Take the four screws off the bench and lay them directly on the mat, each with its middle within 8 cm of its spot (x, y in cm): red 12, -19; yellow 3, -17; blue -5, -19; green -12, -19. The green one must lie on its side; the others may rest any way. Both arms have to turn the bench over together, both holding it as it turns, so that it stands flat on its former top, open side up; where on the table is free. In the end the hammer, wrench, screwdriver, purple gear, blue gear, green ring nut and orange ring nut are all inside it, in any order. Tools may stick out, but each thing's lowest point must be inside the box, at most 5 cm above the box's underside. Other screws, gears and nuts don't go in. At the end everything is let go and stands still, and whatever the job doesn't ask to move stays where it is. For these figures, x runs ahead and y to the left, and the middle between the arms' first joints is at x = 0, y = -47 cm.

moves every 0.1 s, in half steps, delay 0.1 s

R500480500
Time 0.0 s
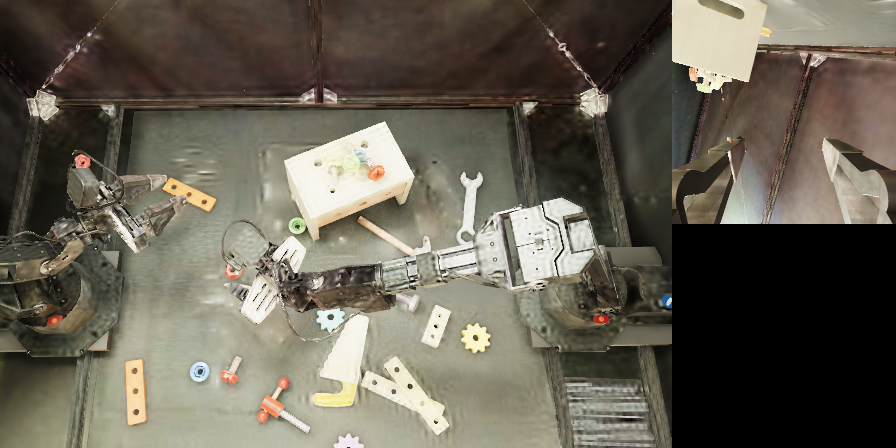C570 R457731313432566532450490414058 L432709345576518563435526571057

R500460500
R507438506498504501500
R508418510495508505500
R538410532483524502494 L522498503496504507500
R568412558473538500494 L545492509494508515500
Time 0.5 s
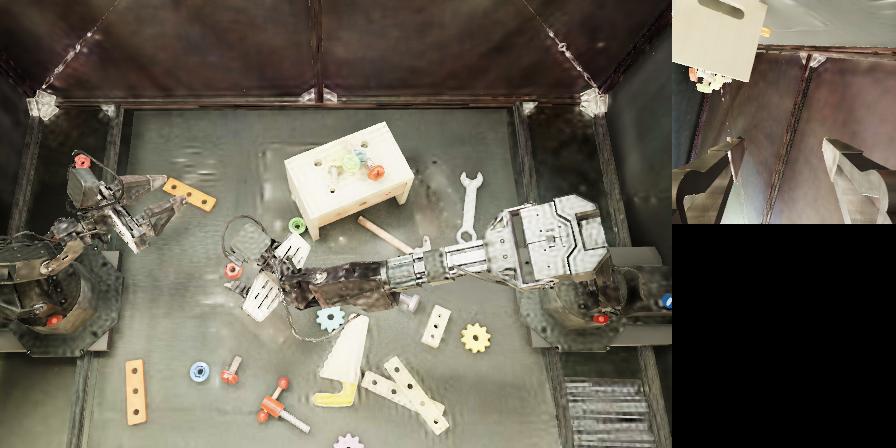C570 R460726314435569532447490416057 L432709345576519562435526571057

R598412581462550497489 L588478519492518527500
R614420591456556494492 L619468528492524535500
R622422591452558495489 L639462537492528541500
R623426587447558498492 L650458542492530543500
R627438586442558501489 L652454543496532544500
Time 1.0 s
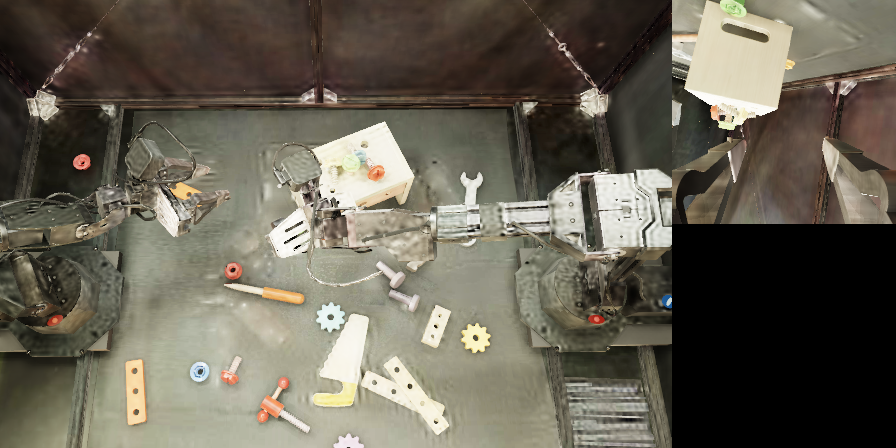C570 R481710331451581531419472448041 L453707348577544547442517580057

R629446587438558500492 L651454540498534543500
R631466589434560501488 L638454535500530535495
R631480587430560500492 L626454530501528531495
R628502584428562501489 L595458523503522521500
R624518581425562503492 L572458517505516514500
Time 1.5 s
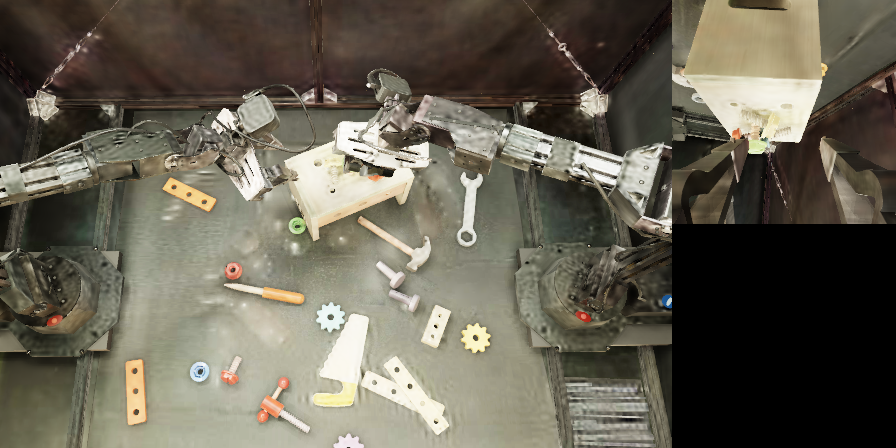C570 R510702351462592508408461507024 L482703355567569529458503591053

R618532576422562506489 L540464512503508503500
R612540572421560512493 L520466509
R604546570420560518493 L511466507503500495500
R601546569420562524500 L509466506504500493500
R590540563427558530500 L507468506504500493500
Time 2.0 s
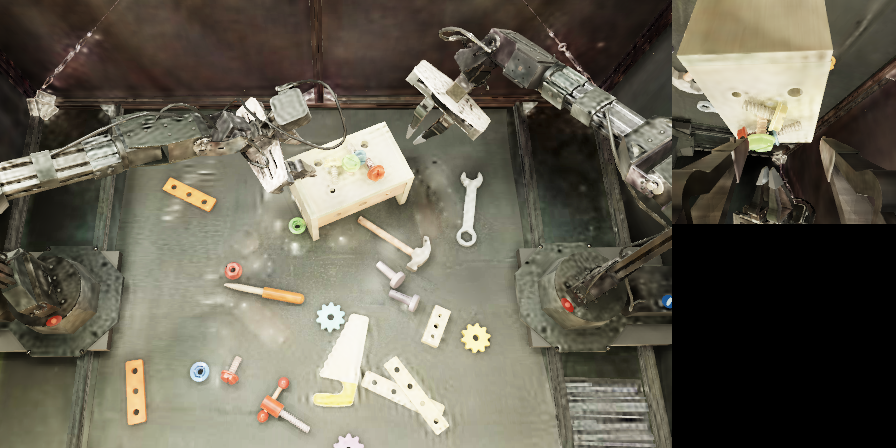C570 R536709369452584476429478567009 L488702357564573525463500593053

R581536556434554534500 L507470506504500493500
R558526541452540530493 L505472503503500495500
R542518531463530524493 L503476503
R518508512480516514500 L500484500
R503504503490506508500 L500488500
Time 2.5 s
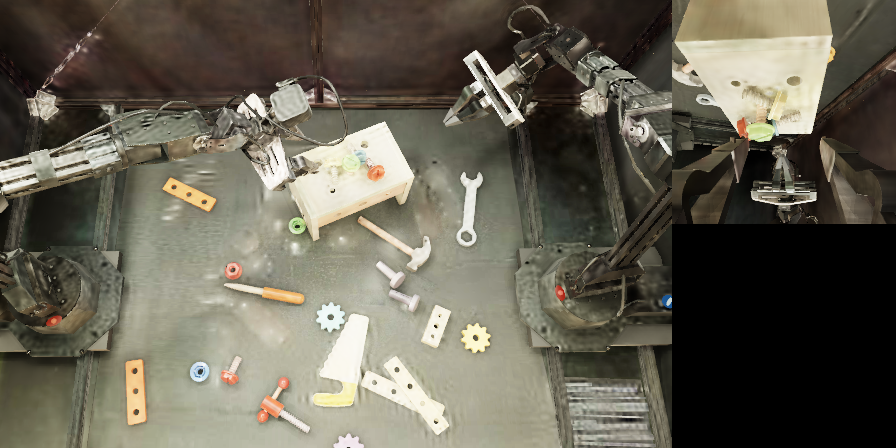C570 R551716380428561468459499591000 L490699357565571526463499593053

R498502500497502505500 L500492500
hold
hold
hold
hold
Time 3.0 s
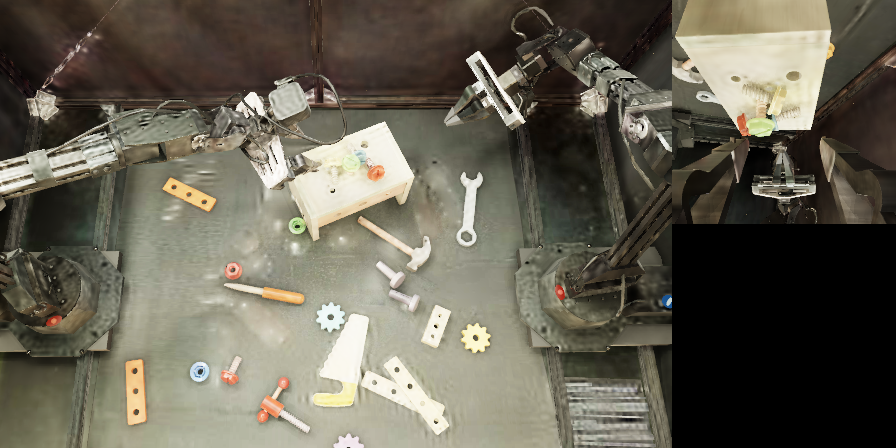C570 R551716380426559468460500592000 L490698357566571526463499593053

hold
hold
hold
hold
L518506500
L539512501
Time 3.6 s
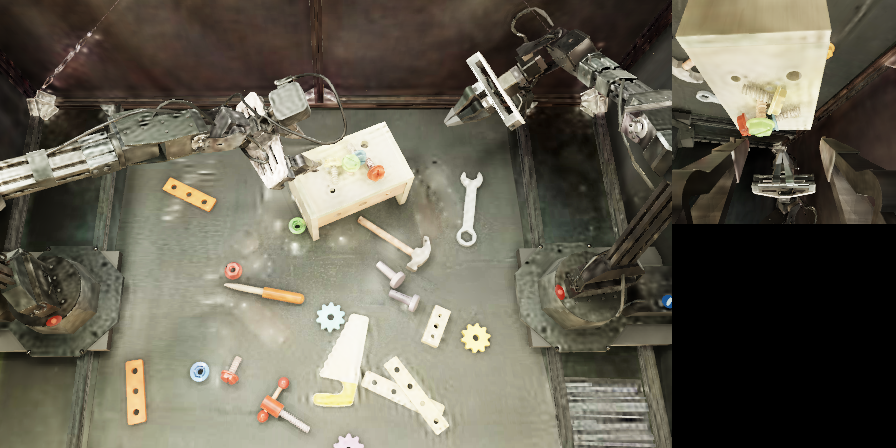C570 R551716380426558468460500592000 L490698357566570527463499593053

L569528502
L590540501
L584548500
L568552500
L539556501
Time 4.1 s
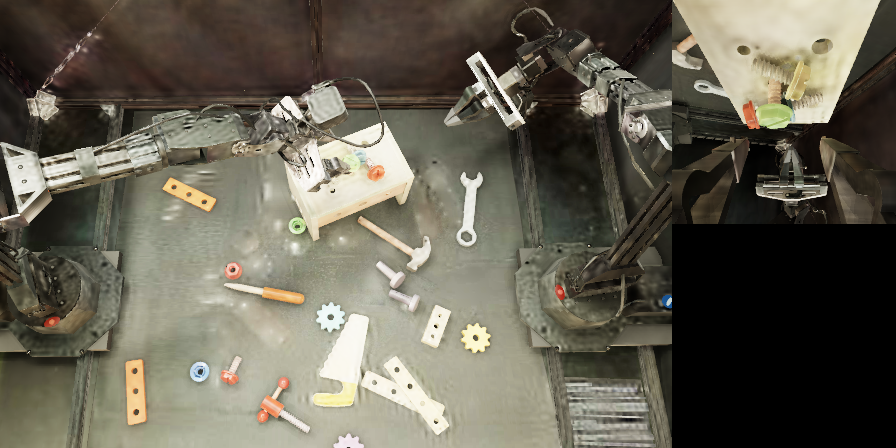C570 R551716380426558468460500592000 L504702357566570527463500593053

L518560502
L505554503
L498556501
L492548498497498503491
L492540498497500505491
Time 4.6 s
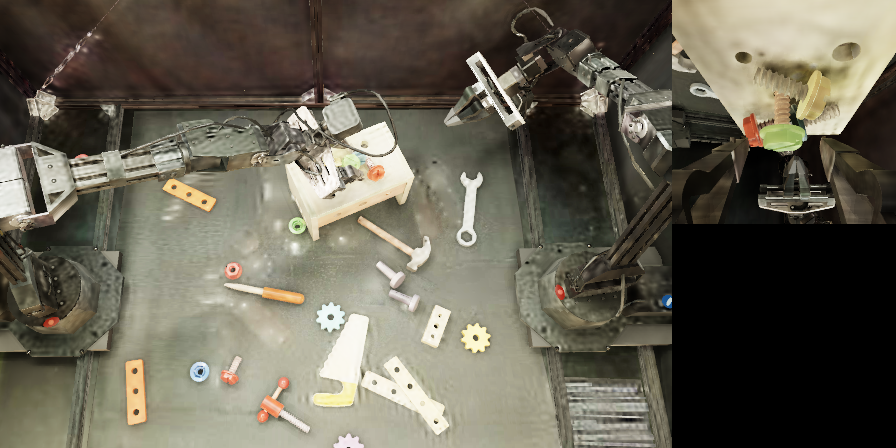C570 R551716380426558468460500592000 L509708358567569527463499593051

L492530498499500506495
L490528498
L490528498
L493528496
L494520499
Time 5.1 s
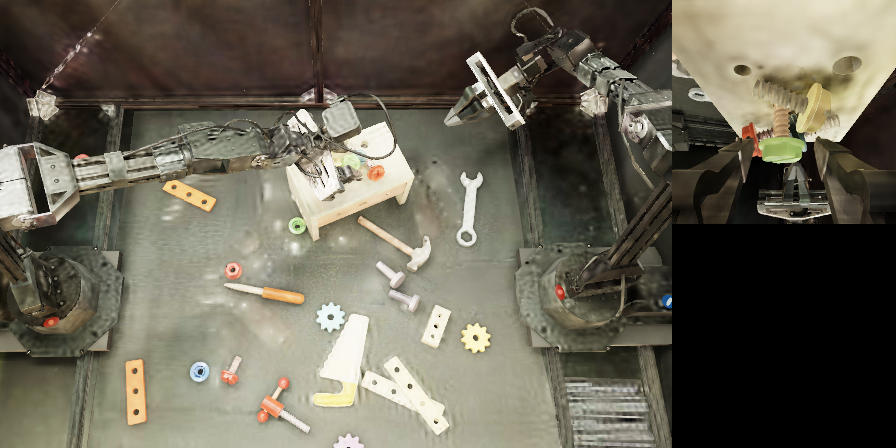C570 R551716380426558468460500592000 L509711358567569527463499593044

L497514497
L498506500500500500460
L500502500500500500460
L500500500500500500470
L500500500500500500471
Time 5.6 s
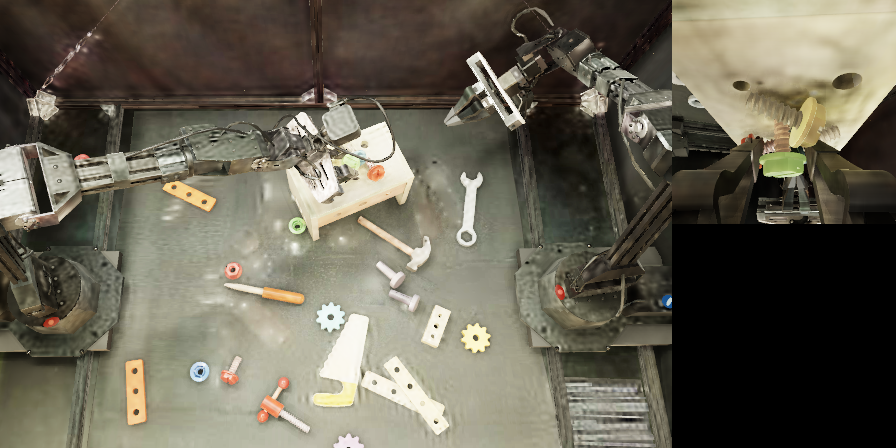C570 R551716380425558468460500592000 L508713358566570527463499593030

L500500500500500500471
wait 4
L500482500
L500464500
L500432500
L500402500
L491390487502500492490
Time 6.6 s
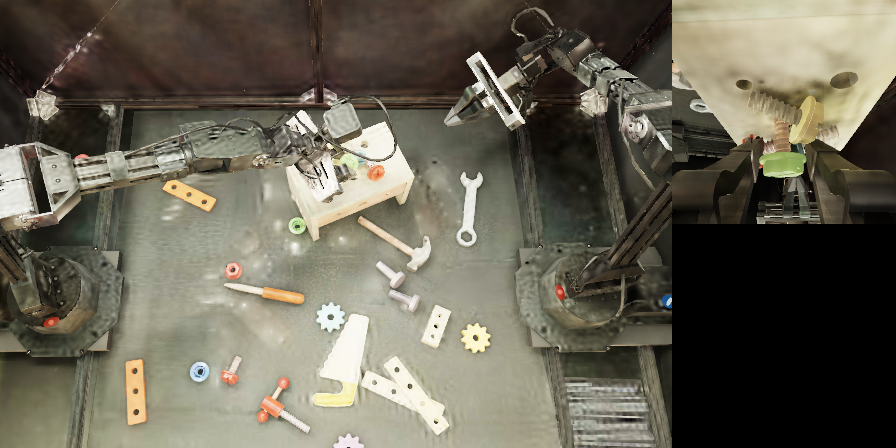C570 R551716380425558468460500592000 L507710357563573526463499593030

L480396473502500492490
L475420467504500493490
L473442465503502495490
L481468475
L490476489
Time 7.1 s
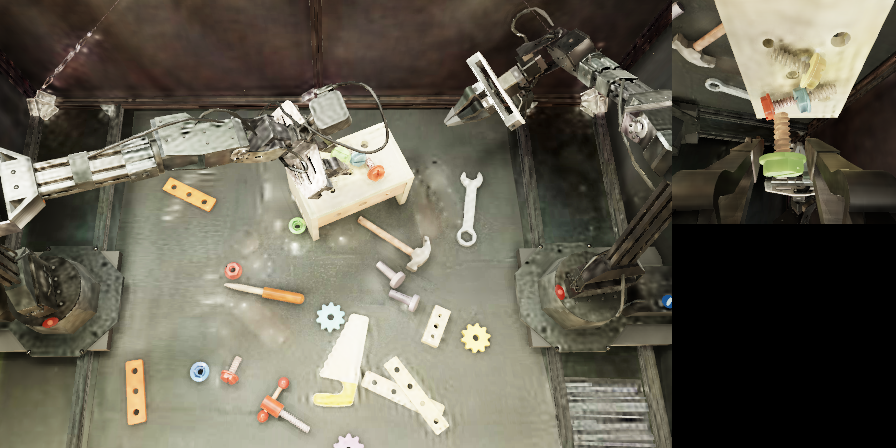C570 R551716380425558468460500592000 L503697352565572526463500593030

L497482497
L496484499
L498484500
L498484500
L498486500
L498490500
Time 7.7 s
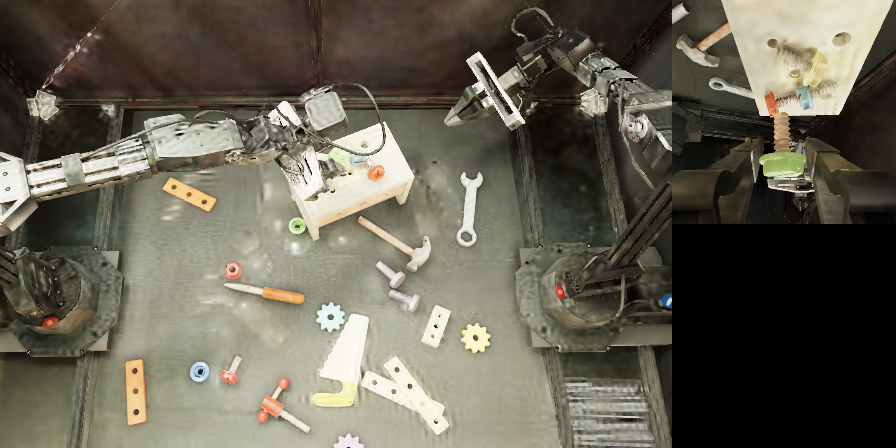C570 R551716380425558468460500592000 L502695351565571526463499593030

L500496500
hold
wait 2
L485508484497500503490
L471518468494502509490
L447530440490504518490
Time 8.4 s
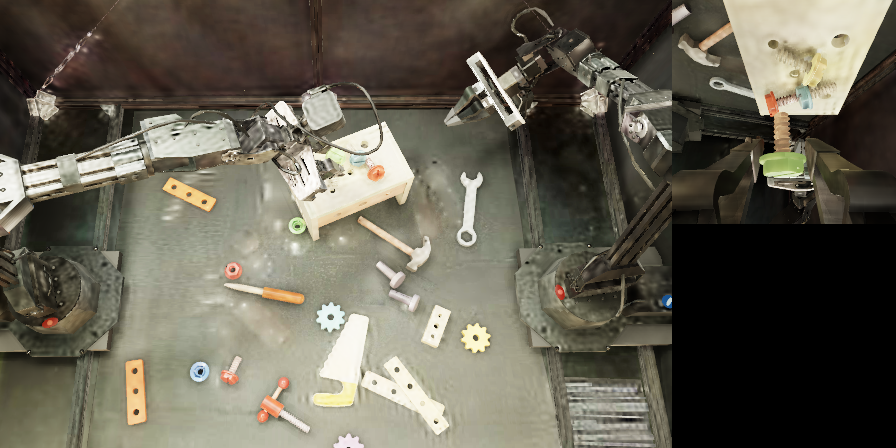C570 R552716380426558468460500592000 L500695350565572526463500593030

L431540418486506523490
L415552399483508529490
L404556393482512531490
L399562389483514535490
L399562391483514535490
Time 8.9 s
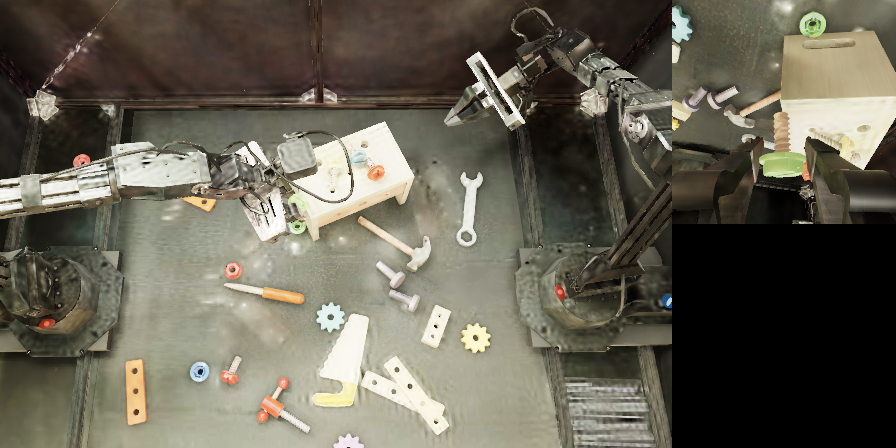C570 R552716380426558468460500592000 L483704332551585514468504595030

L399562389485516537490
L397564389486516540490
L397564389488520542490
L395566390489524545490
L394566392493528548490
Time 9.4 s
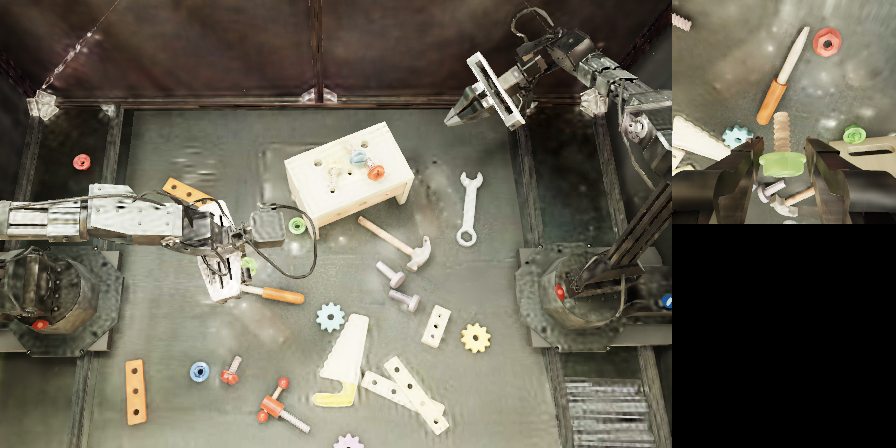C570 R552716380426558468460500592000 L461716308527596500479506598030

L394564392496530550490
L392564392501534554490
L390568393504538559490
L394566401509542558490
L400562410512540554490
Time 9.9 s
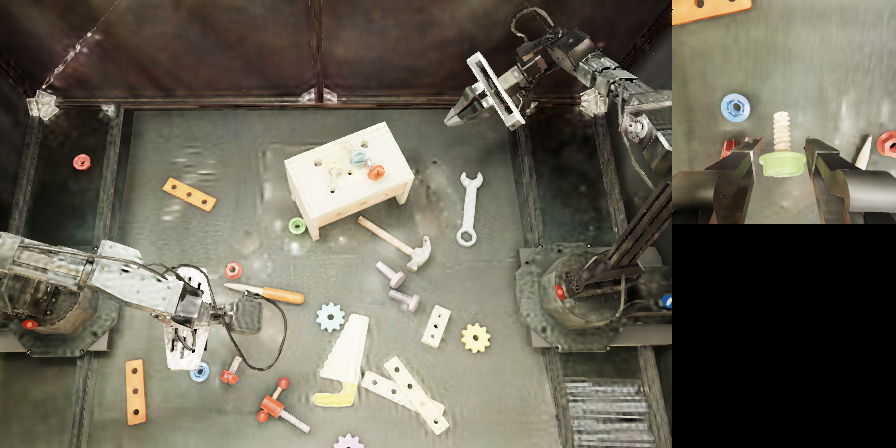C570 R552716380426558468460500592000 L440728284491600497503503600030

L423564436513532542490
L447564456511522529490
L474566481508510518490
L486570497504502511490
L489564504502500507490
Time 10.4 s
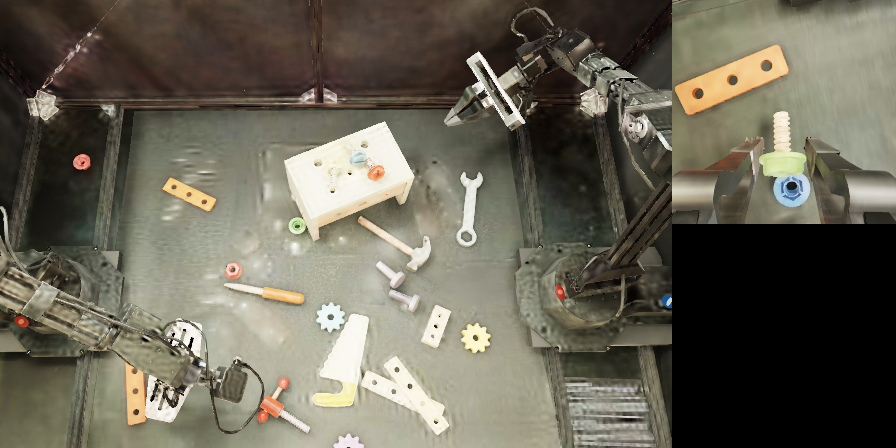C570 R552716380426558468460500592000 L428740271470595507522500598030

L488558505502500507490
L488540505502500507490
L488524507502500507490
L486514507502500507516
L488512507504500507516
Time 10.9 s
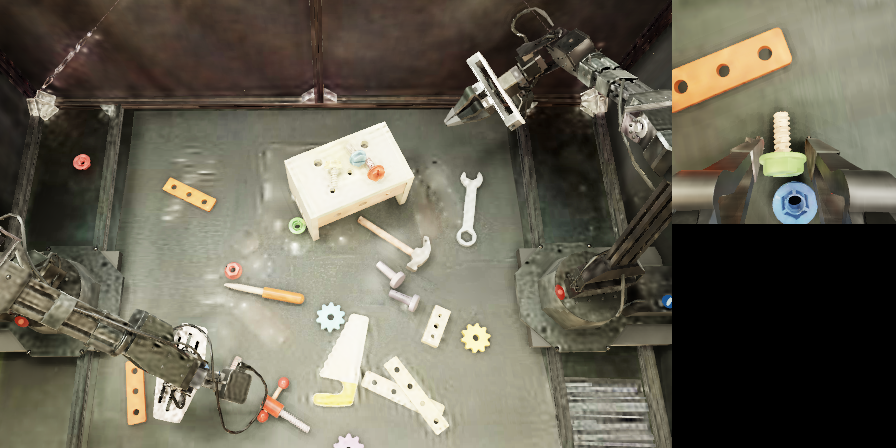C570 R552716380426558468460500592000 L428747271471595506521500598030

L488512507504500509513
L488510505502502507500
L491506504
L493504502
L495504503
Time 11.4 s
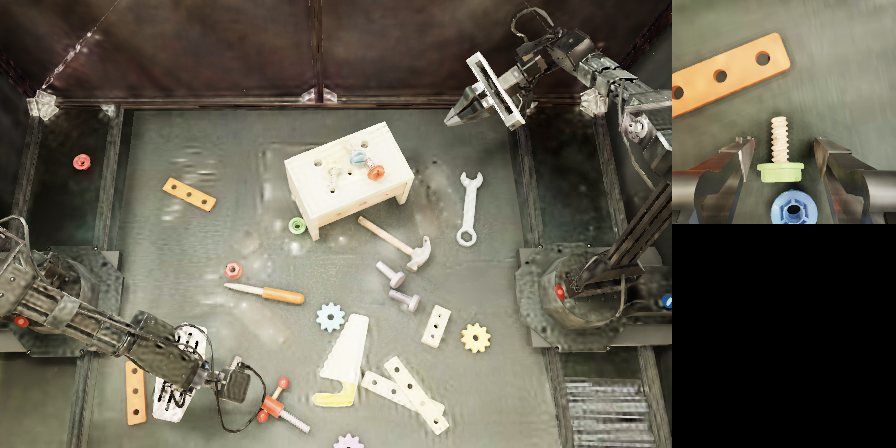C570 R552716380426558468460500592000 L427748272469595507522500598044

hold
hold
L500476500
L498452500
L516424512494496499500
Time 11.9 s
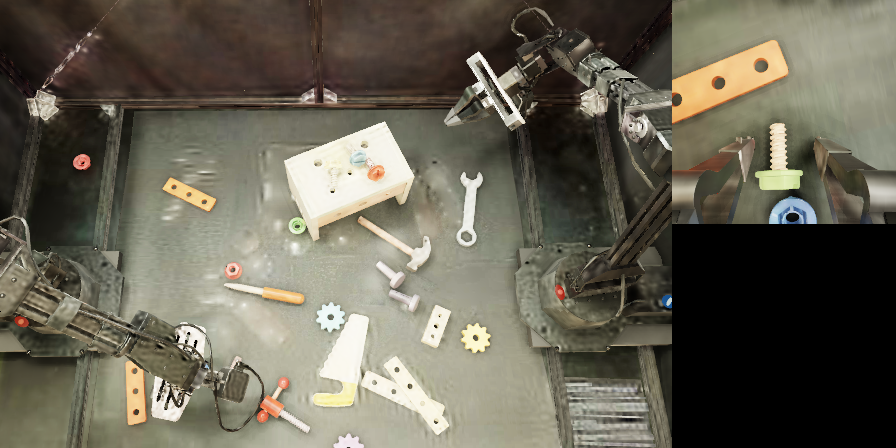C570 R552716380426558468460500592000 L425747272466594508522499598044

L536408523487490495500
L568416558474482490500
L593432586464476487500
L608440608460476480500
L614442616459480474500
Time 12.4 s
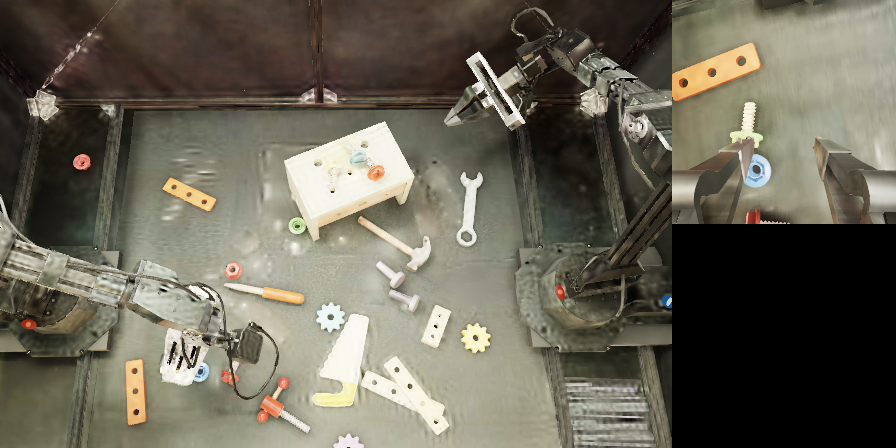C570 R552716380426558468460500592000 L435733284467594491514515598044

L616442616463490466500
L614444618466498463500
L616446618471506456500
L615444620475510451500
L615444622482518446505
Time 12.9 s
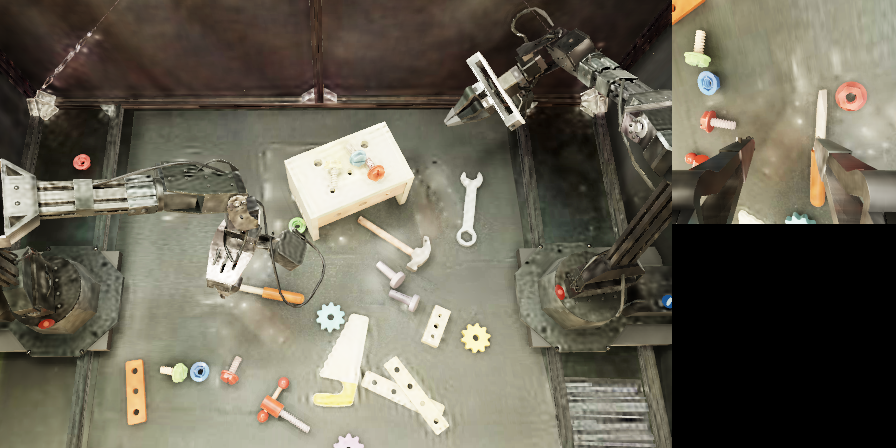C570 R552716380426558468460500592000 L457723309490593464520537591044

L616440625487522443505
L614440624494528441500
L614438624498532438500
L614438626503536435500
L614434626510538432500
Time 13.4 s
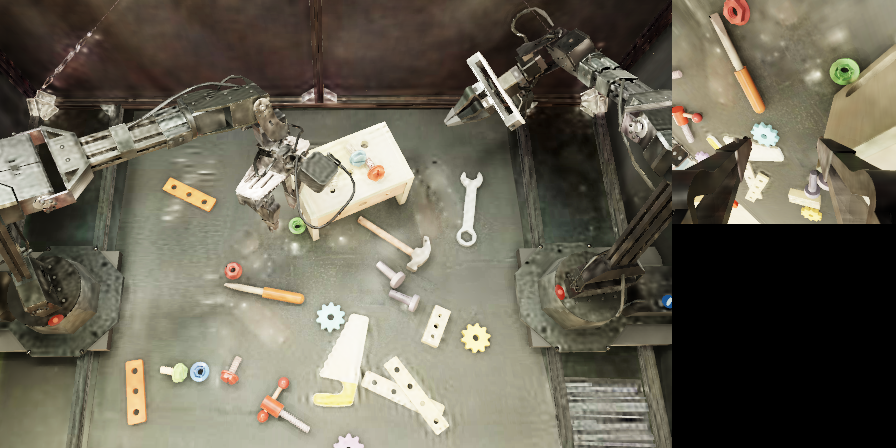C570 R552716380426558468460500592000 L481714336517588455555529579048

L605436618516538434500
L599434610520536435500
L576442584517528446500
L558448565514520458500
L534456537510510474500
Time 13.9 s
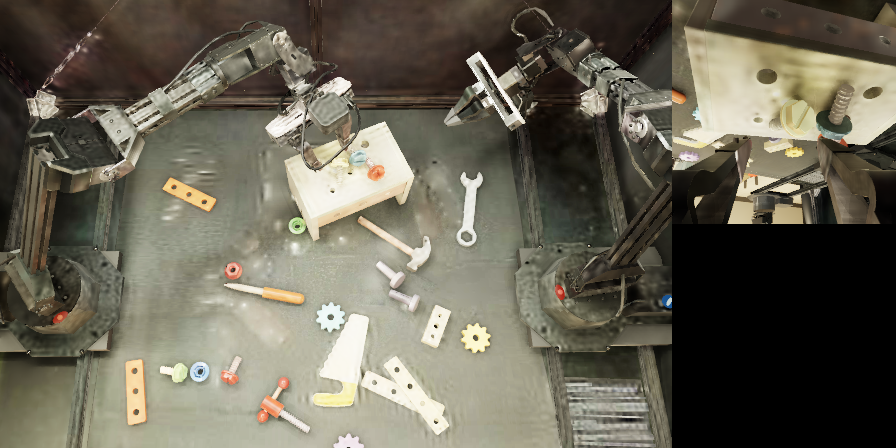C570 R552716380426558468460500592000 L500707358540580455580494560048

L519464517506504485500
L511466505503502488500
L509468504502500490500
L507470504502500492500
L507470504504498493500
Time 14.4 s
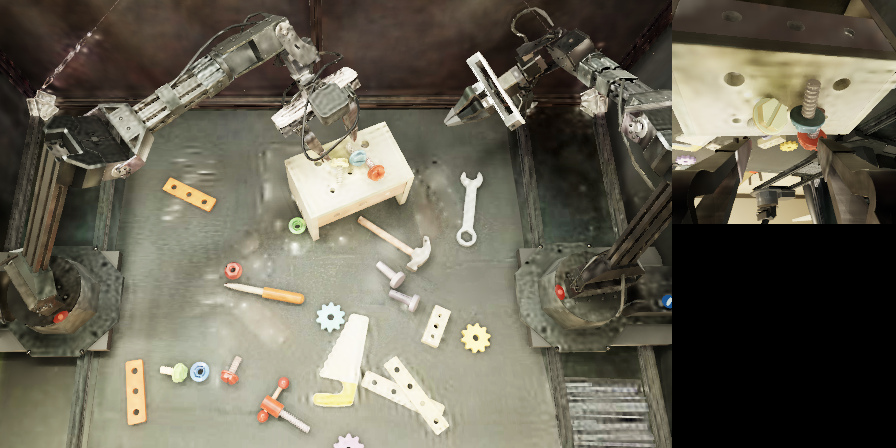C570 R552716380426558468460500592000 L503705361543579455581488557048

L503476503501498494500
L501482502
L502482500
L500484502
L500486500
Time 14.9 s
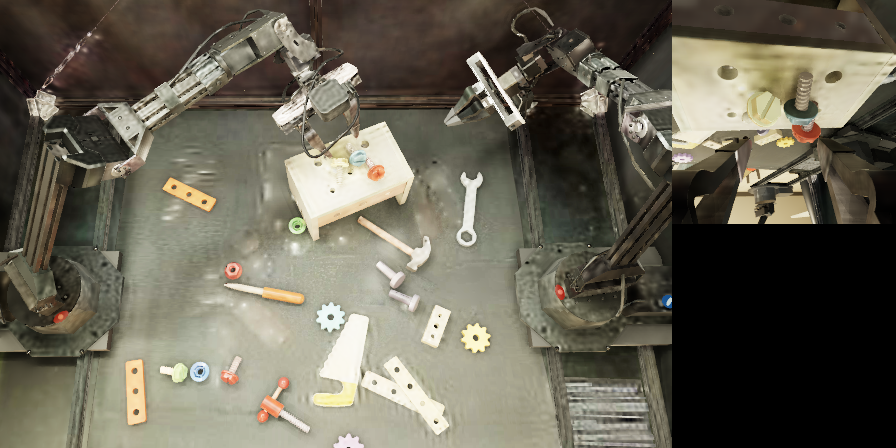C570 R552716380426558468460500592000 L504704362545578456581486557048

L500490498
L500492500
hold
hold
hold
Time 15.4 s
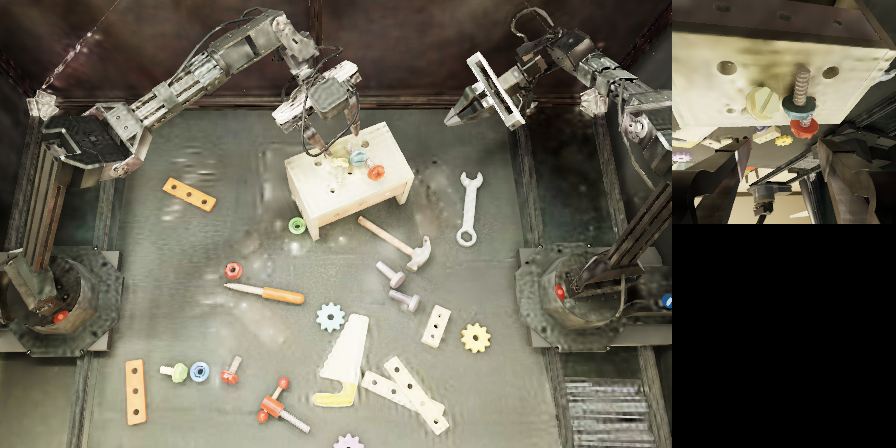C570 R552716380426558468460500592000 L504702362545578456581485557048

hold
L516506492505494503500
L535512484509486506500
L562524463515478514500
L583530446519474517500
L581542445519478517500
L566562458515484516500
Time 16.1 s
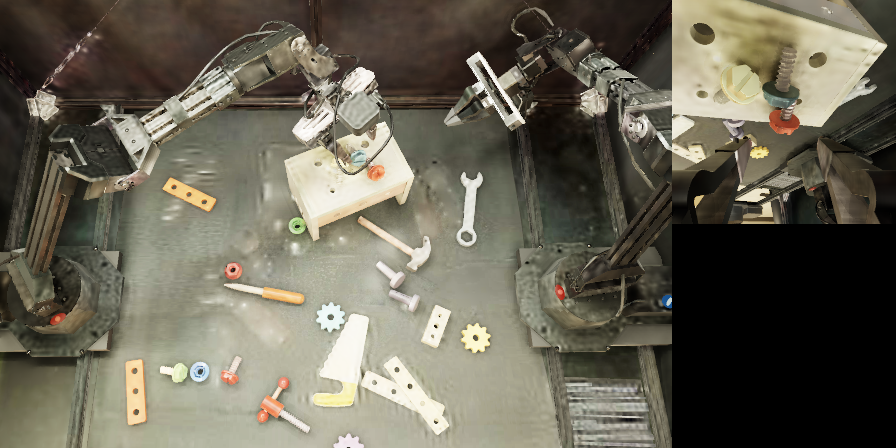C570 R552716380426558468460500592000 L513703357546584471571485569048

L535572482507492512500
L515574497504496507500
L503572503
L499576498499500506500
L497558495499502506495
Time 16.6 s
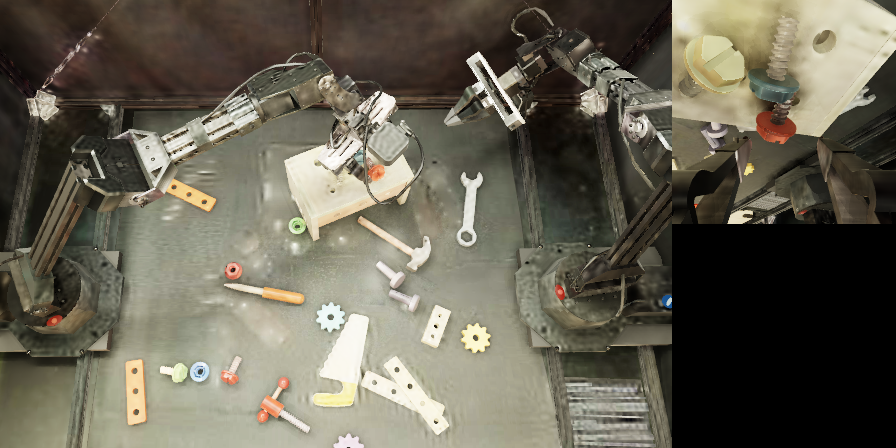C570 R552716380426558468460500592000 L520711354545587478567483573048

L497542495499502506495
L497532495499502506500
L498530493499502506500
L497530495499502506500
L498530493499502506500
L497528495499502506500
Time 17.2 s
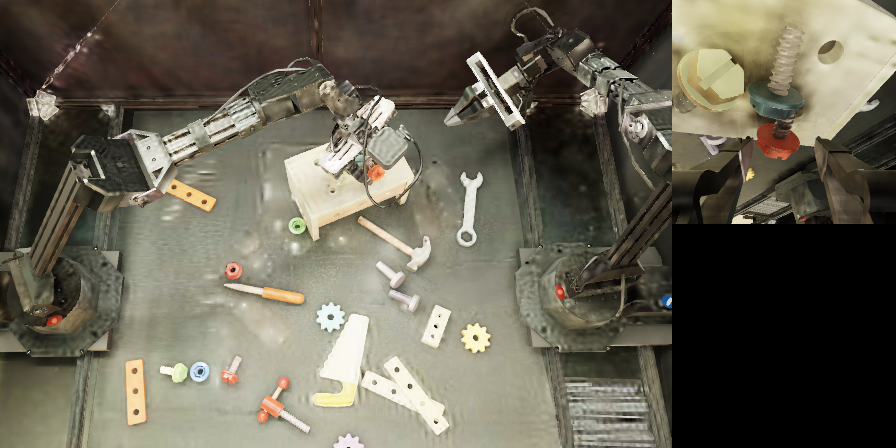C570 R552716380426558468460500592000 L520714354545587478567484573044

L499522496
L499512496500502502460
L499506496500500502460
L500504498500500500470
L500502498500500500472
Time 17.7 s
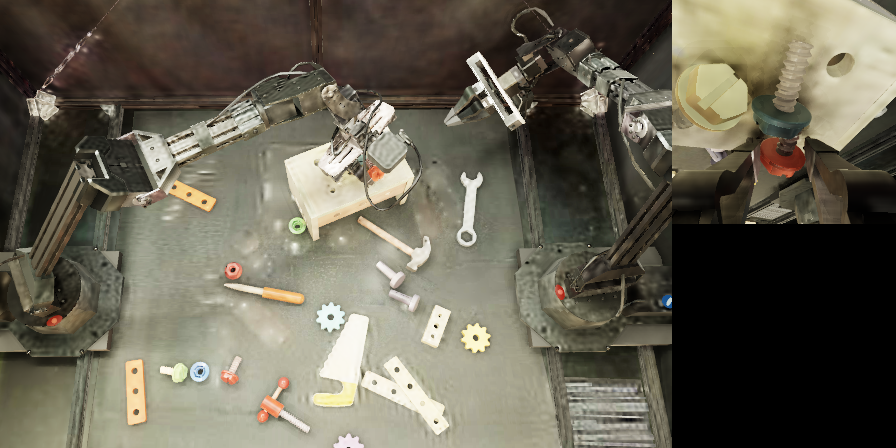C570 R552716380426558468460500592000 L520717354543587477567485572029

L500502498500500500472
L500502498500500500472
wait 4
L500480498
L500458498
L488430497
L479416495
L459418492
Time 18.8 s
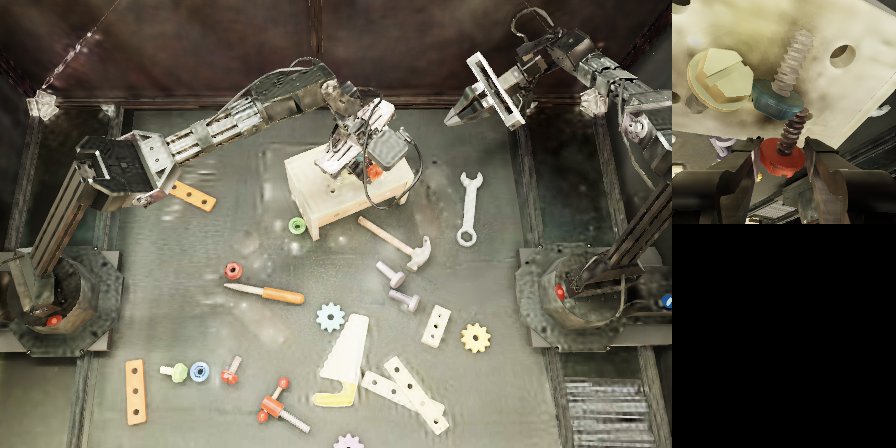C570 R552716380426558468460500592000 L518713353540588476568488572029

L445420489504498493490
L441442490503498495490
L446458495
L467468500
L482472506
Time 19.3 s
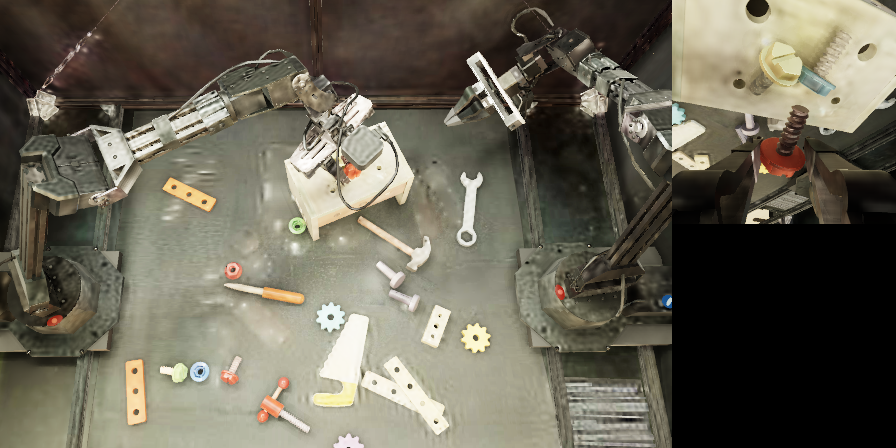C570 R552716380426558468460500592000 L508705349540588477569487572029

L494476507
L496478507
L496476507
L496478507
L497482505
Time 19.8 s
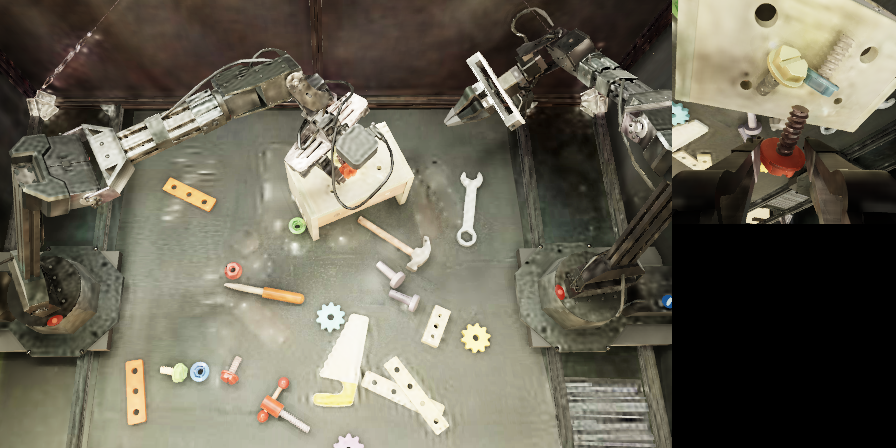C570 R552716380426558468460500592000 L507703349541588477568487572029

L499490504
L500496502
hold
hold
L481506495498500501490
L464514489495498503490
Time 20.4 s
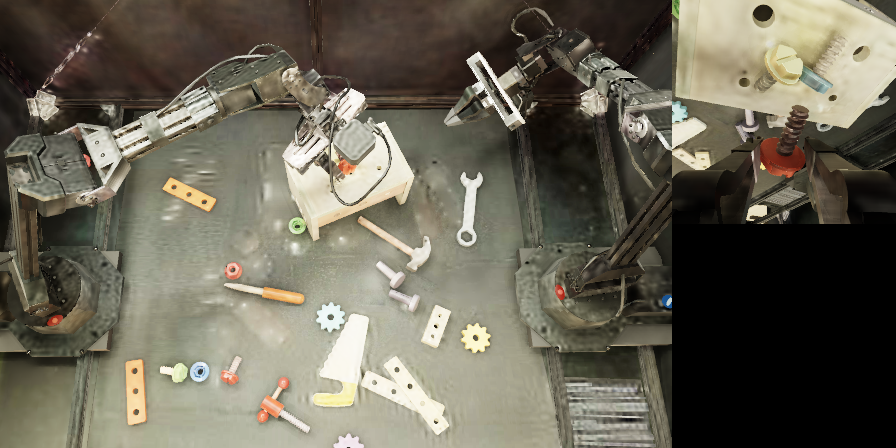C570 R552716380426558468460500592000 L506702350542588477568486572029

L427532476493494504490
L402544470492492506490
L375556462492490508490
L362562459490486508490
L356570455492484506490
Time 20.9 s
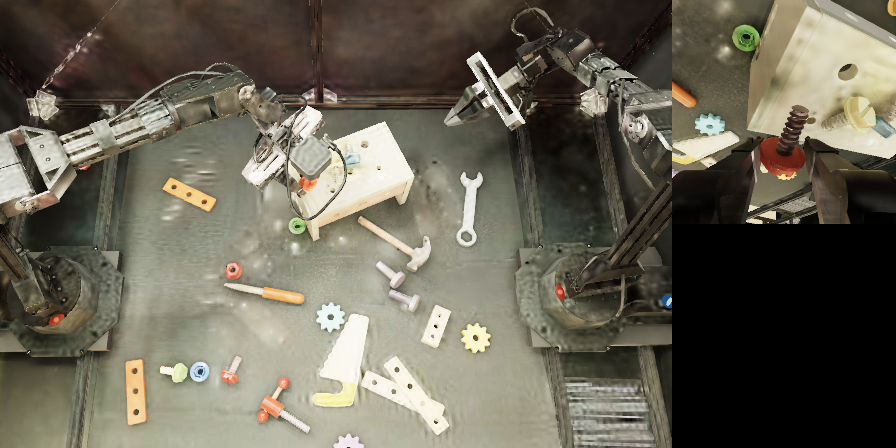C570 R552716380426558468460500592000 L487709344540588475565492576029

L355572455495482505490
L355574455497482503490
L353576452497480503490
L351580454500476502490
L351582452502474500490
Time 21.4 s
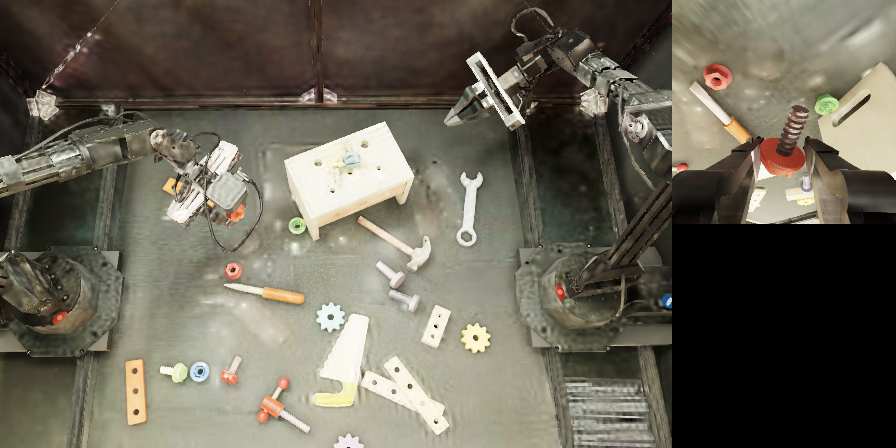C570 R552716380426558468460500592000 L455721335544588480554492584029

L362578457506472501490
L372574459506472499490
L411576468504480501490
L442584478501488502490
L469584484497494505490
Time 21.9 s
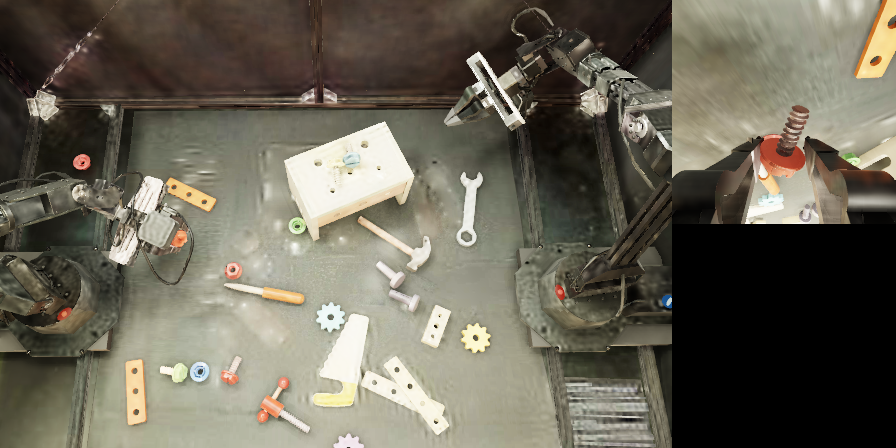C570 R552716380426558468460500592000 L430734328551586496537482591029

L480578487492496506490
L486568488490496508490
L489560487489496510490
L489544487490498508490
L489532485490500508490
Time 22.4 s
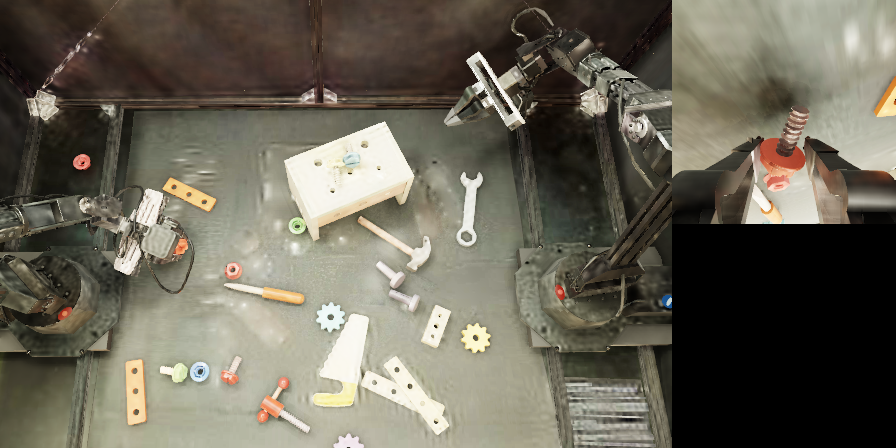C570 R552716380426558468460500592000 L428744328551586499535480592029

L490524483490500508517
L488524483490500508517
L488522483492502508514
L487522485492502508500
L491500487494502507500
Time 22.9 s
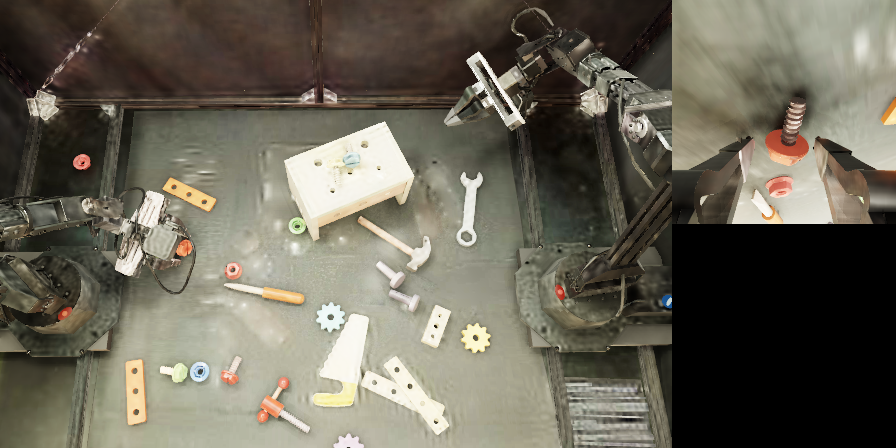C570 R552716380426558468460500592000 L427746328550586498535482592044

L496478491
L508440502498504501500
L521412513498506501500
L555408538495514505500
L583418559492520508500
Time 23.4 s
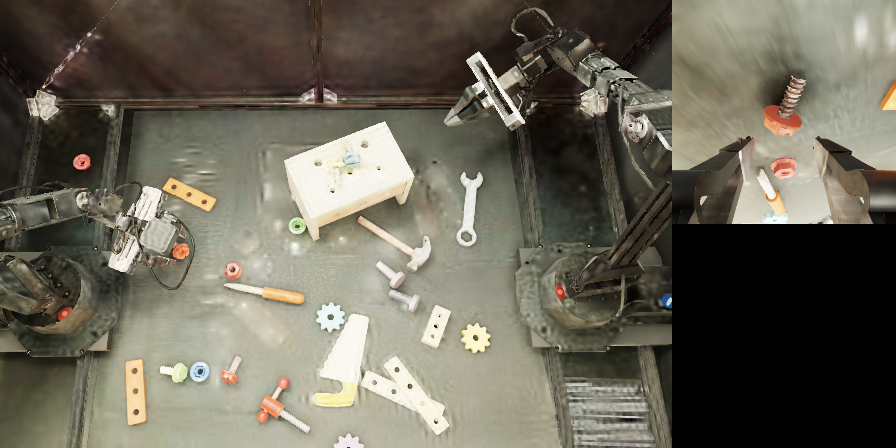C570 R552716380426558468460500592000 L428738327547588492536489593044

L606426573491522510500
L617428579492522508500
L624428583496522509500
L626430584500520508500
L626432584504518507500
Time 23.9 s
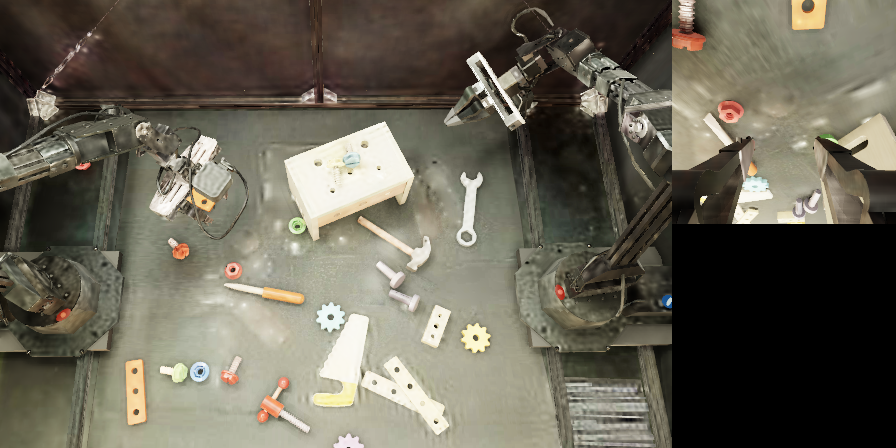C570 R552716380426558468460500592000 L450723342537590479549500587044

L624434581506516508500
L620438582509514506505
L619440580511514505505
L615444577514510503500
L610444574514508501500
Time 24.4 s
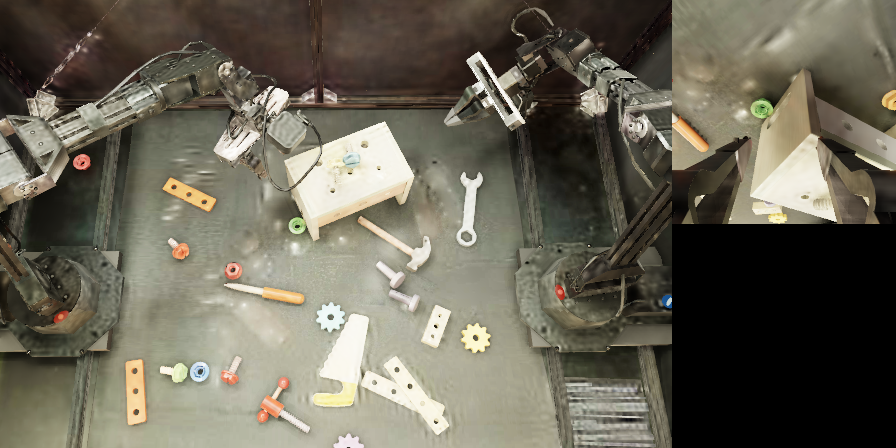C570 R552716380426558468460500592000 L475713360527594478558502581048

L603446566517504496500
L598446563520502494500
L585448555521502491500
L576448545521502491500
L556452534517500490500
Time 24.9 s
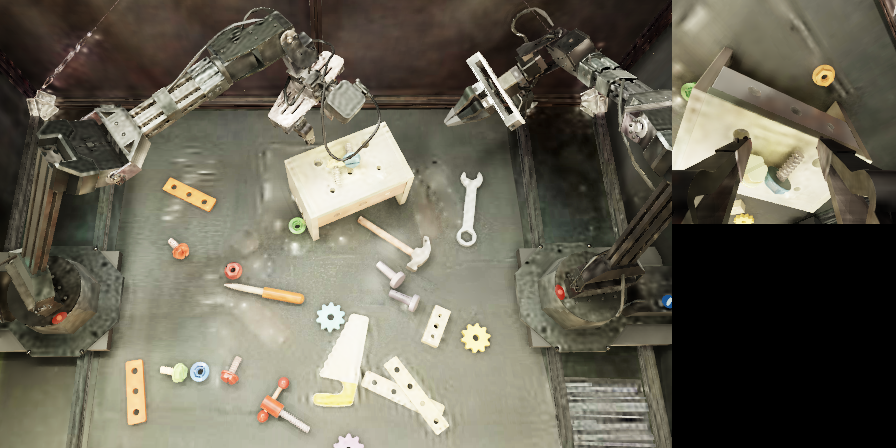C570 R552716380426558468460500592000 L496708374526596487560495580048

L542456522513500489500
L524460512511500490500
L513464505508500492500
L508464502506498491500
L508464500506500491500
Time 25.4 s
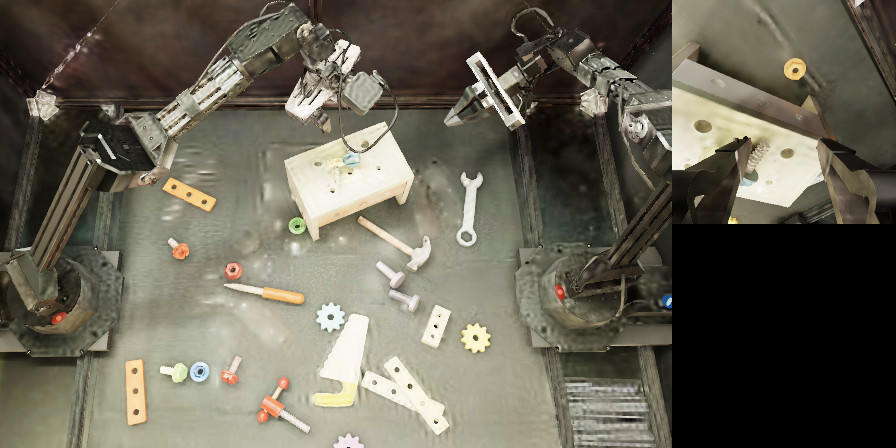C570 R552716380426558468460500592000 L501707378527596492560490579048

L507464498506500493500
L505464497503500495500
L505466497504500493500
L502476499503500495500
L502480499
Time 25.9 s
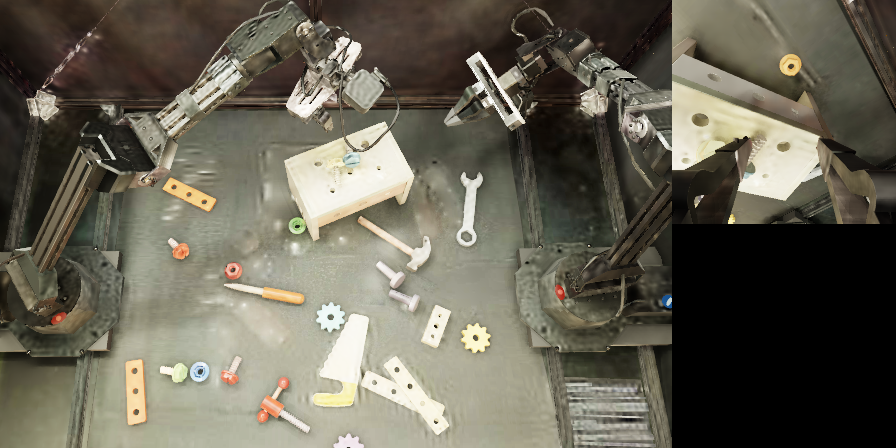C570 R552716380426558468460500592000 L502704378529595493560487579048

L499488498
L498490500
L500492500
L500496500
hold
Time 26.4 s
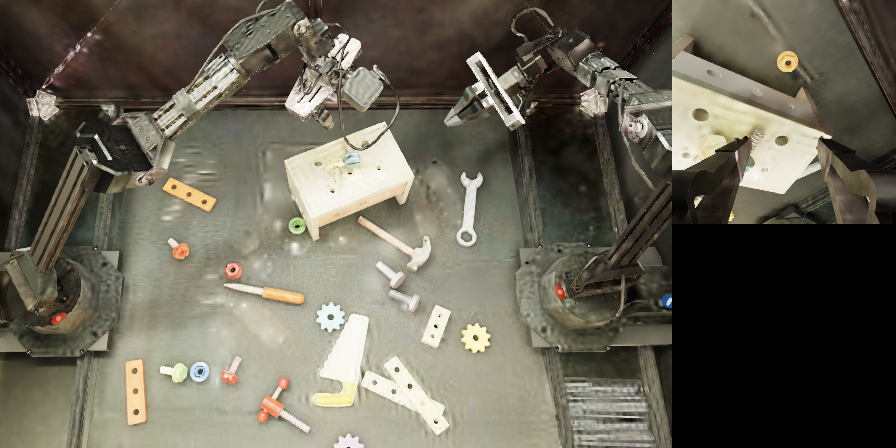C570 R552716380426558468460500592000 L502703378530595494560486579048

hold
L503500495506512501500
L505500487513526505500
L510504474522550511491
L518504461529566515491
L521518456530574520487
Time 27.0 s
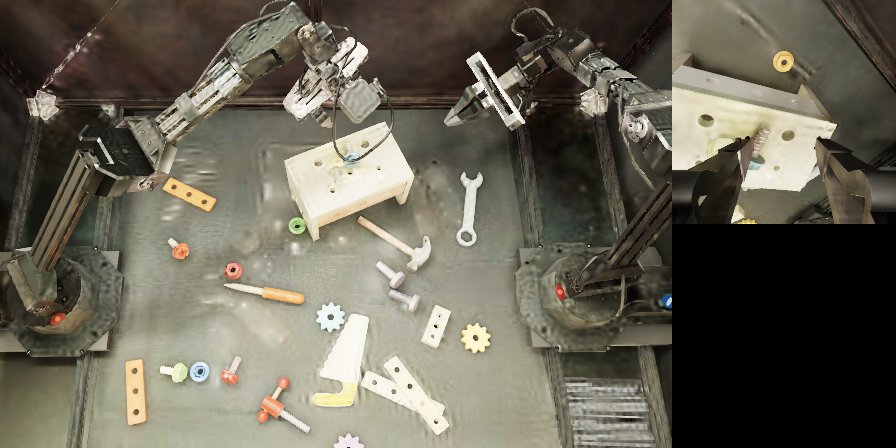C570 R552716380426558468460500592000 L503700375527596498575481563043

L521530456530572522491
L516530469522556520492
L510528482517540516500
L503538495507522512500
L499546504502508509500
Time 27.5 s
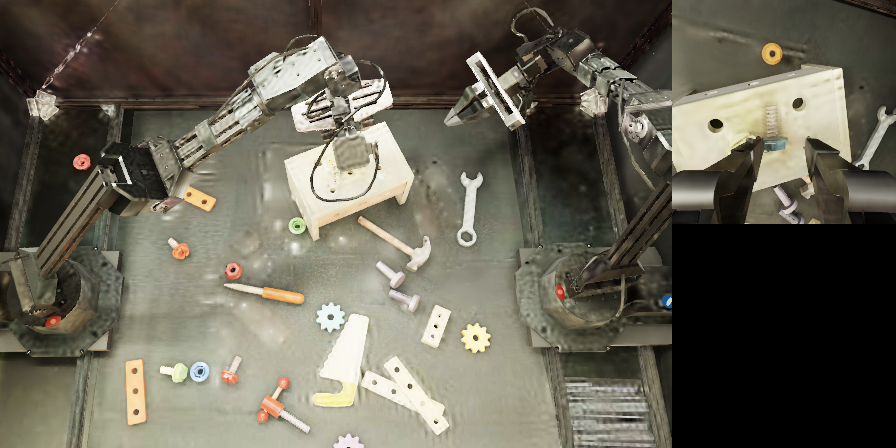C570 R552716380426558468460500592000 L507701366517598507596482519029

L497560505501500506500
L495562503
L495560503
L495560503
L496556501
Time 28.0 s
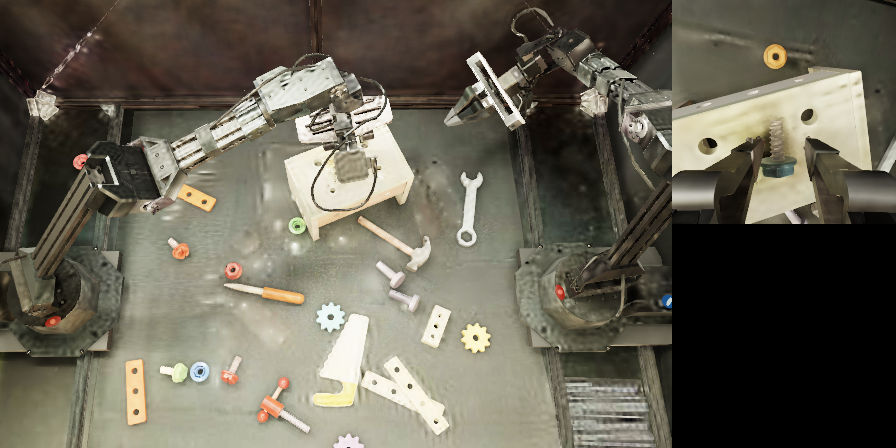C570 R552716380426558468460500592000 L507712367515599507597484518029

L494550501
L496532501
L494522501
L494522501
L494520501
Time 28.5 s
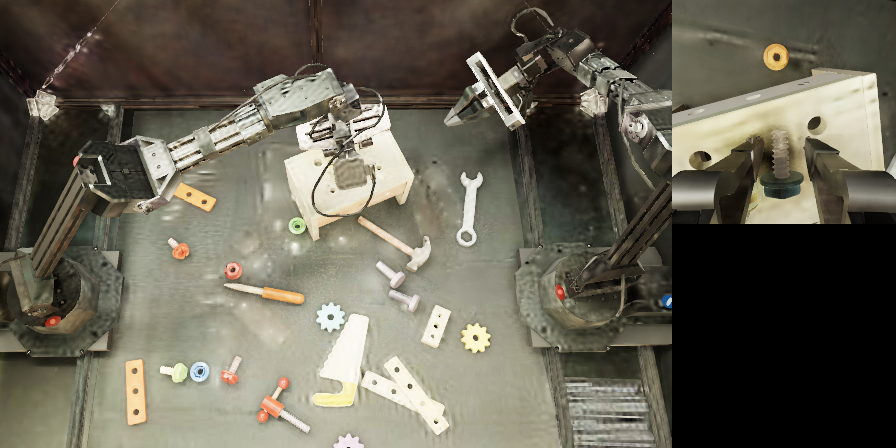C570 R552716380426558468460500592000 L507716367516598508597483518029

L494520501497502505471
L494520501497502505471
L496518499499500504485
L498518500499500504490
L496518499499500504490
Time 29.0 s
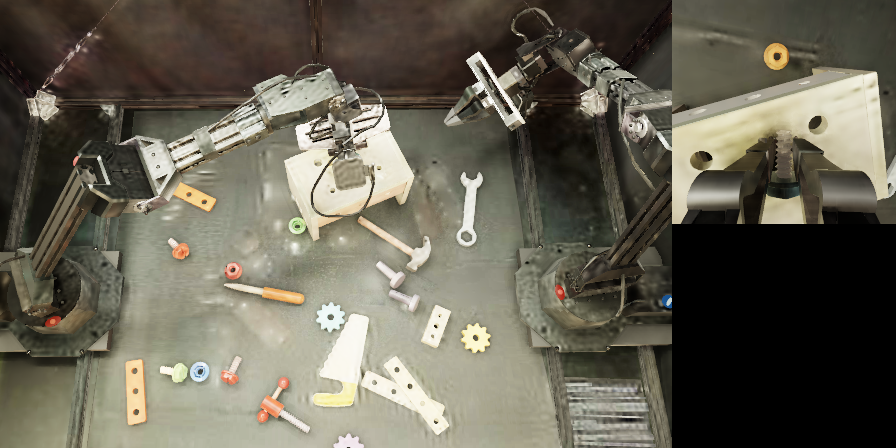C570 R552716380426558468460500592000 L507717367516598508597483517011

L496518499499500504490
L496494499
L498472500
L490446491
L483426484
L471430468
L461428458501500494490
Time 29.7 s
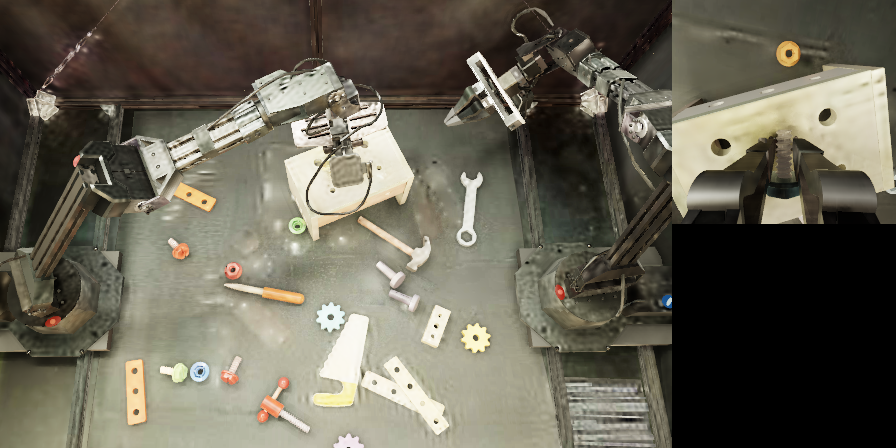C570 R552716380426558468460500592000 L504712365512599506598488517011

L461444456
L462460460
L477474476
L491482487
L497486495
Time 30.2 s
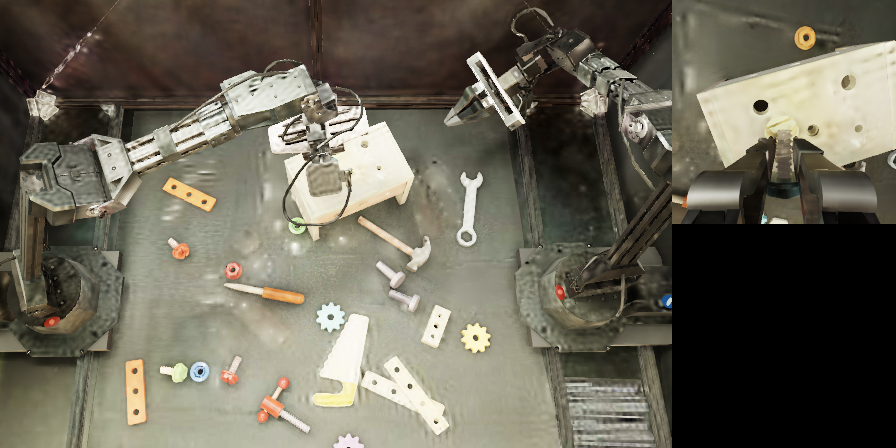C570 R552716380426558468460500592000 L497704358513599506598486517011

L499486498
L500486498
L500484498
L500488498
L500492498
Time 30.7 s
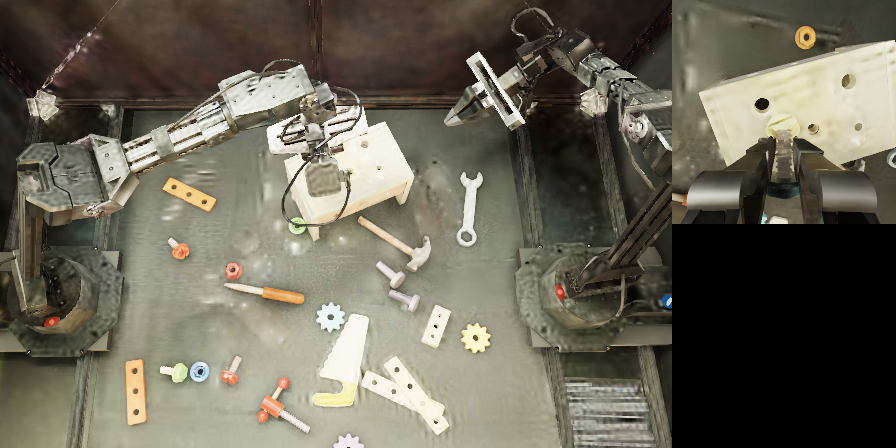C570 R552716380426558468460500592000 L496703358514599506597486517011

L502496499
hold
hold
L485506486500494502490
L468514472499490506490
L439528444498482510490
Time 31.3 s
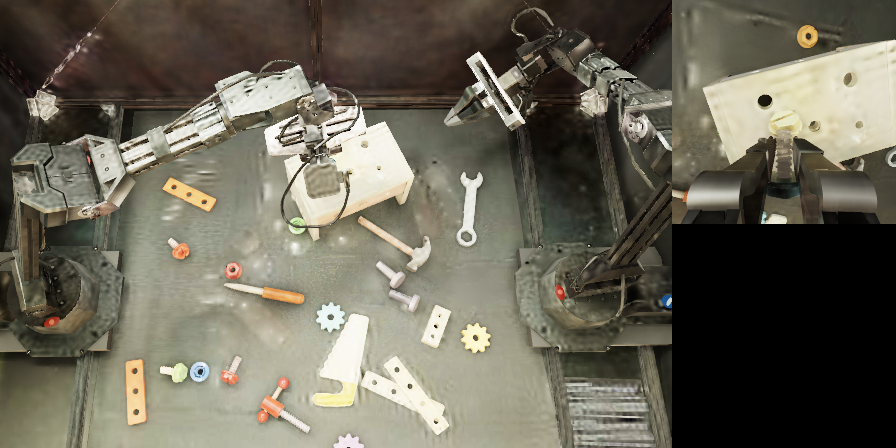C570 R552716380426558468460500592000 L495703356513599506597486520011

L417540427497476514490
L398550412499472514490
L389556404501472515490
L384560400502474511490
L382562402504478509490
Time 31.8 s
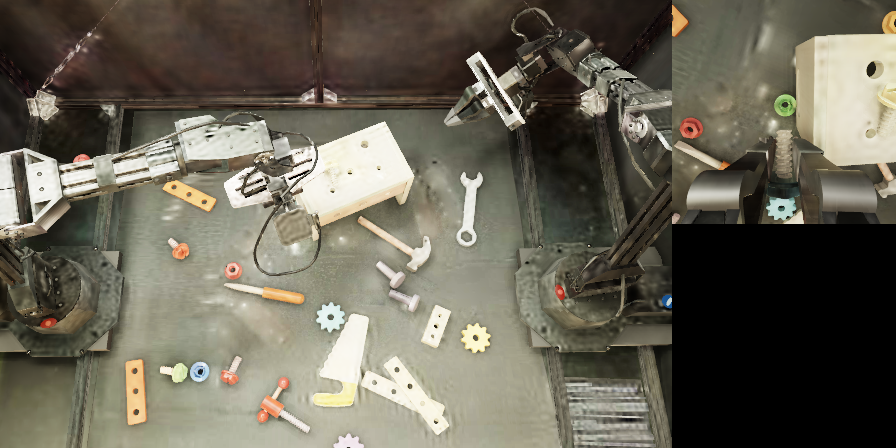C570 R552716380426558468460500592000 L475711338505600507591493540011

L382564402504482507490
L382566402505484505490
L382566402505490503490
L381566404506496501490
L381568404505504497490
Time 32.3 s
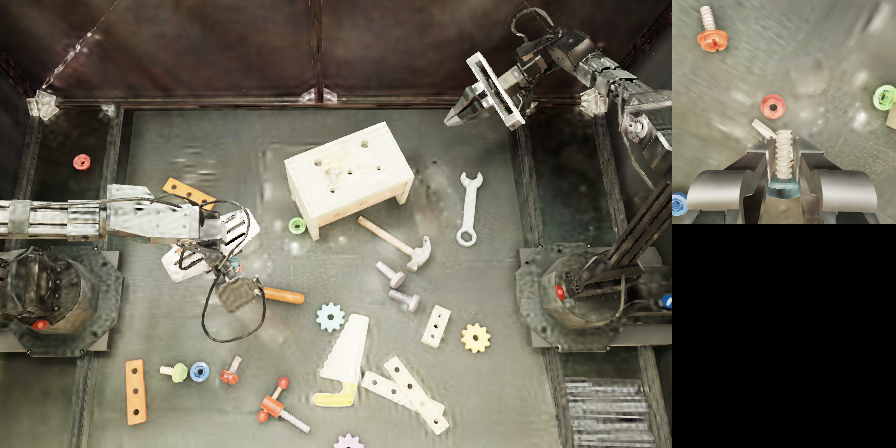C570 R552716380426558468460500592000 L450721316503599511585491553011

L381570404503510497490
L388566411501516494490
L394562417501522494490
L423570444503520497490
L446578467504516501490
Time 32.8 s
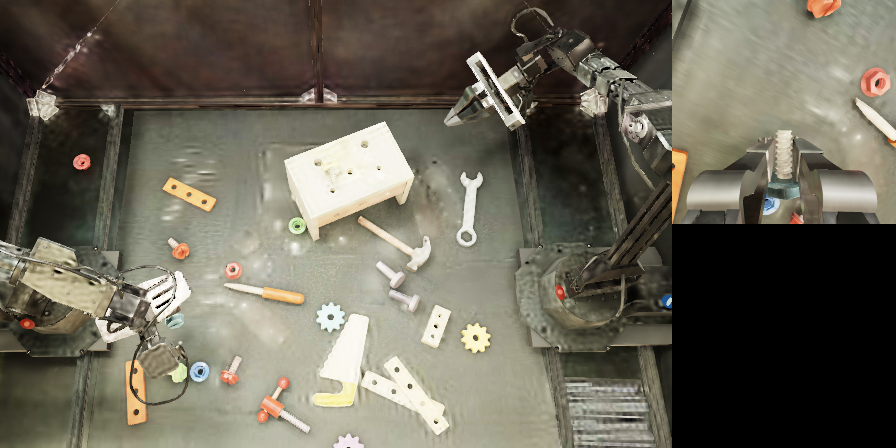C570 R552716380426558468460500592000 L428732295514599510587483546011

L471582491503508505490
L481584502504504507490
L486576507504502509490
L486568507504502509490
L486548509504500509490
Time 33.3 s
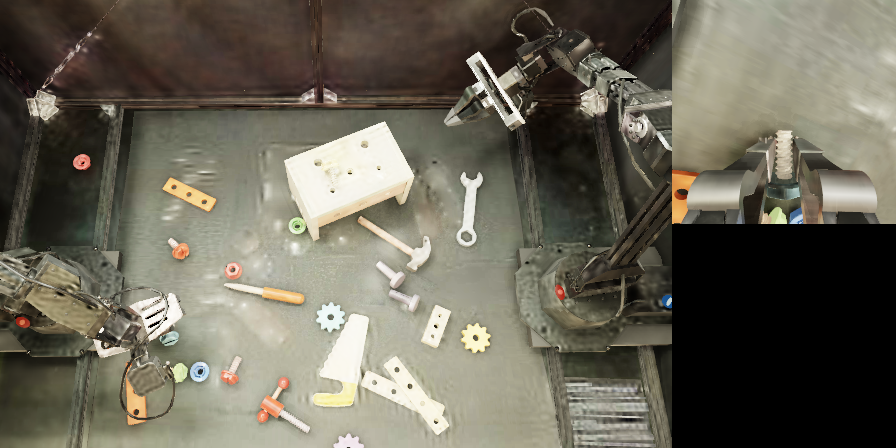C570 R552716380426558468460500592000 L424745291517598508589482541011

L486532509506500510490
L485522511506500510535
L485520511504502509535
L486518509504502507526
L483520510504500507507
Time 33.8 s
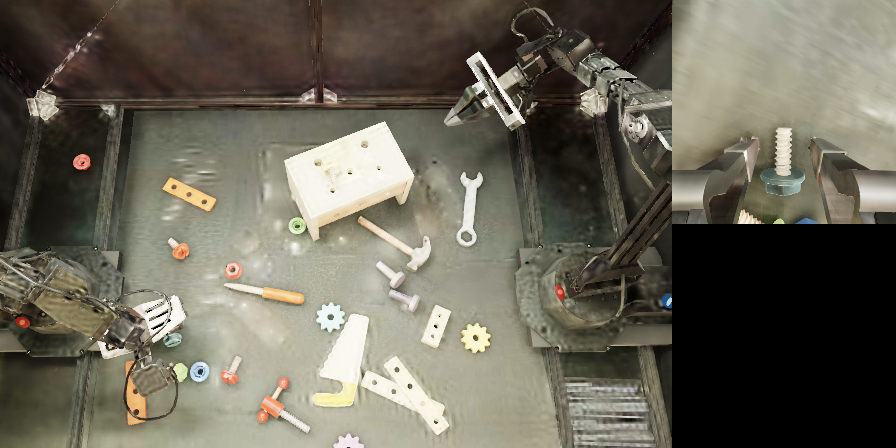C570 R552716380426558468460500592000 L424748291516598508589482541040

L486516509504500507500
L486516507504500507500
L486516507504500507500
L486516509504500507500
L486516509504500507500
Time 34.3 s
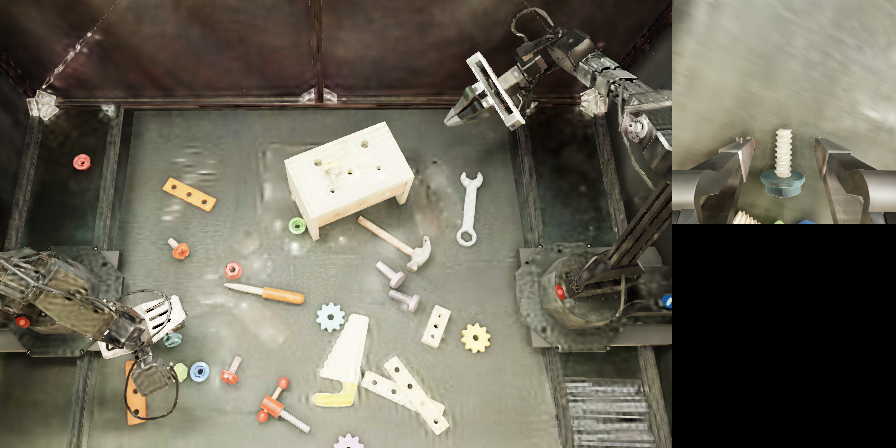C570 R552716380426558468460500592000 L424748291516598508589482542044

L486492507504502507500
L486470507504502507500
L498436516502488507500
L514414520501476504500
L535426543501444506500
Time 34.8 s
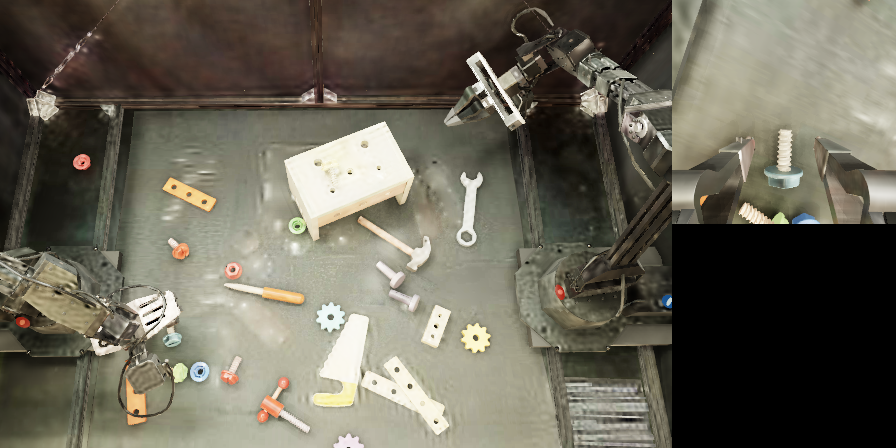C570 R552716380426558468460500592000 L423741293513599511588483545044

L553446564502420507500
L563462579504404507500
L570468587504402507500
L575468592505400505500
L578468597505400505500
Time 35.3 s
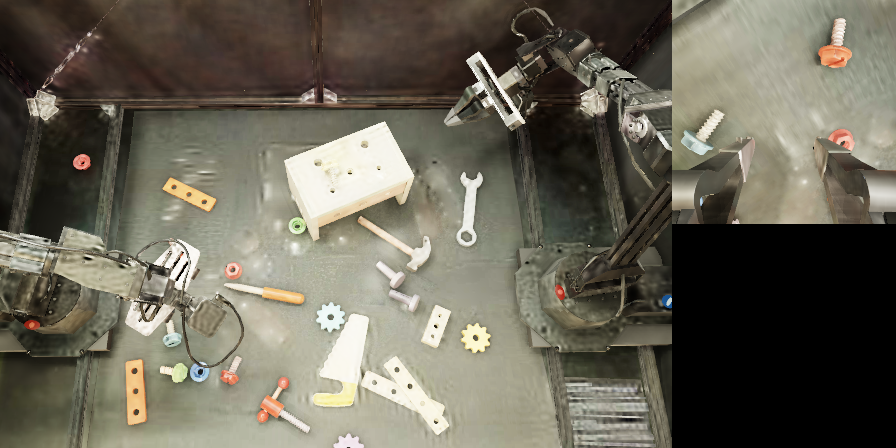C570 R552716380426558468460500592000 L434729307501599516543485589044

L581466602505400503500
L584464604506400501500
L589464610509400498500
L590462614509402496500
L595460619512402493505
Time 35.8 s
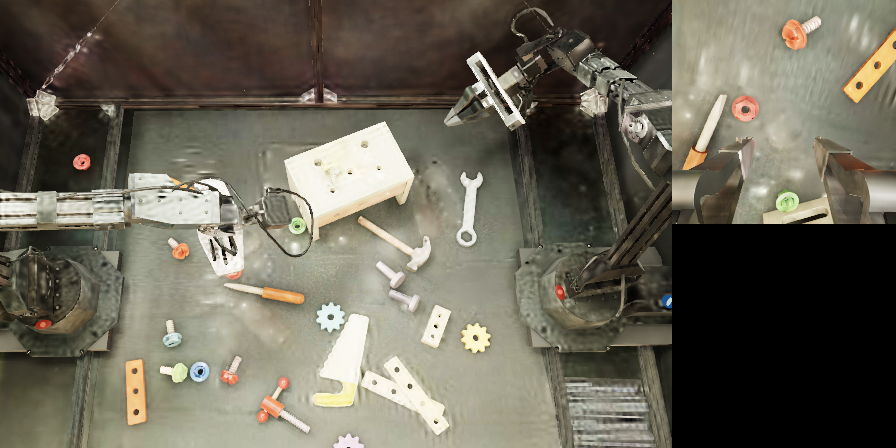C570 R552716380426558468460500592000 L452721328489598516467481592044

L596458624513402491505
L597456628513402487500
L596456630514404483500
L593456625515408479500
L590456620515414479500
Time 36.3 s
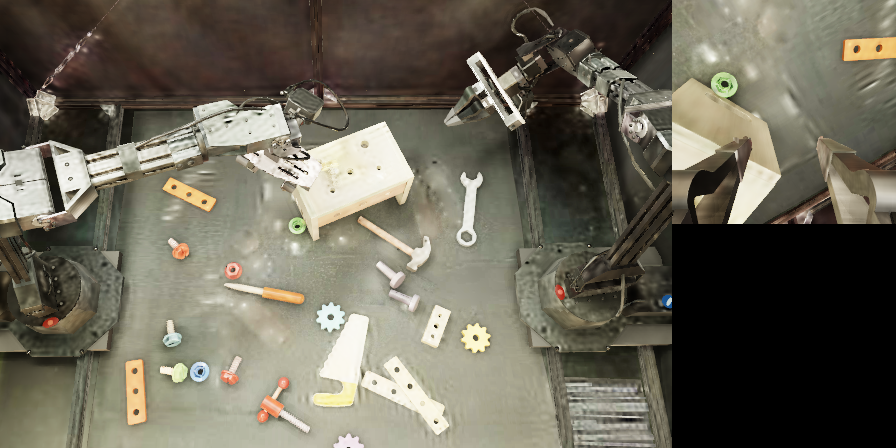C570 R552716380426558468460500592000 L473711354487598515410482540048

L579462607514426477500
L567466596514436477500
L548474573511454480500
L534480554510466486500
L516486535506482491500
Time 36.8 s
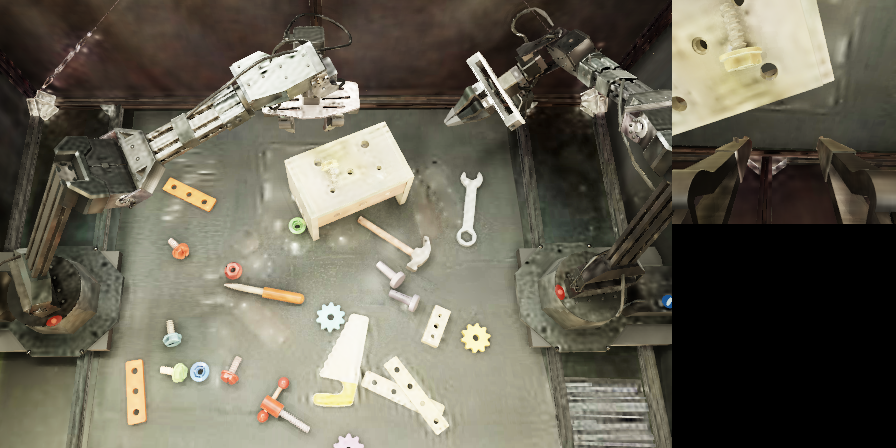C570 R552716380426558468460500592000 L489704372495598519401497490048

L506490520505492497500
L498492516
L497494512
L497496512
L497494512
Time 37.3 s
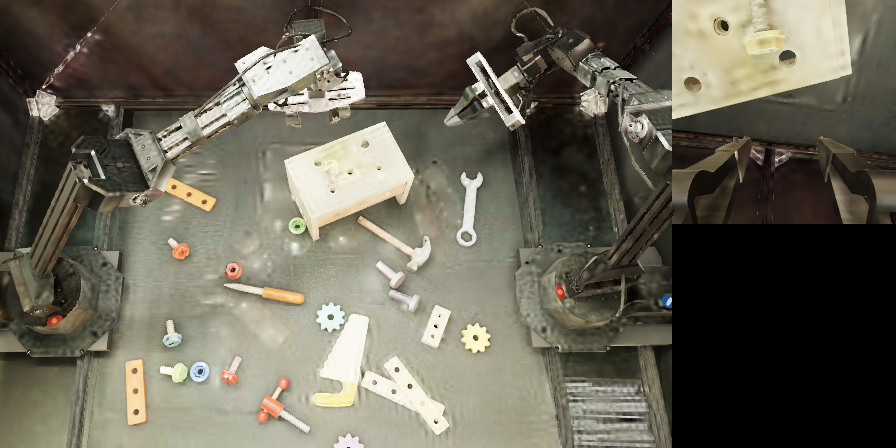C570 R552716380426558468460500592000 L491703374496598520401499484048

L496494509
L497498505
L499500504
hold
hold
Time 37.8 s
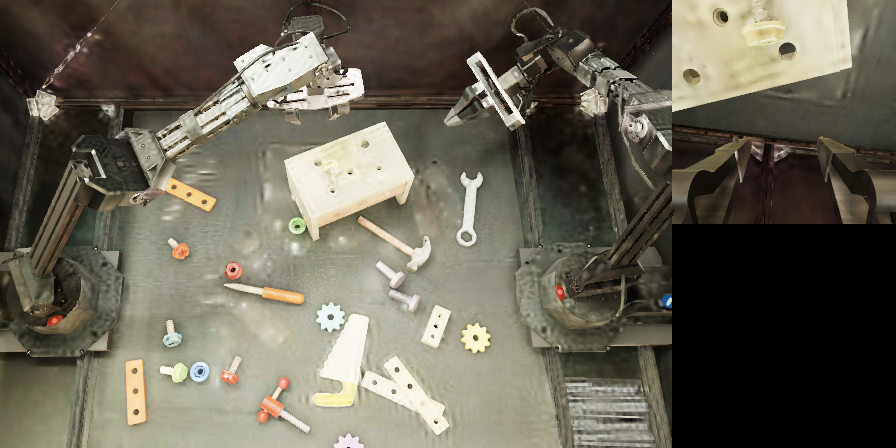C570 R552716380426558468460500592000 L491703376496598521401499484048

hold
L507506481500498500500
L515512463500494500500
L527522432500488500500
L537522404500486500500
L535524407500490498500
L524522424500494498500
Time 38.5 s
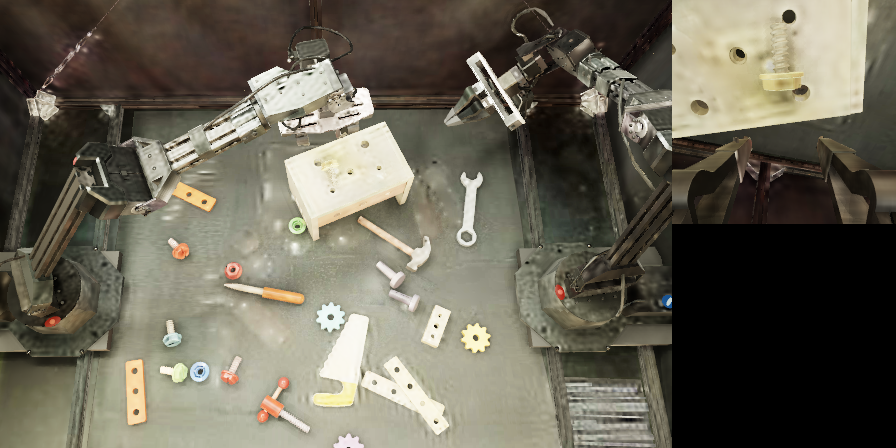C570 R552716380426558468460500592000 L495709366494598520404499474048

L510526459
L500530484
L498528493
L496522493
L496508493500500498495
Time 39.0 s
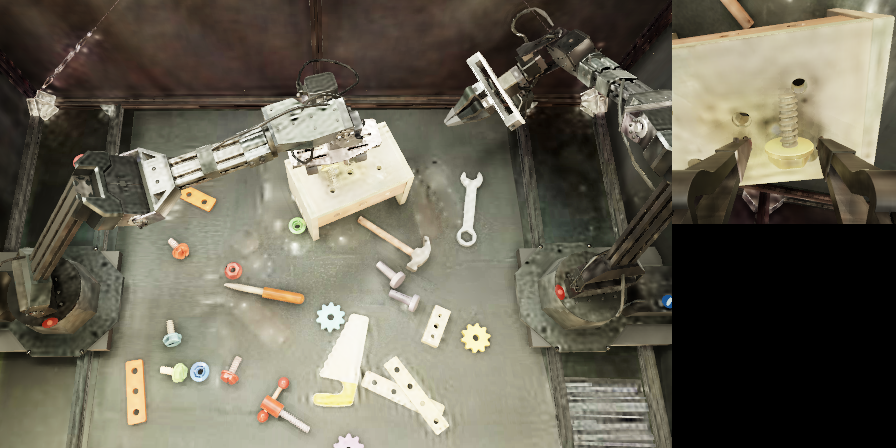C570 R552716380426558468460500592000 L498717360494598520404500472048

L496502493500500500495
L496502493
L498502493
L498502493
L498502493
L498502493
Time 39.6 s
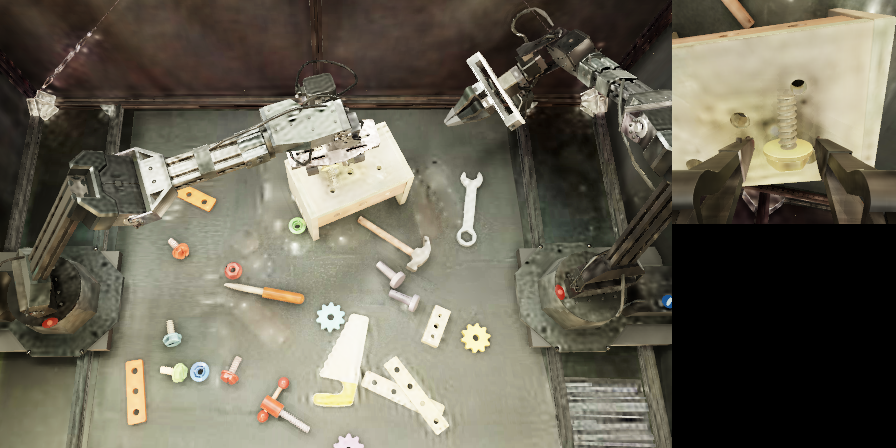C570 R552716380426558468460500592000 L498718360495598521404501471044

L497502495
L497502495500502502460
L499502498500500502460
L499502498500500502470
L499502498500500502473
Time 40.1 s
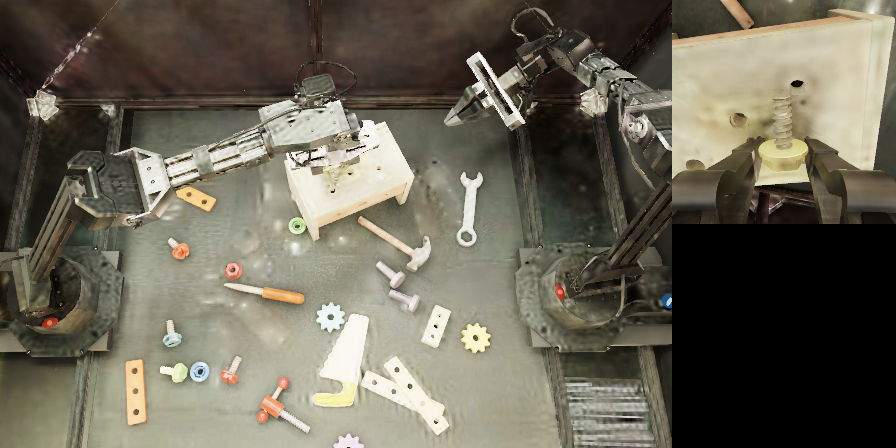C570 R552716380426558468460500592000 L498718359495598521404501471028

L499502498500500502473
L499502498500500502473
hold
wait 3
L500482500
L500460500
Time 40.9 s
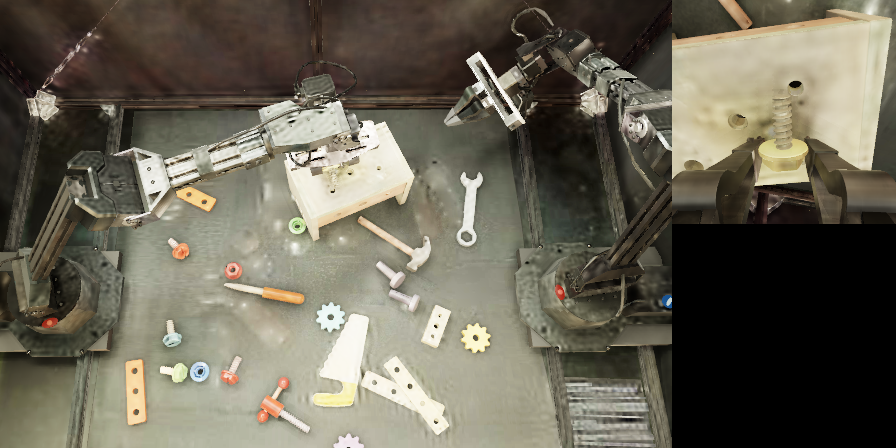C570 R552716380426558468460500592000 L497717359494598521404500471028

L493434494
L484420488
L469428476501502494490
L457430467502502490490
L455452466502502492490
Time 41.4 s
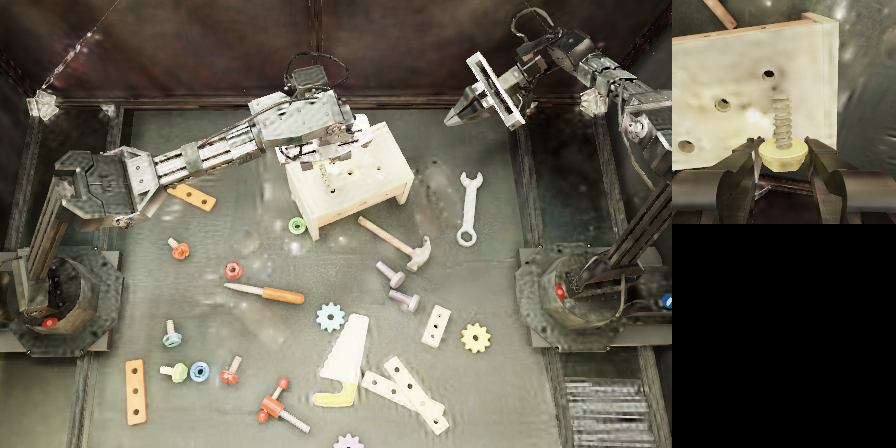C570 R552716380426558468460500592000 L492708356491598519404497471028

L459468472
L477478484
L492484492
L498488500
L500488500
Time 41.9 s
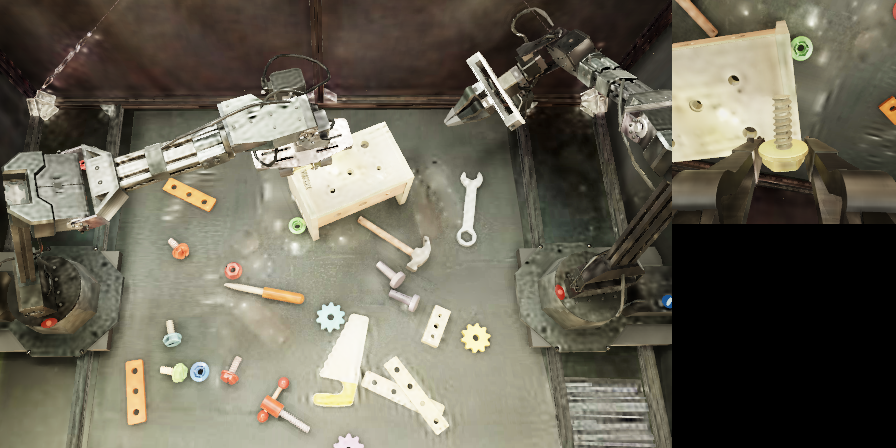C570 R552716380426558468460500592000 L486704352492598520404498472028

L502488500
L502488500
L502490500
L502494500
hold
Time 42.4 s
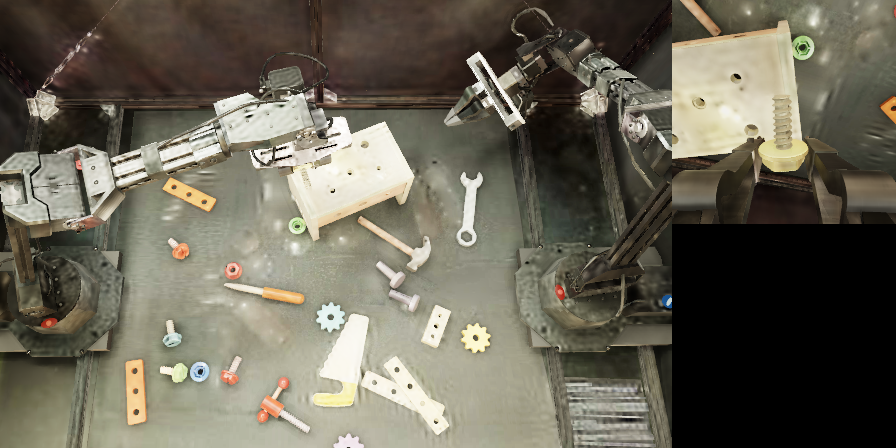C570 R552716380426558468460500592000 L486703352494598520404500472028

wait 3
L488506489500510502490
L474514479497520505490
L448528461494538509490
L428542450491550510490
L409554435489562510490
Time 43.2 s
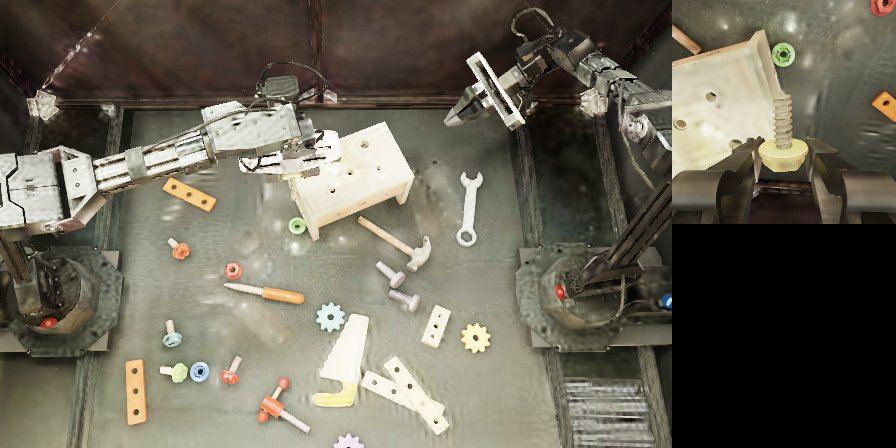C570 R552716380426558468460500592000 L480705347494598519401496487028

L396564426487570509490
L388568420488576505490
L388570418491576504490
L386574419492578500490
L384576417494578499490
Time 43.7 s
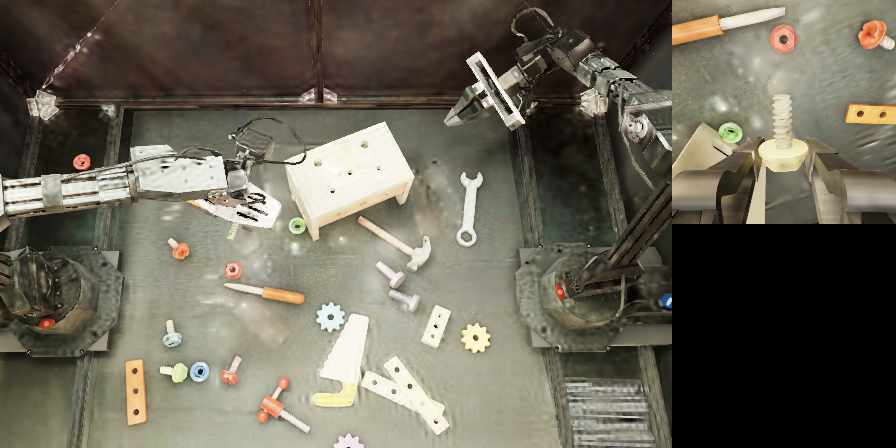C570 R552716380426558468460500592000 L457717331500599514410494544028

L384576417497580495490
L384578417498582493490
L394574425500578490490
L403570432500572490490
L429572452502550492490
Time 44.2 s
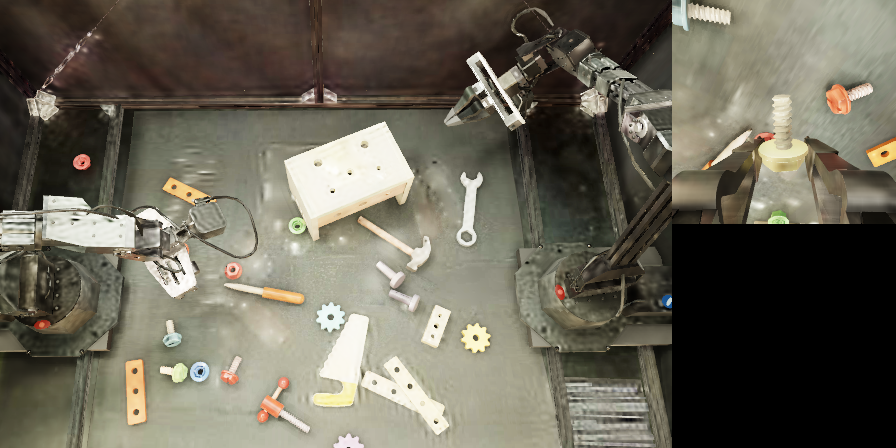C570 R552716380426558468460500592000 L433730314517598509453499589028

L450578467500532498490
L473578485500514502490
L485576494499506506490
L488570497498502508490
L488564499500502508490
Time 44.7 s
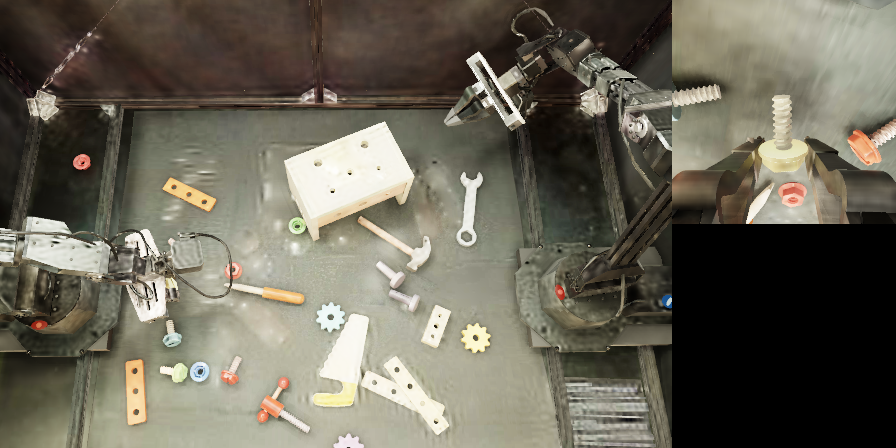C570 R552716380426558468460500592000 L427742308524597506471501596028

L486546499500500508490
L486530499500500510490
L484522498498500510518
L484520498498500510518
L486520499498500508514
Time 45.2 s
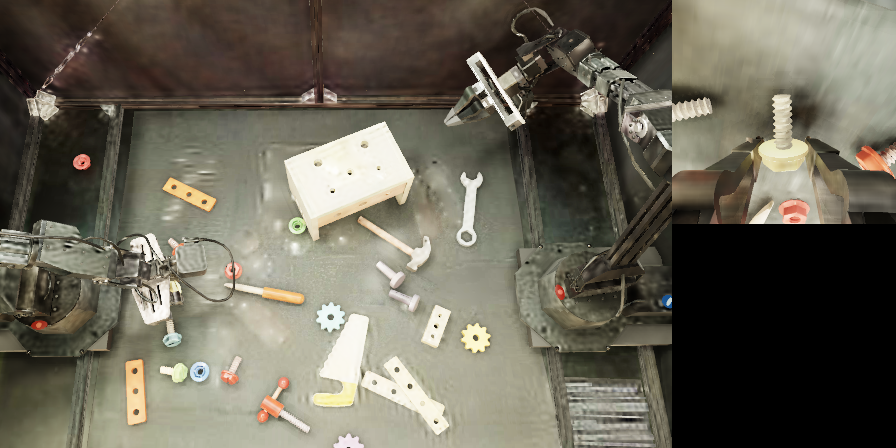C570 R552716380426558468460500592000 L427747308524597507472500596036

L486518499500500508500
L488514499500500508500
L492508500
L496504501
hold
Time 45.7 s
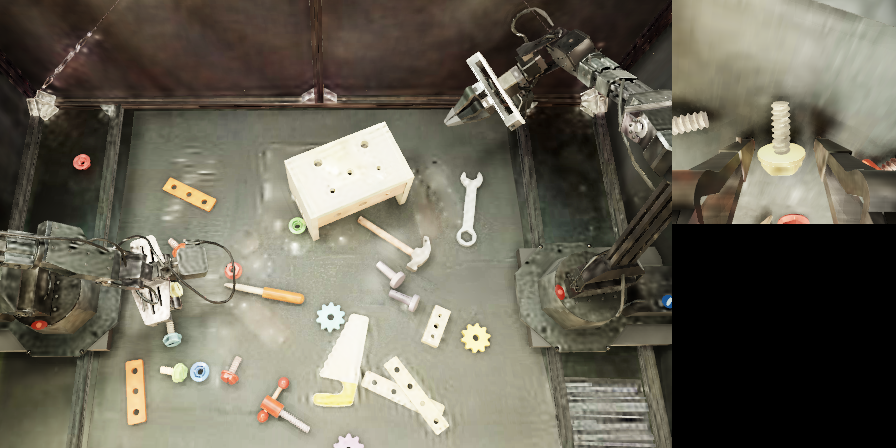C570 R552716380426558468460500592000 L425749308521598506472500596044

hold
L500476500
L500452500
L513426505496486491500
L527408508492472484500
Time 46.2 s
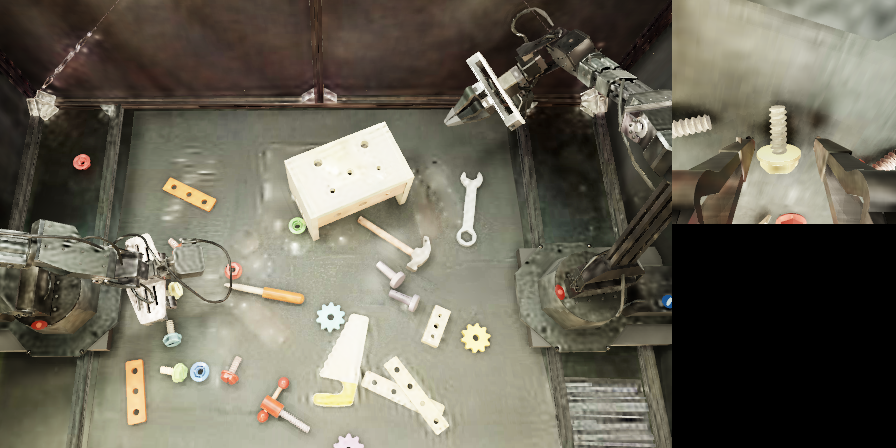C570 R552716380426558468460500592000 L424745308519598506471499596044

L536428521486444474495
L545452527480422464495
L551470535476412461493
L553476535472412460500
L548482538470412462494
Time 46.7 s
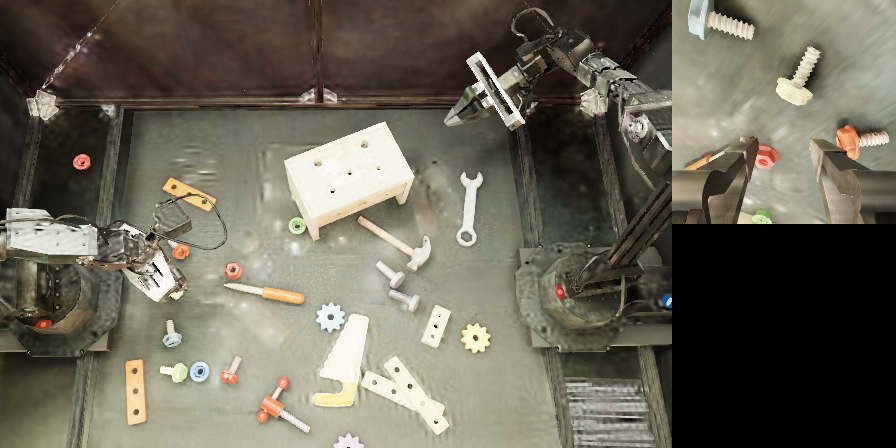C570 R552716380426558468460500592000 L431734312536593506431522569037

L546482538468412463500
L548482538464414463493
L548484540463414464495
L547484542459414464493
L550484541459418464495
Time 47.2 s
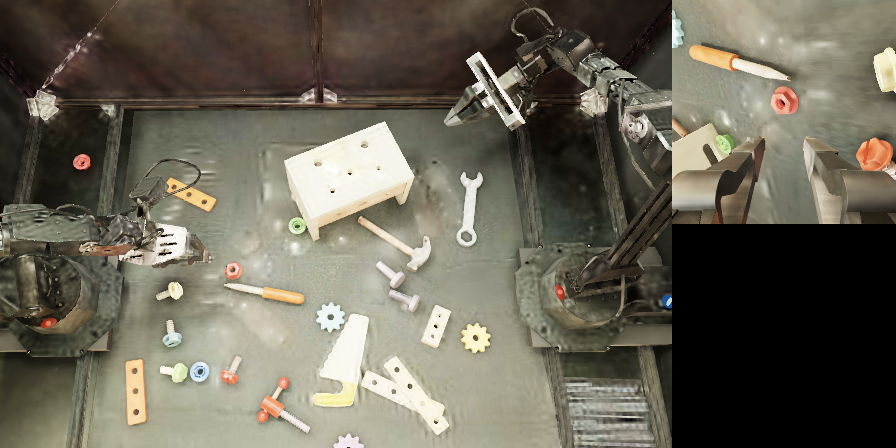C570 R552716380426558468460500592000 L442731320555583513416555501027

L549484543458420461492
L549482545456422461494
L550482547454422460492
L552482548453422458495
L556476548453424456493
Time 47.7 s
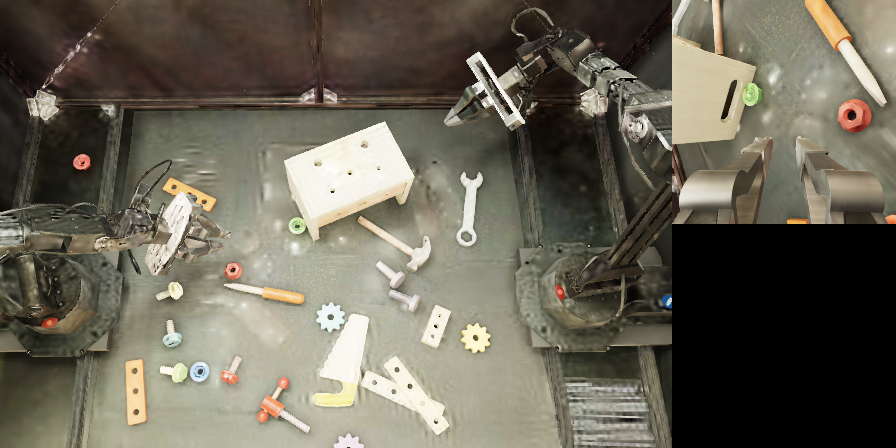C570 R552716380426558468460500592000 L452728328566572523455562435015

L563470548454426452495
R485512492 L563468546454430450495
R470522487 L563468544455434448500
R451538474 L560474541462446454500
R436550466 L561478537469456460500
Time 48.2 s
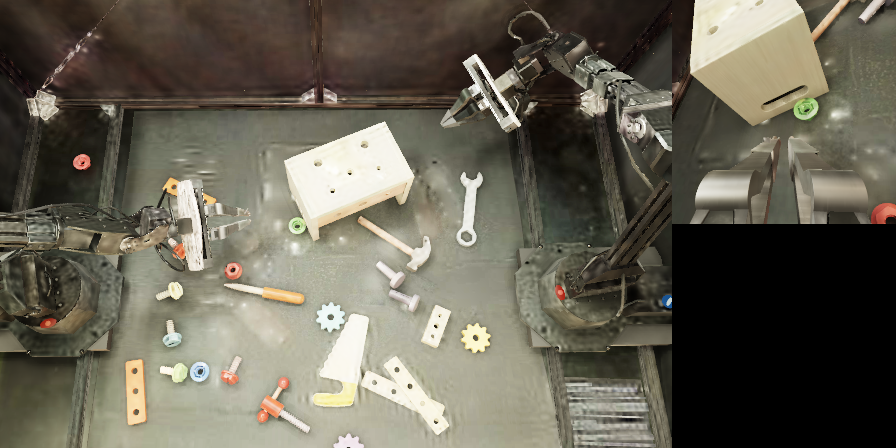C570 R549718380425559469461500592000 L462725338571559537520534408004

R432552465498498500500 L566498534484472473496
R434550466 L573512532492486482500
R447542471 L567518528498494489500
R456534477 L562518525501500494500
R475522486 L541504518
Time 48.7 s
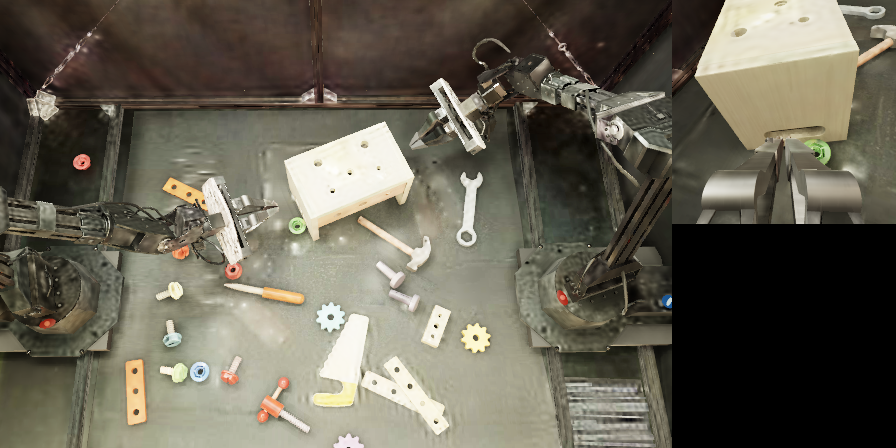C570 R536727373426559468460500592000 L475730344573554542539519410000

R490512491 L521492513501498494500
R499506496 L512484509501498494500
R501506496 L512480509501498494500
R501506496 L510482509501498494500
R501504496 L511484507
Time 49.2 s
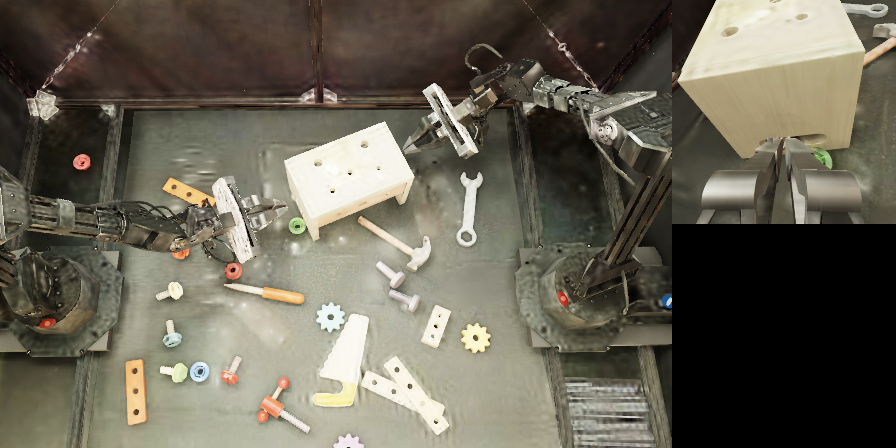C570 R533729373426559468461500592000 L477731345573554542538519410000

R501502496 L507486506
L503490505
L501494502
L501494502
L502494500
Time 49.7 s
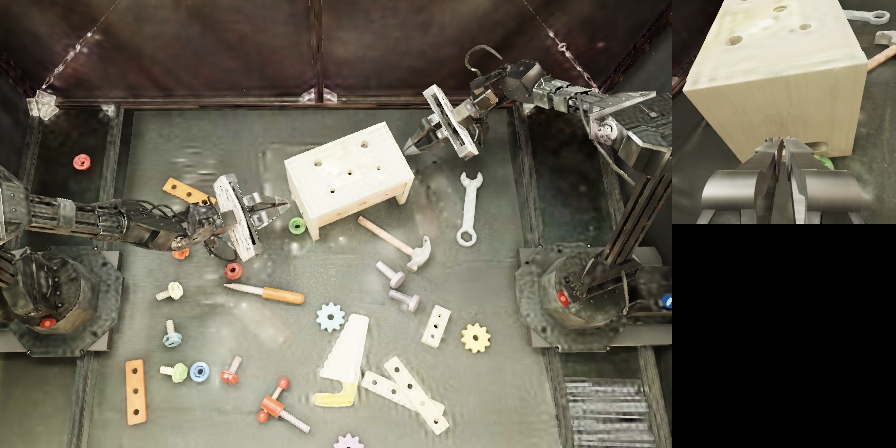C570 R534730372426559468461501592000 L478730346573553543539519410000

L502494500
L500496500
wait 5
R492502492
R485502484
R478500478500496500500 L509500506
R480494479500494502500 L518500512
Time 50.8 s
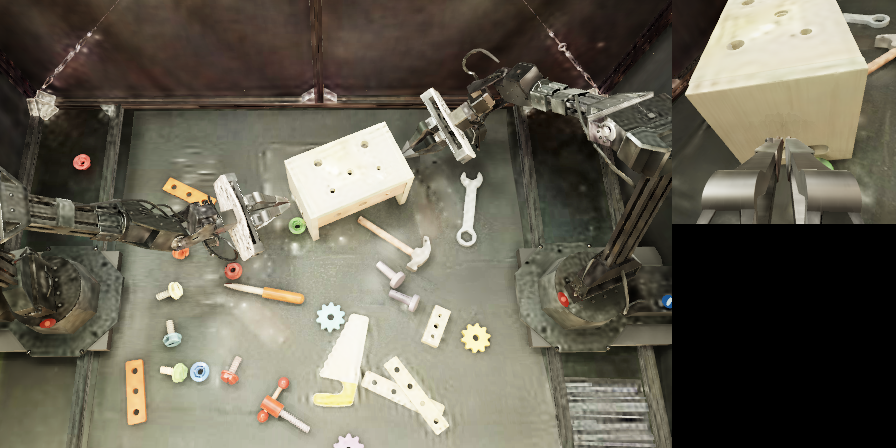C570 R532730370426558467460501592000 L479729346574552543540518410000

R486492488 L516502512
R488492489 L512504509500500500500
R485492486500496502500 L511502507
R481490483 L513500507502502499500
R480492481499494504500 L513500507
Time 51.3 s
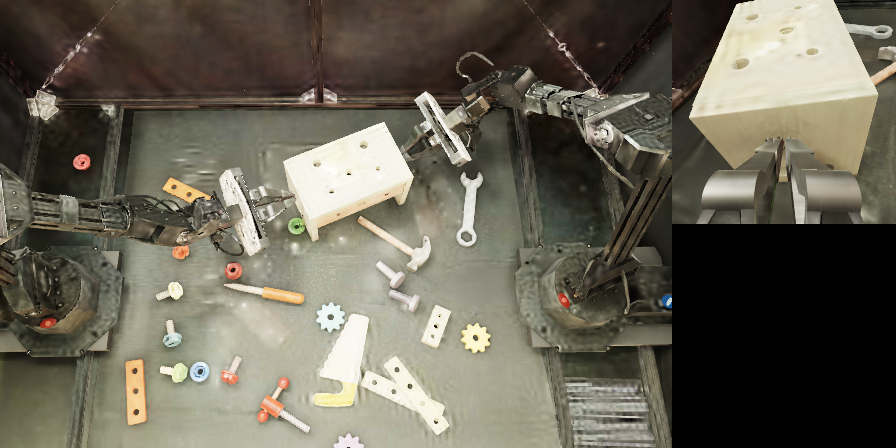C570 R530730368426558466459501591000 L482727348575550543540518410000

R477490478497494503500 L515498508502500499500
R474488473497492503500 L517496508503500497500
R474488473497492503500 L519494509
R472490473497492503500 L517494506
R472490473497492503500 L515494506
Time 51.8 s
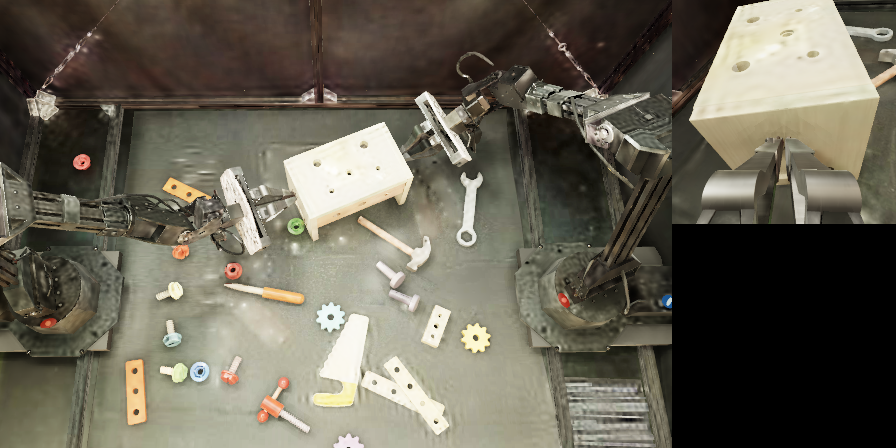C570 R530730368426558466459501591000 L482727348575550544540518410000

R472490473497492503500 L515494506
R472490473497492503500 L515494506
R472490473497492503500 L515494506
R472490473497492503500 L515494506
R472490473497492503500 L515494506
R472490473497492503500 L515494506
R465472467500492508500 L519466509507500498500
R454454460504492511500 L524436512513500497500
R453444456514492520500 L525428506525502500500
R453438454525490526500 L532426497535502498500
R457442449529488532500 L536432486541504500500
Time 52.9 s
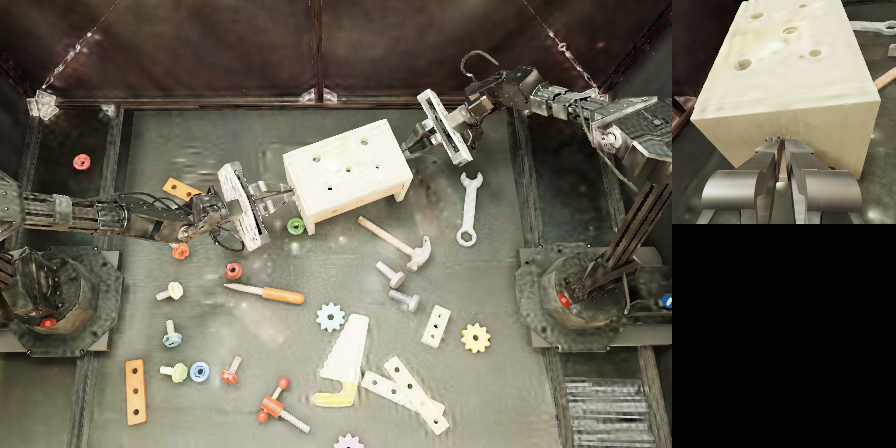C570 R530727368424557470460494591000 L481724350572550548539528412000

R459442449531486534500 L537430484544506498500
R455444448530486536500 L530432485544508496500
R453446448530486536500 L527432484546510497500
R449452447530484536500 L520440484548512497500
R448456442528482536500 L514450483548514499500
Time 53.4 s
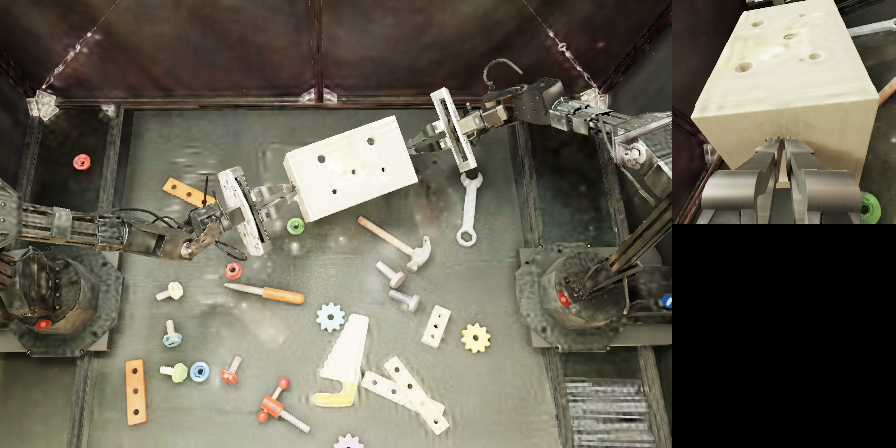C570 R530720368414548484464462585000 L483716348571538559535554423000

R447464440529480534500 L506464485547516501500
R447470438529478534500 L503476486549518503500
R446478434531476534500 L499490487548520505500
R444486433529474534500 L498506491548520507500
R442496433527472531500 L497512495545518509500
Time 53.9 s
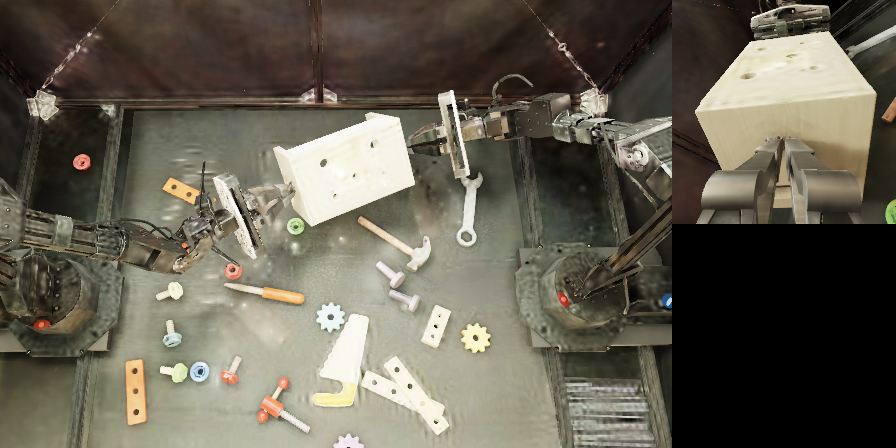C570 R528717368406533494473434570000 L482710345577519560527576441000

R440496432528472529500 L494514501545518509500
R437496427530470530500 L489516504545518511500
R436498425530468528500 L486518507545518511500
R436496423530466528500 L486520509545518511500
R433498418533462526500 L483518512545518511500
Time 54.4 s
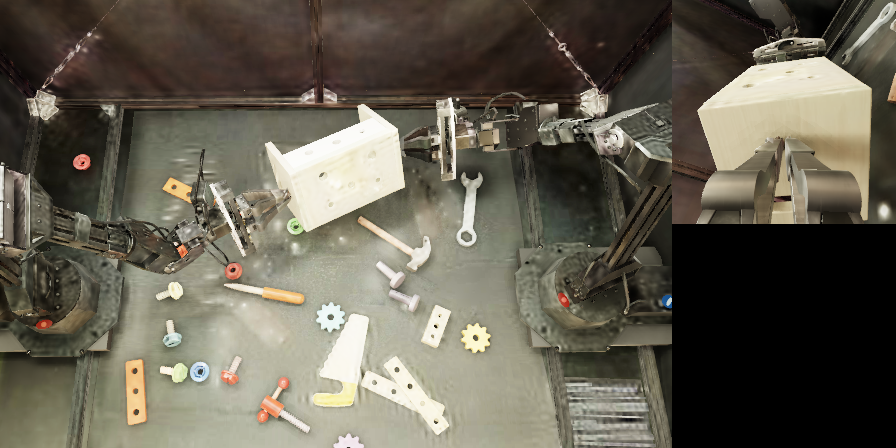C570 R525719369402518497483415550000 L480713344585505553516593466000

R431498420535462525500 L483518512543520510500
R429496419535460525500 L483516512543520510500
R427496417536458523500 L481516512540520512500
R426496414538458521500 L479516511540520512500
R424498414539458520500 L479516511540520514500
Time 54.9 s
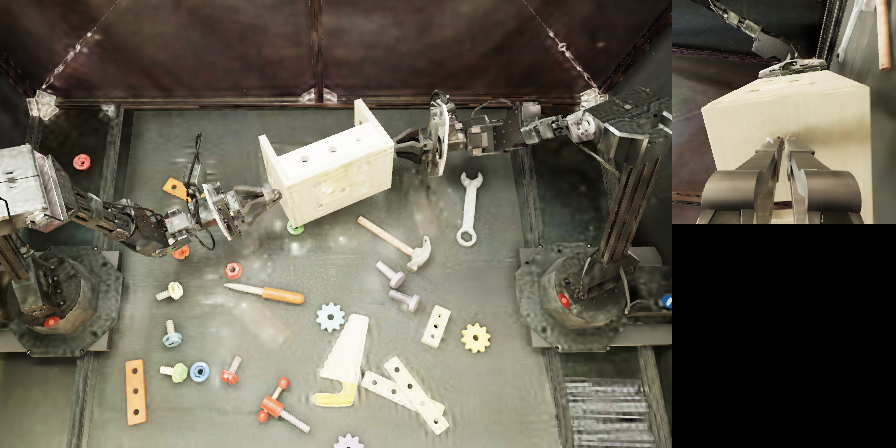C570 R521721370400506494492403524000 L476716345592498539505600495000

R424498412539456520500 L478516513540520514500
R424498412539456518500 L476518515540520514500
R423498408541456516500 L476516515540520514500
R423498408542456514500 L475516517539518516500
R424496412542458514500 L479514518539518516500
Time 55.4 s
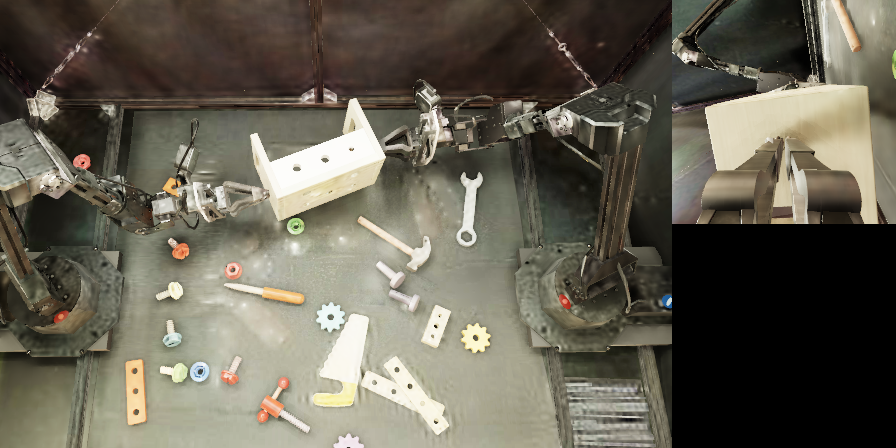C570 R515723370401502485499400495000 L470719347597499523496597524000

R424496416540460512500 L483512519539518516500
R425494418540460512500 L487506521541518516500
R425494420543462510500 L488500524542516514500
R425496420543464508500 L490494526544516513500
R425498420544464506500 L490488533545514511500
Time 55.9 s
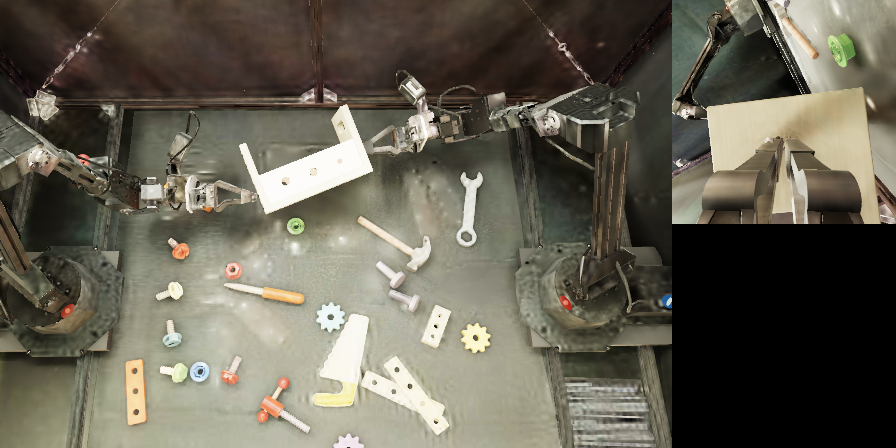C570 R510724371403503476505406465000 L464725348599510508487586549000

R425500418542464506500 L494486535545512511500
R424500416542466506500 L495484536545512511500
R422498415542466504500 L497480536547512511500
R420496413544466504500 L497480538547510511500
R421494411545466502500 L497478538547508509500
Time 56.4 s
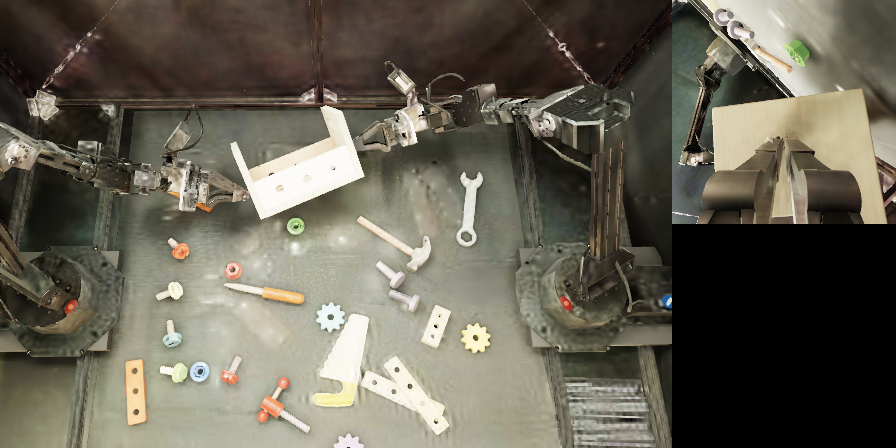C570 R505726374404512473508422438000 L460728350597523500485567572000

R419492409545468502500 L499476539547506509500
R417486408544468504500 L501476539547506509500
R417480408544468504500 L502478542548504507500
R418476406546468507500 L502480542546504507500
R416480406546470507500 L505484540546502505500
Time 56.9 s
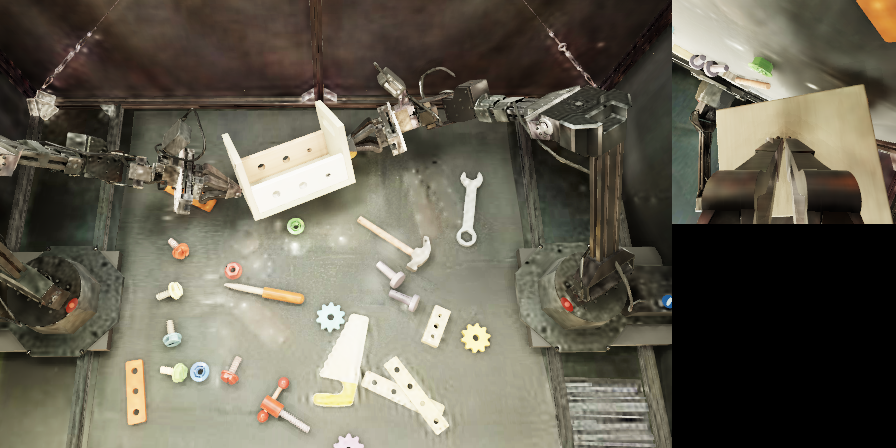C570 R502730376406524475507444418000 L456731353594535500485541590000

R416484406545470509500 L507488539546502505500
R416488404545470509500 L512494538546500505500
R415488399545470509500 L512498536546498505500
R416492396543470508500 L516504528545498502500
R419488384527468508500 L518498512527498498500
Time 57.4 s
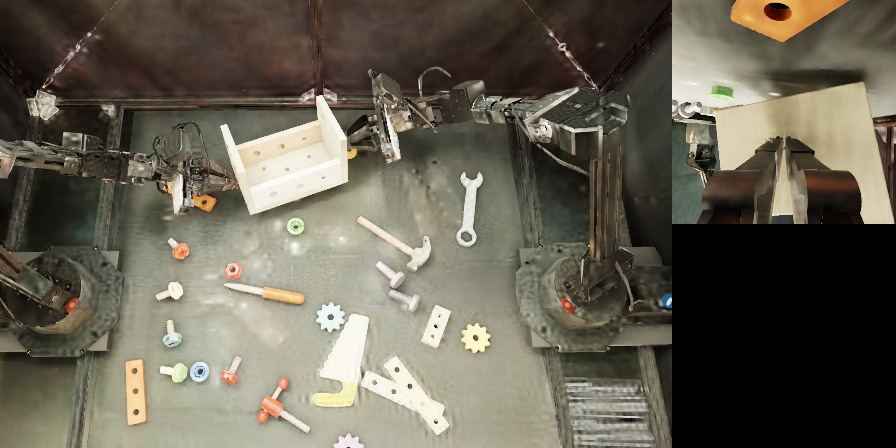C570 R501735380407533485507475403000 L453734360590543511486506599000

R421478376511468507500 L520492501509498496500
R422474372502468507500 L521490497
R422474372501468506500 L522490495499502494500
R421472374501468506500 L522488495499502494500
R422474372501466506500 L524486495502502492500
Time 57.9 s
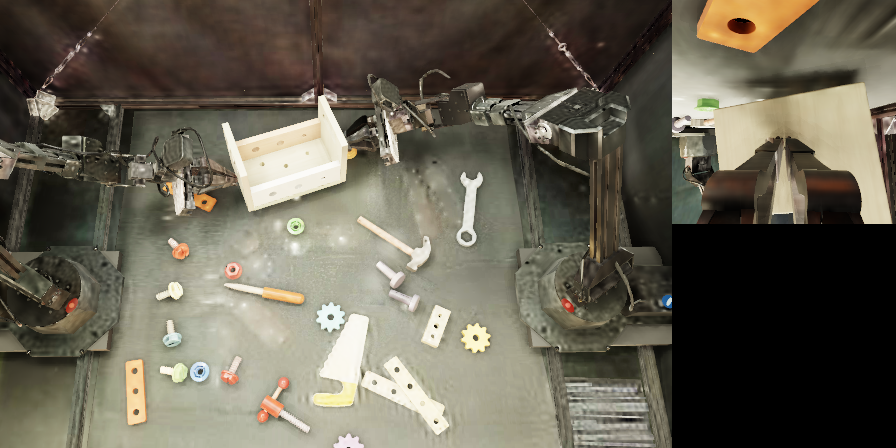C570 R500736381407535488506483402000 L452735361589543515484498599000

R424474373501466506500 L524488493501502494500
R424472373501468506500 L524486495502502492500
R424472373501468506500 L524486493500502492500
R421472374501468506500 L524486493499502494500
R421472376501466506500 L524486493499502494500
R421472374501466506500 L524488493499502494500
R421472374501466506500 L524486493500502492500
R500500500500500500500 L500500500500500500500
hold
R497496495 L500500498
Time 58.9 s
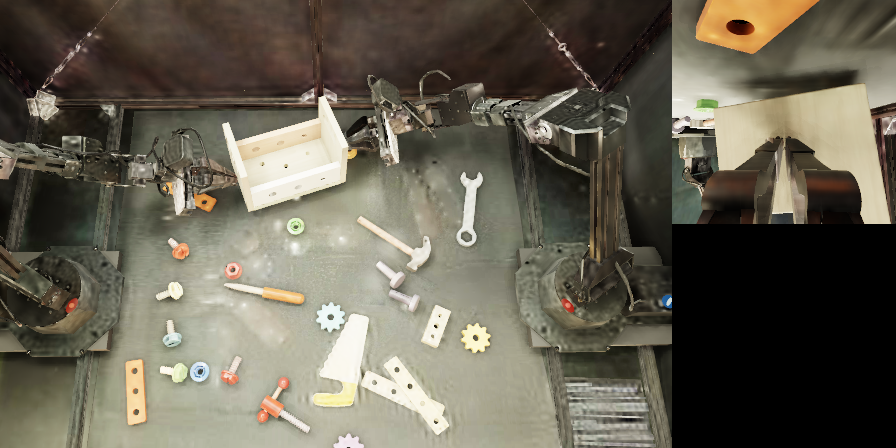C570 R501736380407535488506483402000 L452736361589544515484498599000

R495496495
R495496495
R504496499 L493498494
R514496501 L483498492
R525482506 L472492487
R536468513 L467484484
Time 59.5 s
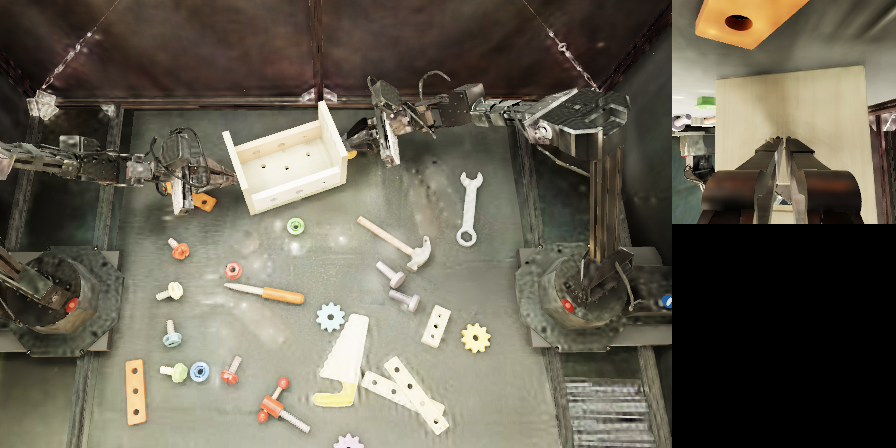C570 R501736379408536486508482402000 L451734361589543515484497599000

R545452525502500499514 L459470476501500502514
R548444530503500497506 L454460468505500505505
R541464524506490483510 L470470454523506516500
R531480518509482471506 L491482442541510526500
R517500516520474451525 L516496424554518533510
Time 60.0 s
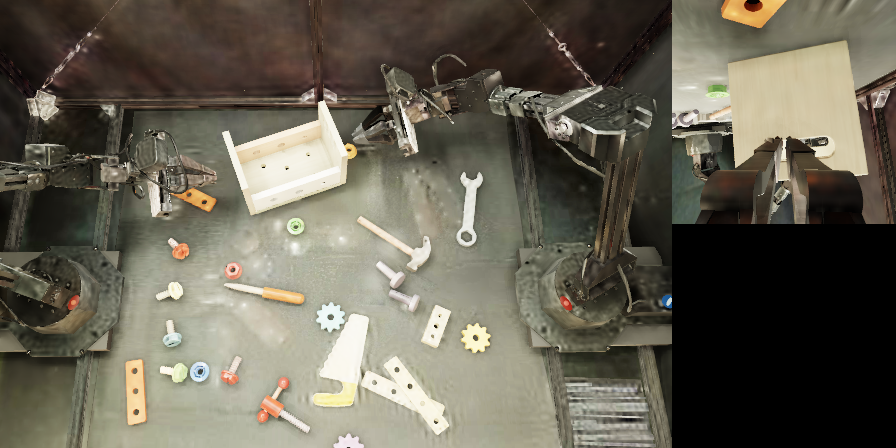C570 R509731381411542481512482402010 L444726357587545520486485598001

R512510519532470436521 L530500417559524537511
R506514518539472433527 L534506418555528538513
R500510516544476437517 L531508421548528540507
R502504519538486454516 L536516426542528549511
R499494520532490469509 L546518429540530557508
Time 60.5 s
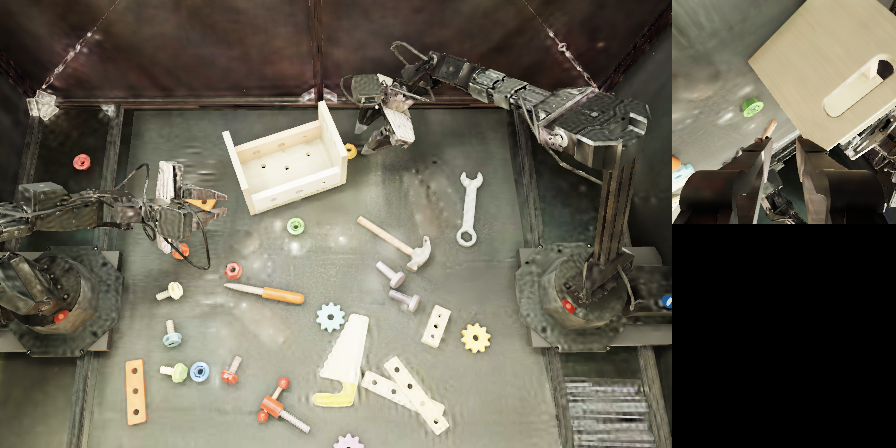C570 R512738382445581478524491403048 L451723341578557526515442580018

R501486523520496484505 L560514455534526557514
R497480522514500495500 L551518467520520552510
R497478522508504502500 L563530470513516565506
R494478517505504503500 L575540471503516575509
R494476517505504503500 L587542473498516578508
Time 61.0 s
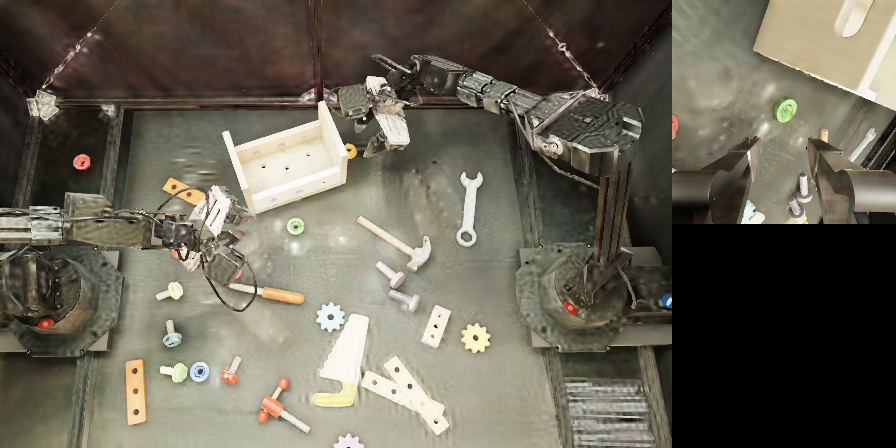C570 R513739382456588484528496404054 L464726333554579529556441558035

R494476517505504503500 L581542487483512570510
R495480513505502503500 L578542492476510566507
R498490508 L571536494469512554509
R499494504 L562532498465512543506
L547522501470510530505
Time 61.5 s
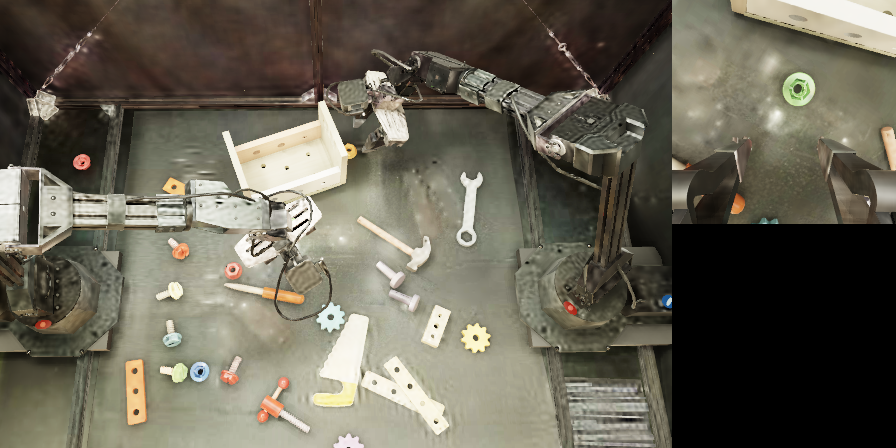C570 R512737384455588486527499404054 L481734330512598513583483553050

L534516502476506521500
L519510498485504511500
L507504498493502504500
hold
hold
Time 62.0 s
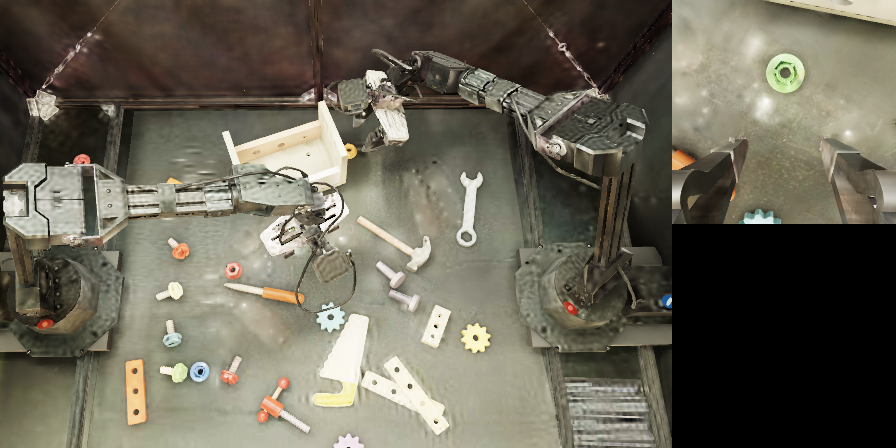C570 R512737384455588486527499404054 L487737330501600501586499551054

hold
hold
hold
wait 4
R492518500 L489510520
R481534502 L479522538
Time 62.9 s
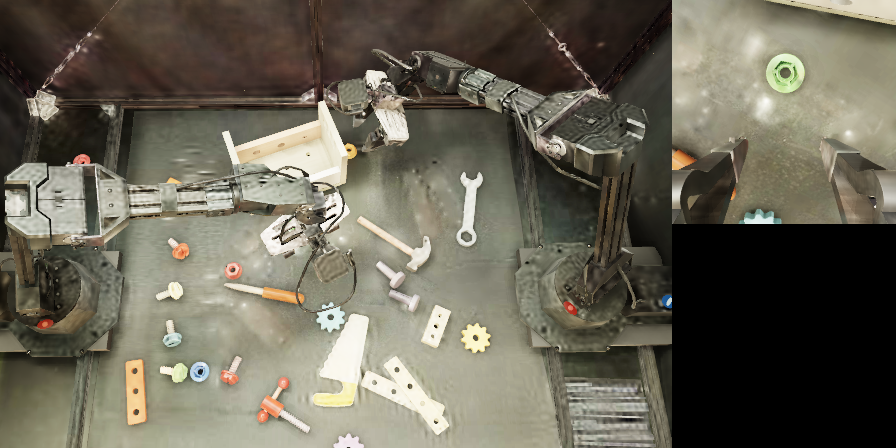C570 R512736384455588487527499404054 L487737330500600500587500550054

R477552501 L467536554
R481560495 L460542554
R481554493 L465540545
R487538495 L474528523
R491532494 L482532506
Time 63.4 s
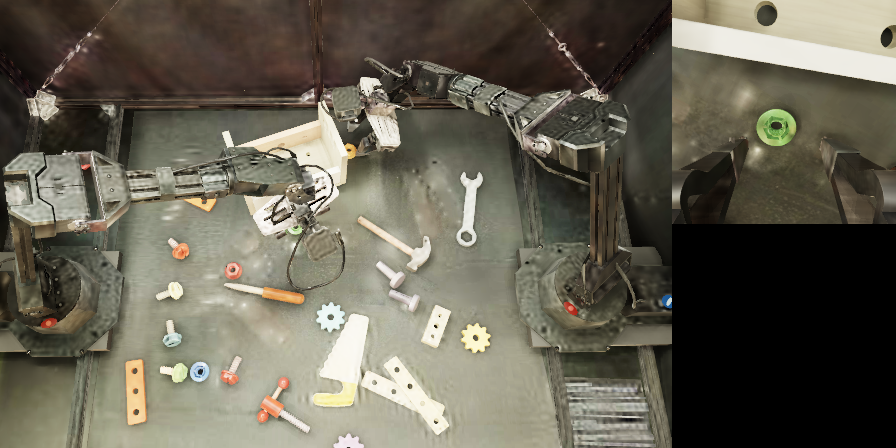C570 R509744385454588488525500403054 L482742341502600501586498551054

R496532493 L489536495
R498534493 L489540495
R498534489 L489536495
R498530489 L487528495
R501528488 L487526495
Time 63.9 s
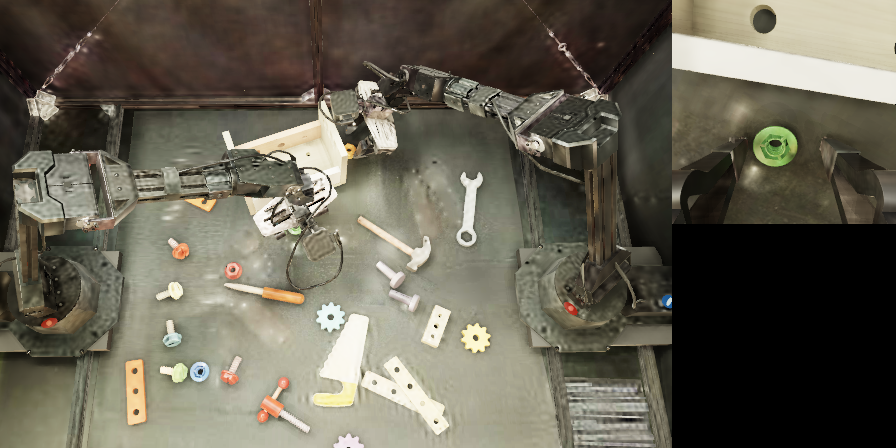C570 R508747386454588489525501403054 L482747342502600501586498550054

R501530486 L487524495
R501532488 L489524495
R501534486 L489526495
R501532486 L489524495
R504530484 L487524495
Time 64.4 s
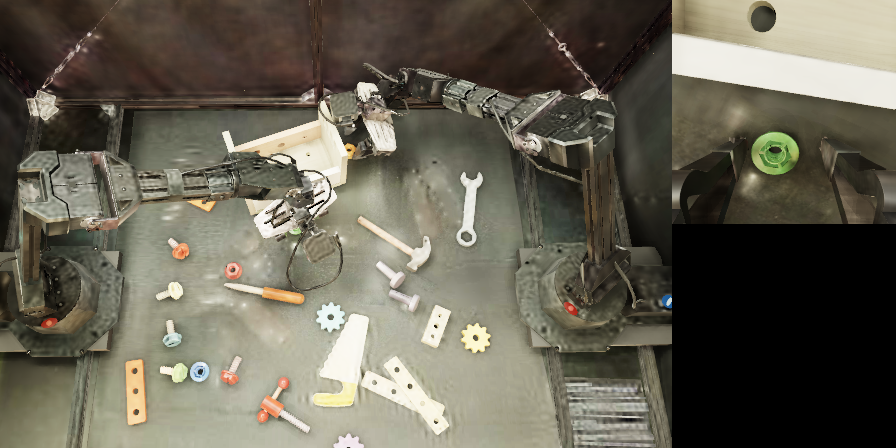C570 R508749386453588489525501403054 L482749342502600501586498550054

R504530484 L487524495
R506530485497498495500 L487524495
R508530485497498495500 L489522495
R506532485497498495500 L487524495
R506530485497498495500 L487524495
R506530483495496495500 L487524495
R506530483495496495500 L487524495
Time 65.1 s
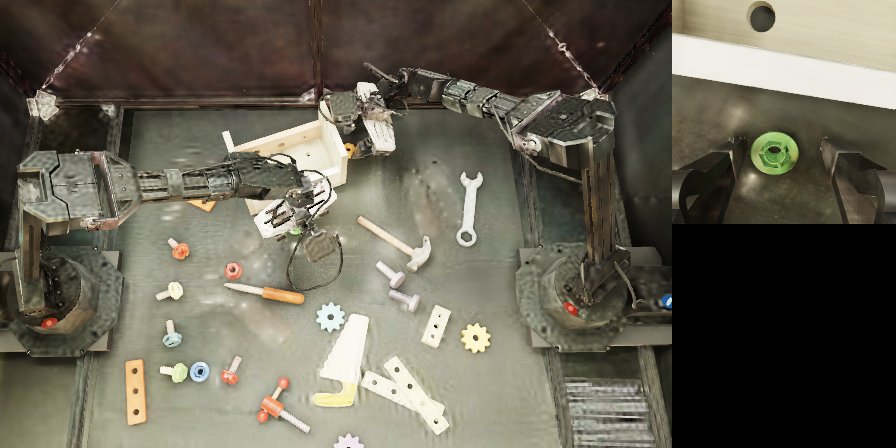C570 R507749387452587489524502403055 L482749342502600501586498550055

R506532483495496495500 L487524495
R508532483495496495500 L487524495
R508532483495496495500 L487524495
R501516478495496495500 L487508495
R496498474495496495500 L485498494
R495498476497496495460 L485498494499500504460
R493500480499496498460 L487498495499500504460
R494498490500498500460 L489498495500500502460
R499500494500498500469 L491498496500500502470
R499500494500498500469 L491498496500500502470
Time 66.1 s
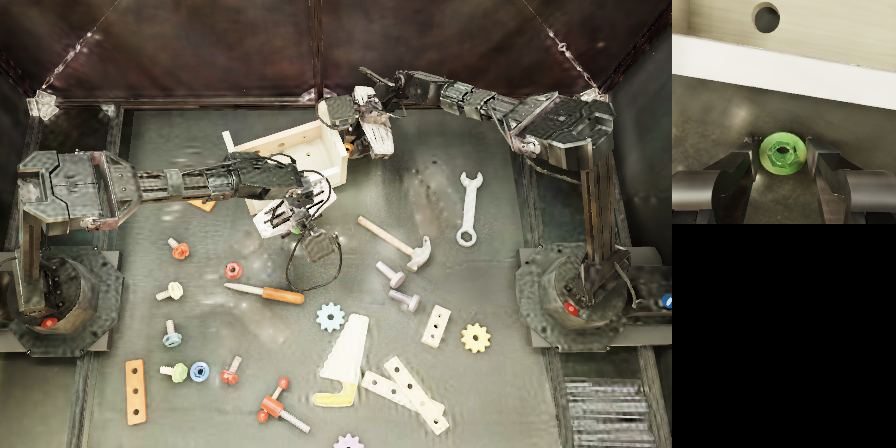C570 R507749384454588487526499403032 L481749342501600500586499550031

R499500494500498500469 L491498496500500502470
R499478494 L493476496
R499458494 L495454497
R513436487 L500418498
R525420481 L506394499
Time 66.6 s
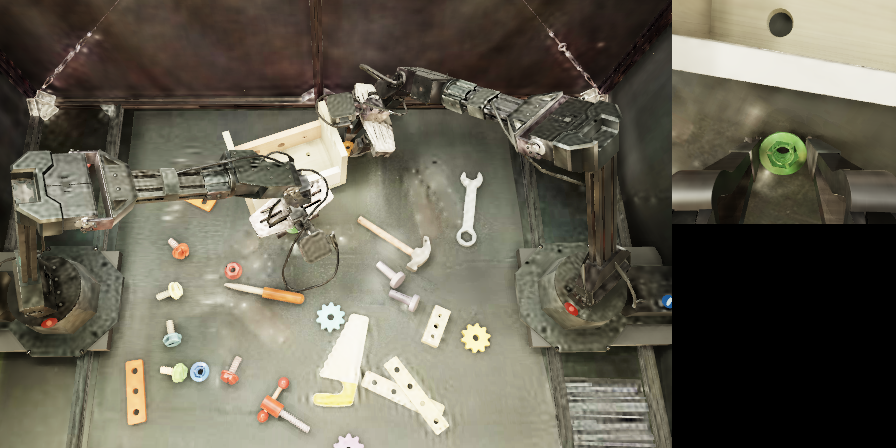C570 R507744383454588487526499403032 L479746341498600499586502550031

R560426455 L512398503
R594440434 L512414503
R607450429 L512446503
R609456432 L512468503
R587472447 L512482503
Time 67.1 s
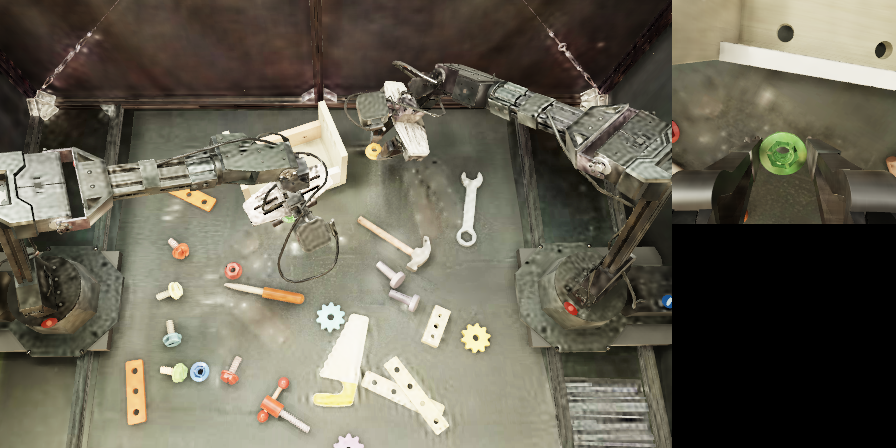C570 R521728372454588488527501404032 L479731341498600499586503550031

R564484458 L512484503
R537500476 L512484503
R519508488 L512484503
R511514496 L508488500
R508516500 L504494499
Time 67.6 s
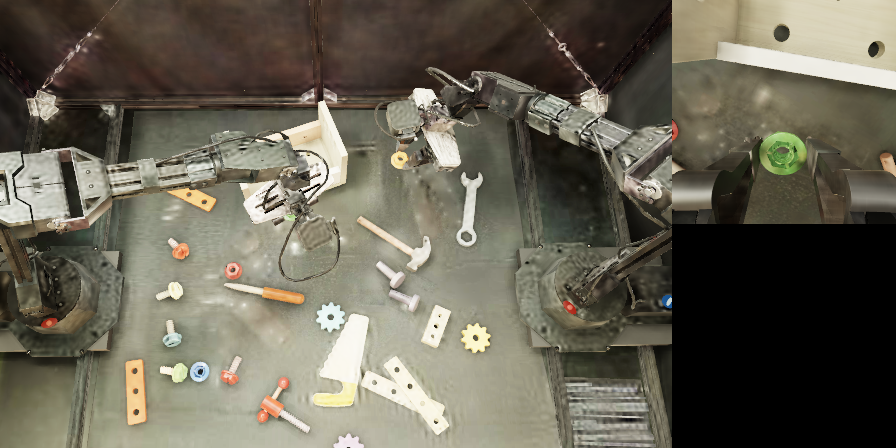C570 R531722365453588488527501404032 L480730341499600500586501550031

R508516502 L504496499
R508516502
R506514499
R504512499
R502508499
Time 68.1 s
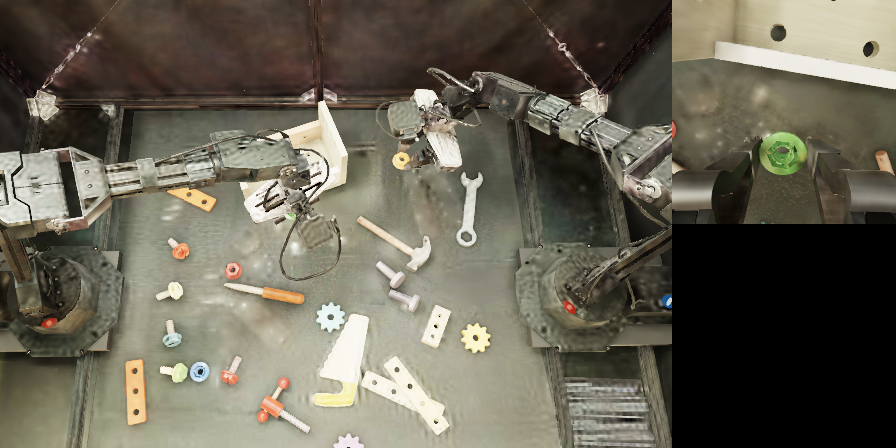C570 R531723365454588488527500404032 L480729341500600500586500550031

R500504500
hold
hold
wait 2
L496494524500506500490
L495486548500510500490
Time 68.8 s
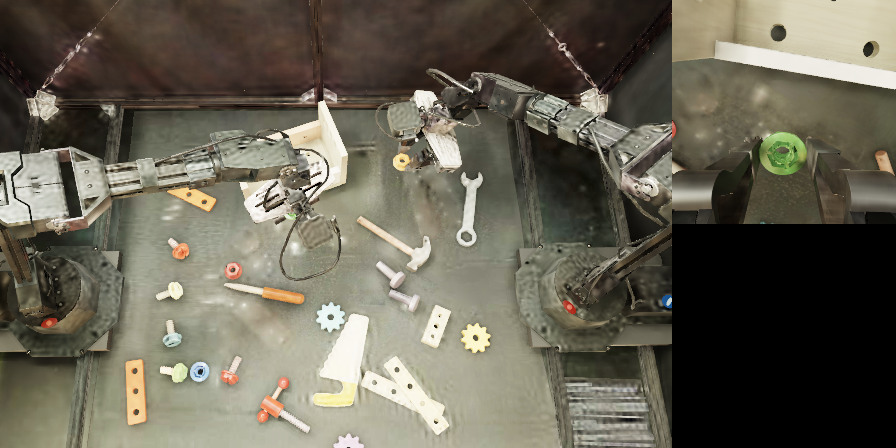C570 R532724365454588487527500404032 L480729341500600500587500550031

L489472590500516500490
L483468623500518502490
L482492619500516502490
L484518603499514504490
L490566559499510504490
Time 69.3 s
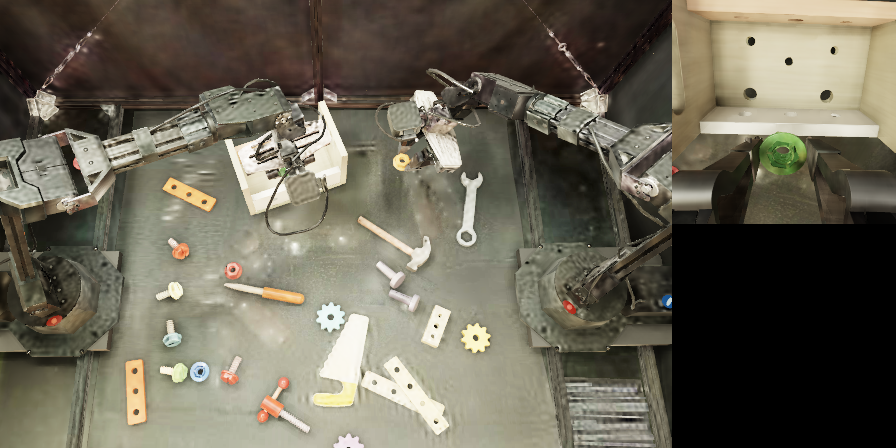C570 R532724365454588487527500404032 L479722361501600501593498538031

L495604530499506504490
L496610509
L490602500
L488586499497500505490
L486578499497500505490
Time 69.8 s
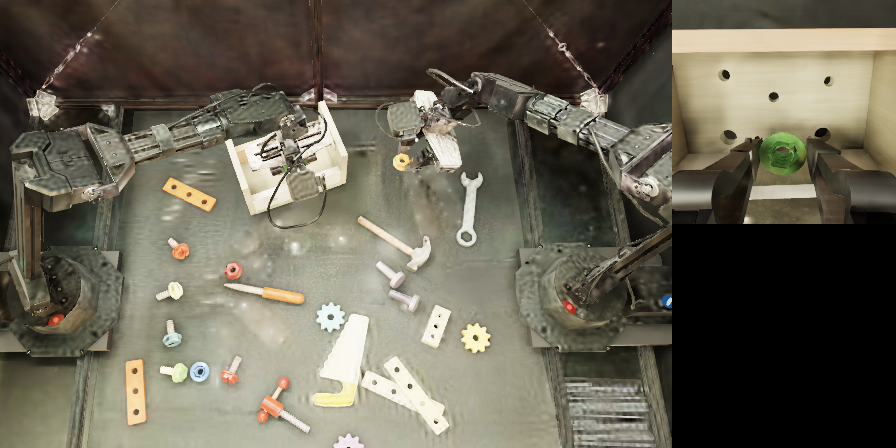C570 R532724365454588487527500404032 L480737367503600502594497534031

L486556497497500505490
L484536496497500505490
L484526496497500505514
L484526496496500507514
L484524496496500507512
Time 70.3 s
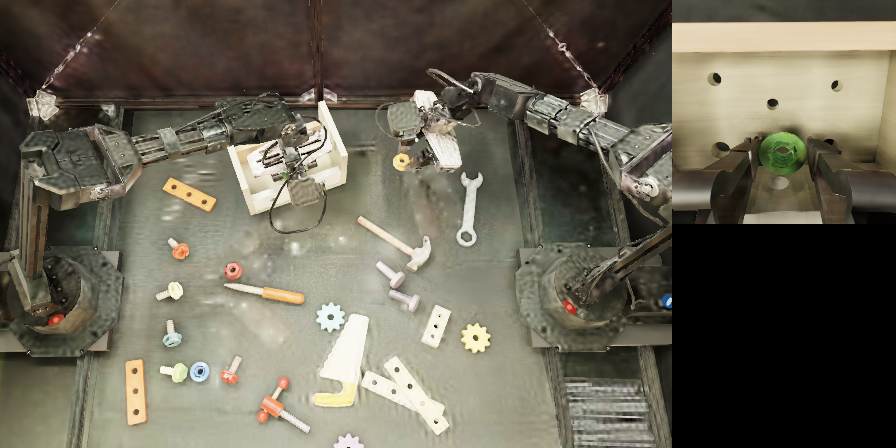C570 R532724365454588487527500404032 L480742367503600503594497534037

L486522499497500505500
L488518499
L492512498
L496508501
hold
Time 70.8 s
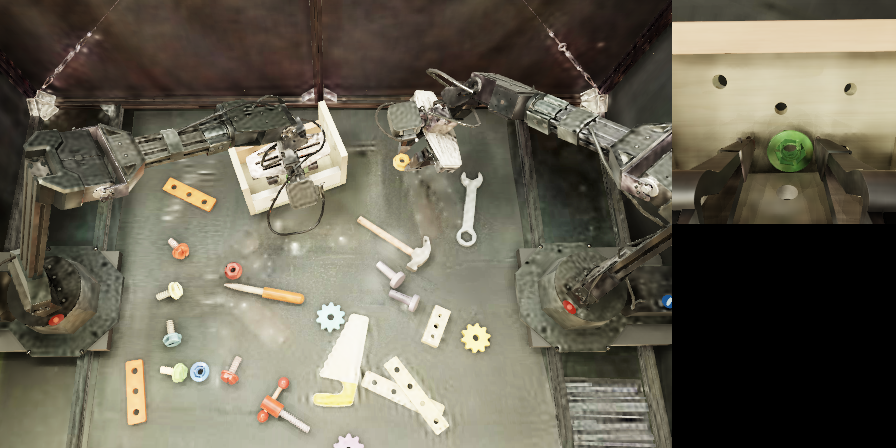C570 R532724365454588487527500404032 L478745366500600501594499534043

hold
L500478500
L500458500
L505422497
L513388497503498497500
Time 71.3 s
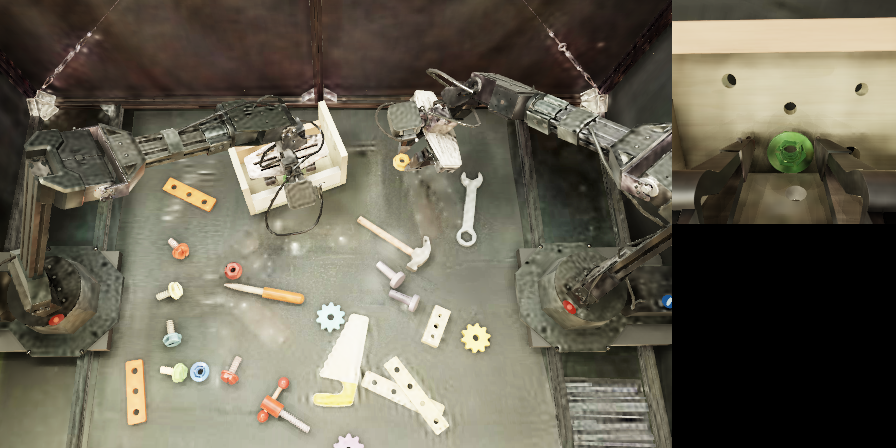C570 R532724365454588487527500404032 L476744366497600499594503534043

L526392469507488496500
L535414440509480498500
L551448397513472499500
L562468371515468497500
L567480358515464495506
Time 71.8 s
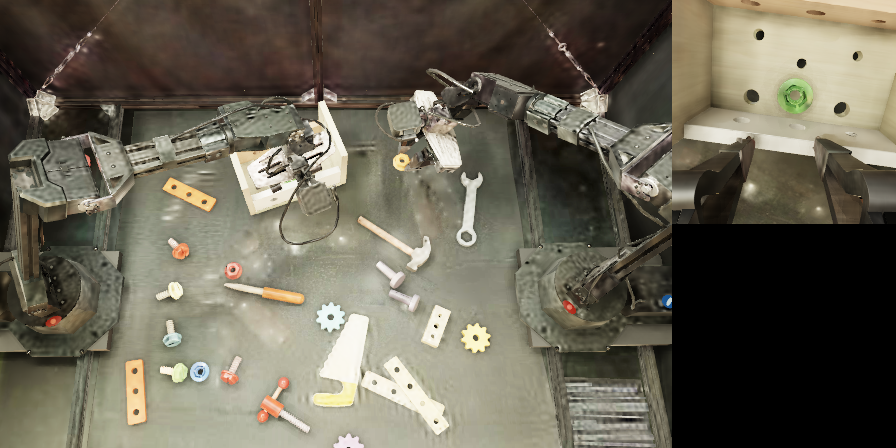C570 R532724365454588487527500404032 L480732355495600502586503550043

L559486356516462494506
L557490357517460490506
L558492360517460488500
L559498358516460485500
L561500356515460481500
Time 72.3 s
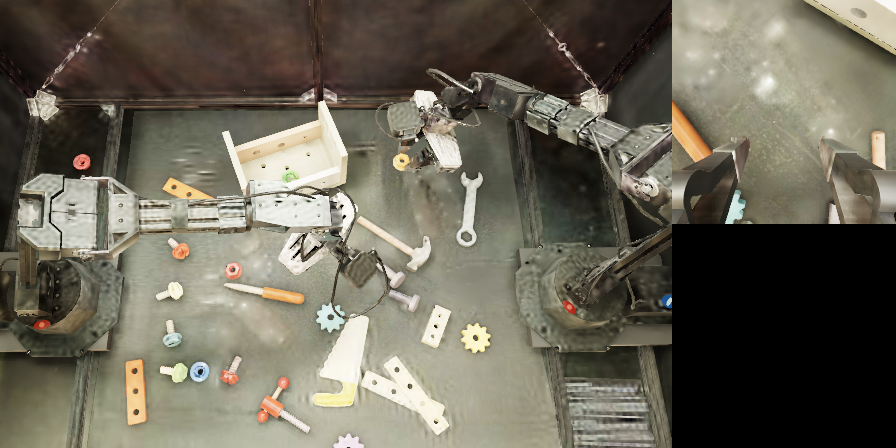C570 R532724365454588487527500404032 L492732324496599512564493576051

L558498368511462478505
L556498378509464478505
L547494408507474479500
L537492433504480482500
L525490463503490488500
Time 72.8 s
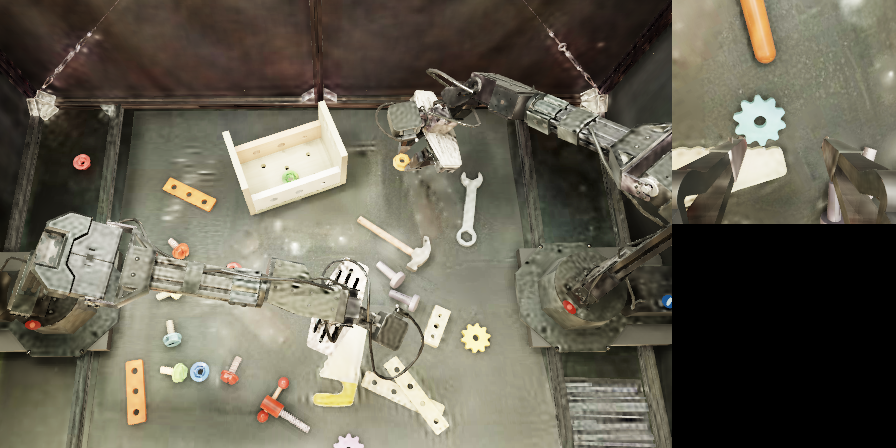C570 R532724365454588487527500404032 L501734298503598519539481590056

L518488484502496492500
L514488493501500494500
L514486495501500494500
L514486495501500494500
L514486495501500494500
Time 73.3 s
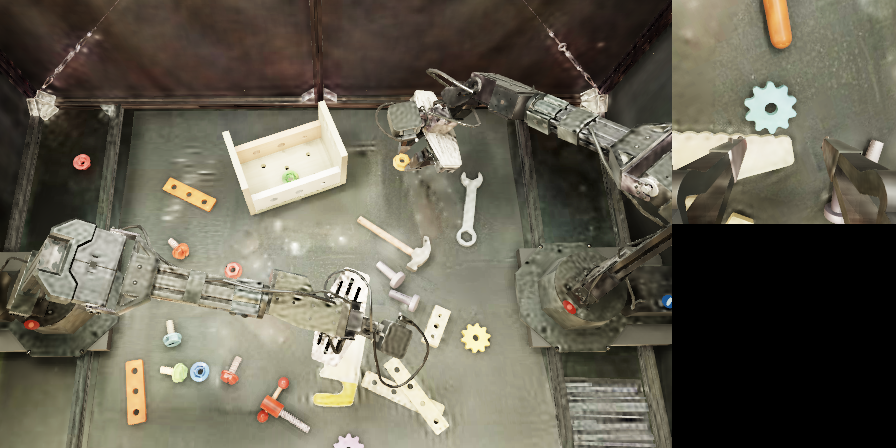C570 R532724365454588487527500404032 L502734295505598520535480591056

L509490496
L505492497
L503496497
L502496499
hold
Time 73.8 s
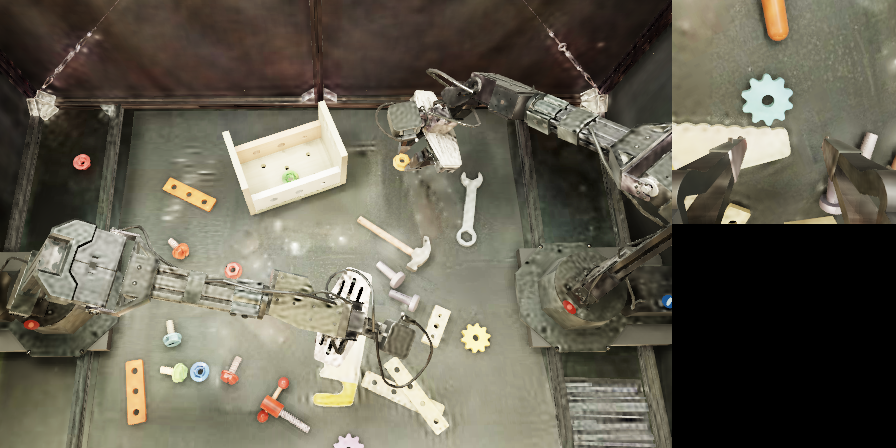C570 R532724365454588487527500404032 L504733295507598520535479591056

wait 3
R485488503499508496490 L488510499
R470476505500516492490 L476522498
R438452510501528488490 L463538501
R415438512502540484490 L459542500
R397430517504552484490 L471544501
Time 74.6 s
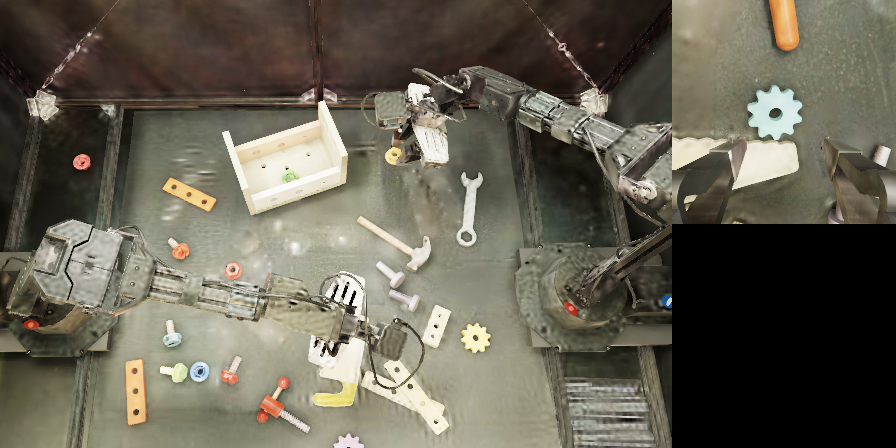C570 R526719366458591492511497401032 L500738295507598520535479591056

R389428519507562487490 L483542502
R386446522508572492490 L489536502
R385462524510576494490 L489538504
R385492526511578496490 L490532508
R383514525511582496490 L490524514
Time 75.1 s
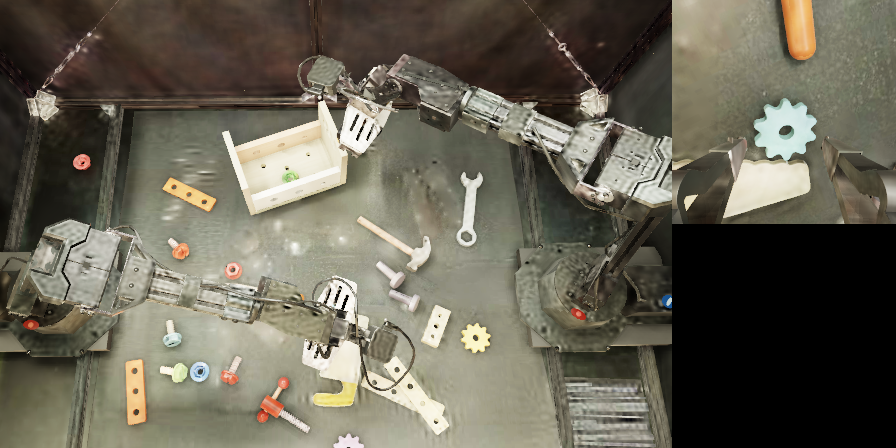C570 R503709370469594513455498411032 L499745294509598520534478591056

R385538524514584503490 L490518516
R385550524519584509490 L491516520499500504500
R402562522520570513490 L492516523492500506500
R420570518519556515490 L492518523486500509500
R451578515516532510490 L493520521479498511500
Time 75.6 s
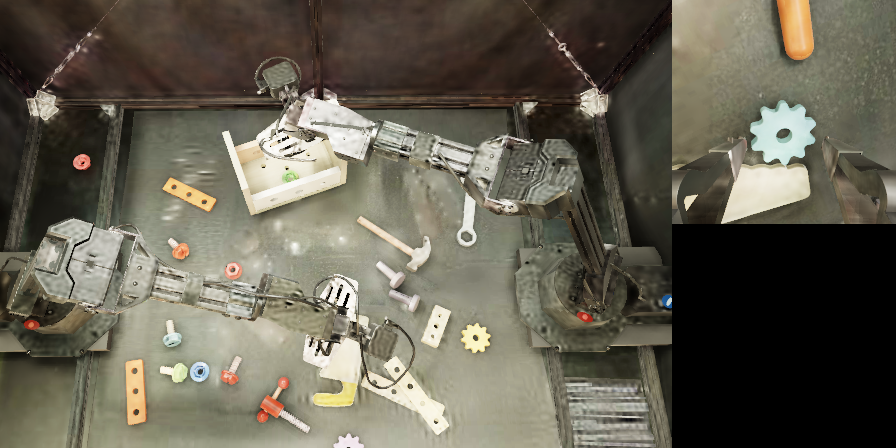C570 R480723374483592535410501456032 L499746296508598517536481591056

R472584512513514507490 L497516514474498512500
R486570509509502504490 L498514510477498511500
R493558504 L497510505482496508500
R496544501 L497508503488498505500
R498536500 L497506505493498502500
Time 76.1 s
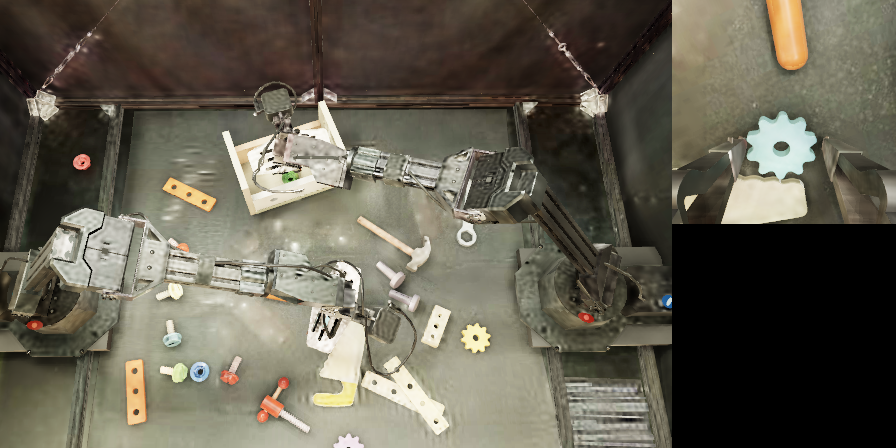C570 R476741375485590542406500466032 L499749297502600502536497593056

R498518500 L499506506498500501460
L498504508498500501460
R496492501501500502514 L498504508500500502460
R496492501502500500511 L498504508500500502460
R496492501502500500509 L498504508500498502460
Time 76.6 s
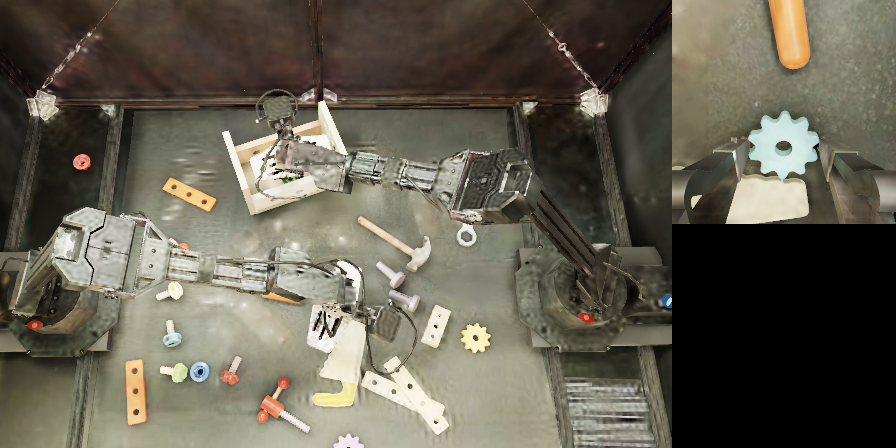C570 R476746375485590542406500466037 L499749297501600501536499593051

R496490501 L499500506
R496468501 L496476507
R496446501 L497456503
R494408501 L495424521
R492374500503498505500 L494396535
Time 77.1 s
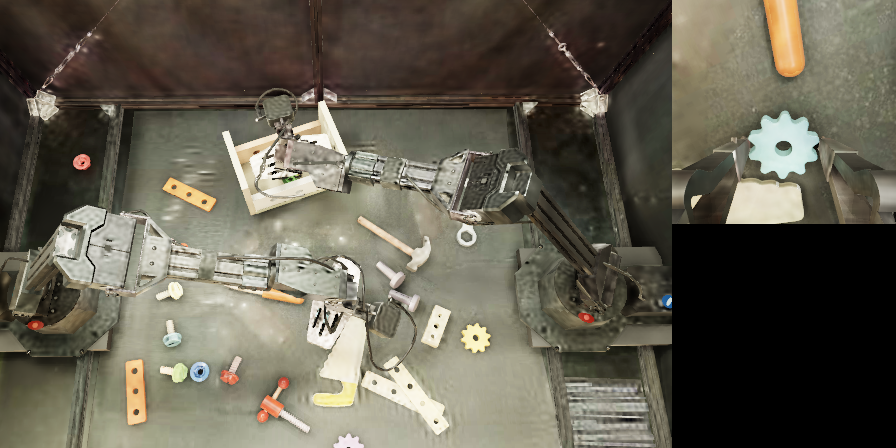C570 R477743375487590542406502467042 L497747298498600500535500594051

R492350500502498507500 L488386569499500494490
R497348497501498506500 L479396589
R524366487496502501500 L480418582
R552386480490506498500 L483434562
R594420469485510492500 L492456527
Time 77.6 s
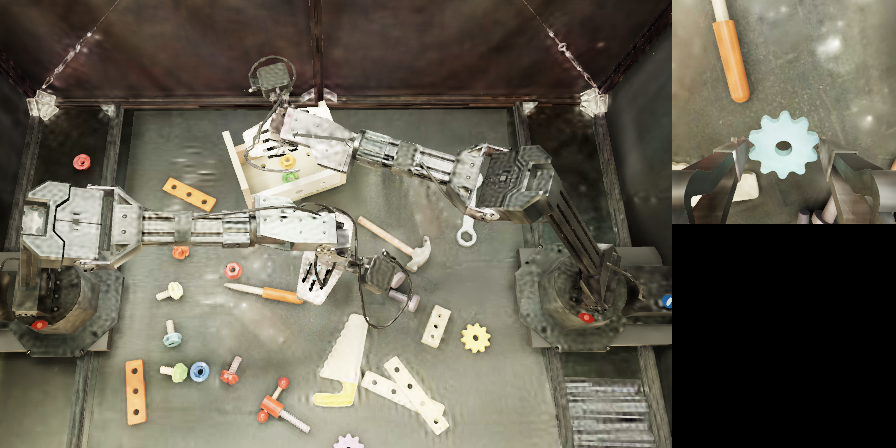C570 R478719374488591541406502467042 L494730314498600500535501594051

R627450460480512489500 L499468504
R650472460477518486505 L503476495501502494490
R656480459476520488506 L504476493501502494490
R657484455476522490506 L504478493
R657486453478524491500 L504480493
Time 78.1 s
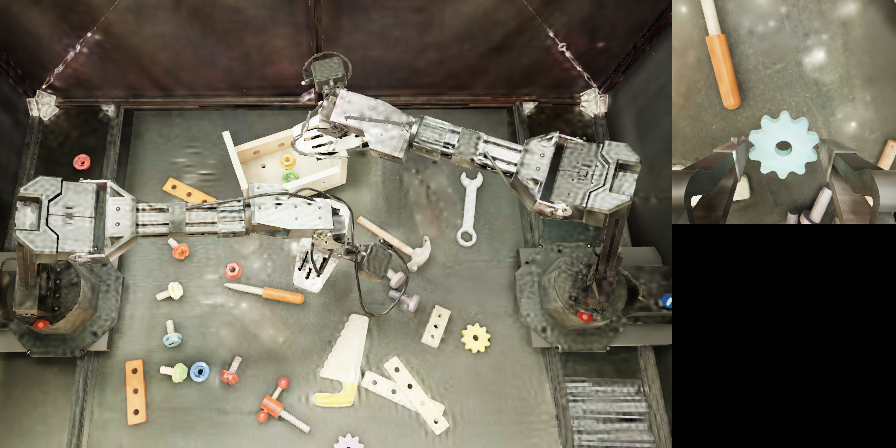C570 R505710364499596527403506476047 L493728317498600500535500594051

R658488451477526492500 L501484494
R656492451477528492500 L501492496
R656494451478530497500 L501496494
R654498450480532497500
R654498450481538502506
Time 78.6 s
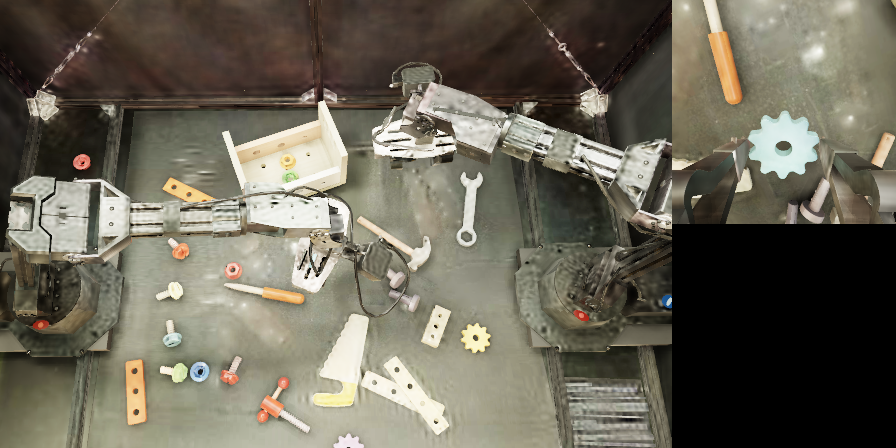C570 R538706354506599511400507494049 L493726316500600500535500594051

R654500449481540504506
R641502452486542507506
R628504455489544510500
R599508464492538508500
R574508473492530506500
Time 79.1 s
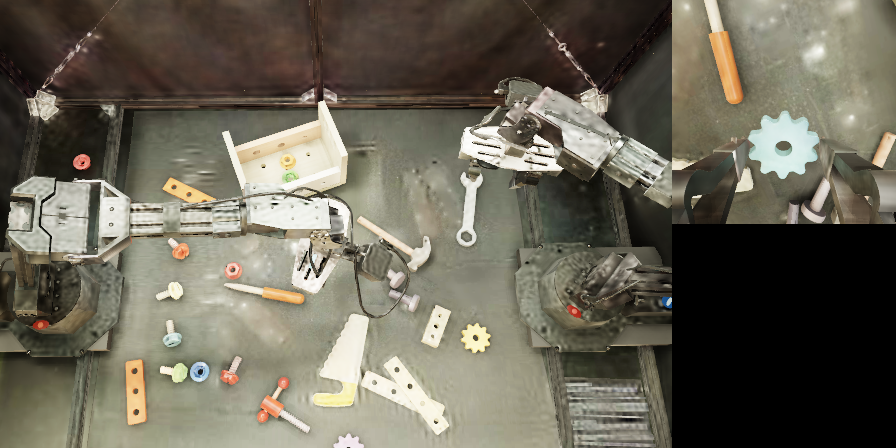C570 R569703344500600502403500524056 L493726316500600501535499594051

R542512481492518500500
R517514490492508498500
R506514493493502496500
R501514496495500497500
R501512496495500497500
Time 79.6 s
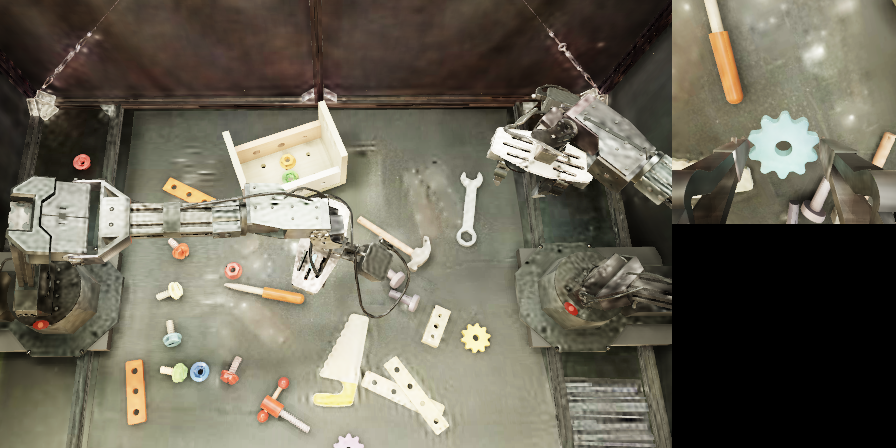C570 R576703342498600502406497534056 L493726316500600501535499594051

R503514497493500496500
R502510499495500497500
R502508499
hold
hold
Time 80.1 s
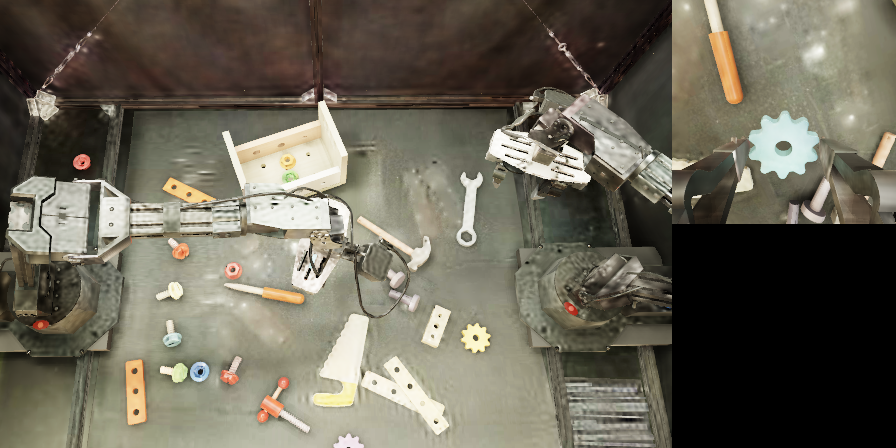C570 R576704342499600500406499534056 L493726316500600501535499594051

hold
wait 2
R498520501500496500500 L498500524500492502490
R495538505502494500500 L495502546500484502490
R489574512501488502500 L490504592499468504490
R486600515501482502500 L485510630499454506490
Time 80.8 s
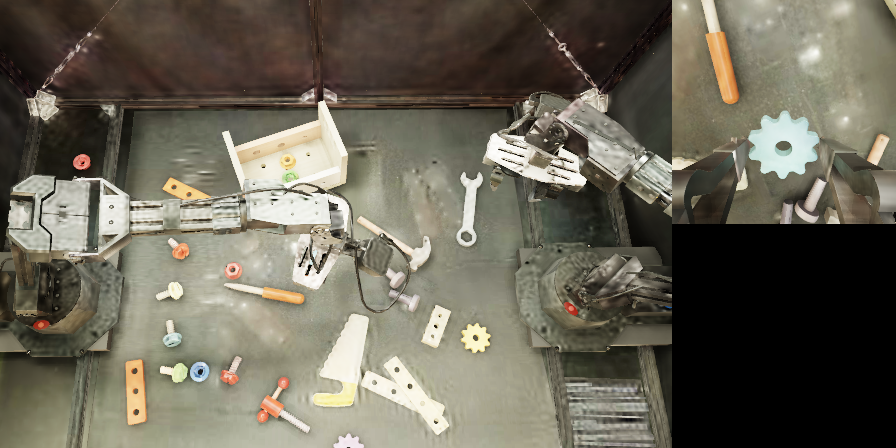C570 R576709342499600499405499532056 L493725319500600501531499595051

R486612515502482500493 L481514656499446506490
R486612515500484500493 L479518666497442505490
R487588511500486500494 L479520666497444505490
R490568508500488500500 L479520666497444503490
R493534504500492500500 L481520650500450500490
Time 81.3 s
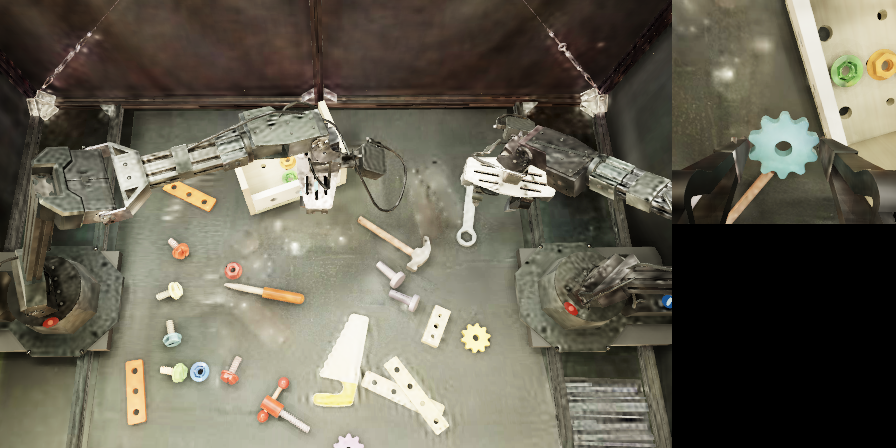C570 R573731345499600499402500520050 L490725352499600500492500600051

R496514501 L482520634500456500490
L488540594500470500490
L492560560500480500490
L495572530498490501490
L498574510
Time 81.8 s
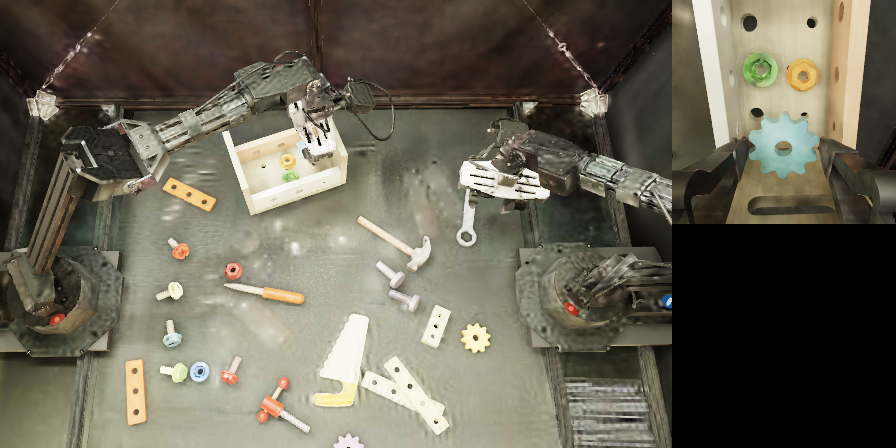C570 R573735346500600498402500519049 L488730375501600501467499594051

L491574502
L488570499
L488552499
L488536499
L488526499497498503514
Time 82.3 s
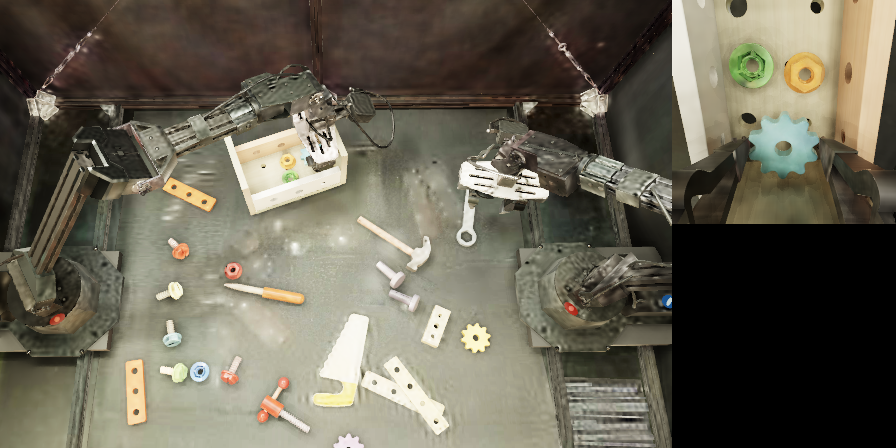C570 R573735346500600499402500518049 L489738376502600502467499594051

L488524499497498503507
L486522499497498505506
L490514500
L491490502
L495462503
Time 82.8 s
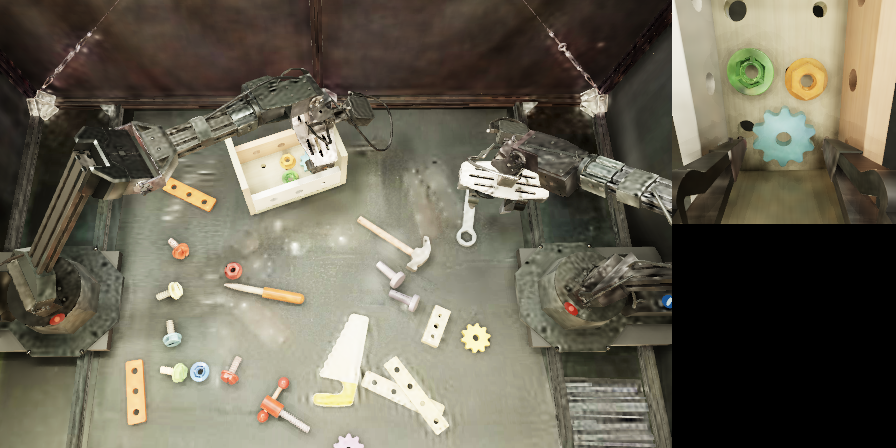C570 R572735346500600499402500518049 L488741375500600501467500594056

L501432494500502500500
L508410485501508496500
L515420444499524496500
L524432407499540494500
L530458365498554493500
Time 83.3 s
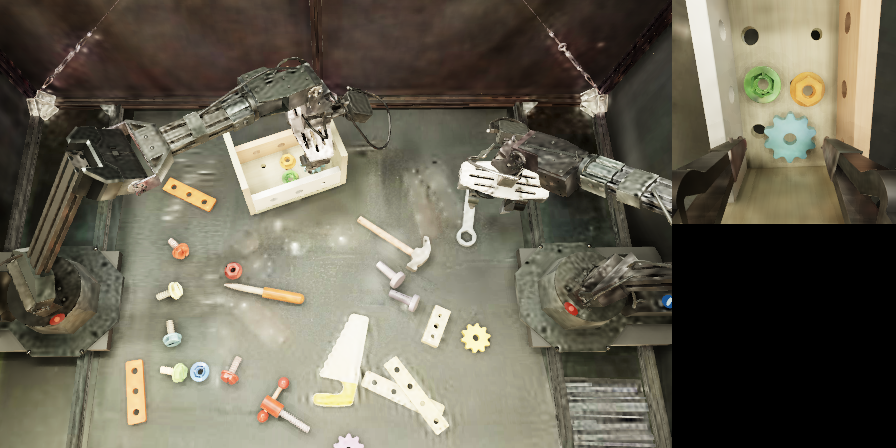C570 R572735346499600499402500518049 L486732371497600497472502596056

L531476343497562495500
L529484338496566493500
L524486339496566491500
L524488341496564489500
L524488341498564489500
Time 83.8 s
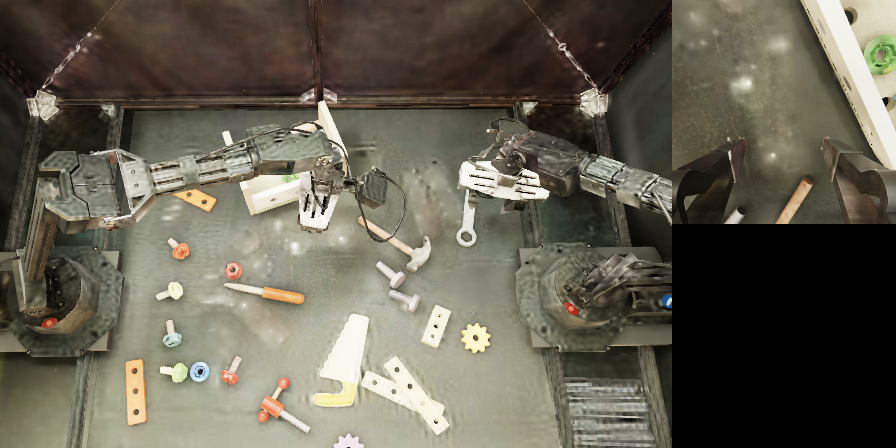C570 R572735346499600499402500518049 L491731338498600495519506598056

L524488341497566487500
L522488341497566485500
L522490339497566485500
L522490341496566483500
L522490341496564481500
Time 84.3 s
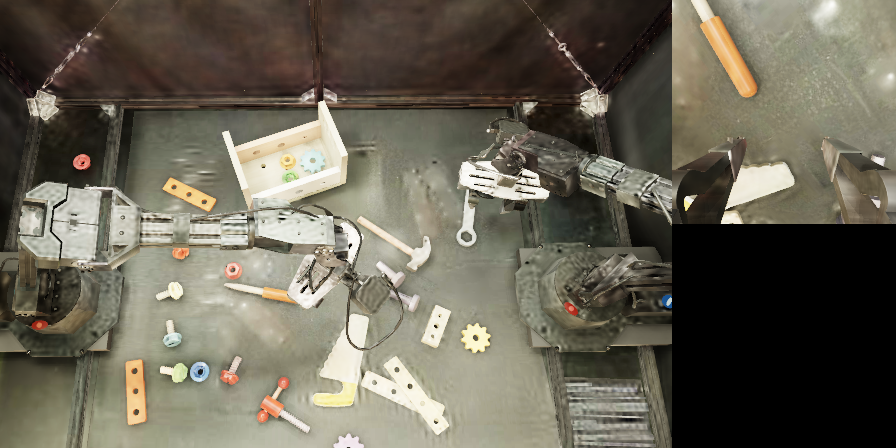C570 R572735346499600499402500518049 L496732305502600492564505576056

L522490341495564478500
L520490338495562478500
L520490338495562478500
L522494339495560476500
L527498338493560476500
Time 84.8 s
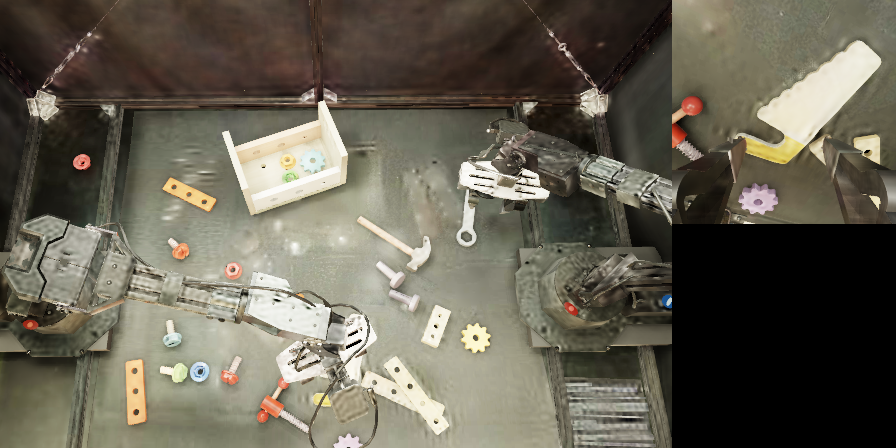C570 R572735346500600499402500518049 L499732271511599487593495538056

L524500347493554478500
L522498357493548478500
L520496390494536482500
L516496415495526485500
L514492452496514491500
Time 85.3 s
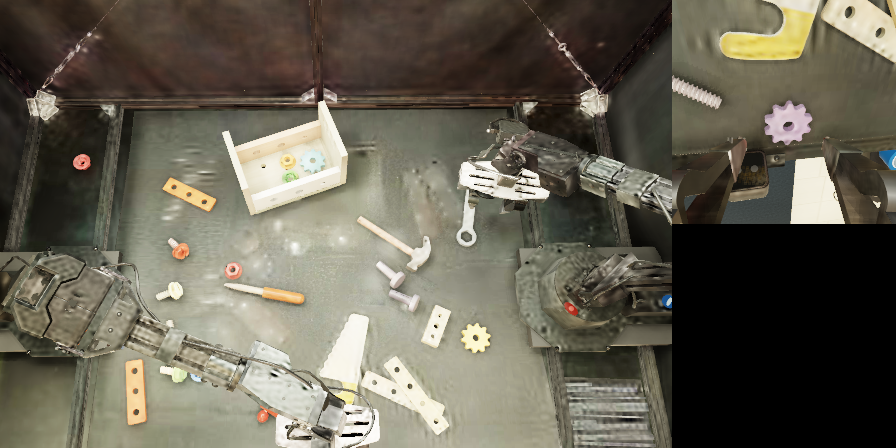C570 R572735346500600499402500518049 L503733243518596478598483503056

L508492473497508495500
L506492485
L507492489
L505492489
L505492489
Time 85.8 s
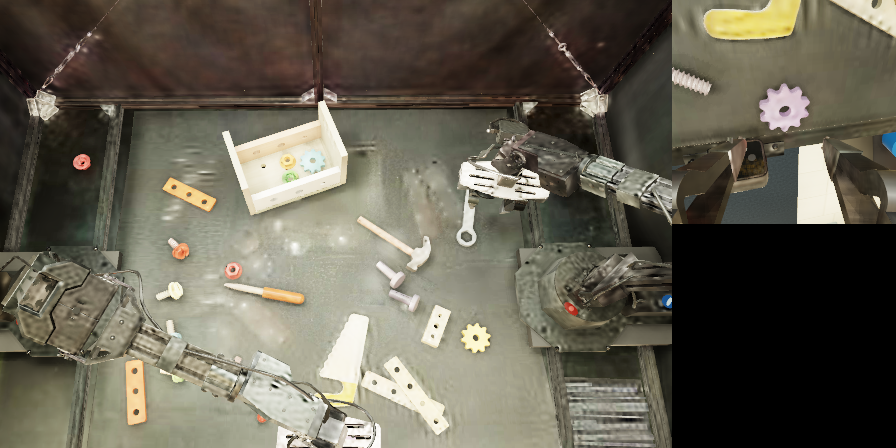C570 R572735346500600499402500518049 L504733240519595477598481499056

L502494490
L503494495
L501498494
L499500496
hold
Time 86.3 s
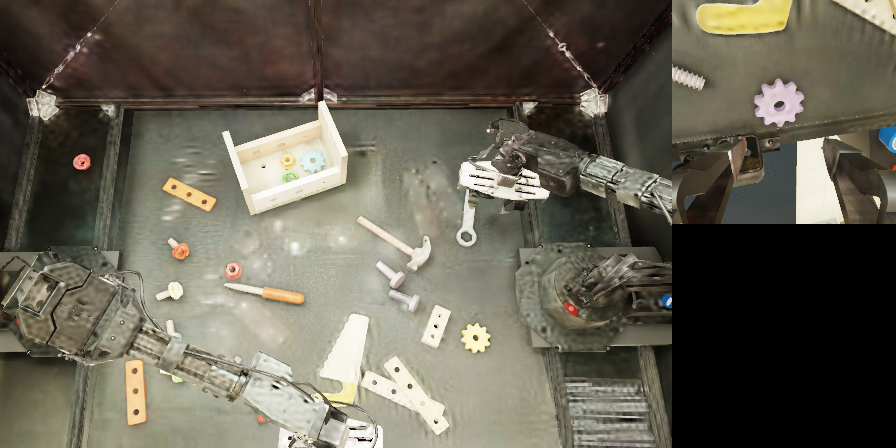C570 R572735346500600499402500518049 L504732239519595476598480498056

hold
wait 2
R489514504 L500524502500498498500
R479528509 L501550504
R475546510502502500500 L497568503
R474554512 L493578504
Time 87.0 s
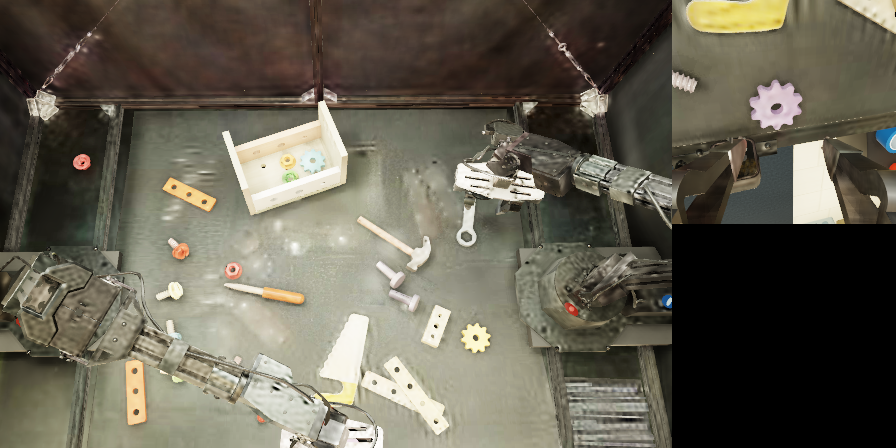C570 R571738346500600499402500517049 L505736238522594475597477499056

R484552508 L491568504
R495548503 L491558504
R500540500 L497536503
R502536500 L501522504
R502522499500500500487 L503512503
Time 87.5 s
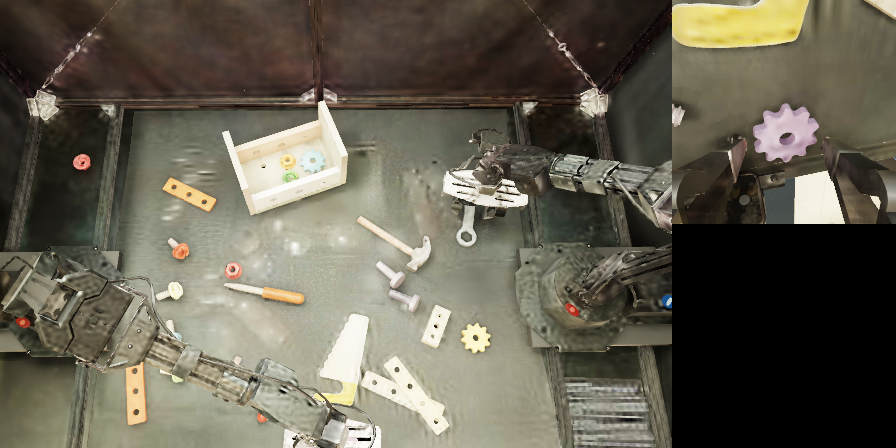C570 R568748348499600500402499518049 L505747238521595476598478499056

R502510499500500500487 L512504503
R502504499498502500493 L512502501500500508500
R502504499 L514502503501498515500
R502504499498502500463 L511506507501498523500
R502502500500500500463 L508506508500498527500
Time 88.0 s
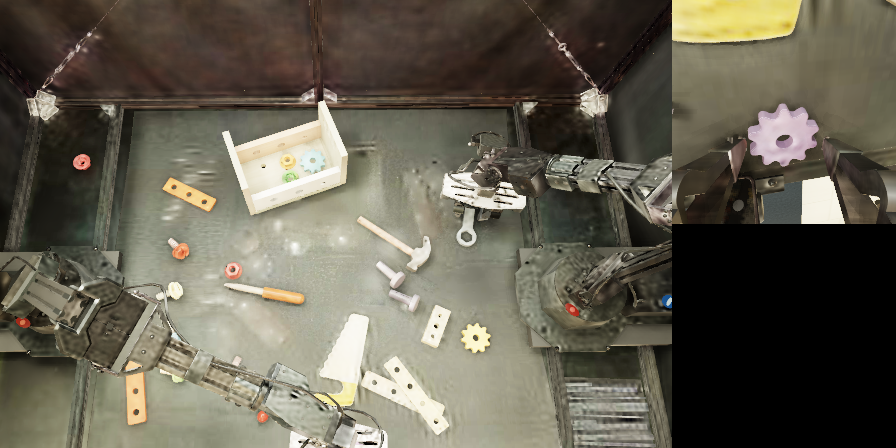C570 R568750347499600500402499518030 L507748237515596476599484498056

R502502500500500500477 L505504512500496525500
R502502500500500500480 L504504511501496521500
R502502500500500500480 L504502511501498513500
R502502500500500500480 L502500511
R500480500 L504498511500498502460
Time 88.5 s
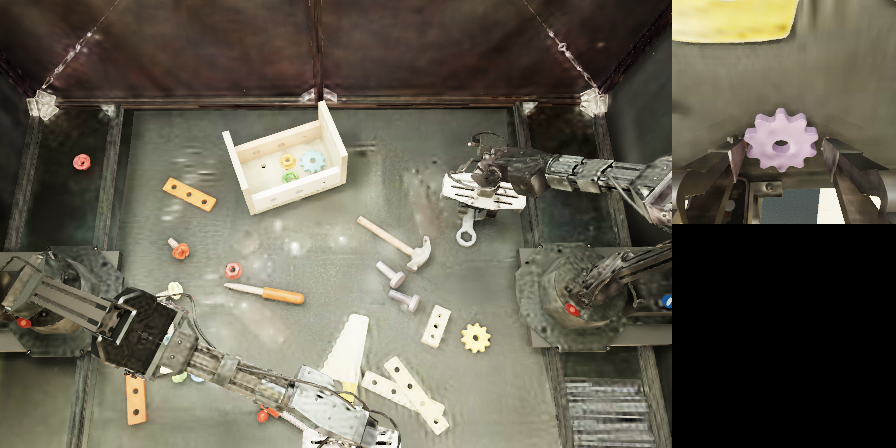C570 R568750347499600500402499518021 L507749237501597477600499498057

R500458500 L504498509500498500460
R486434507 L504500509500496500460
R467418517 L504498509500496500460
R428420528 L502498509500498500460
R393426534 L502498509
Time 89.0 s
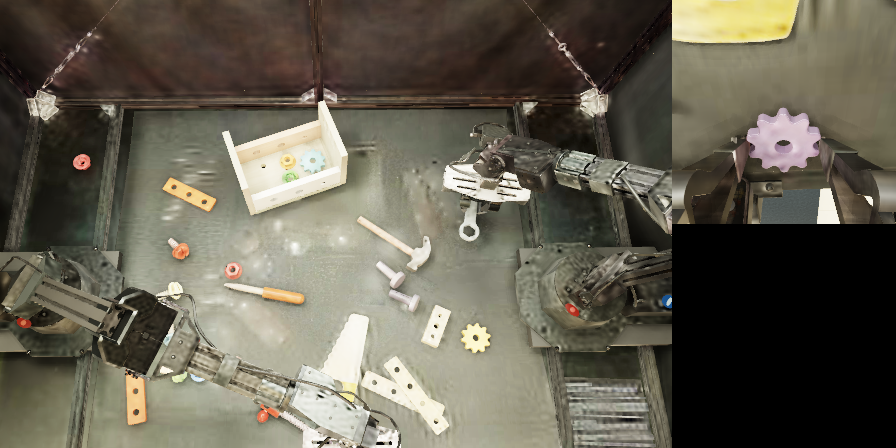C570 R566740348500600498402500519021 L507750237500597477600499498051

R381436535 L502494507
R383442534 L498494500
R409454528 L497488497
R428462524 L497482495
R457474516 L496446501
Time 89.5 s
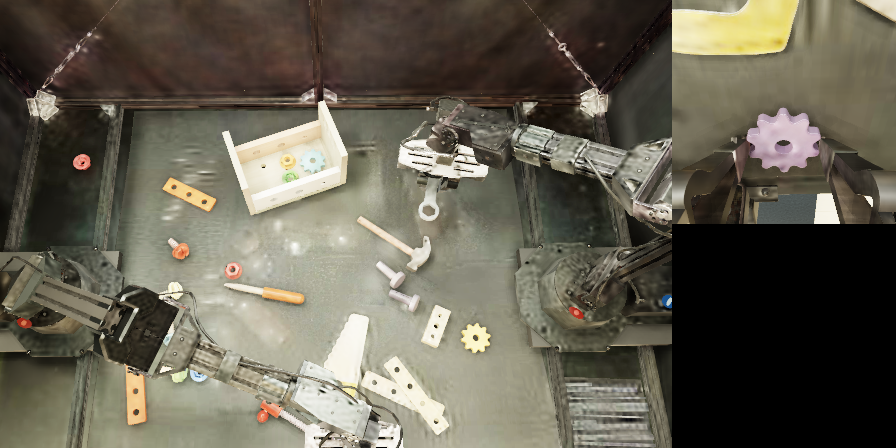C570 R545729353500600498402500518021 L508749239501597477600499499051

R477482511 L494414507
R486486507 L492394543
R488486505 L490390578498500493490
R490488506 L480406608
R490488506 L473420621
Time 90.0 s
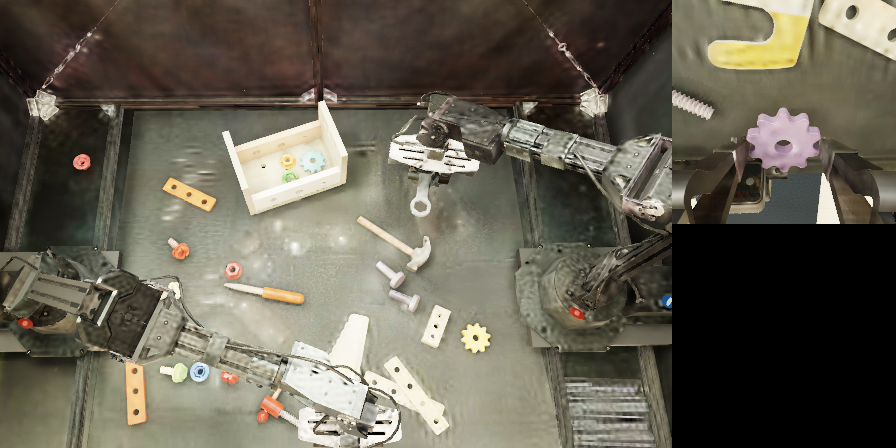C570 R542728355500600498402500518021 L506736248500597477600500499051

R491490502 L473438596
R494494501 L478450567
R498494501 L481470526
R498496501 L487480503
L490488491
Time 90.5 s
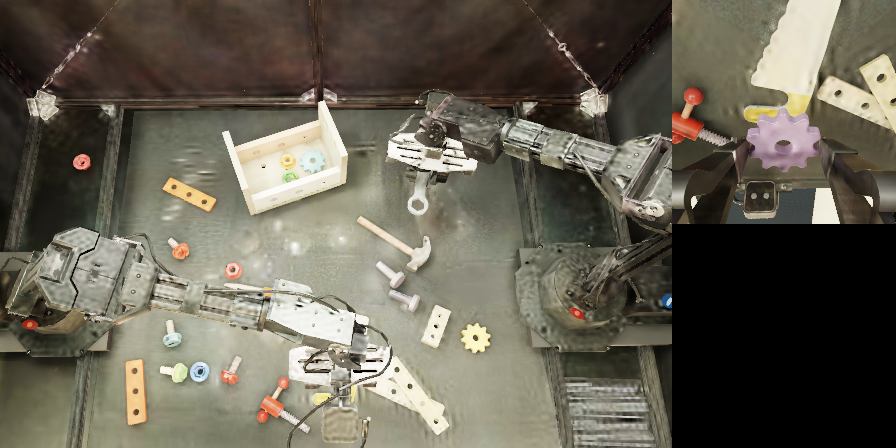C570 R541727355499600499402499518021 L503727266501597477600499501051

L492488492
L492488492
L494490490
L496494493
L497498495
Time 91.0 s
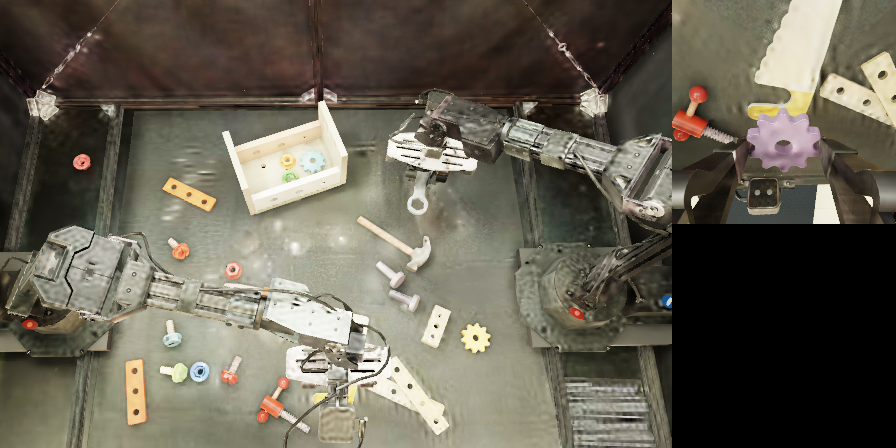C570 R540727355499600499402499518021 L502726266501597477600499500051

hold
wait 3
L493496521501490504490
L485492544502478507490
L474488584505460512490
L465486619509446514490
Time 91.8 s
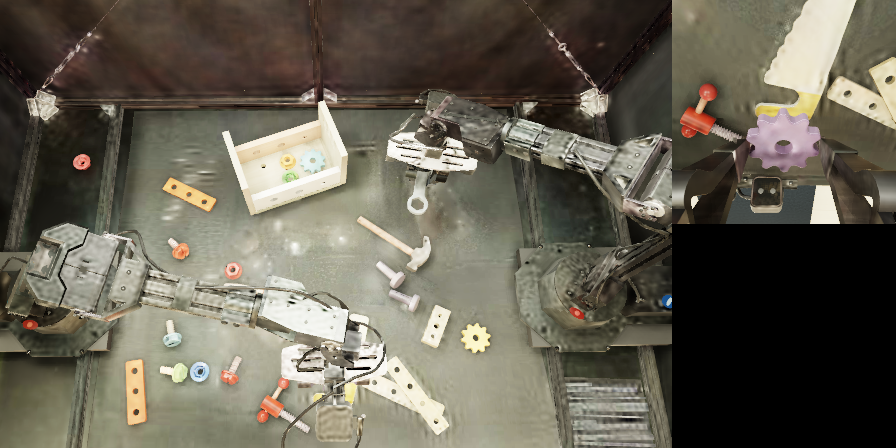C570 R540727355499600499402499518021 L499725268500597477600502506051

L457484646510434517490
L451482655512428517490
L448484656513424515490
L446484656511424515490
L447484654511422513490
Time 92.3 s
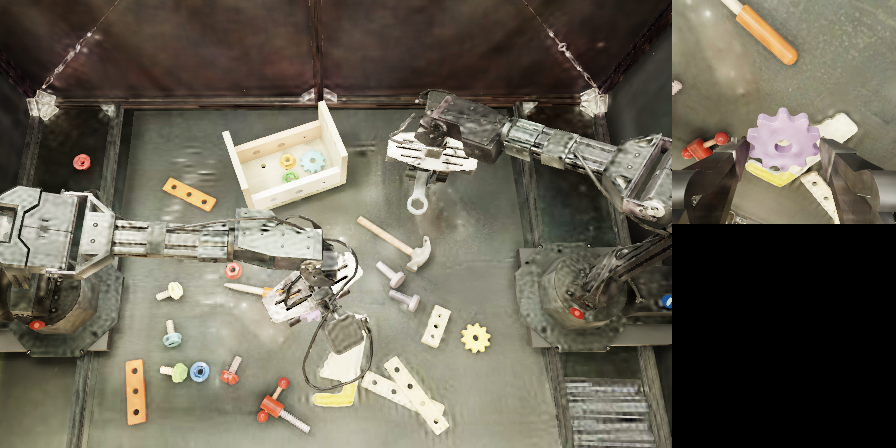C570 R540727355499600499402499518021 L490720298499599484583510555051

L446486656511420513490
L446486656510420511490
L442488655510418511490
L442486655510418509490
L442486655511418507490
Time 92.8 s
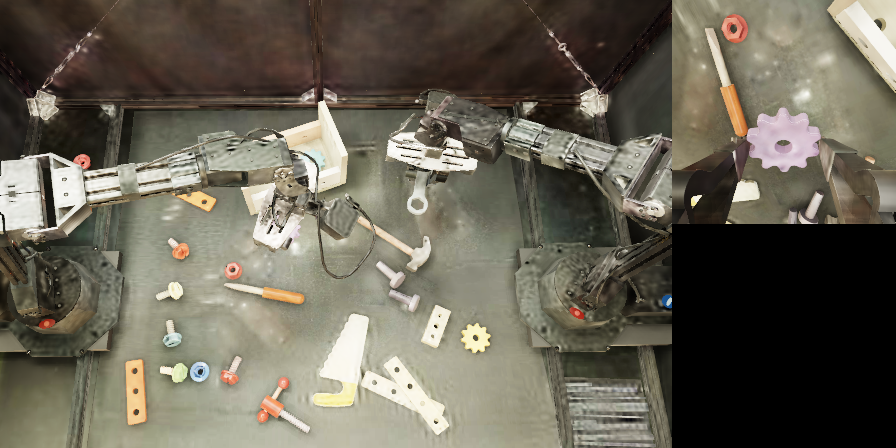C570 R540727355499600499402499518021 L478715330500600490534509594051

L443488653511420505490
L447486652514420503490
L461496628512434501490
L469510606510448500490
L483552570506468501490
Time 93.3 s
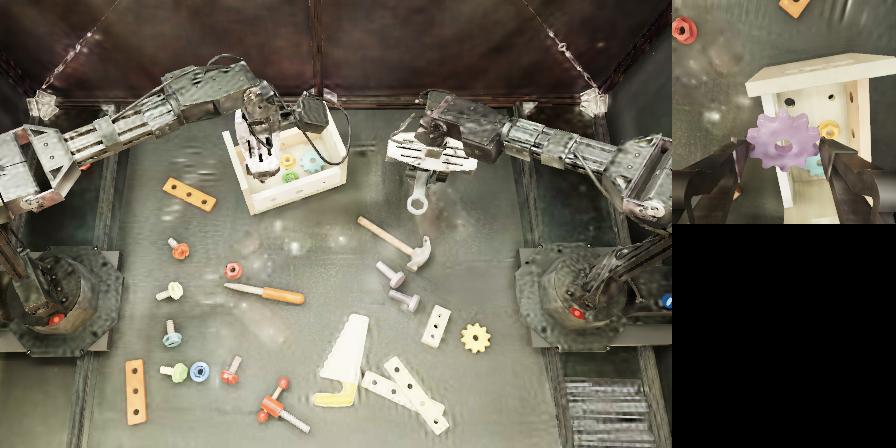C570 R540727355499600499402499518021 L467712359501600498477502597051

L493586548503480503490
L496616526501490504490
L493630513499494506490
L494614509499496506490
L492596508499496506490
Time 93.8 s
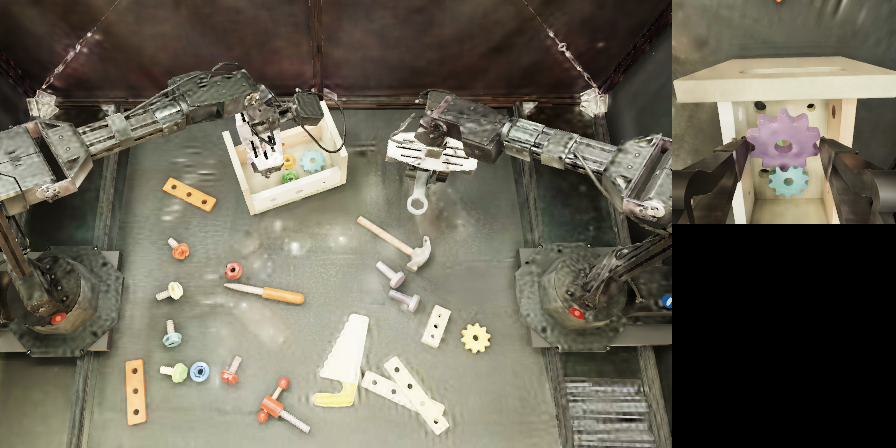C570 R540727355499600499402499518021 L466727366503600501467500594051

L492580508499498506490
L490572506499498506490
L490552506
L490536506
L488528505499498506514
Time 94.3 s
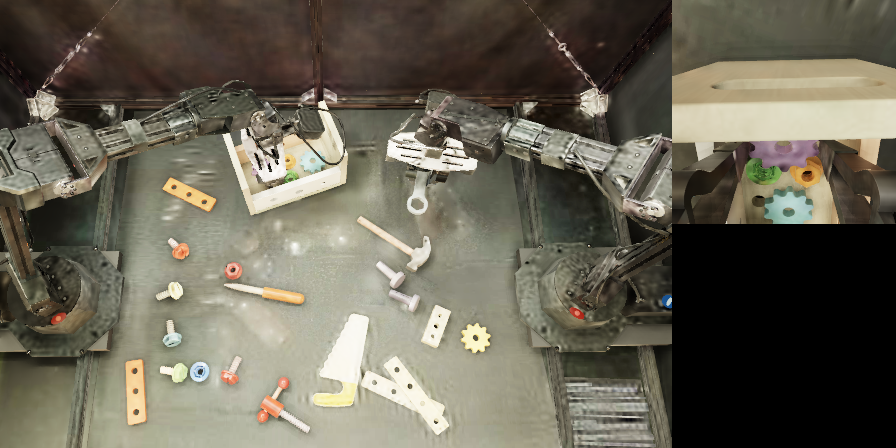C570 R540727355499600499402499518021 L467738366503600501467500594051

L488526505499498506507
L492518506499498504506
L495510505
L498484501
L500460502
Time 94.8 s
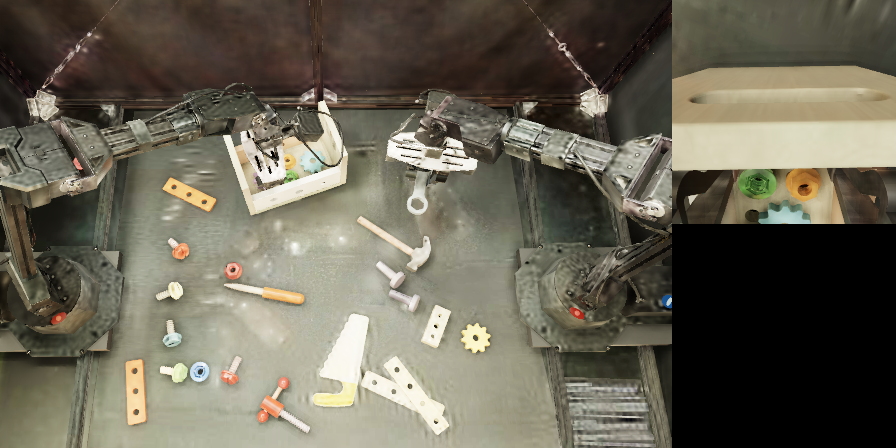C570 R540727355499600499402499518021 L465741367500600500466500594056

L504430493
L515402489503504495500
L529408456504514493500
L543424422506522491500
L557446382506534491500
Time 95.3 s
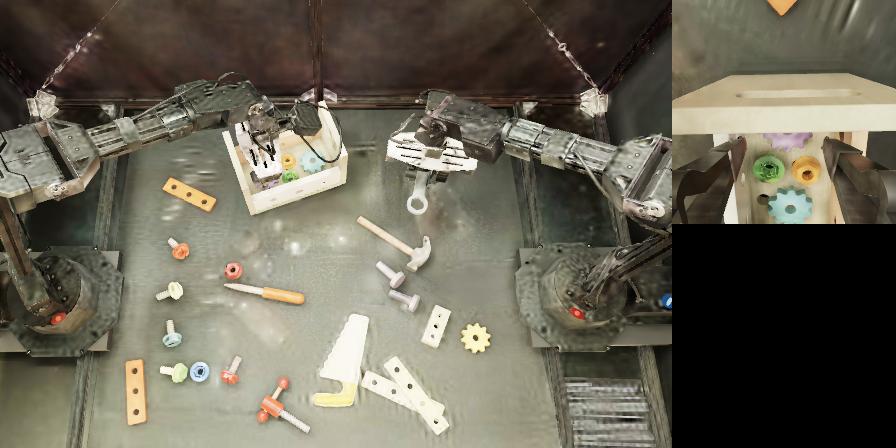C570 R540727355499600499402499518021 L465730363499600499468500595056

L560458360504538491500
L556478353501540494494
L551492356501538496494
L551510358500538498494
L551522358500536500500
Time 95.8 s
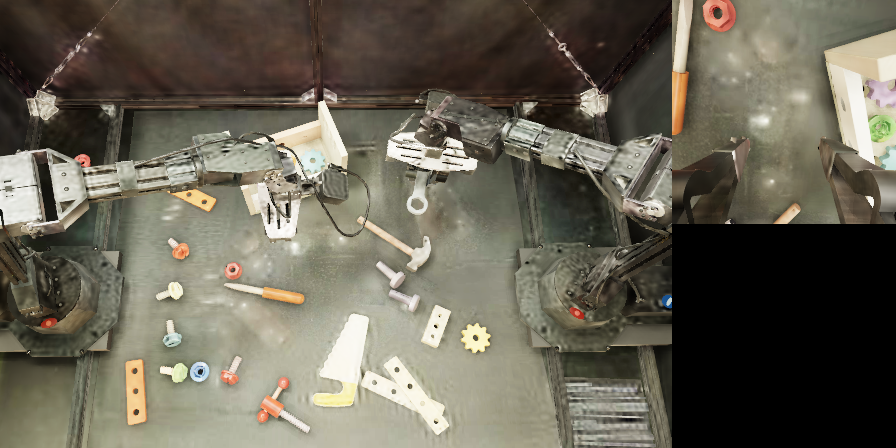C570 R540727355499600499402499518021 L477726334502600501495499600051

L545534371500532502500
L543540383500530502500
L537528412500522500500
L532518436500516498500
L523504464499510498500
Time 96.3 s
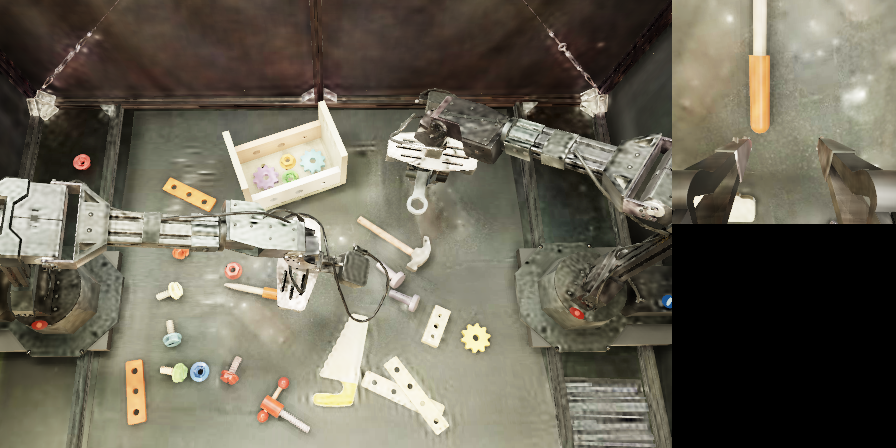C570 R540727355499600499402499518021 L484734310499600500516500599049

L514498483
L512494493
L510492492
L510492494
L510492494
L508494494
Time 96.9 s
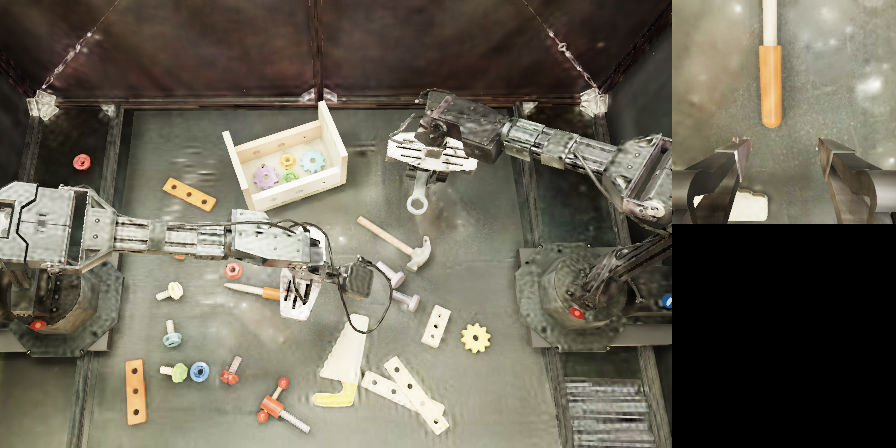C570 R540727355499600499402499518021 L485735307500600500519500598049

L507496496
L503498497
hold
hold
hold
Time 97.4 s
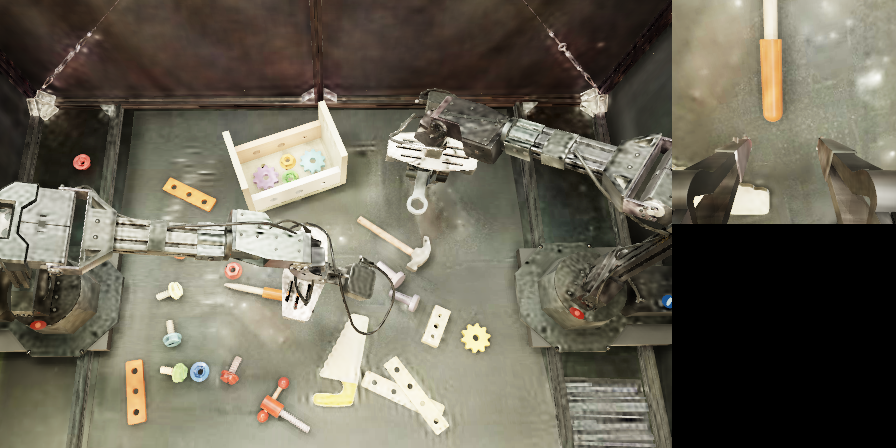C570 R540727355499600499402499518021 L486734307501600500519500598049

hold
R502478499 L478510499
R500454500 L455520499
R493426504500494500490 L433532498502498500500
R486410507502488500490 L422534500
R464428512503462497490 L444544501
R444448519505438495490 L469550501
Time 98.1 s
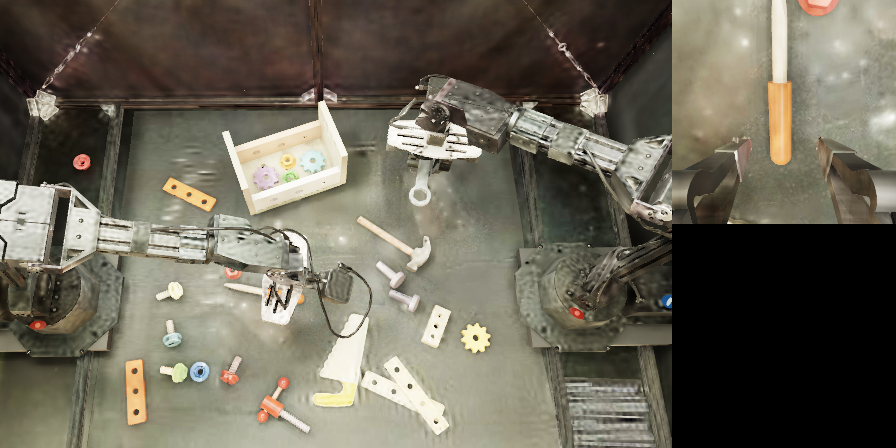C570 R539715356500600499401500513021 L477741306500600500520500598049

R421474522506418493490 L485546501
R410484526506410493490 L487548501
R405490529506406493490 L487536501501500504485
R402488532506404493490 L485522501501500504485
R400488532508404494490 L485512501501498504492
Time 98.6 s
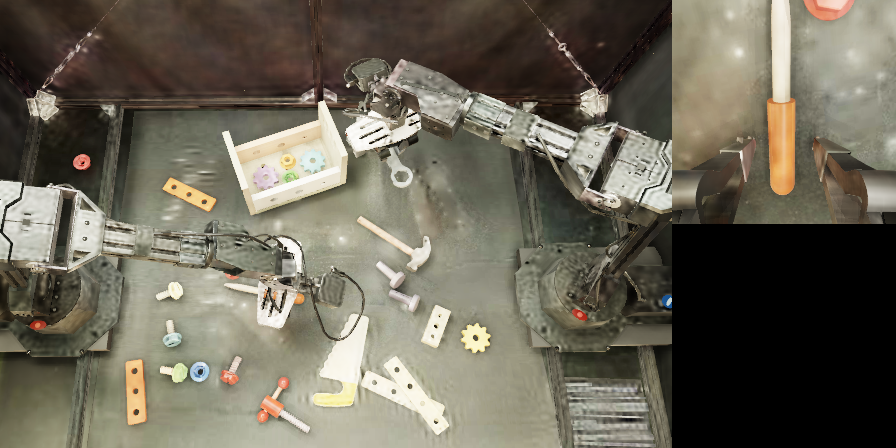C570 R522710361504600504414505450021 L475748306502600500520499598039

R398486531508406494490 L485510501
R396486531510406494490 L485510501501498504465
R394482530511406496490 L485510501499500504465
R394482532515406497490 L490508500500500502480
R394480532517408498490 L491508502500500502482
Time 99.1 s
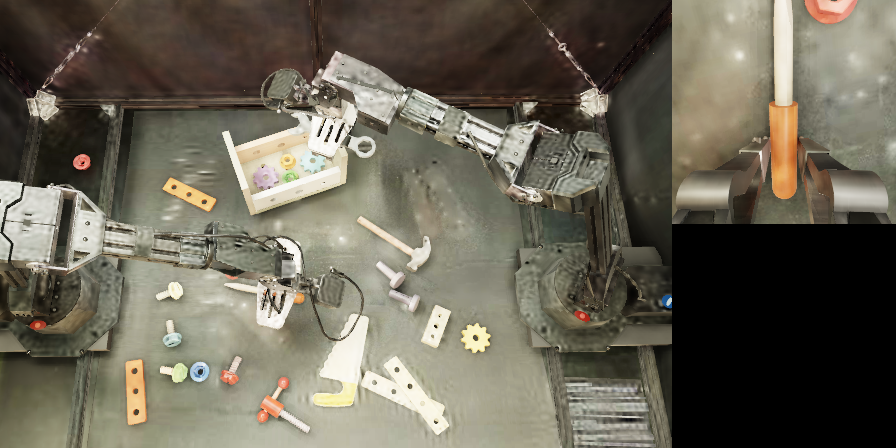C570 R500708369502599513473514405021 L475748306501600501519499598019

R403484528518418500490 L491506502500500502482
R412488524518428502490 L489508502500500502482
R434510517516446504490 L490486500
R452534513511462505490 L492462500
R470564505507480504490 L492426500
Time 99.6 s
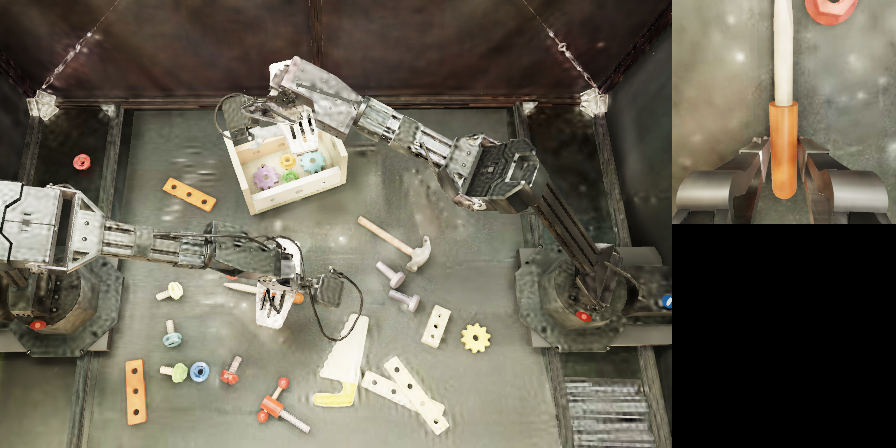C570 R482710375493597524528525407021 L474748306500600501519499598019

R486592499504490501490 L502392500
R495604497 L510396500
R497600495 L512410501
R497578495 L510444500
R499566494 L510464500
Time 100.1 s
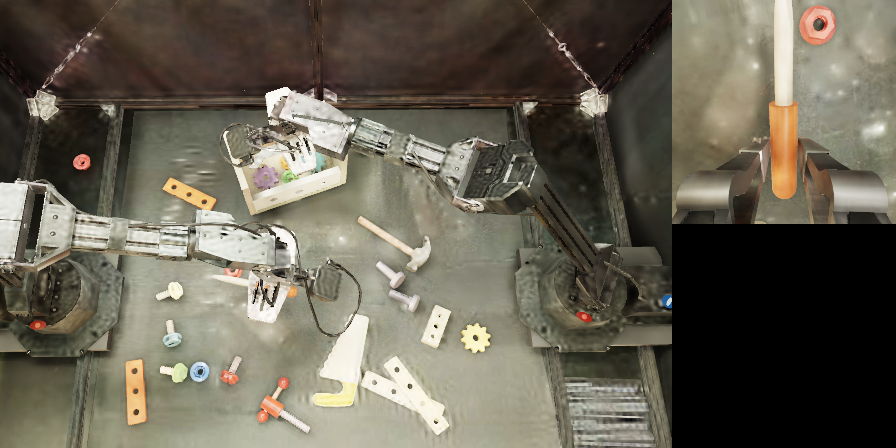C570 R479731376491596526533528410021 L472733306498600501519500598019

R499550494 L510478500
R499542494 L512480501
R499524494 L512480501
R497508495 L510480500
R497500495500500502514 L508484502
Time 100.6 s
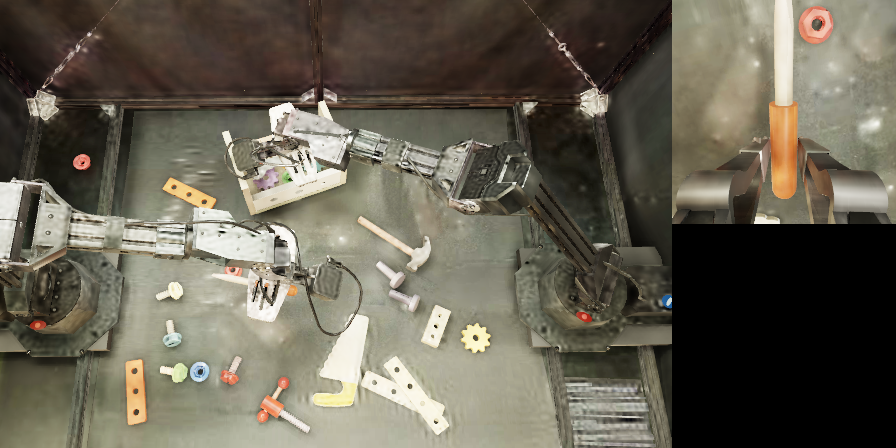C570 R480741376491596526533528410021 L473731306499600501519500598019

R497496495500500502513 L506492501
R497494495500500502511 L502496500
R499494496
R499472496
R497448495
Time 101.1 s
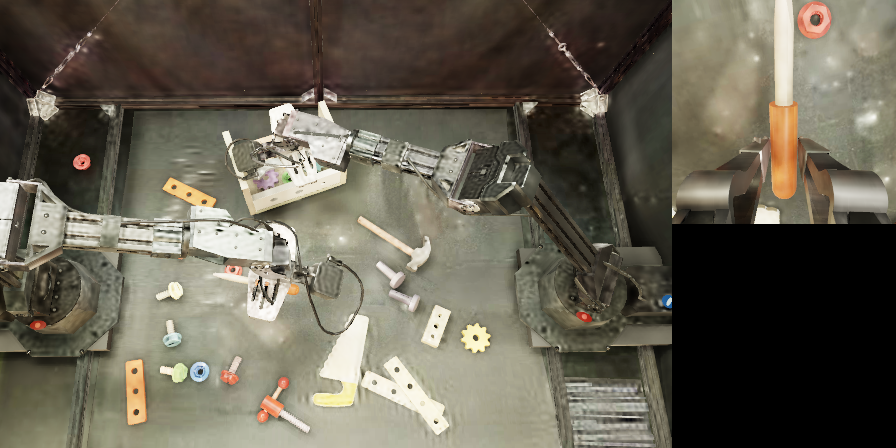C570 R480741376491596526534528410032 L474729306500600501519499598019

R502426492500502502500
R501406488499502506500
R517414463498508510500
R533432440496514509500
R555452406491520512500
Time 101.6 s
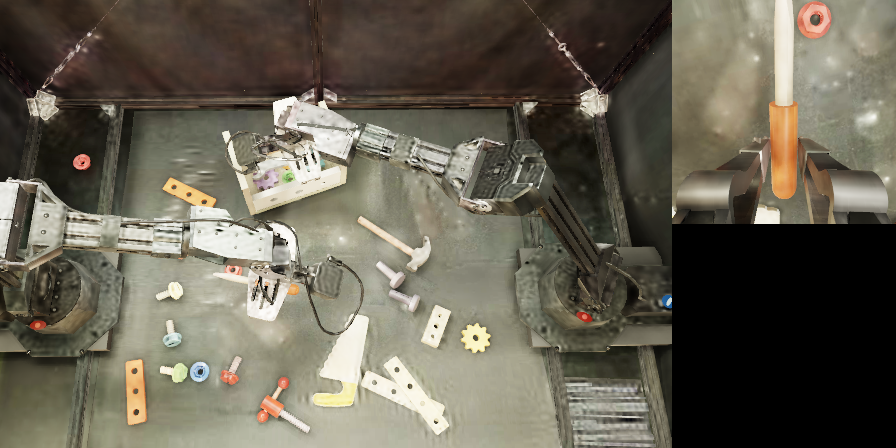C570 R483731372492597524529525408032 L474729306500600501520499598019

R571462385488524514500
R589472386488530518500
R602480391487534520500
R620498412485542519506
R631510426484548517506
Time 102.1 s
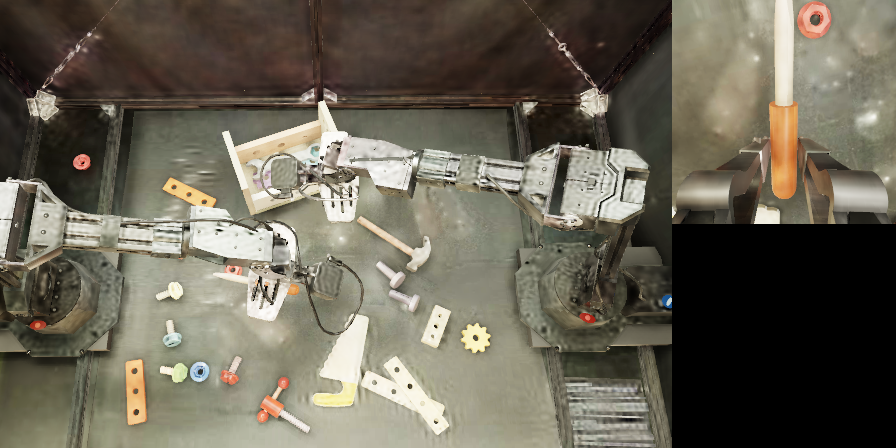C570 R501725348486597518504518402033 L474729306500600501520499598019

R641526454484554515505
R645536469485558513500
R639540488487560513500
R629542494487558511500
R599536497490546508500
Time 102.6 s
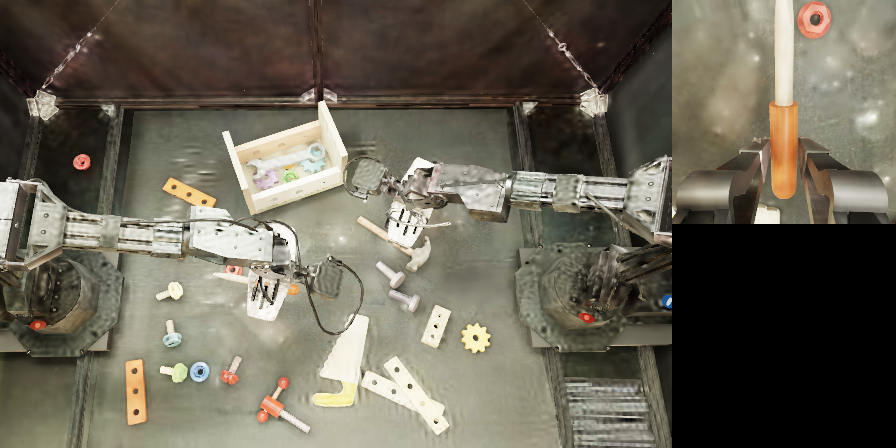C570 R531730339481597514460505408039 L474729306500600501520499598019

R575528497492534506500
R541518500495518503500
R520512501498508500500
R508512502
R506510501
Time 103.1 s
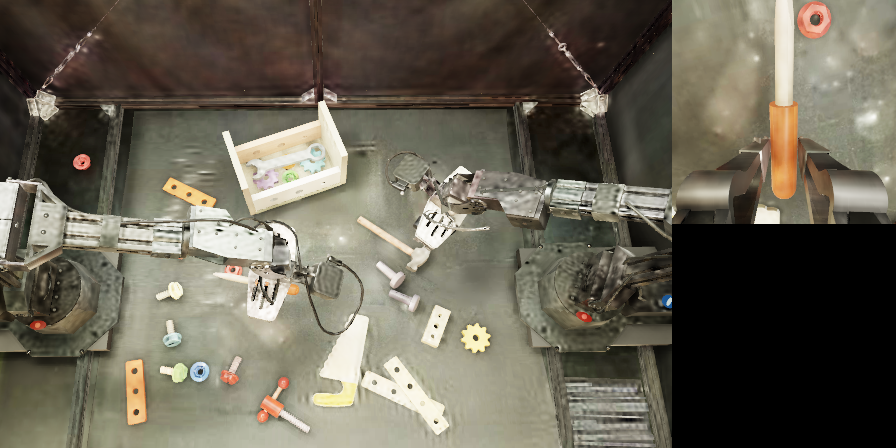C570 R542733338479597514444500417039 L474729306500600501520499598019

R506510501
R506512501
R506510501
R503508503
R501504502
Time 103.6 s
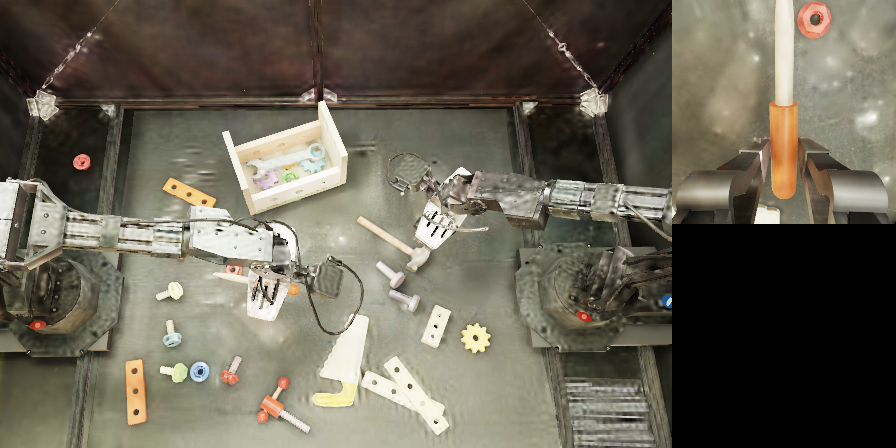C570 R543734338480597514443500418039 L474729306500600501520499598019

hold
hold
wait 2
L506492520498492501490
L507486539497484505490
L512474579492470508490
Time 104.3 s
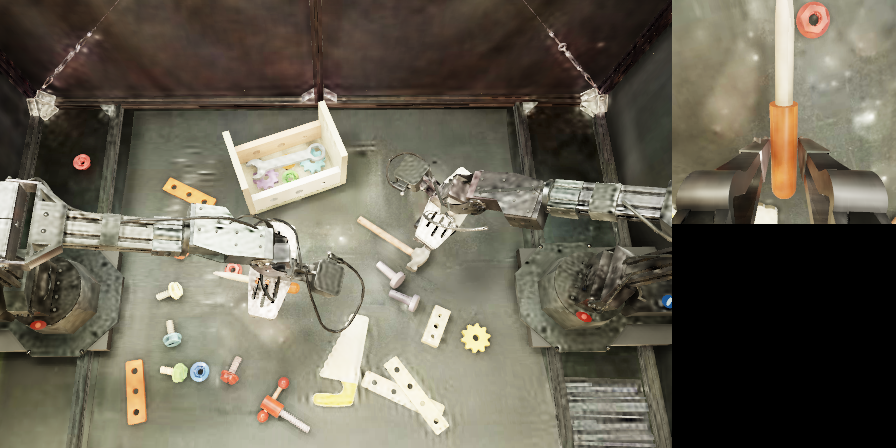C570 R543734338480597514443500418039 L474728308500600500517500598018

L514470604487462511490
R482508488 L517466625481456512490
R465518475 L519462636479456511490
R445528462 L520460639478460507490
R434534457 L522460639478464505490
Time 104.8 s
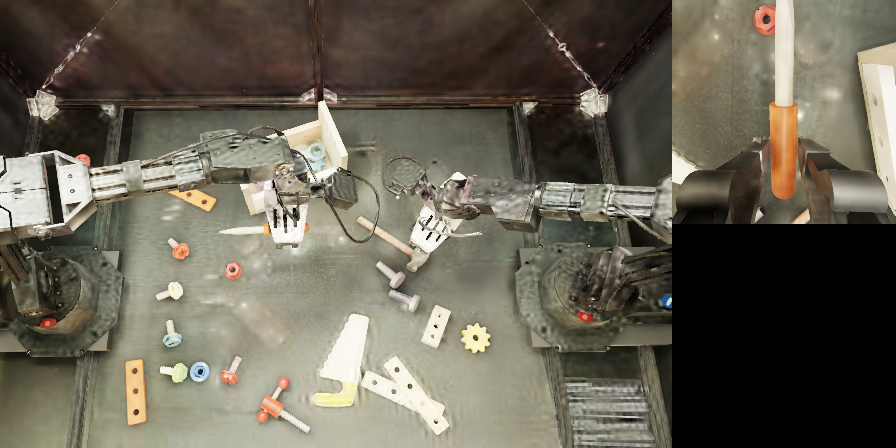C570 R541737336482597513442500419039 L478718332497599488487511599019

R451540472 L523458635480470499490
R470546487 L523458635482474496490
R484540496 L521466618488482491490
R495538497 L518476603492488490490
R499524496498500501489 L518512572494494490490
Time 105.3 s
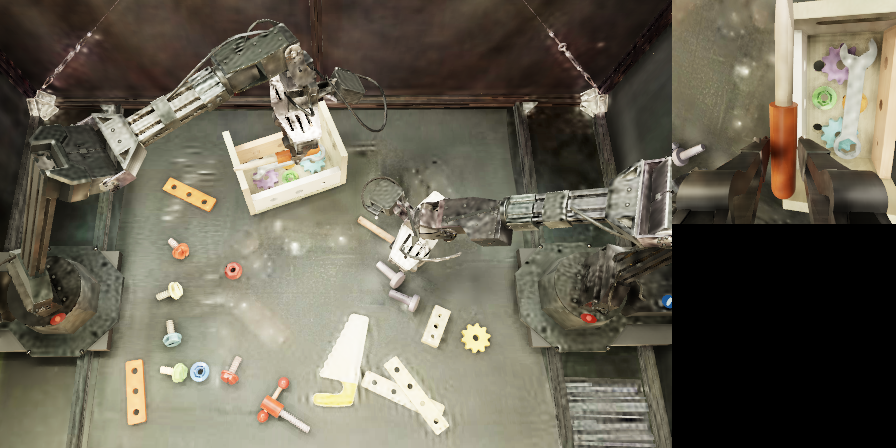C570 R533747332481597514442500418039 L483707362504597477467523592019

R499510496498500501489 L513542550496496493490
R501502496500500500493 L510582525
L506606508
R502500499500498500471 L501622496
R503500497500498500471 L499624494
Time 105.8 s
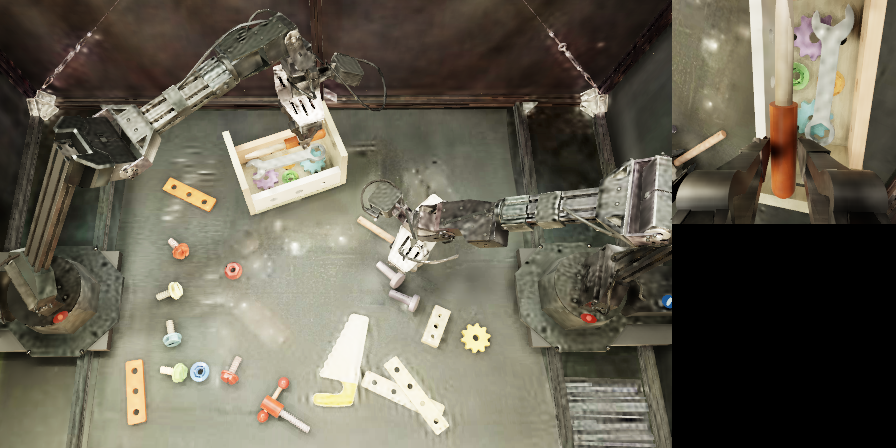C570 R533749332480597513442499418023 L485719372510597476466526590019

R500500498500500500484 L498604493
R500500498500500500488 L496588491
R500500498500500500488 L496570491
R500500498500500500488 L496562491
R500478498 L496544491
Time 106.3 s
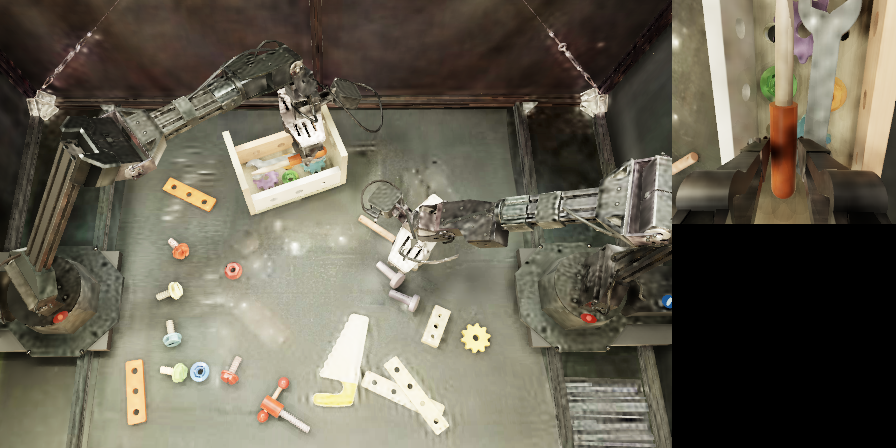C570 R533749332480597513442499418013 L486735372510597476466526590019

R500458498 L496530491
R488428505 L495520488497502503514
R472406514 L495520488497502503513
R447402531 L495518488497502503510
R434406544 L496514491
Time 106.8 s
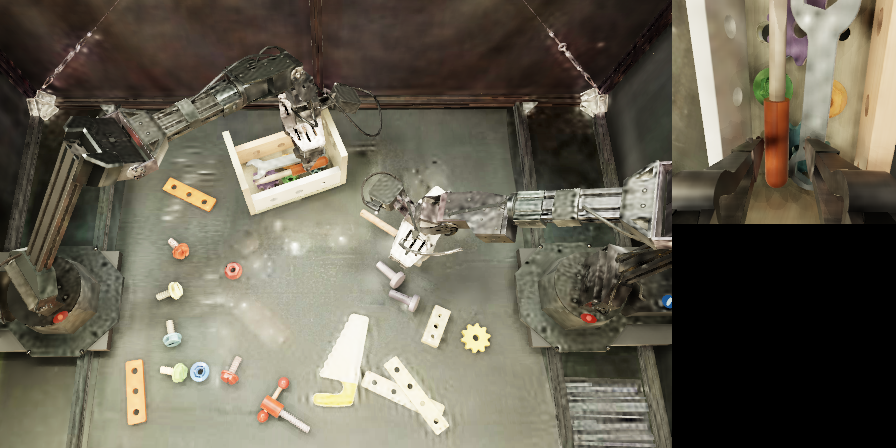C570 R533738332482598512443500418013 L485738372510597476466526590030

R438426543 L498488491
R450444535 L499462494
R468466523 L497420495
R480480516 L498384500
R487488509 L468368486504500501500
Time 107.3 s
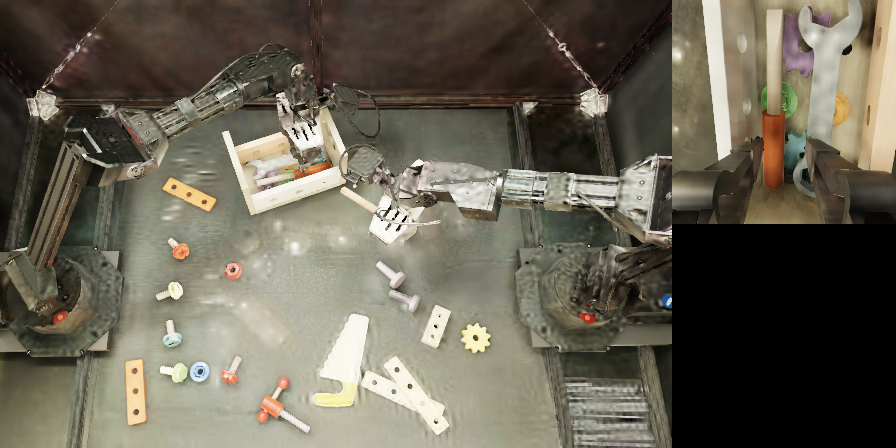C570 R524727337482597512443500418013 L483734370506596473466528590030

R490490508 L439368473507498504500
R490490508 L401386460509498506509
R490490508 L374408451511498507509
R492492506 L360426450513496505509
R495496505 L354438449516496504505
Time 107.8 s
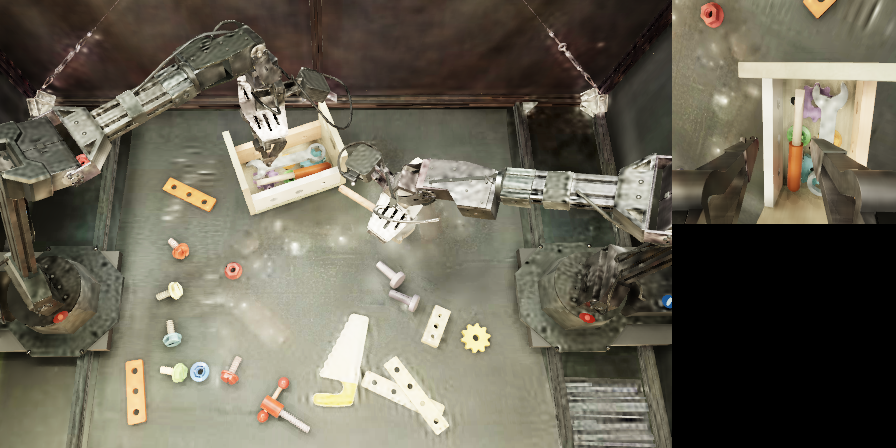C570 R523726338481597513443499418013 L466712362502597477465522591039

R499498504 L352454446515496506507
R500500502 L351468444515496506505
L349486443515494506507
L347498443515492506505
L356508447518492504507
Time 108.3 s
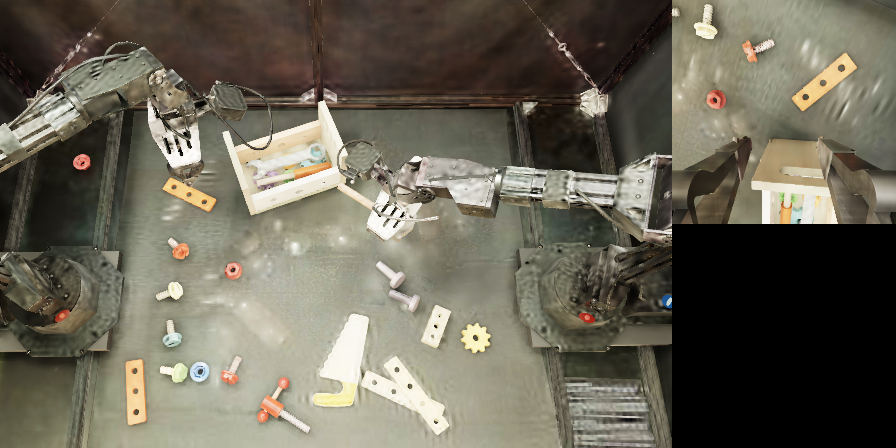C570 R523726339480597513443499418013 L433703349499599489462510592050

L368512450518490502505
L400514462514492501500
L424514474510492500500
L460512488506494501500
L480510497
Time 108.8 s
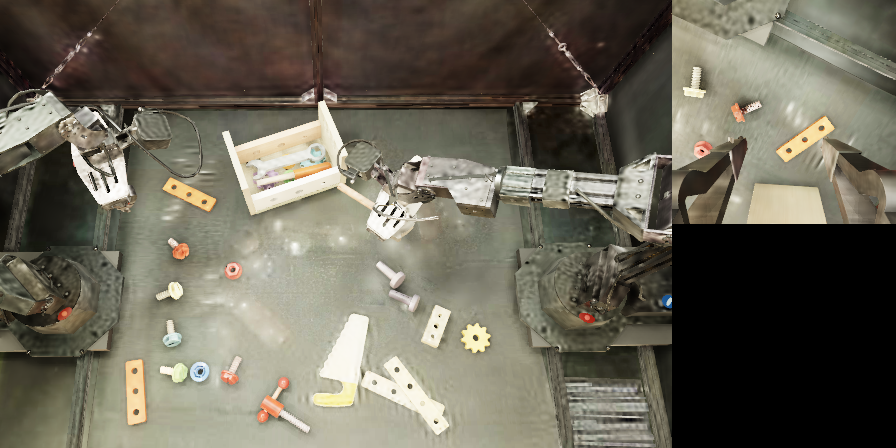C570 R522726339480597513443499418013 L410704340501600501457500590055

L494508501
L498510501
L499508504
L500508502
L500508502
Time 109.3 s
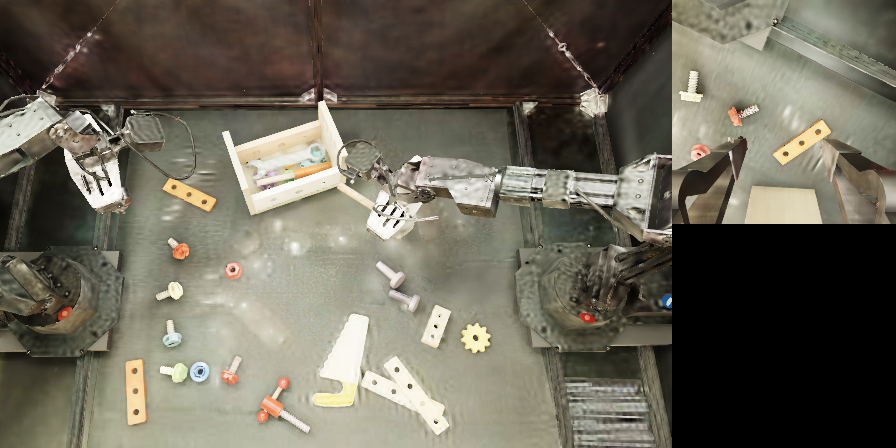C570 R522726339480597513443499418013 L409704340501600502456498590055

L500506502
L500504500
hold
hold
hold
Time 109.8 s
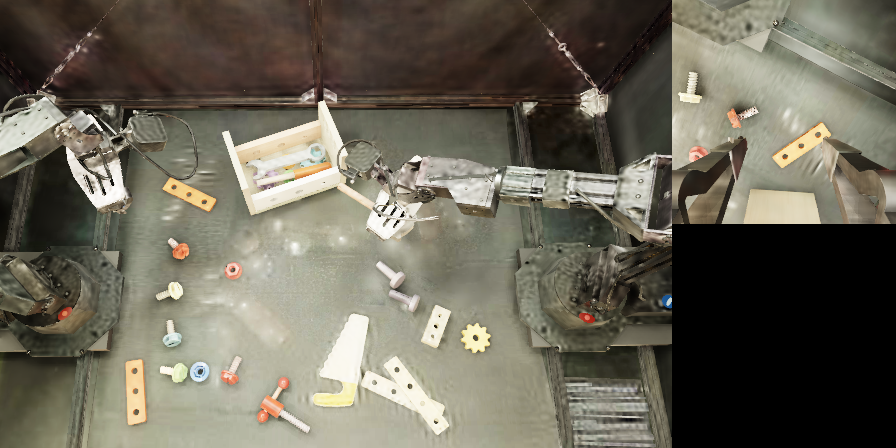C570 R522726339480597513443499418013 L409705340499600501456499590055

R485492511499492496490
R472480522498486493490
R448466545495474488490
R432456560493466486490
R420448569490456489490
R417448573488452491490
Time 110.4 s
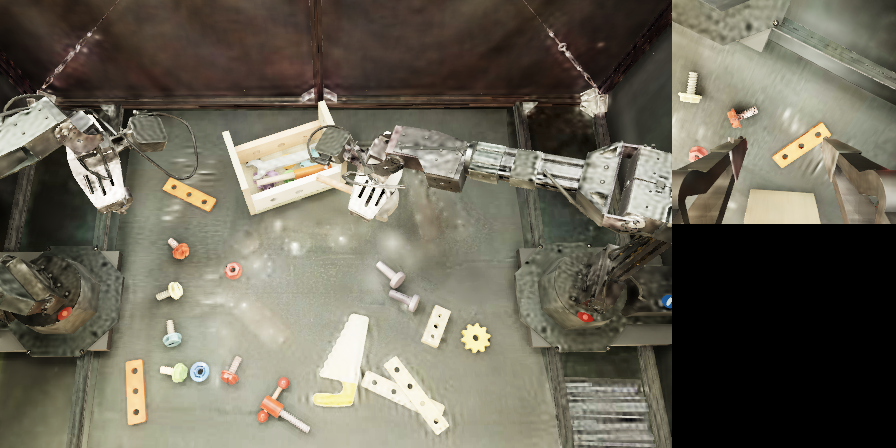C570 R512720347485599507461500408013 L409705340499600501456499590055

R417452571489452495490
R418454569490452500490
R421458563491450504490
R426460560492452506490
R434464554497454512490
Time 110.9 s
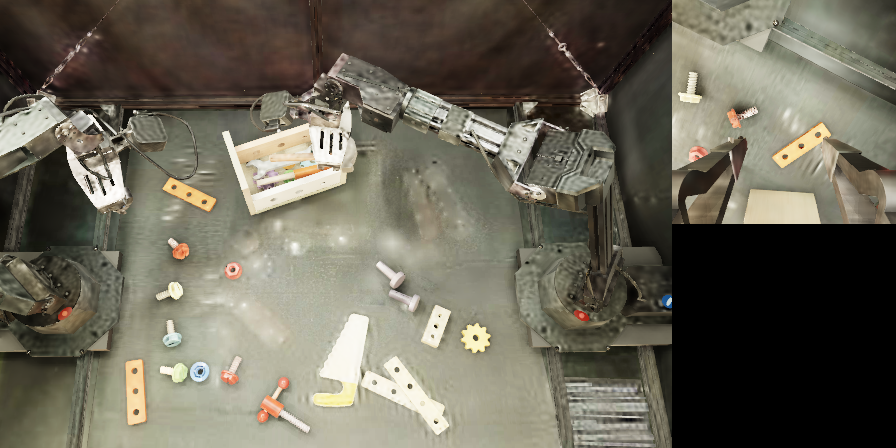C570 R494711362488599494500494400013 L409705340499600501456499590055

R441468548499458514490
R449490541504460517490
R454510538506464520490
R470542524505478515490
R483564512502490511490
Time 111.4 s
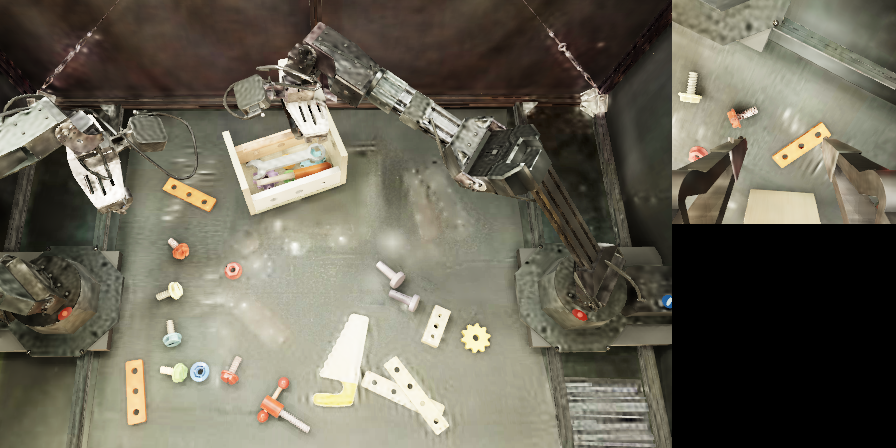C570 R482712372480598491532498405013 L409705340499600501456499590055

R495584503501496506490
R500586498
R502564499
R501540496
R500526498
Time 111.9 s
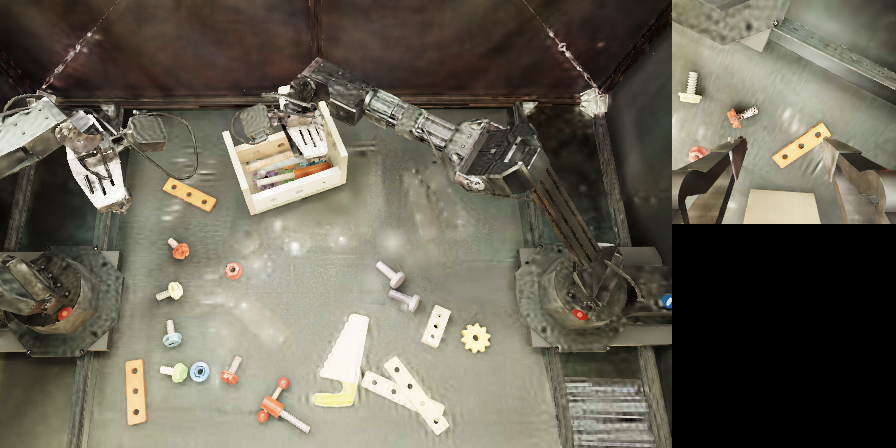C570 R480734373479597491535499406013 L409705340499600501456499590055

R500520500
R500510498
R501500496
R503496497498500500514
R503496497498500500513
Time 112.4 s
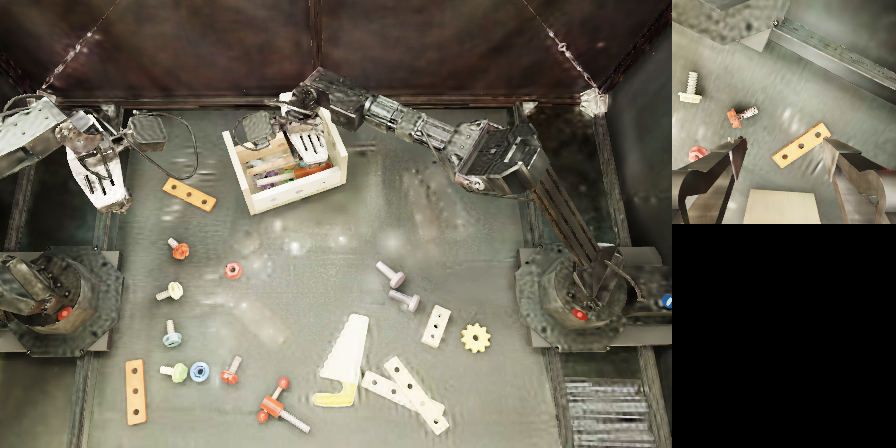C570 R480738373477597492535500406014 L409705340499600501456499590055

R503496497498500500511
R501494496
R502472499
R500450498
R504412499
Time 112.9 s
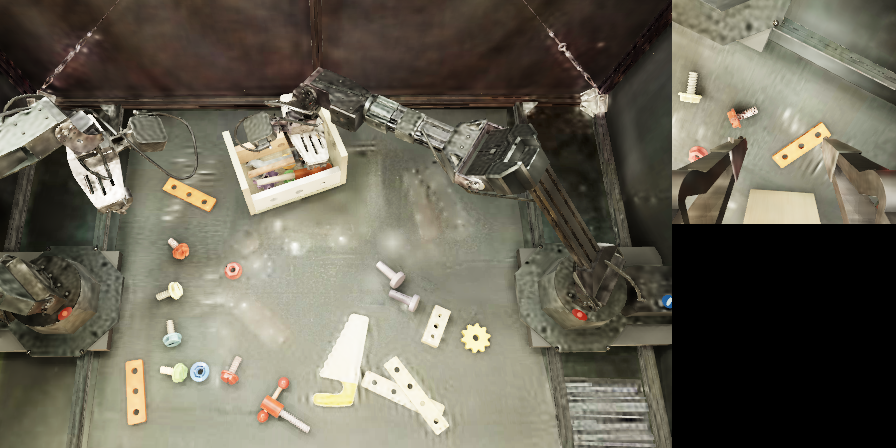C570 R481738372479597490536498407025 L409705340499600501455499590055

R506378499503500503500
R538374480507498496510
R567386461509494488510
R596406441510490482516
R611422424511486478512
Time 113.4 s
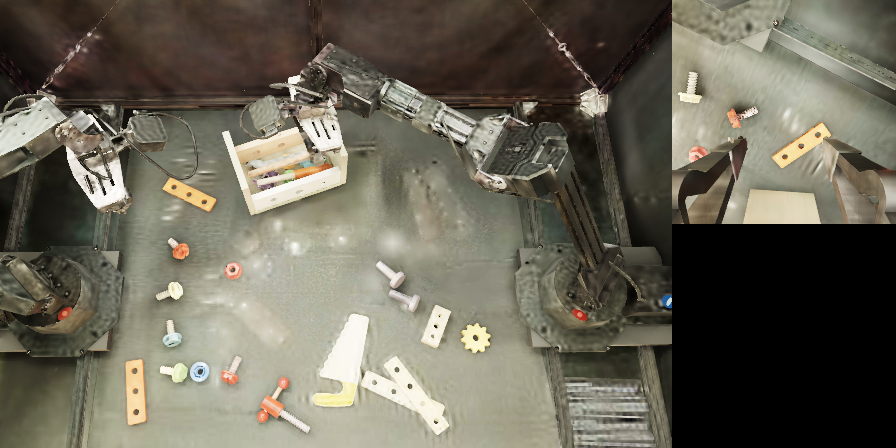C570 R490719369485599491538498407036 L409705340499600501455499590055

R607434421511484480515
R602442428512484484510
R581456445511488488509
R561468459508490492505
R532484477505494495500
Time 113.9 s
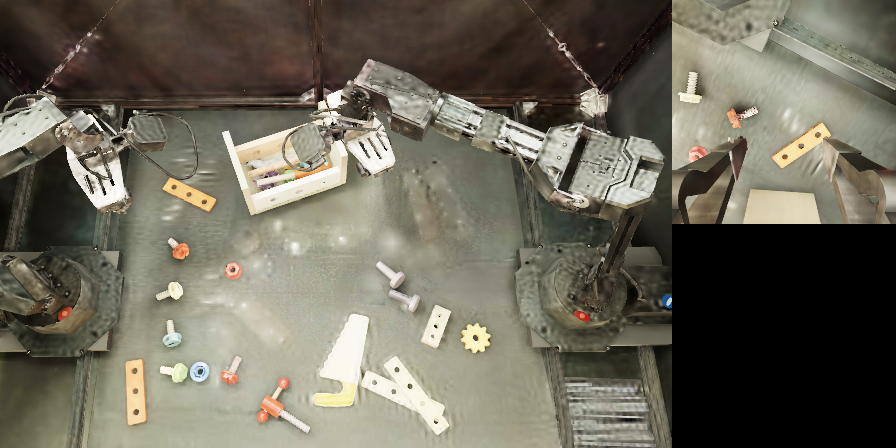C570 R511707355498600498546499411055 L409705340499600501455499590055

R513492489
R503498495
R501498494
R499496494
R499498496
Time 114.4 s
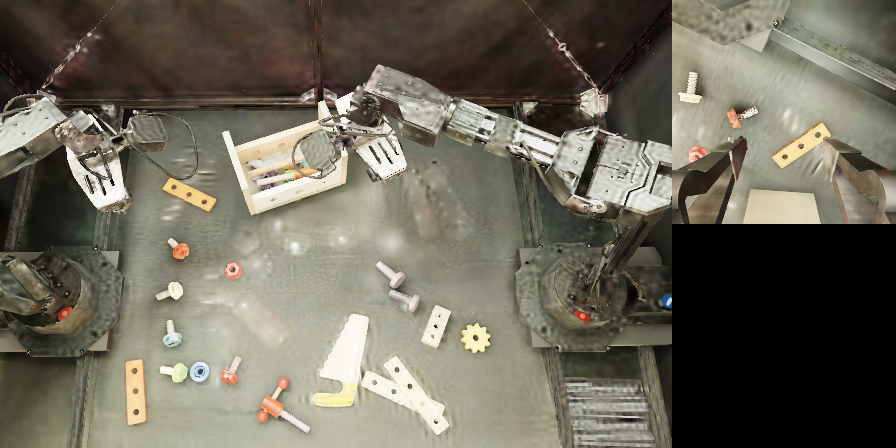C570 R514705353499600500547500412057 L409705340499600501455499590055

hold
hold
hold
hold
hold
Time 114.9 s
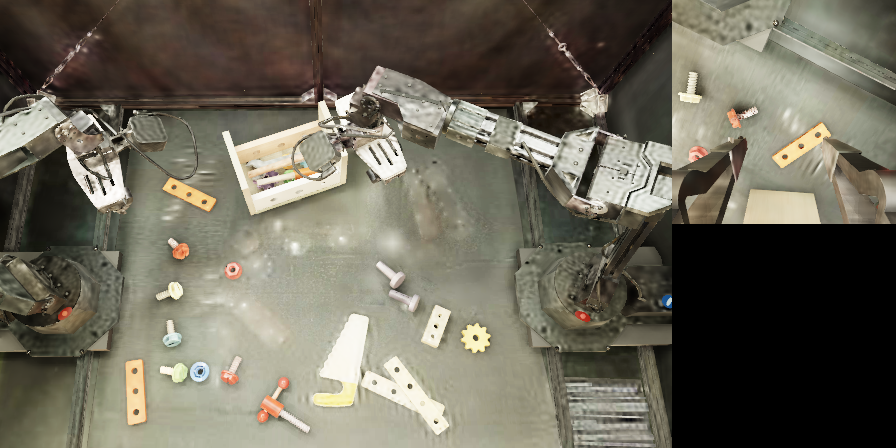C570 R514705353499600500548500412057 L409705340499600501455499590055

hold
hold
hold
hold
hold
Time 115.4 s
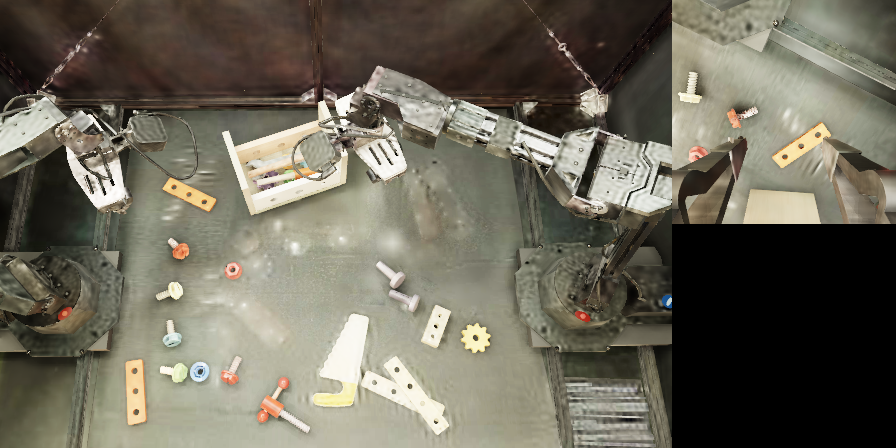C570 R514705353499600500548500412057 L409705340499600501455499590055

hold
hold
hold
hold
hold
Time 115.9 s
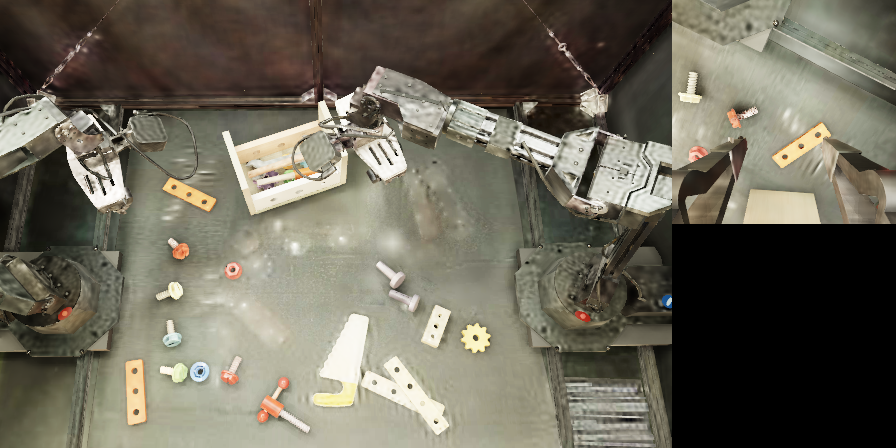C570 R514705353499600500548500412057 L409705340499600501455499590055

done
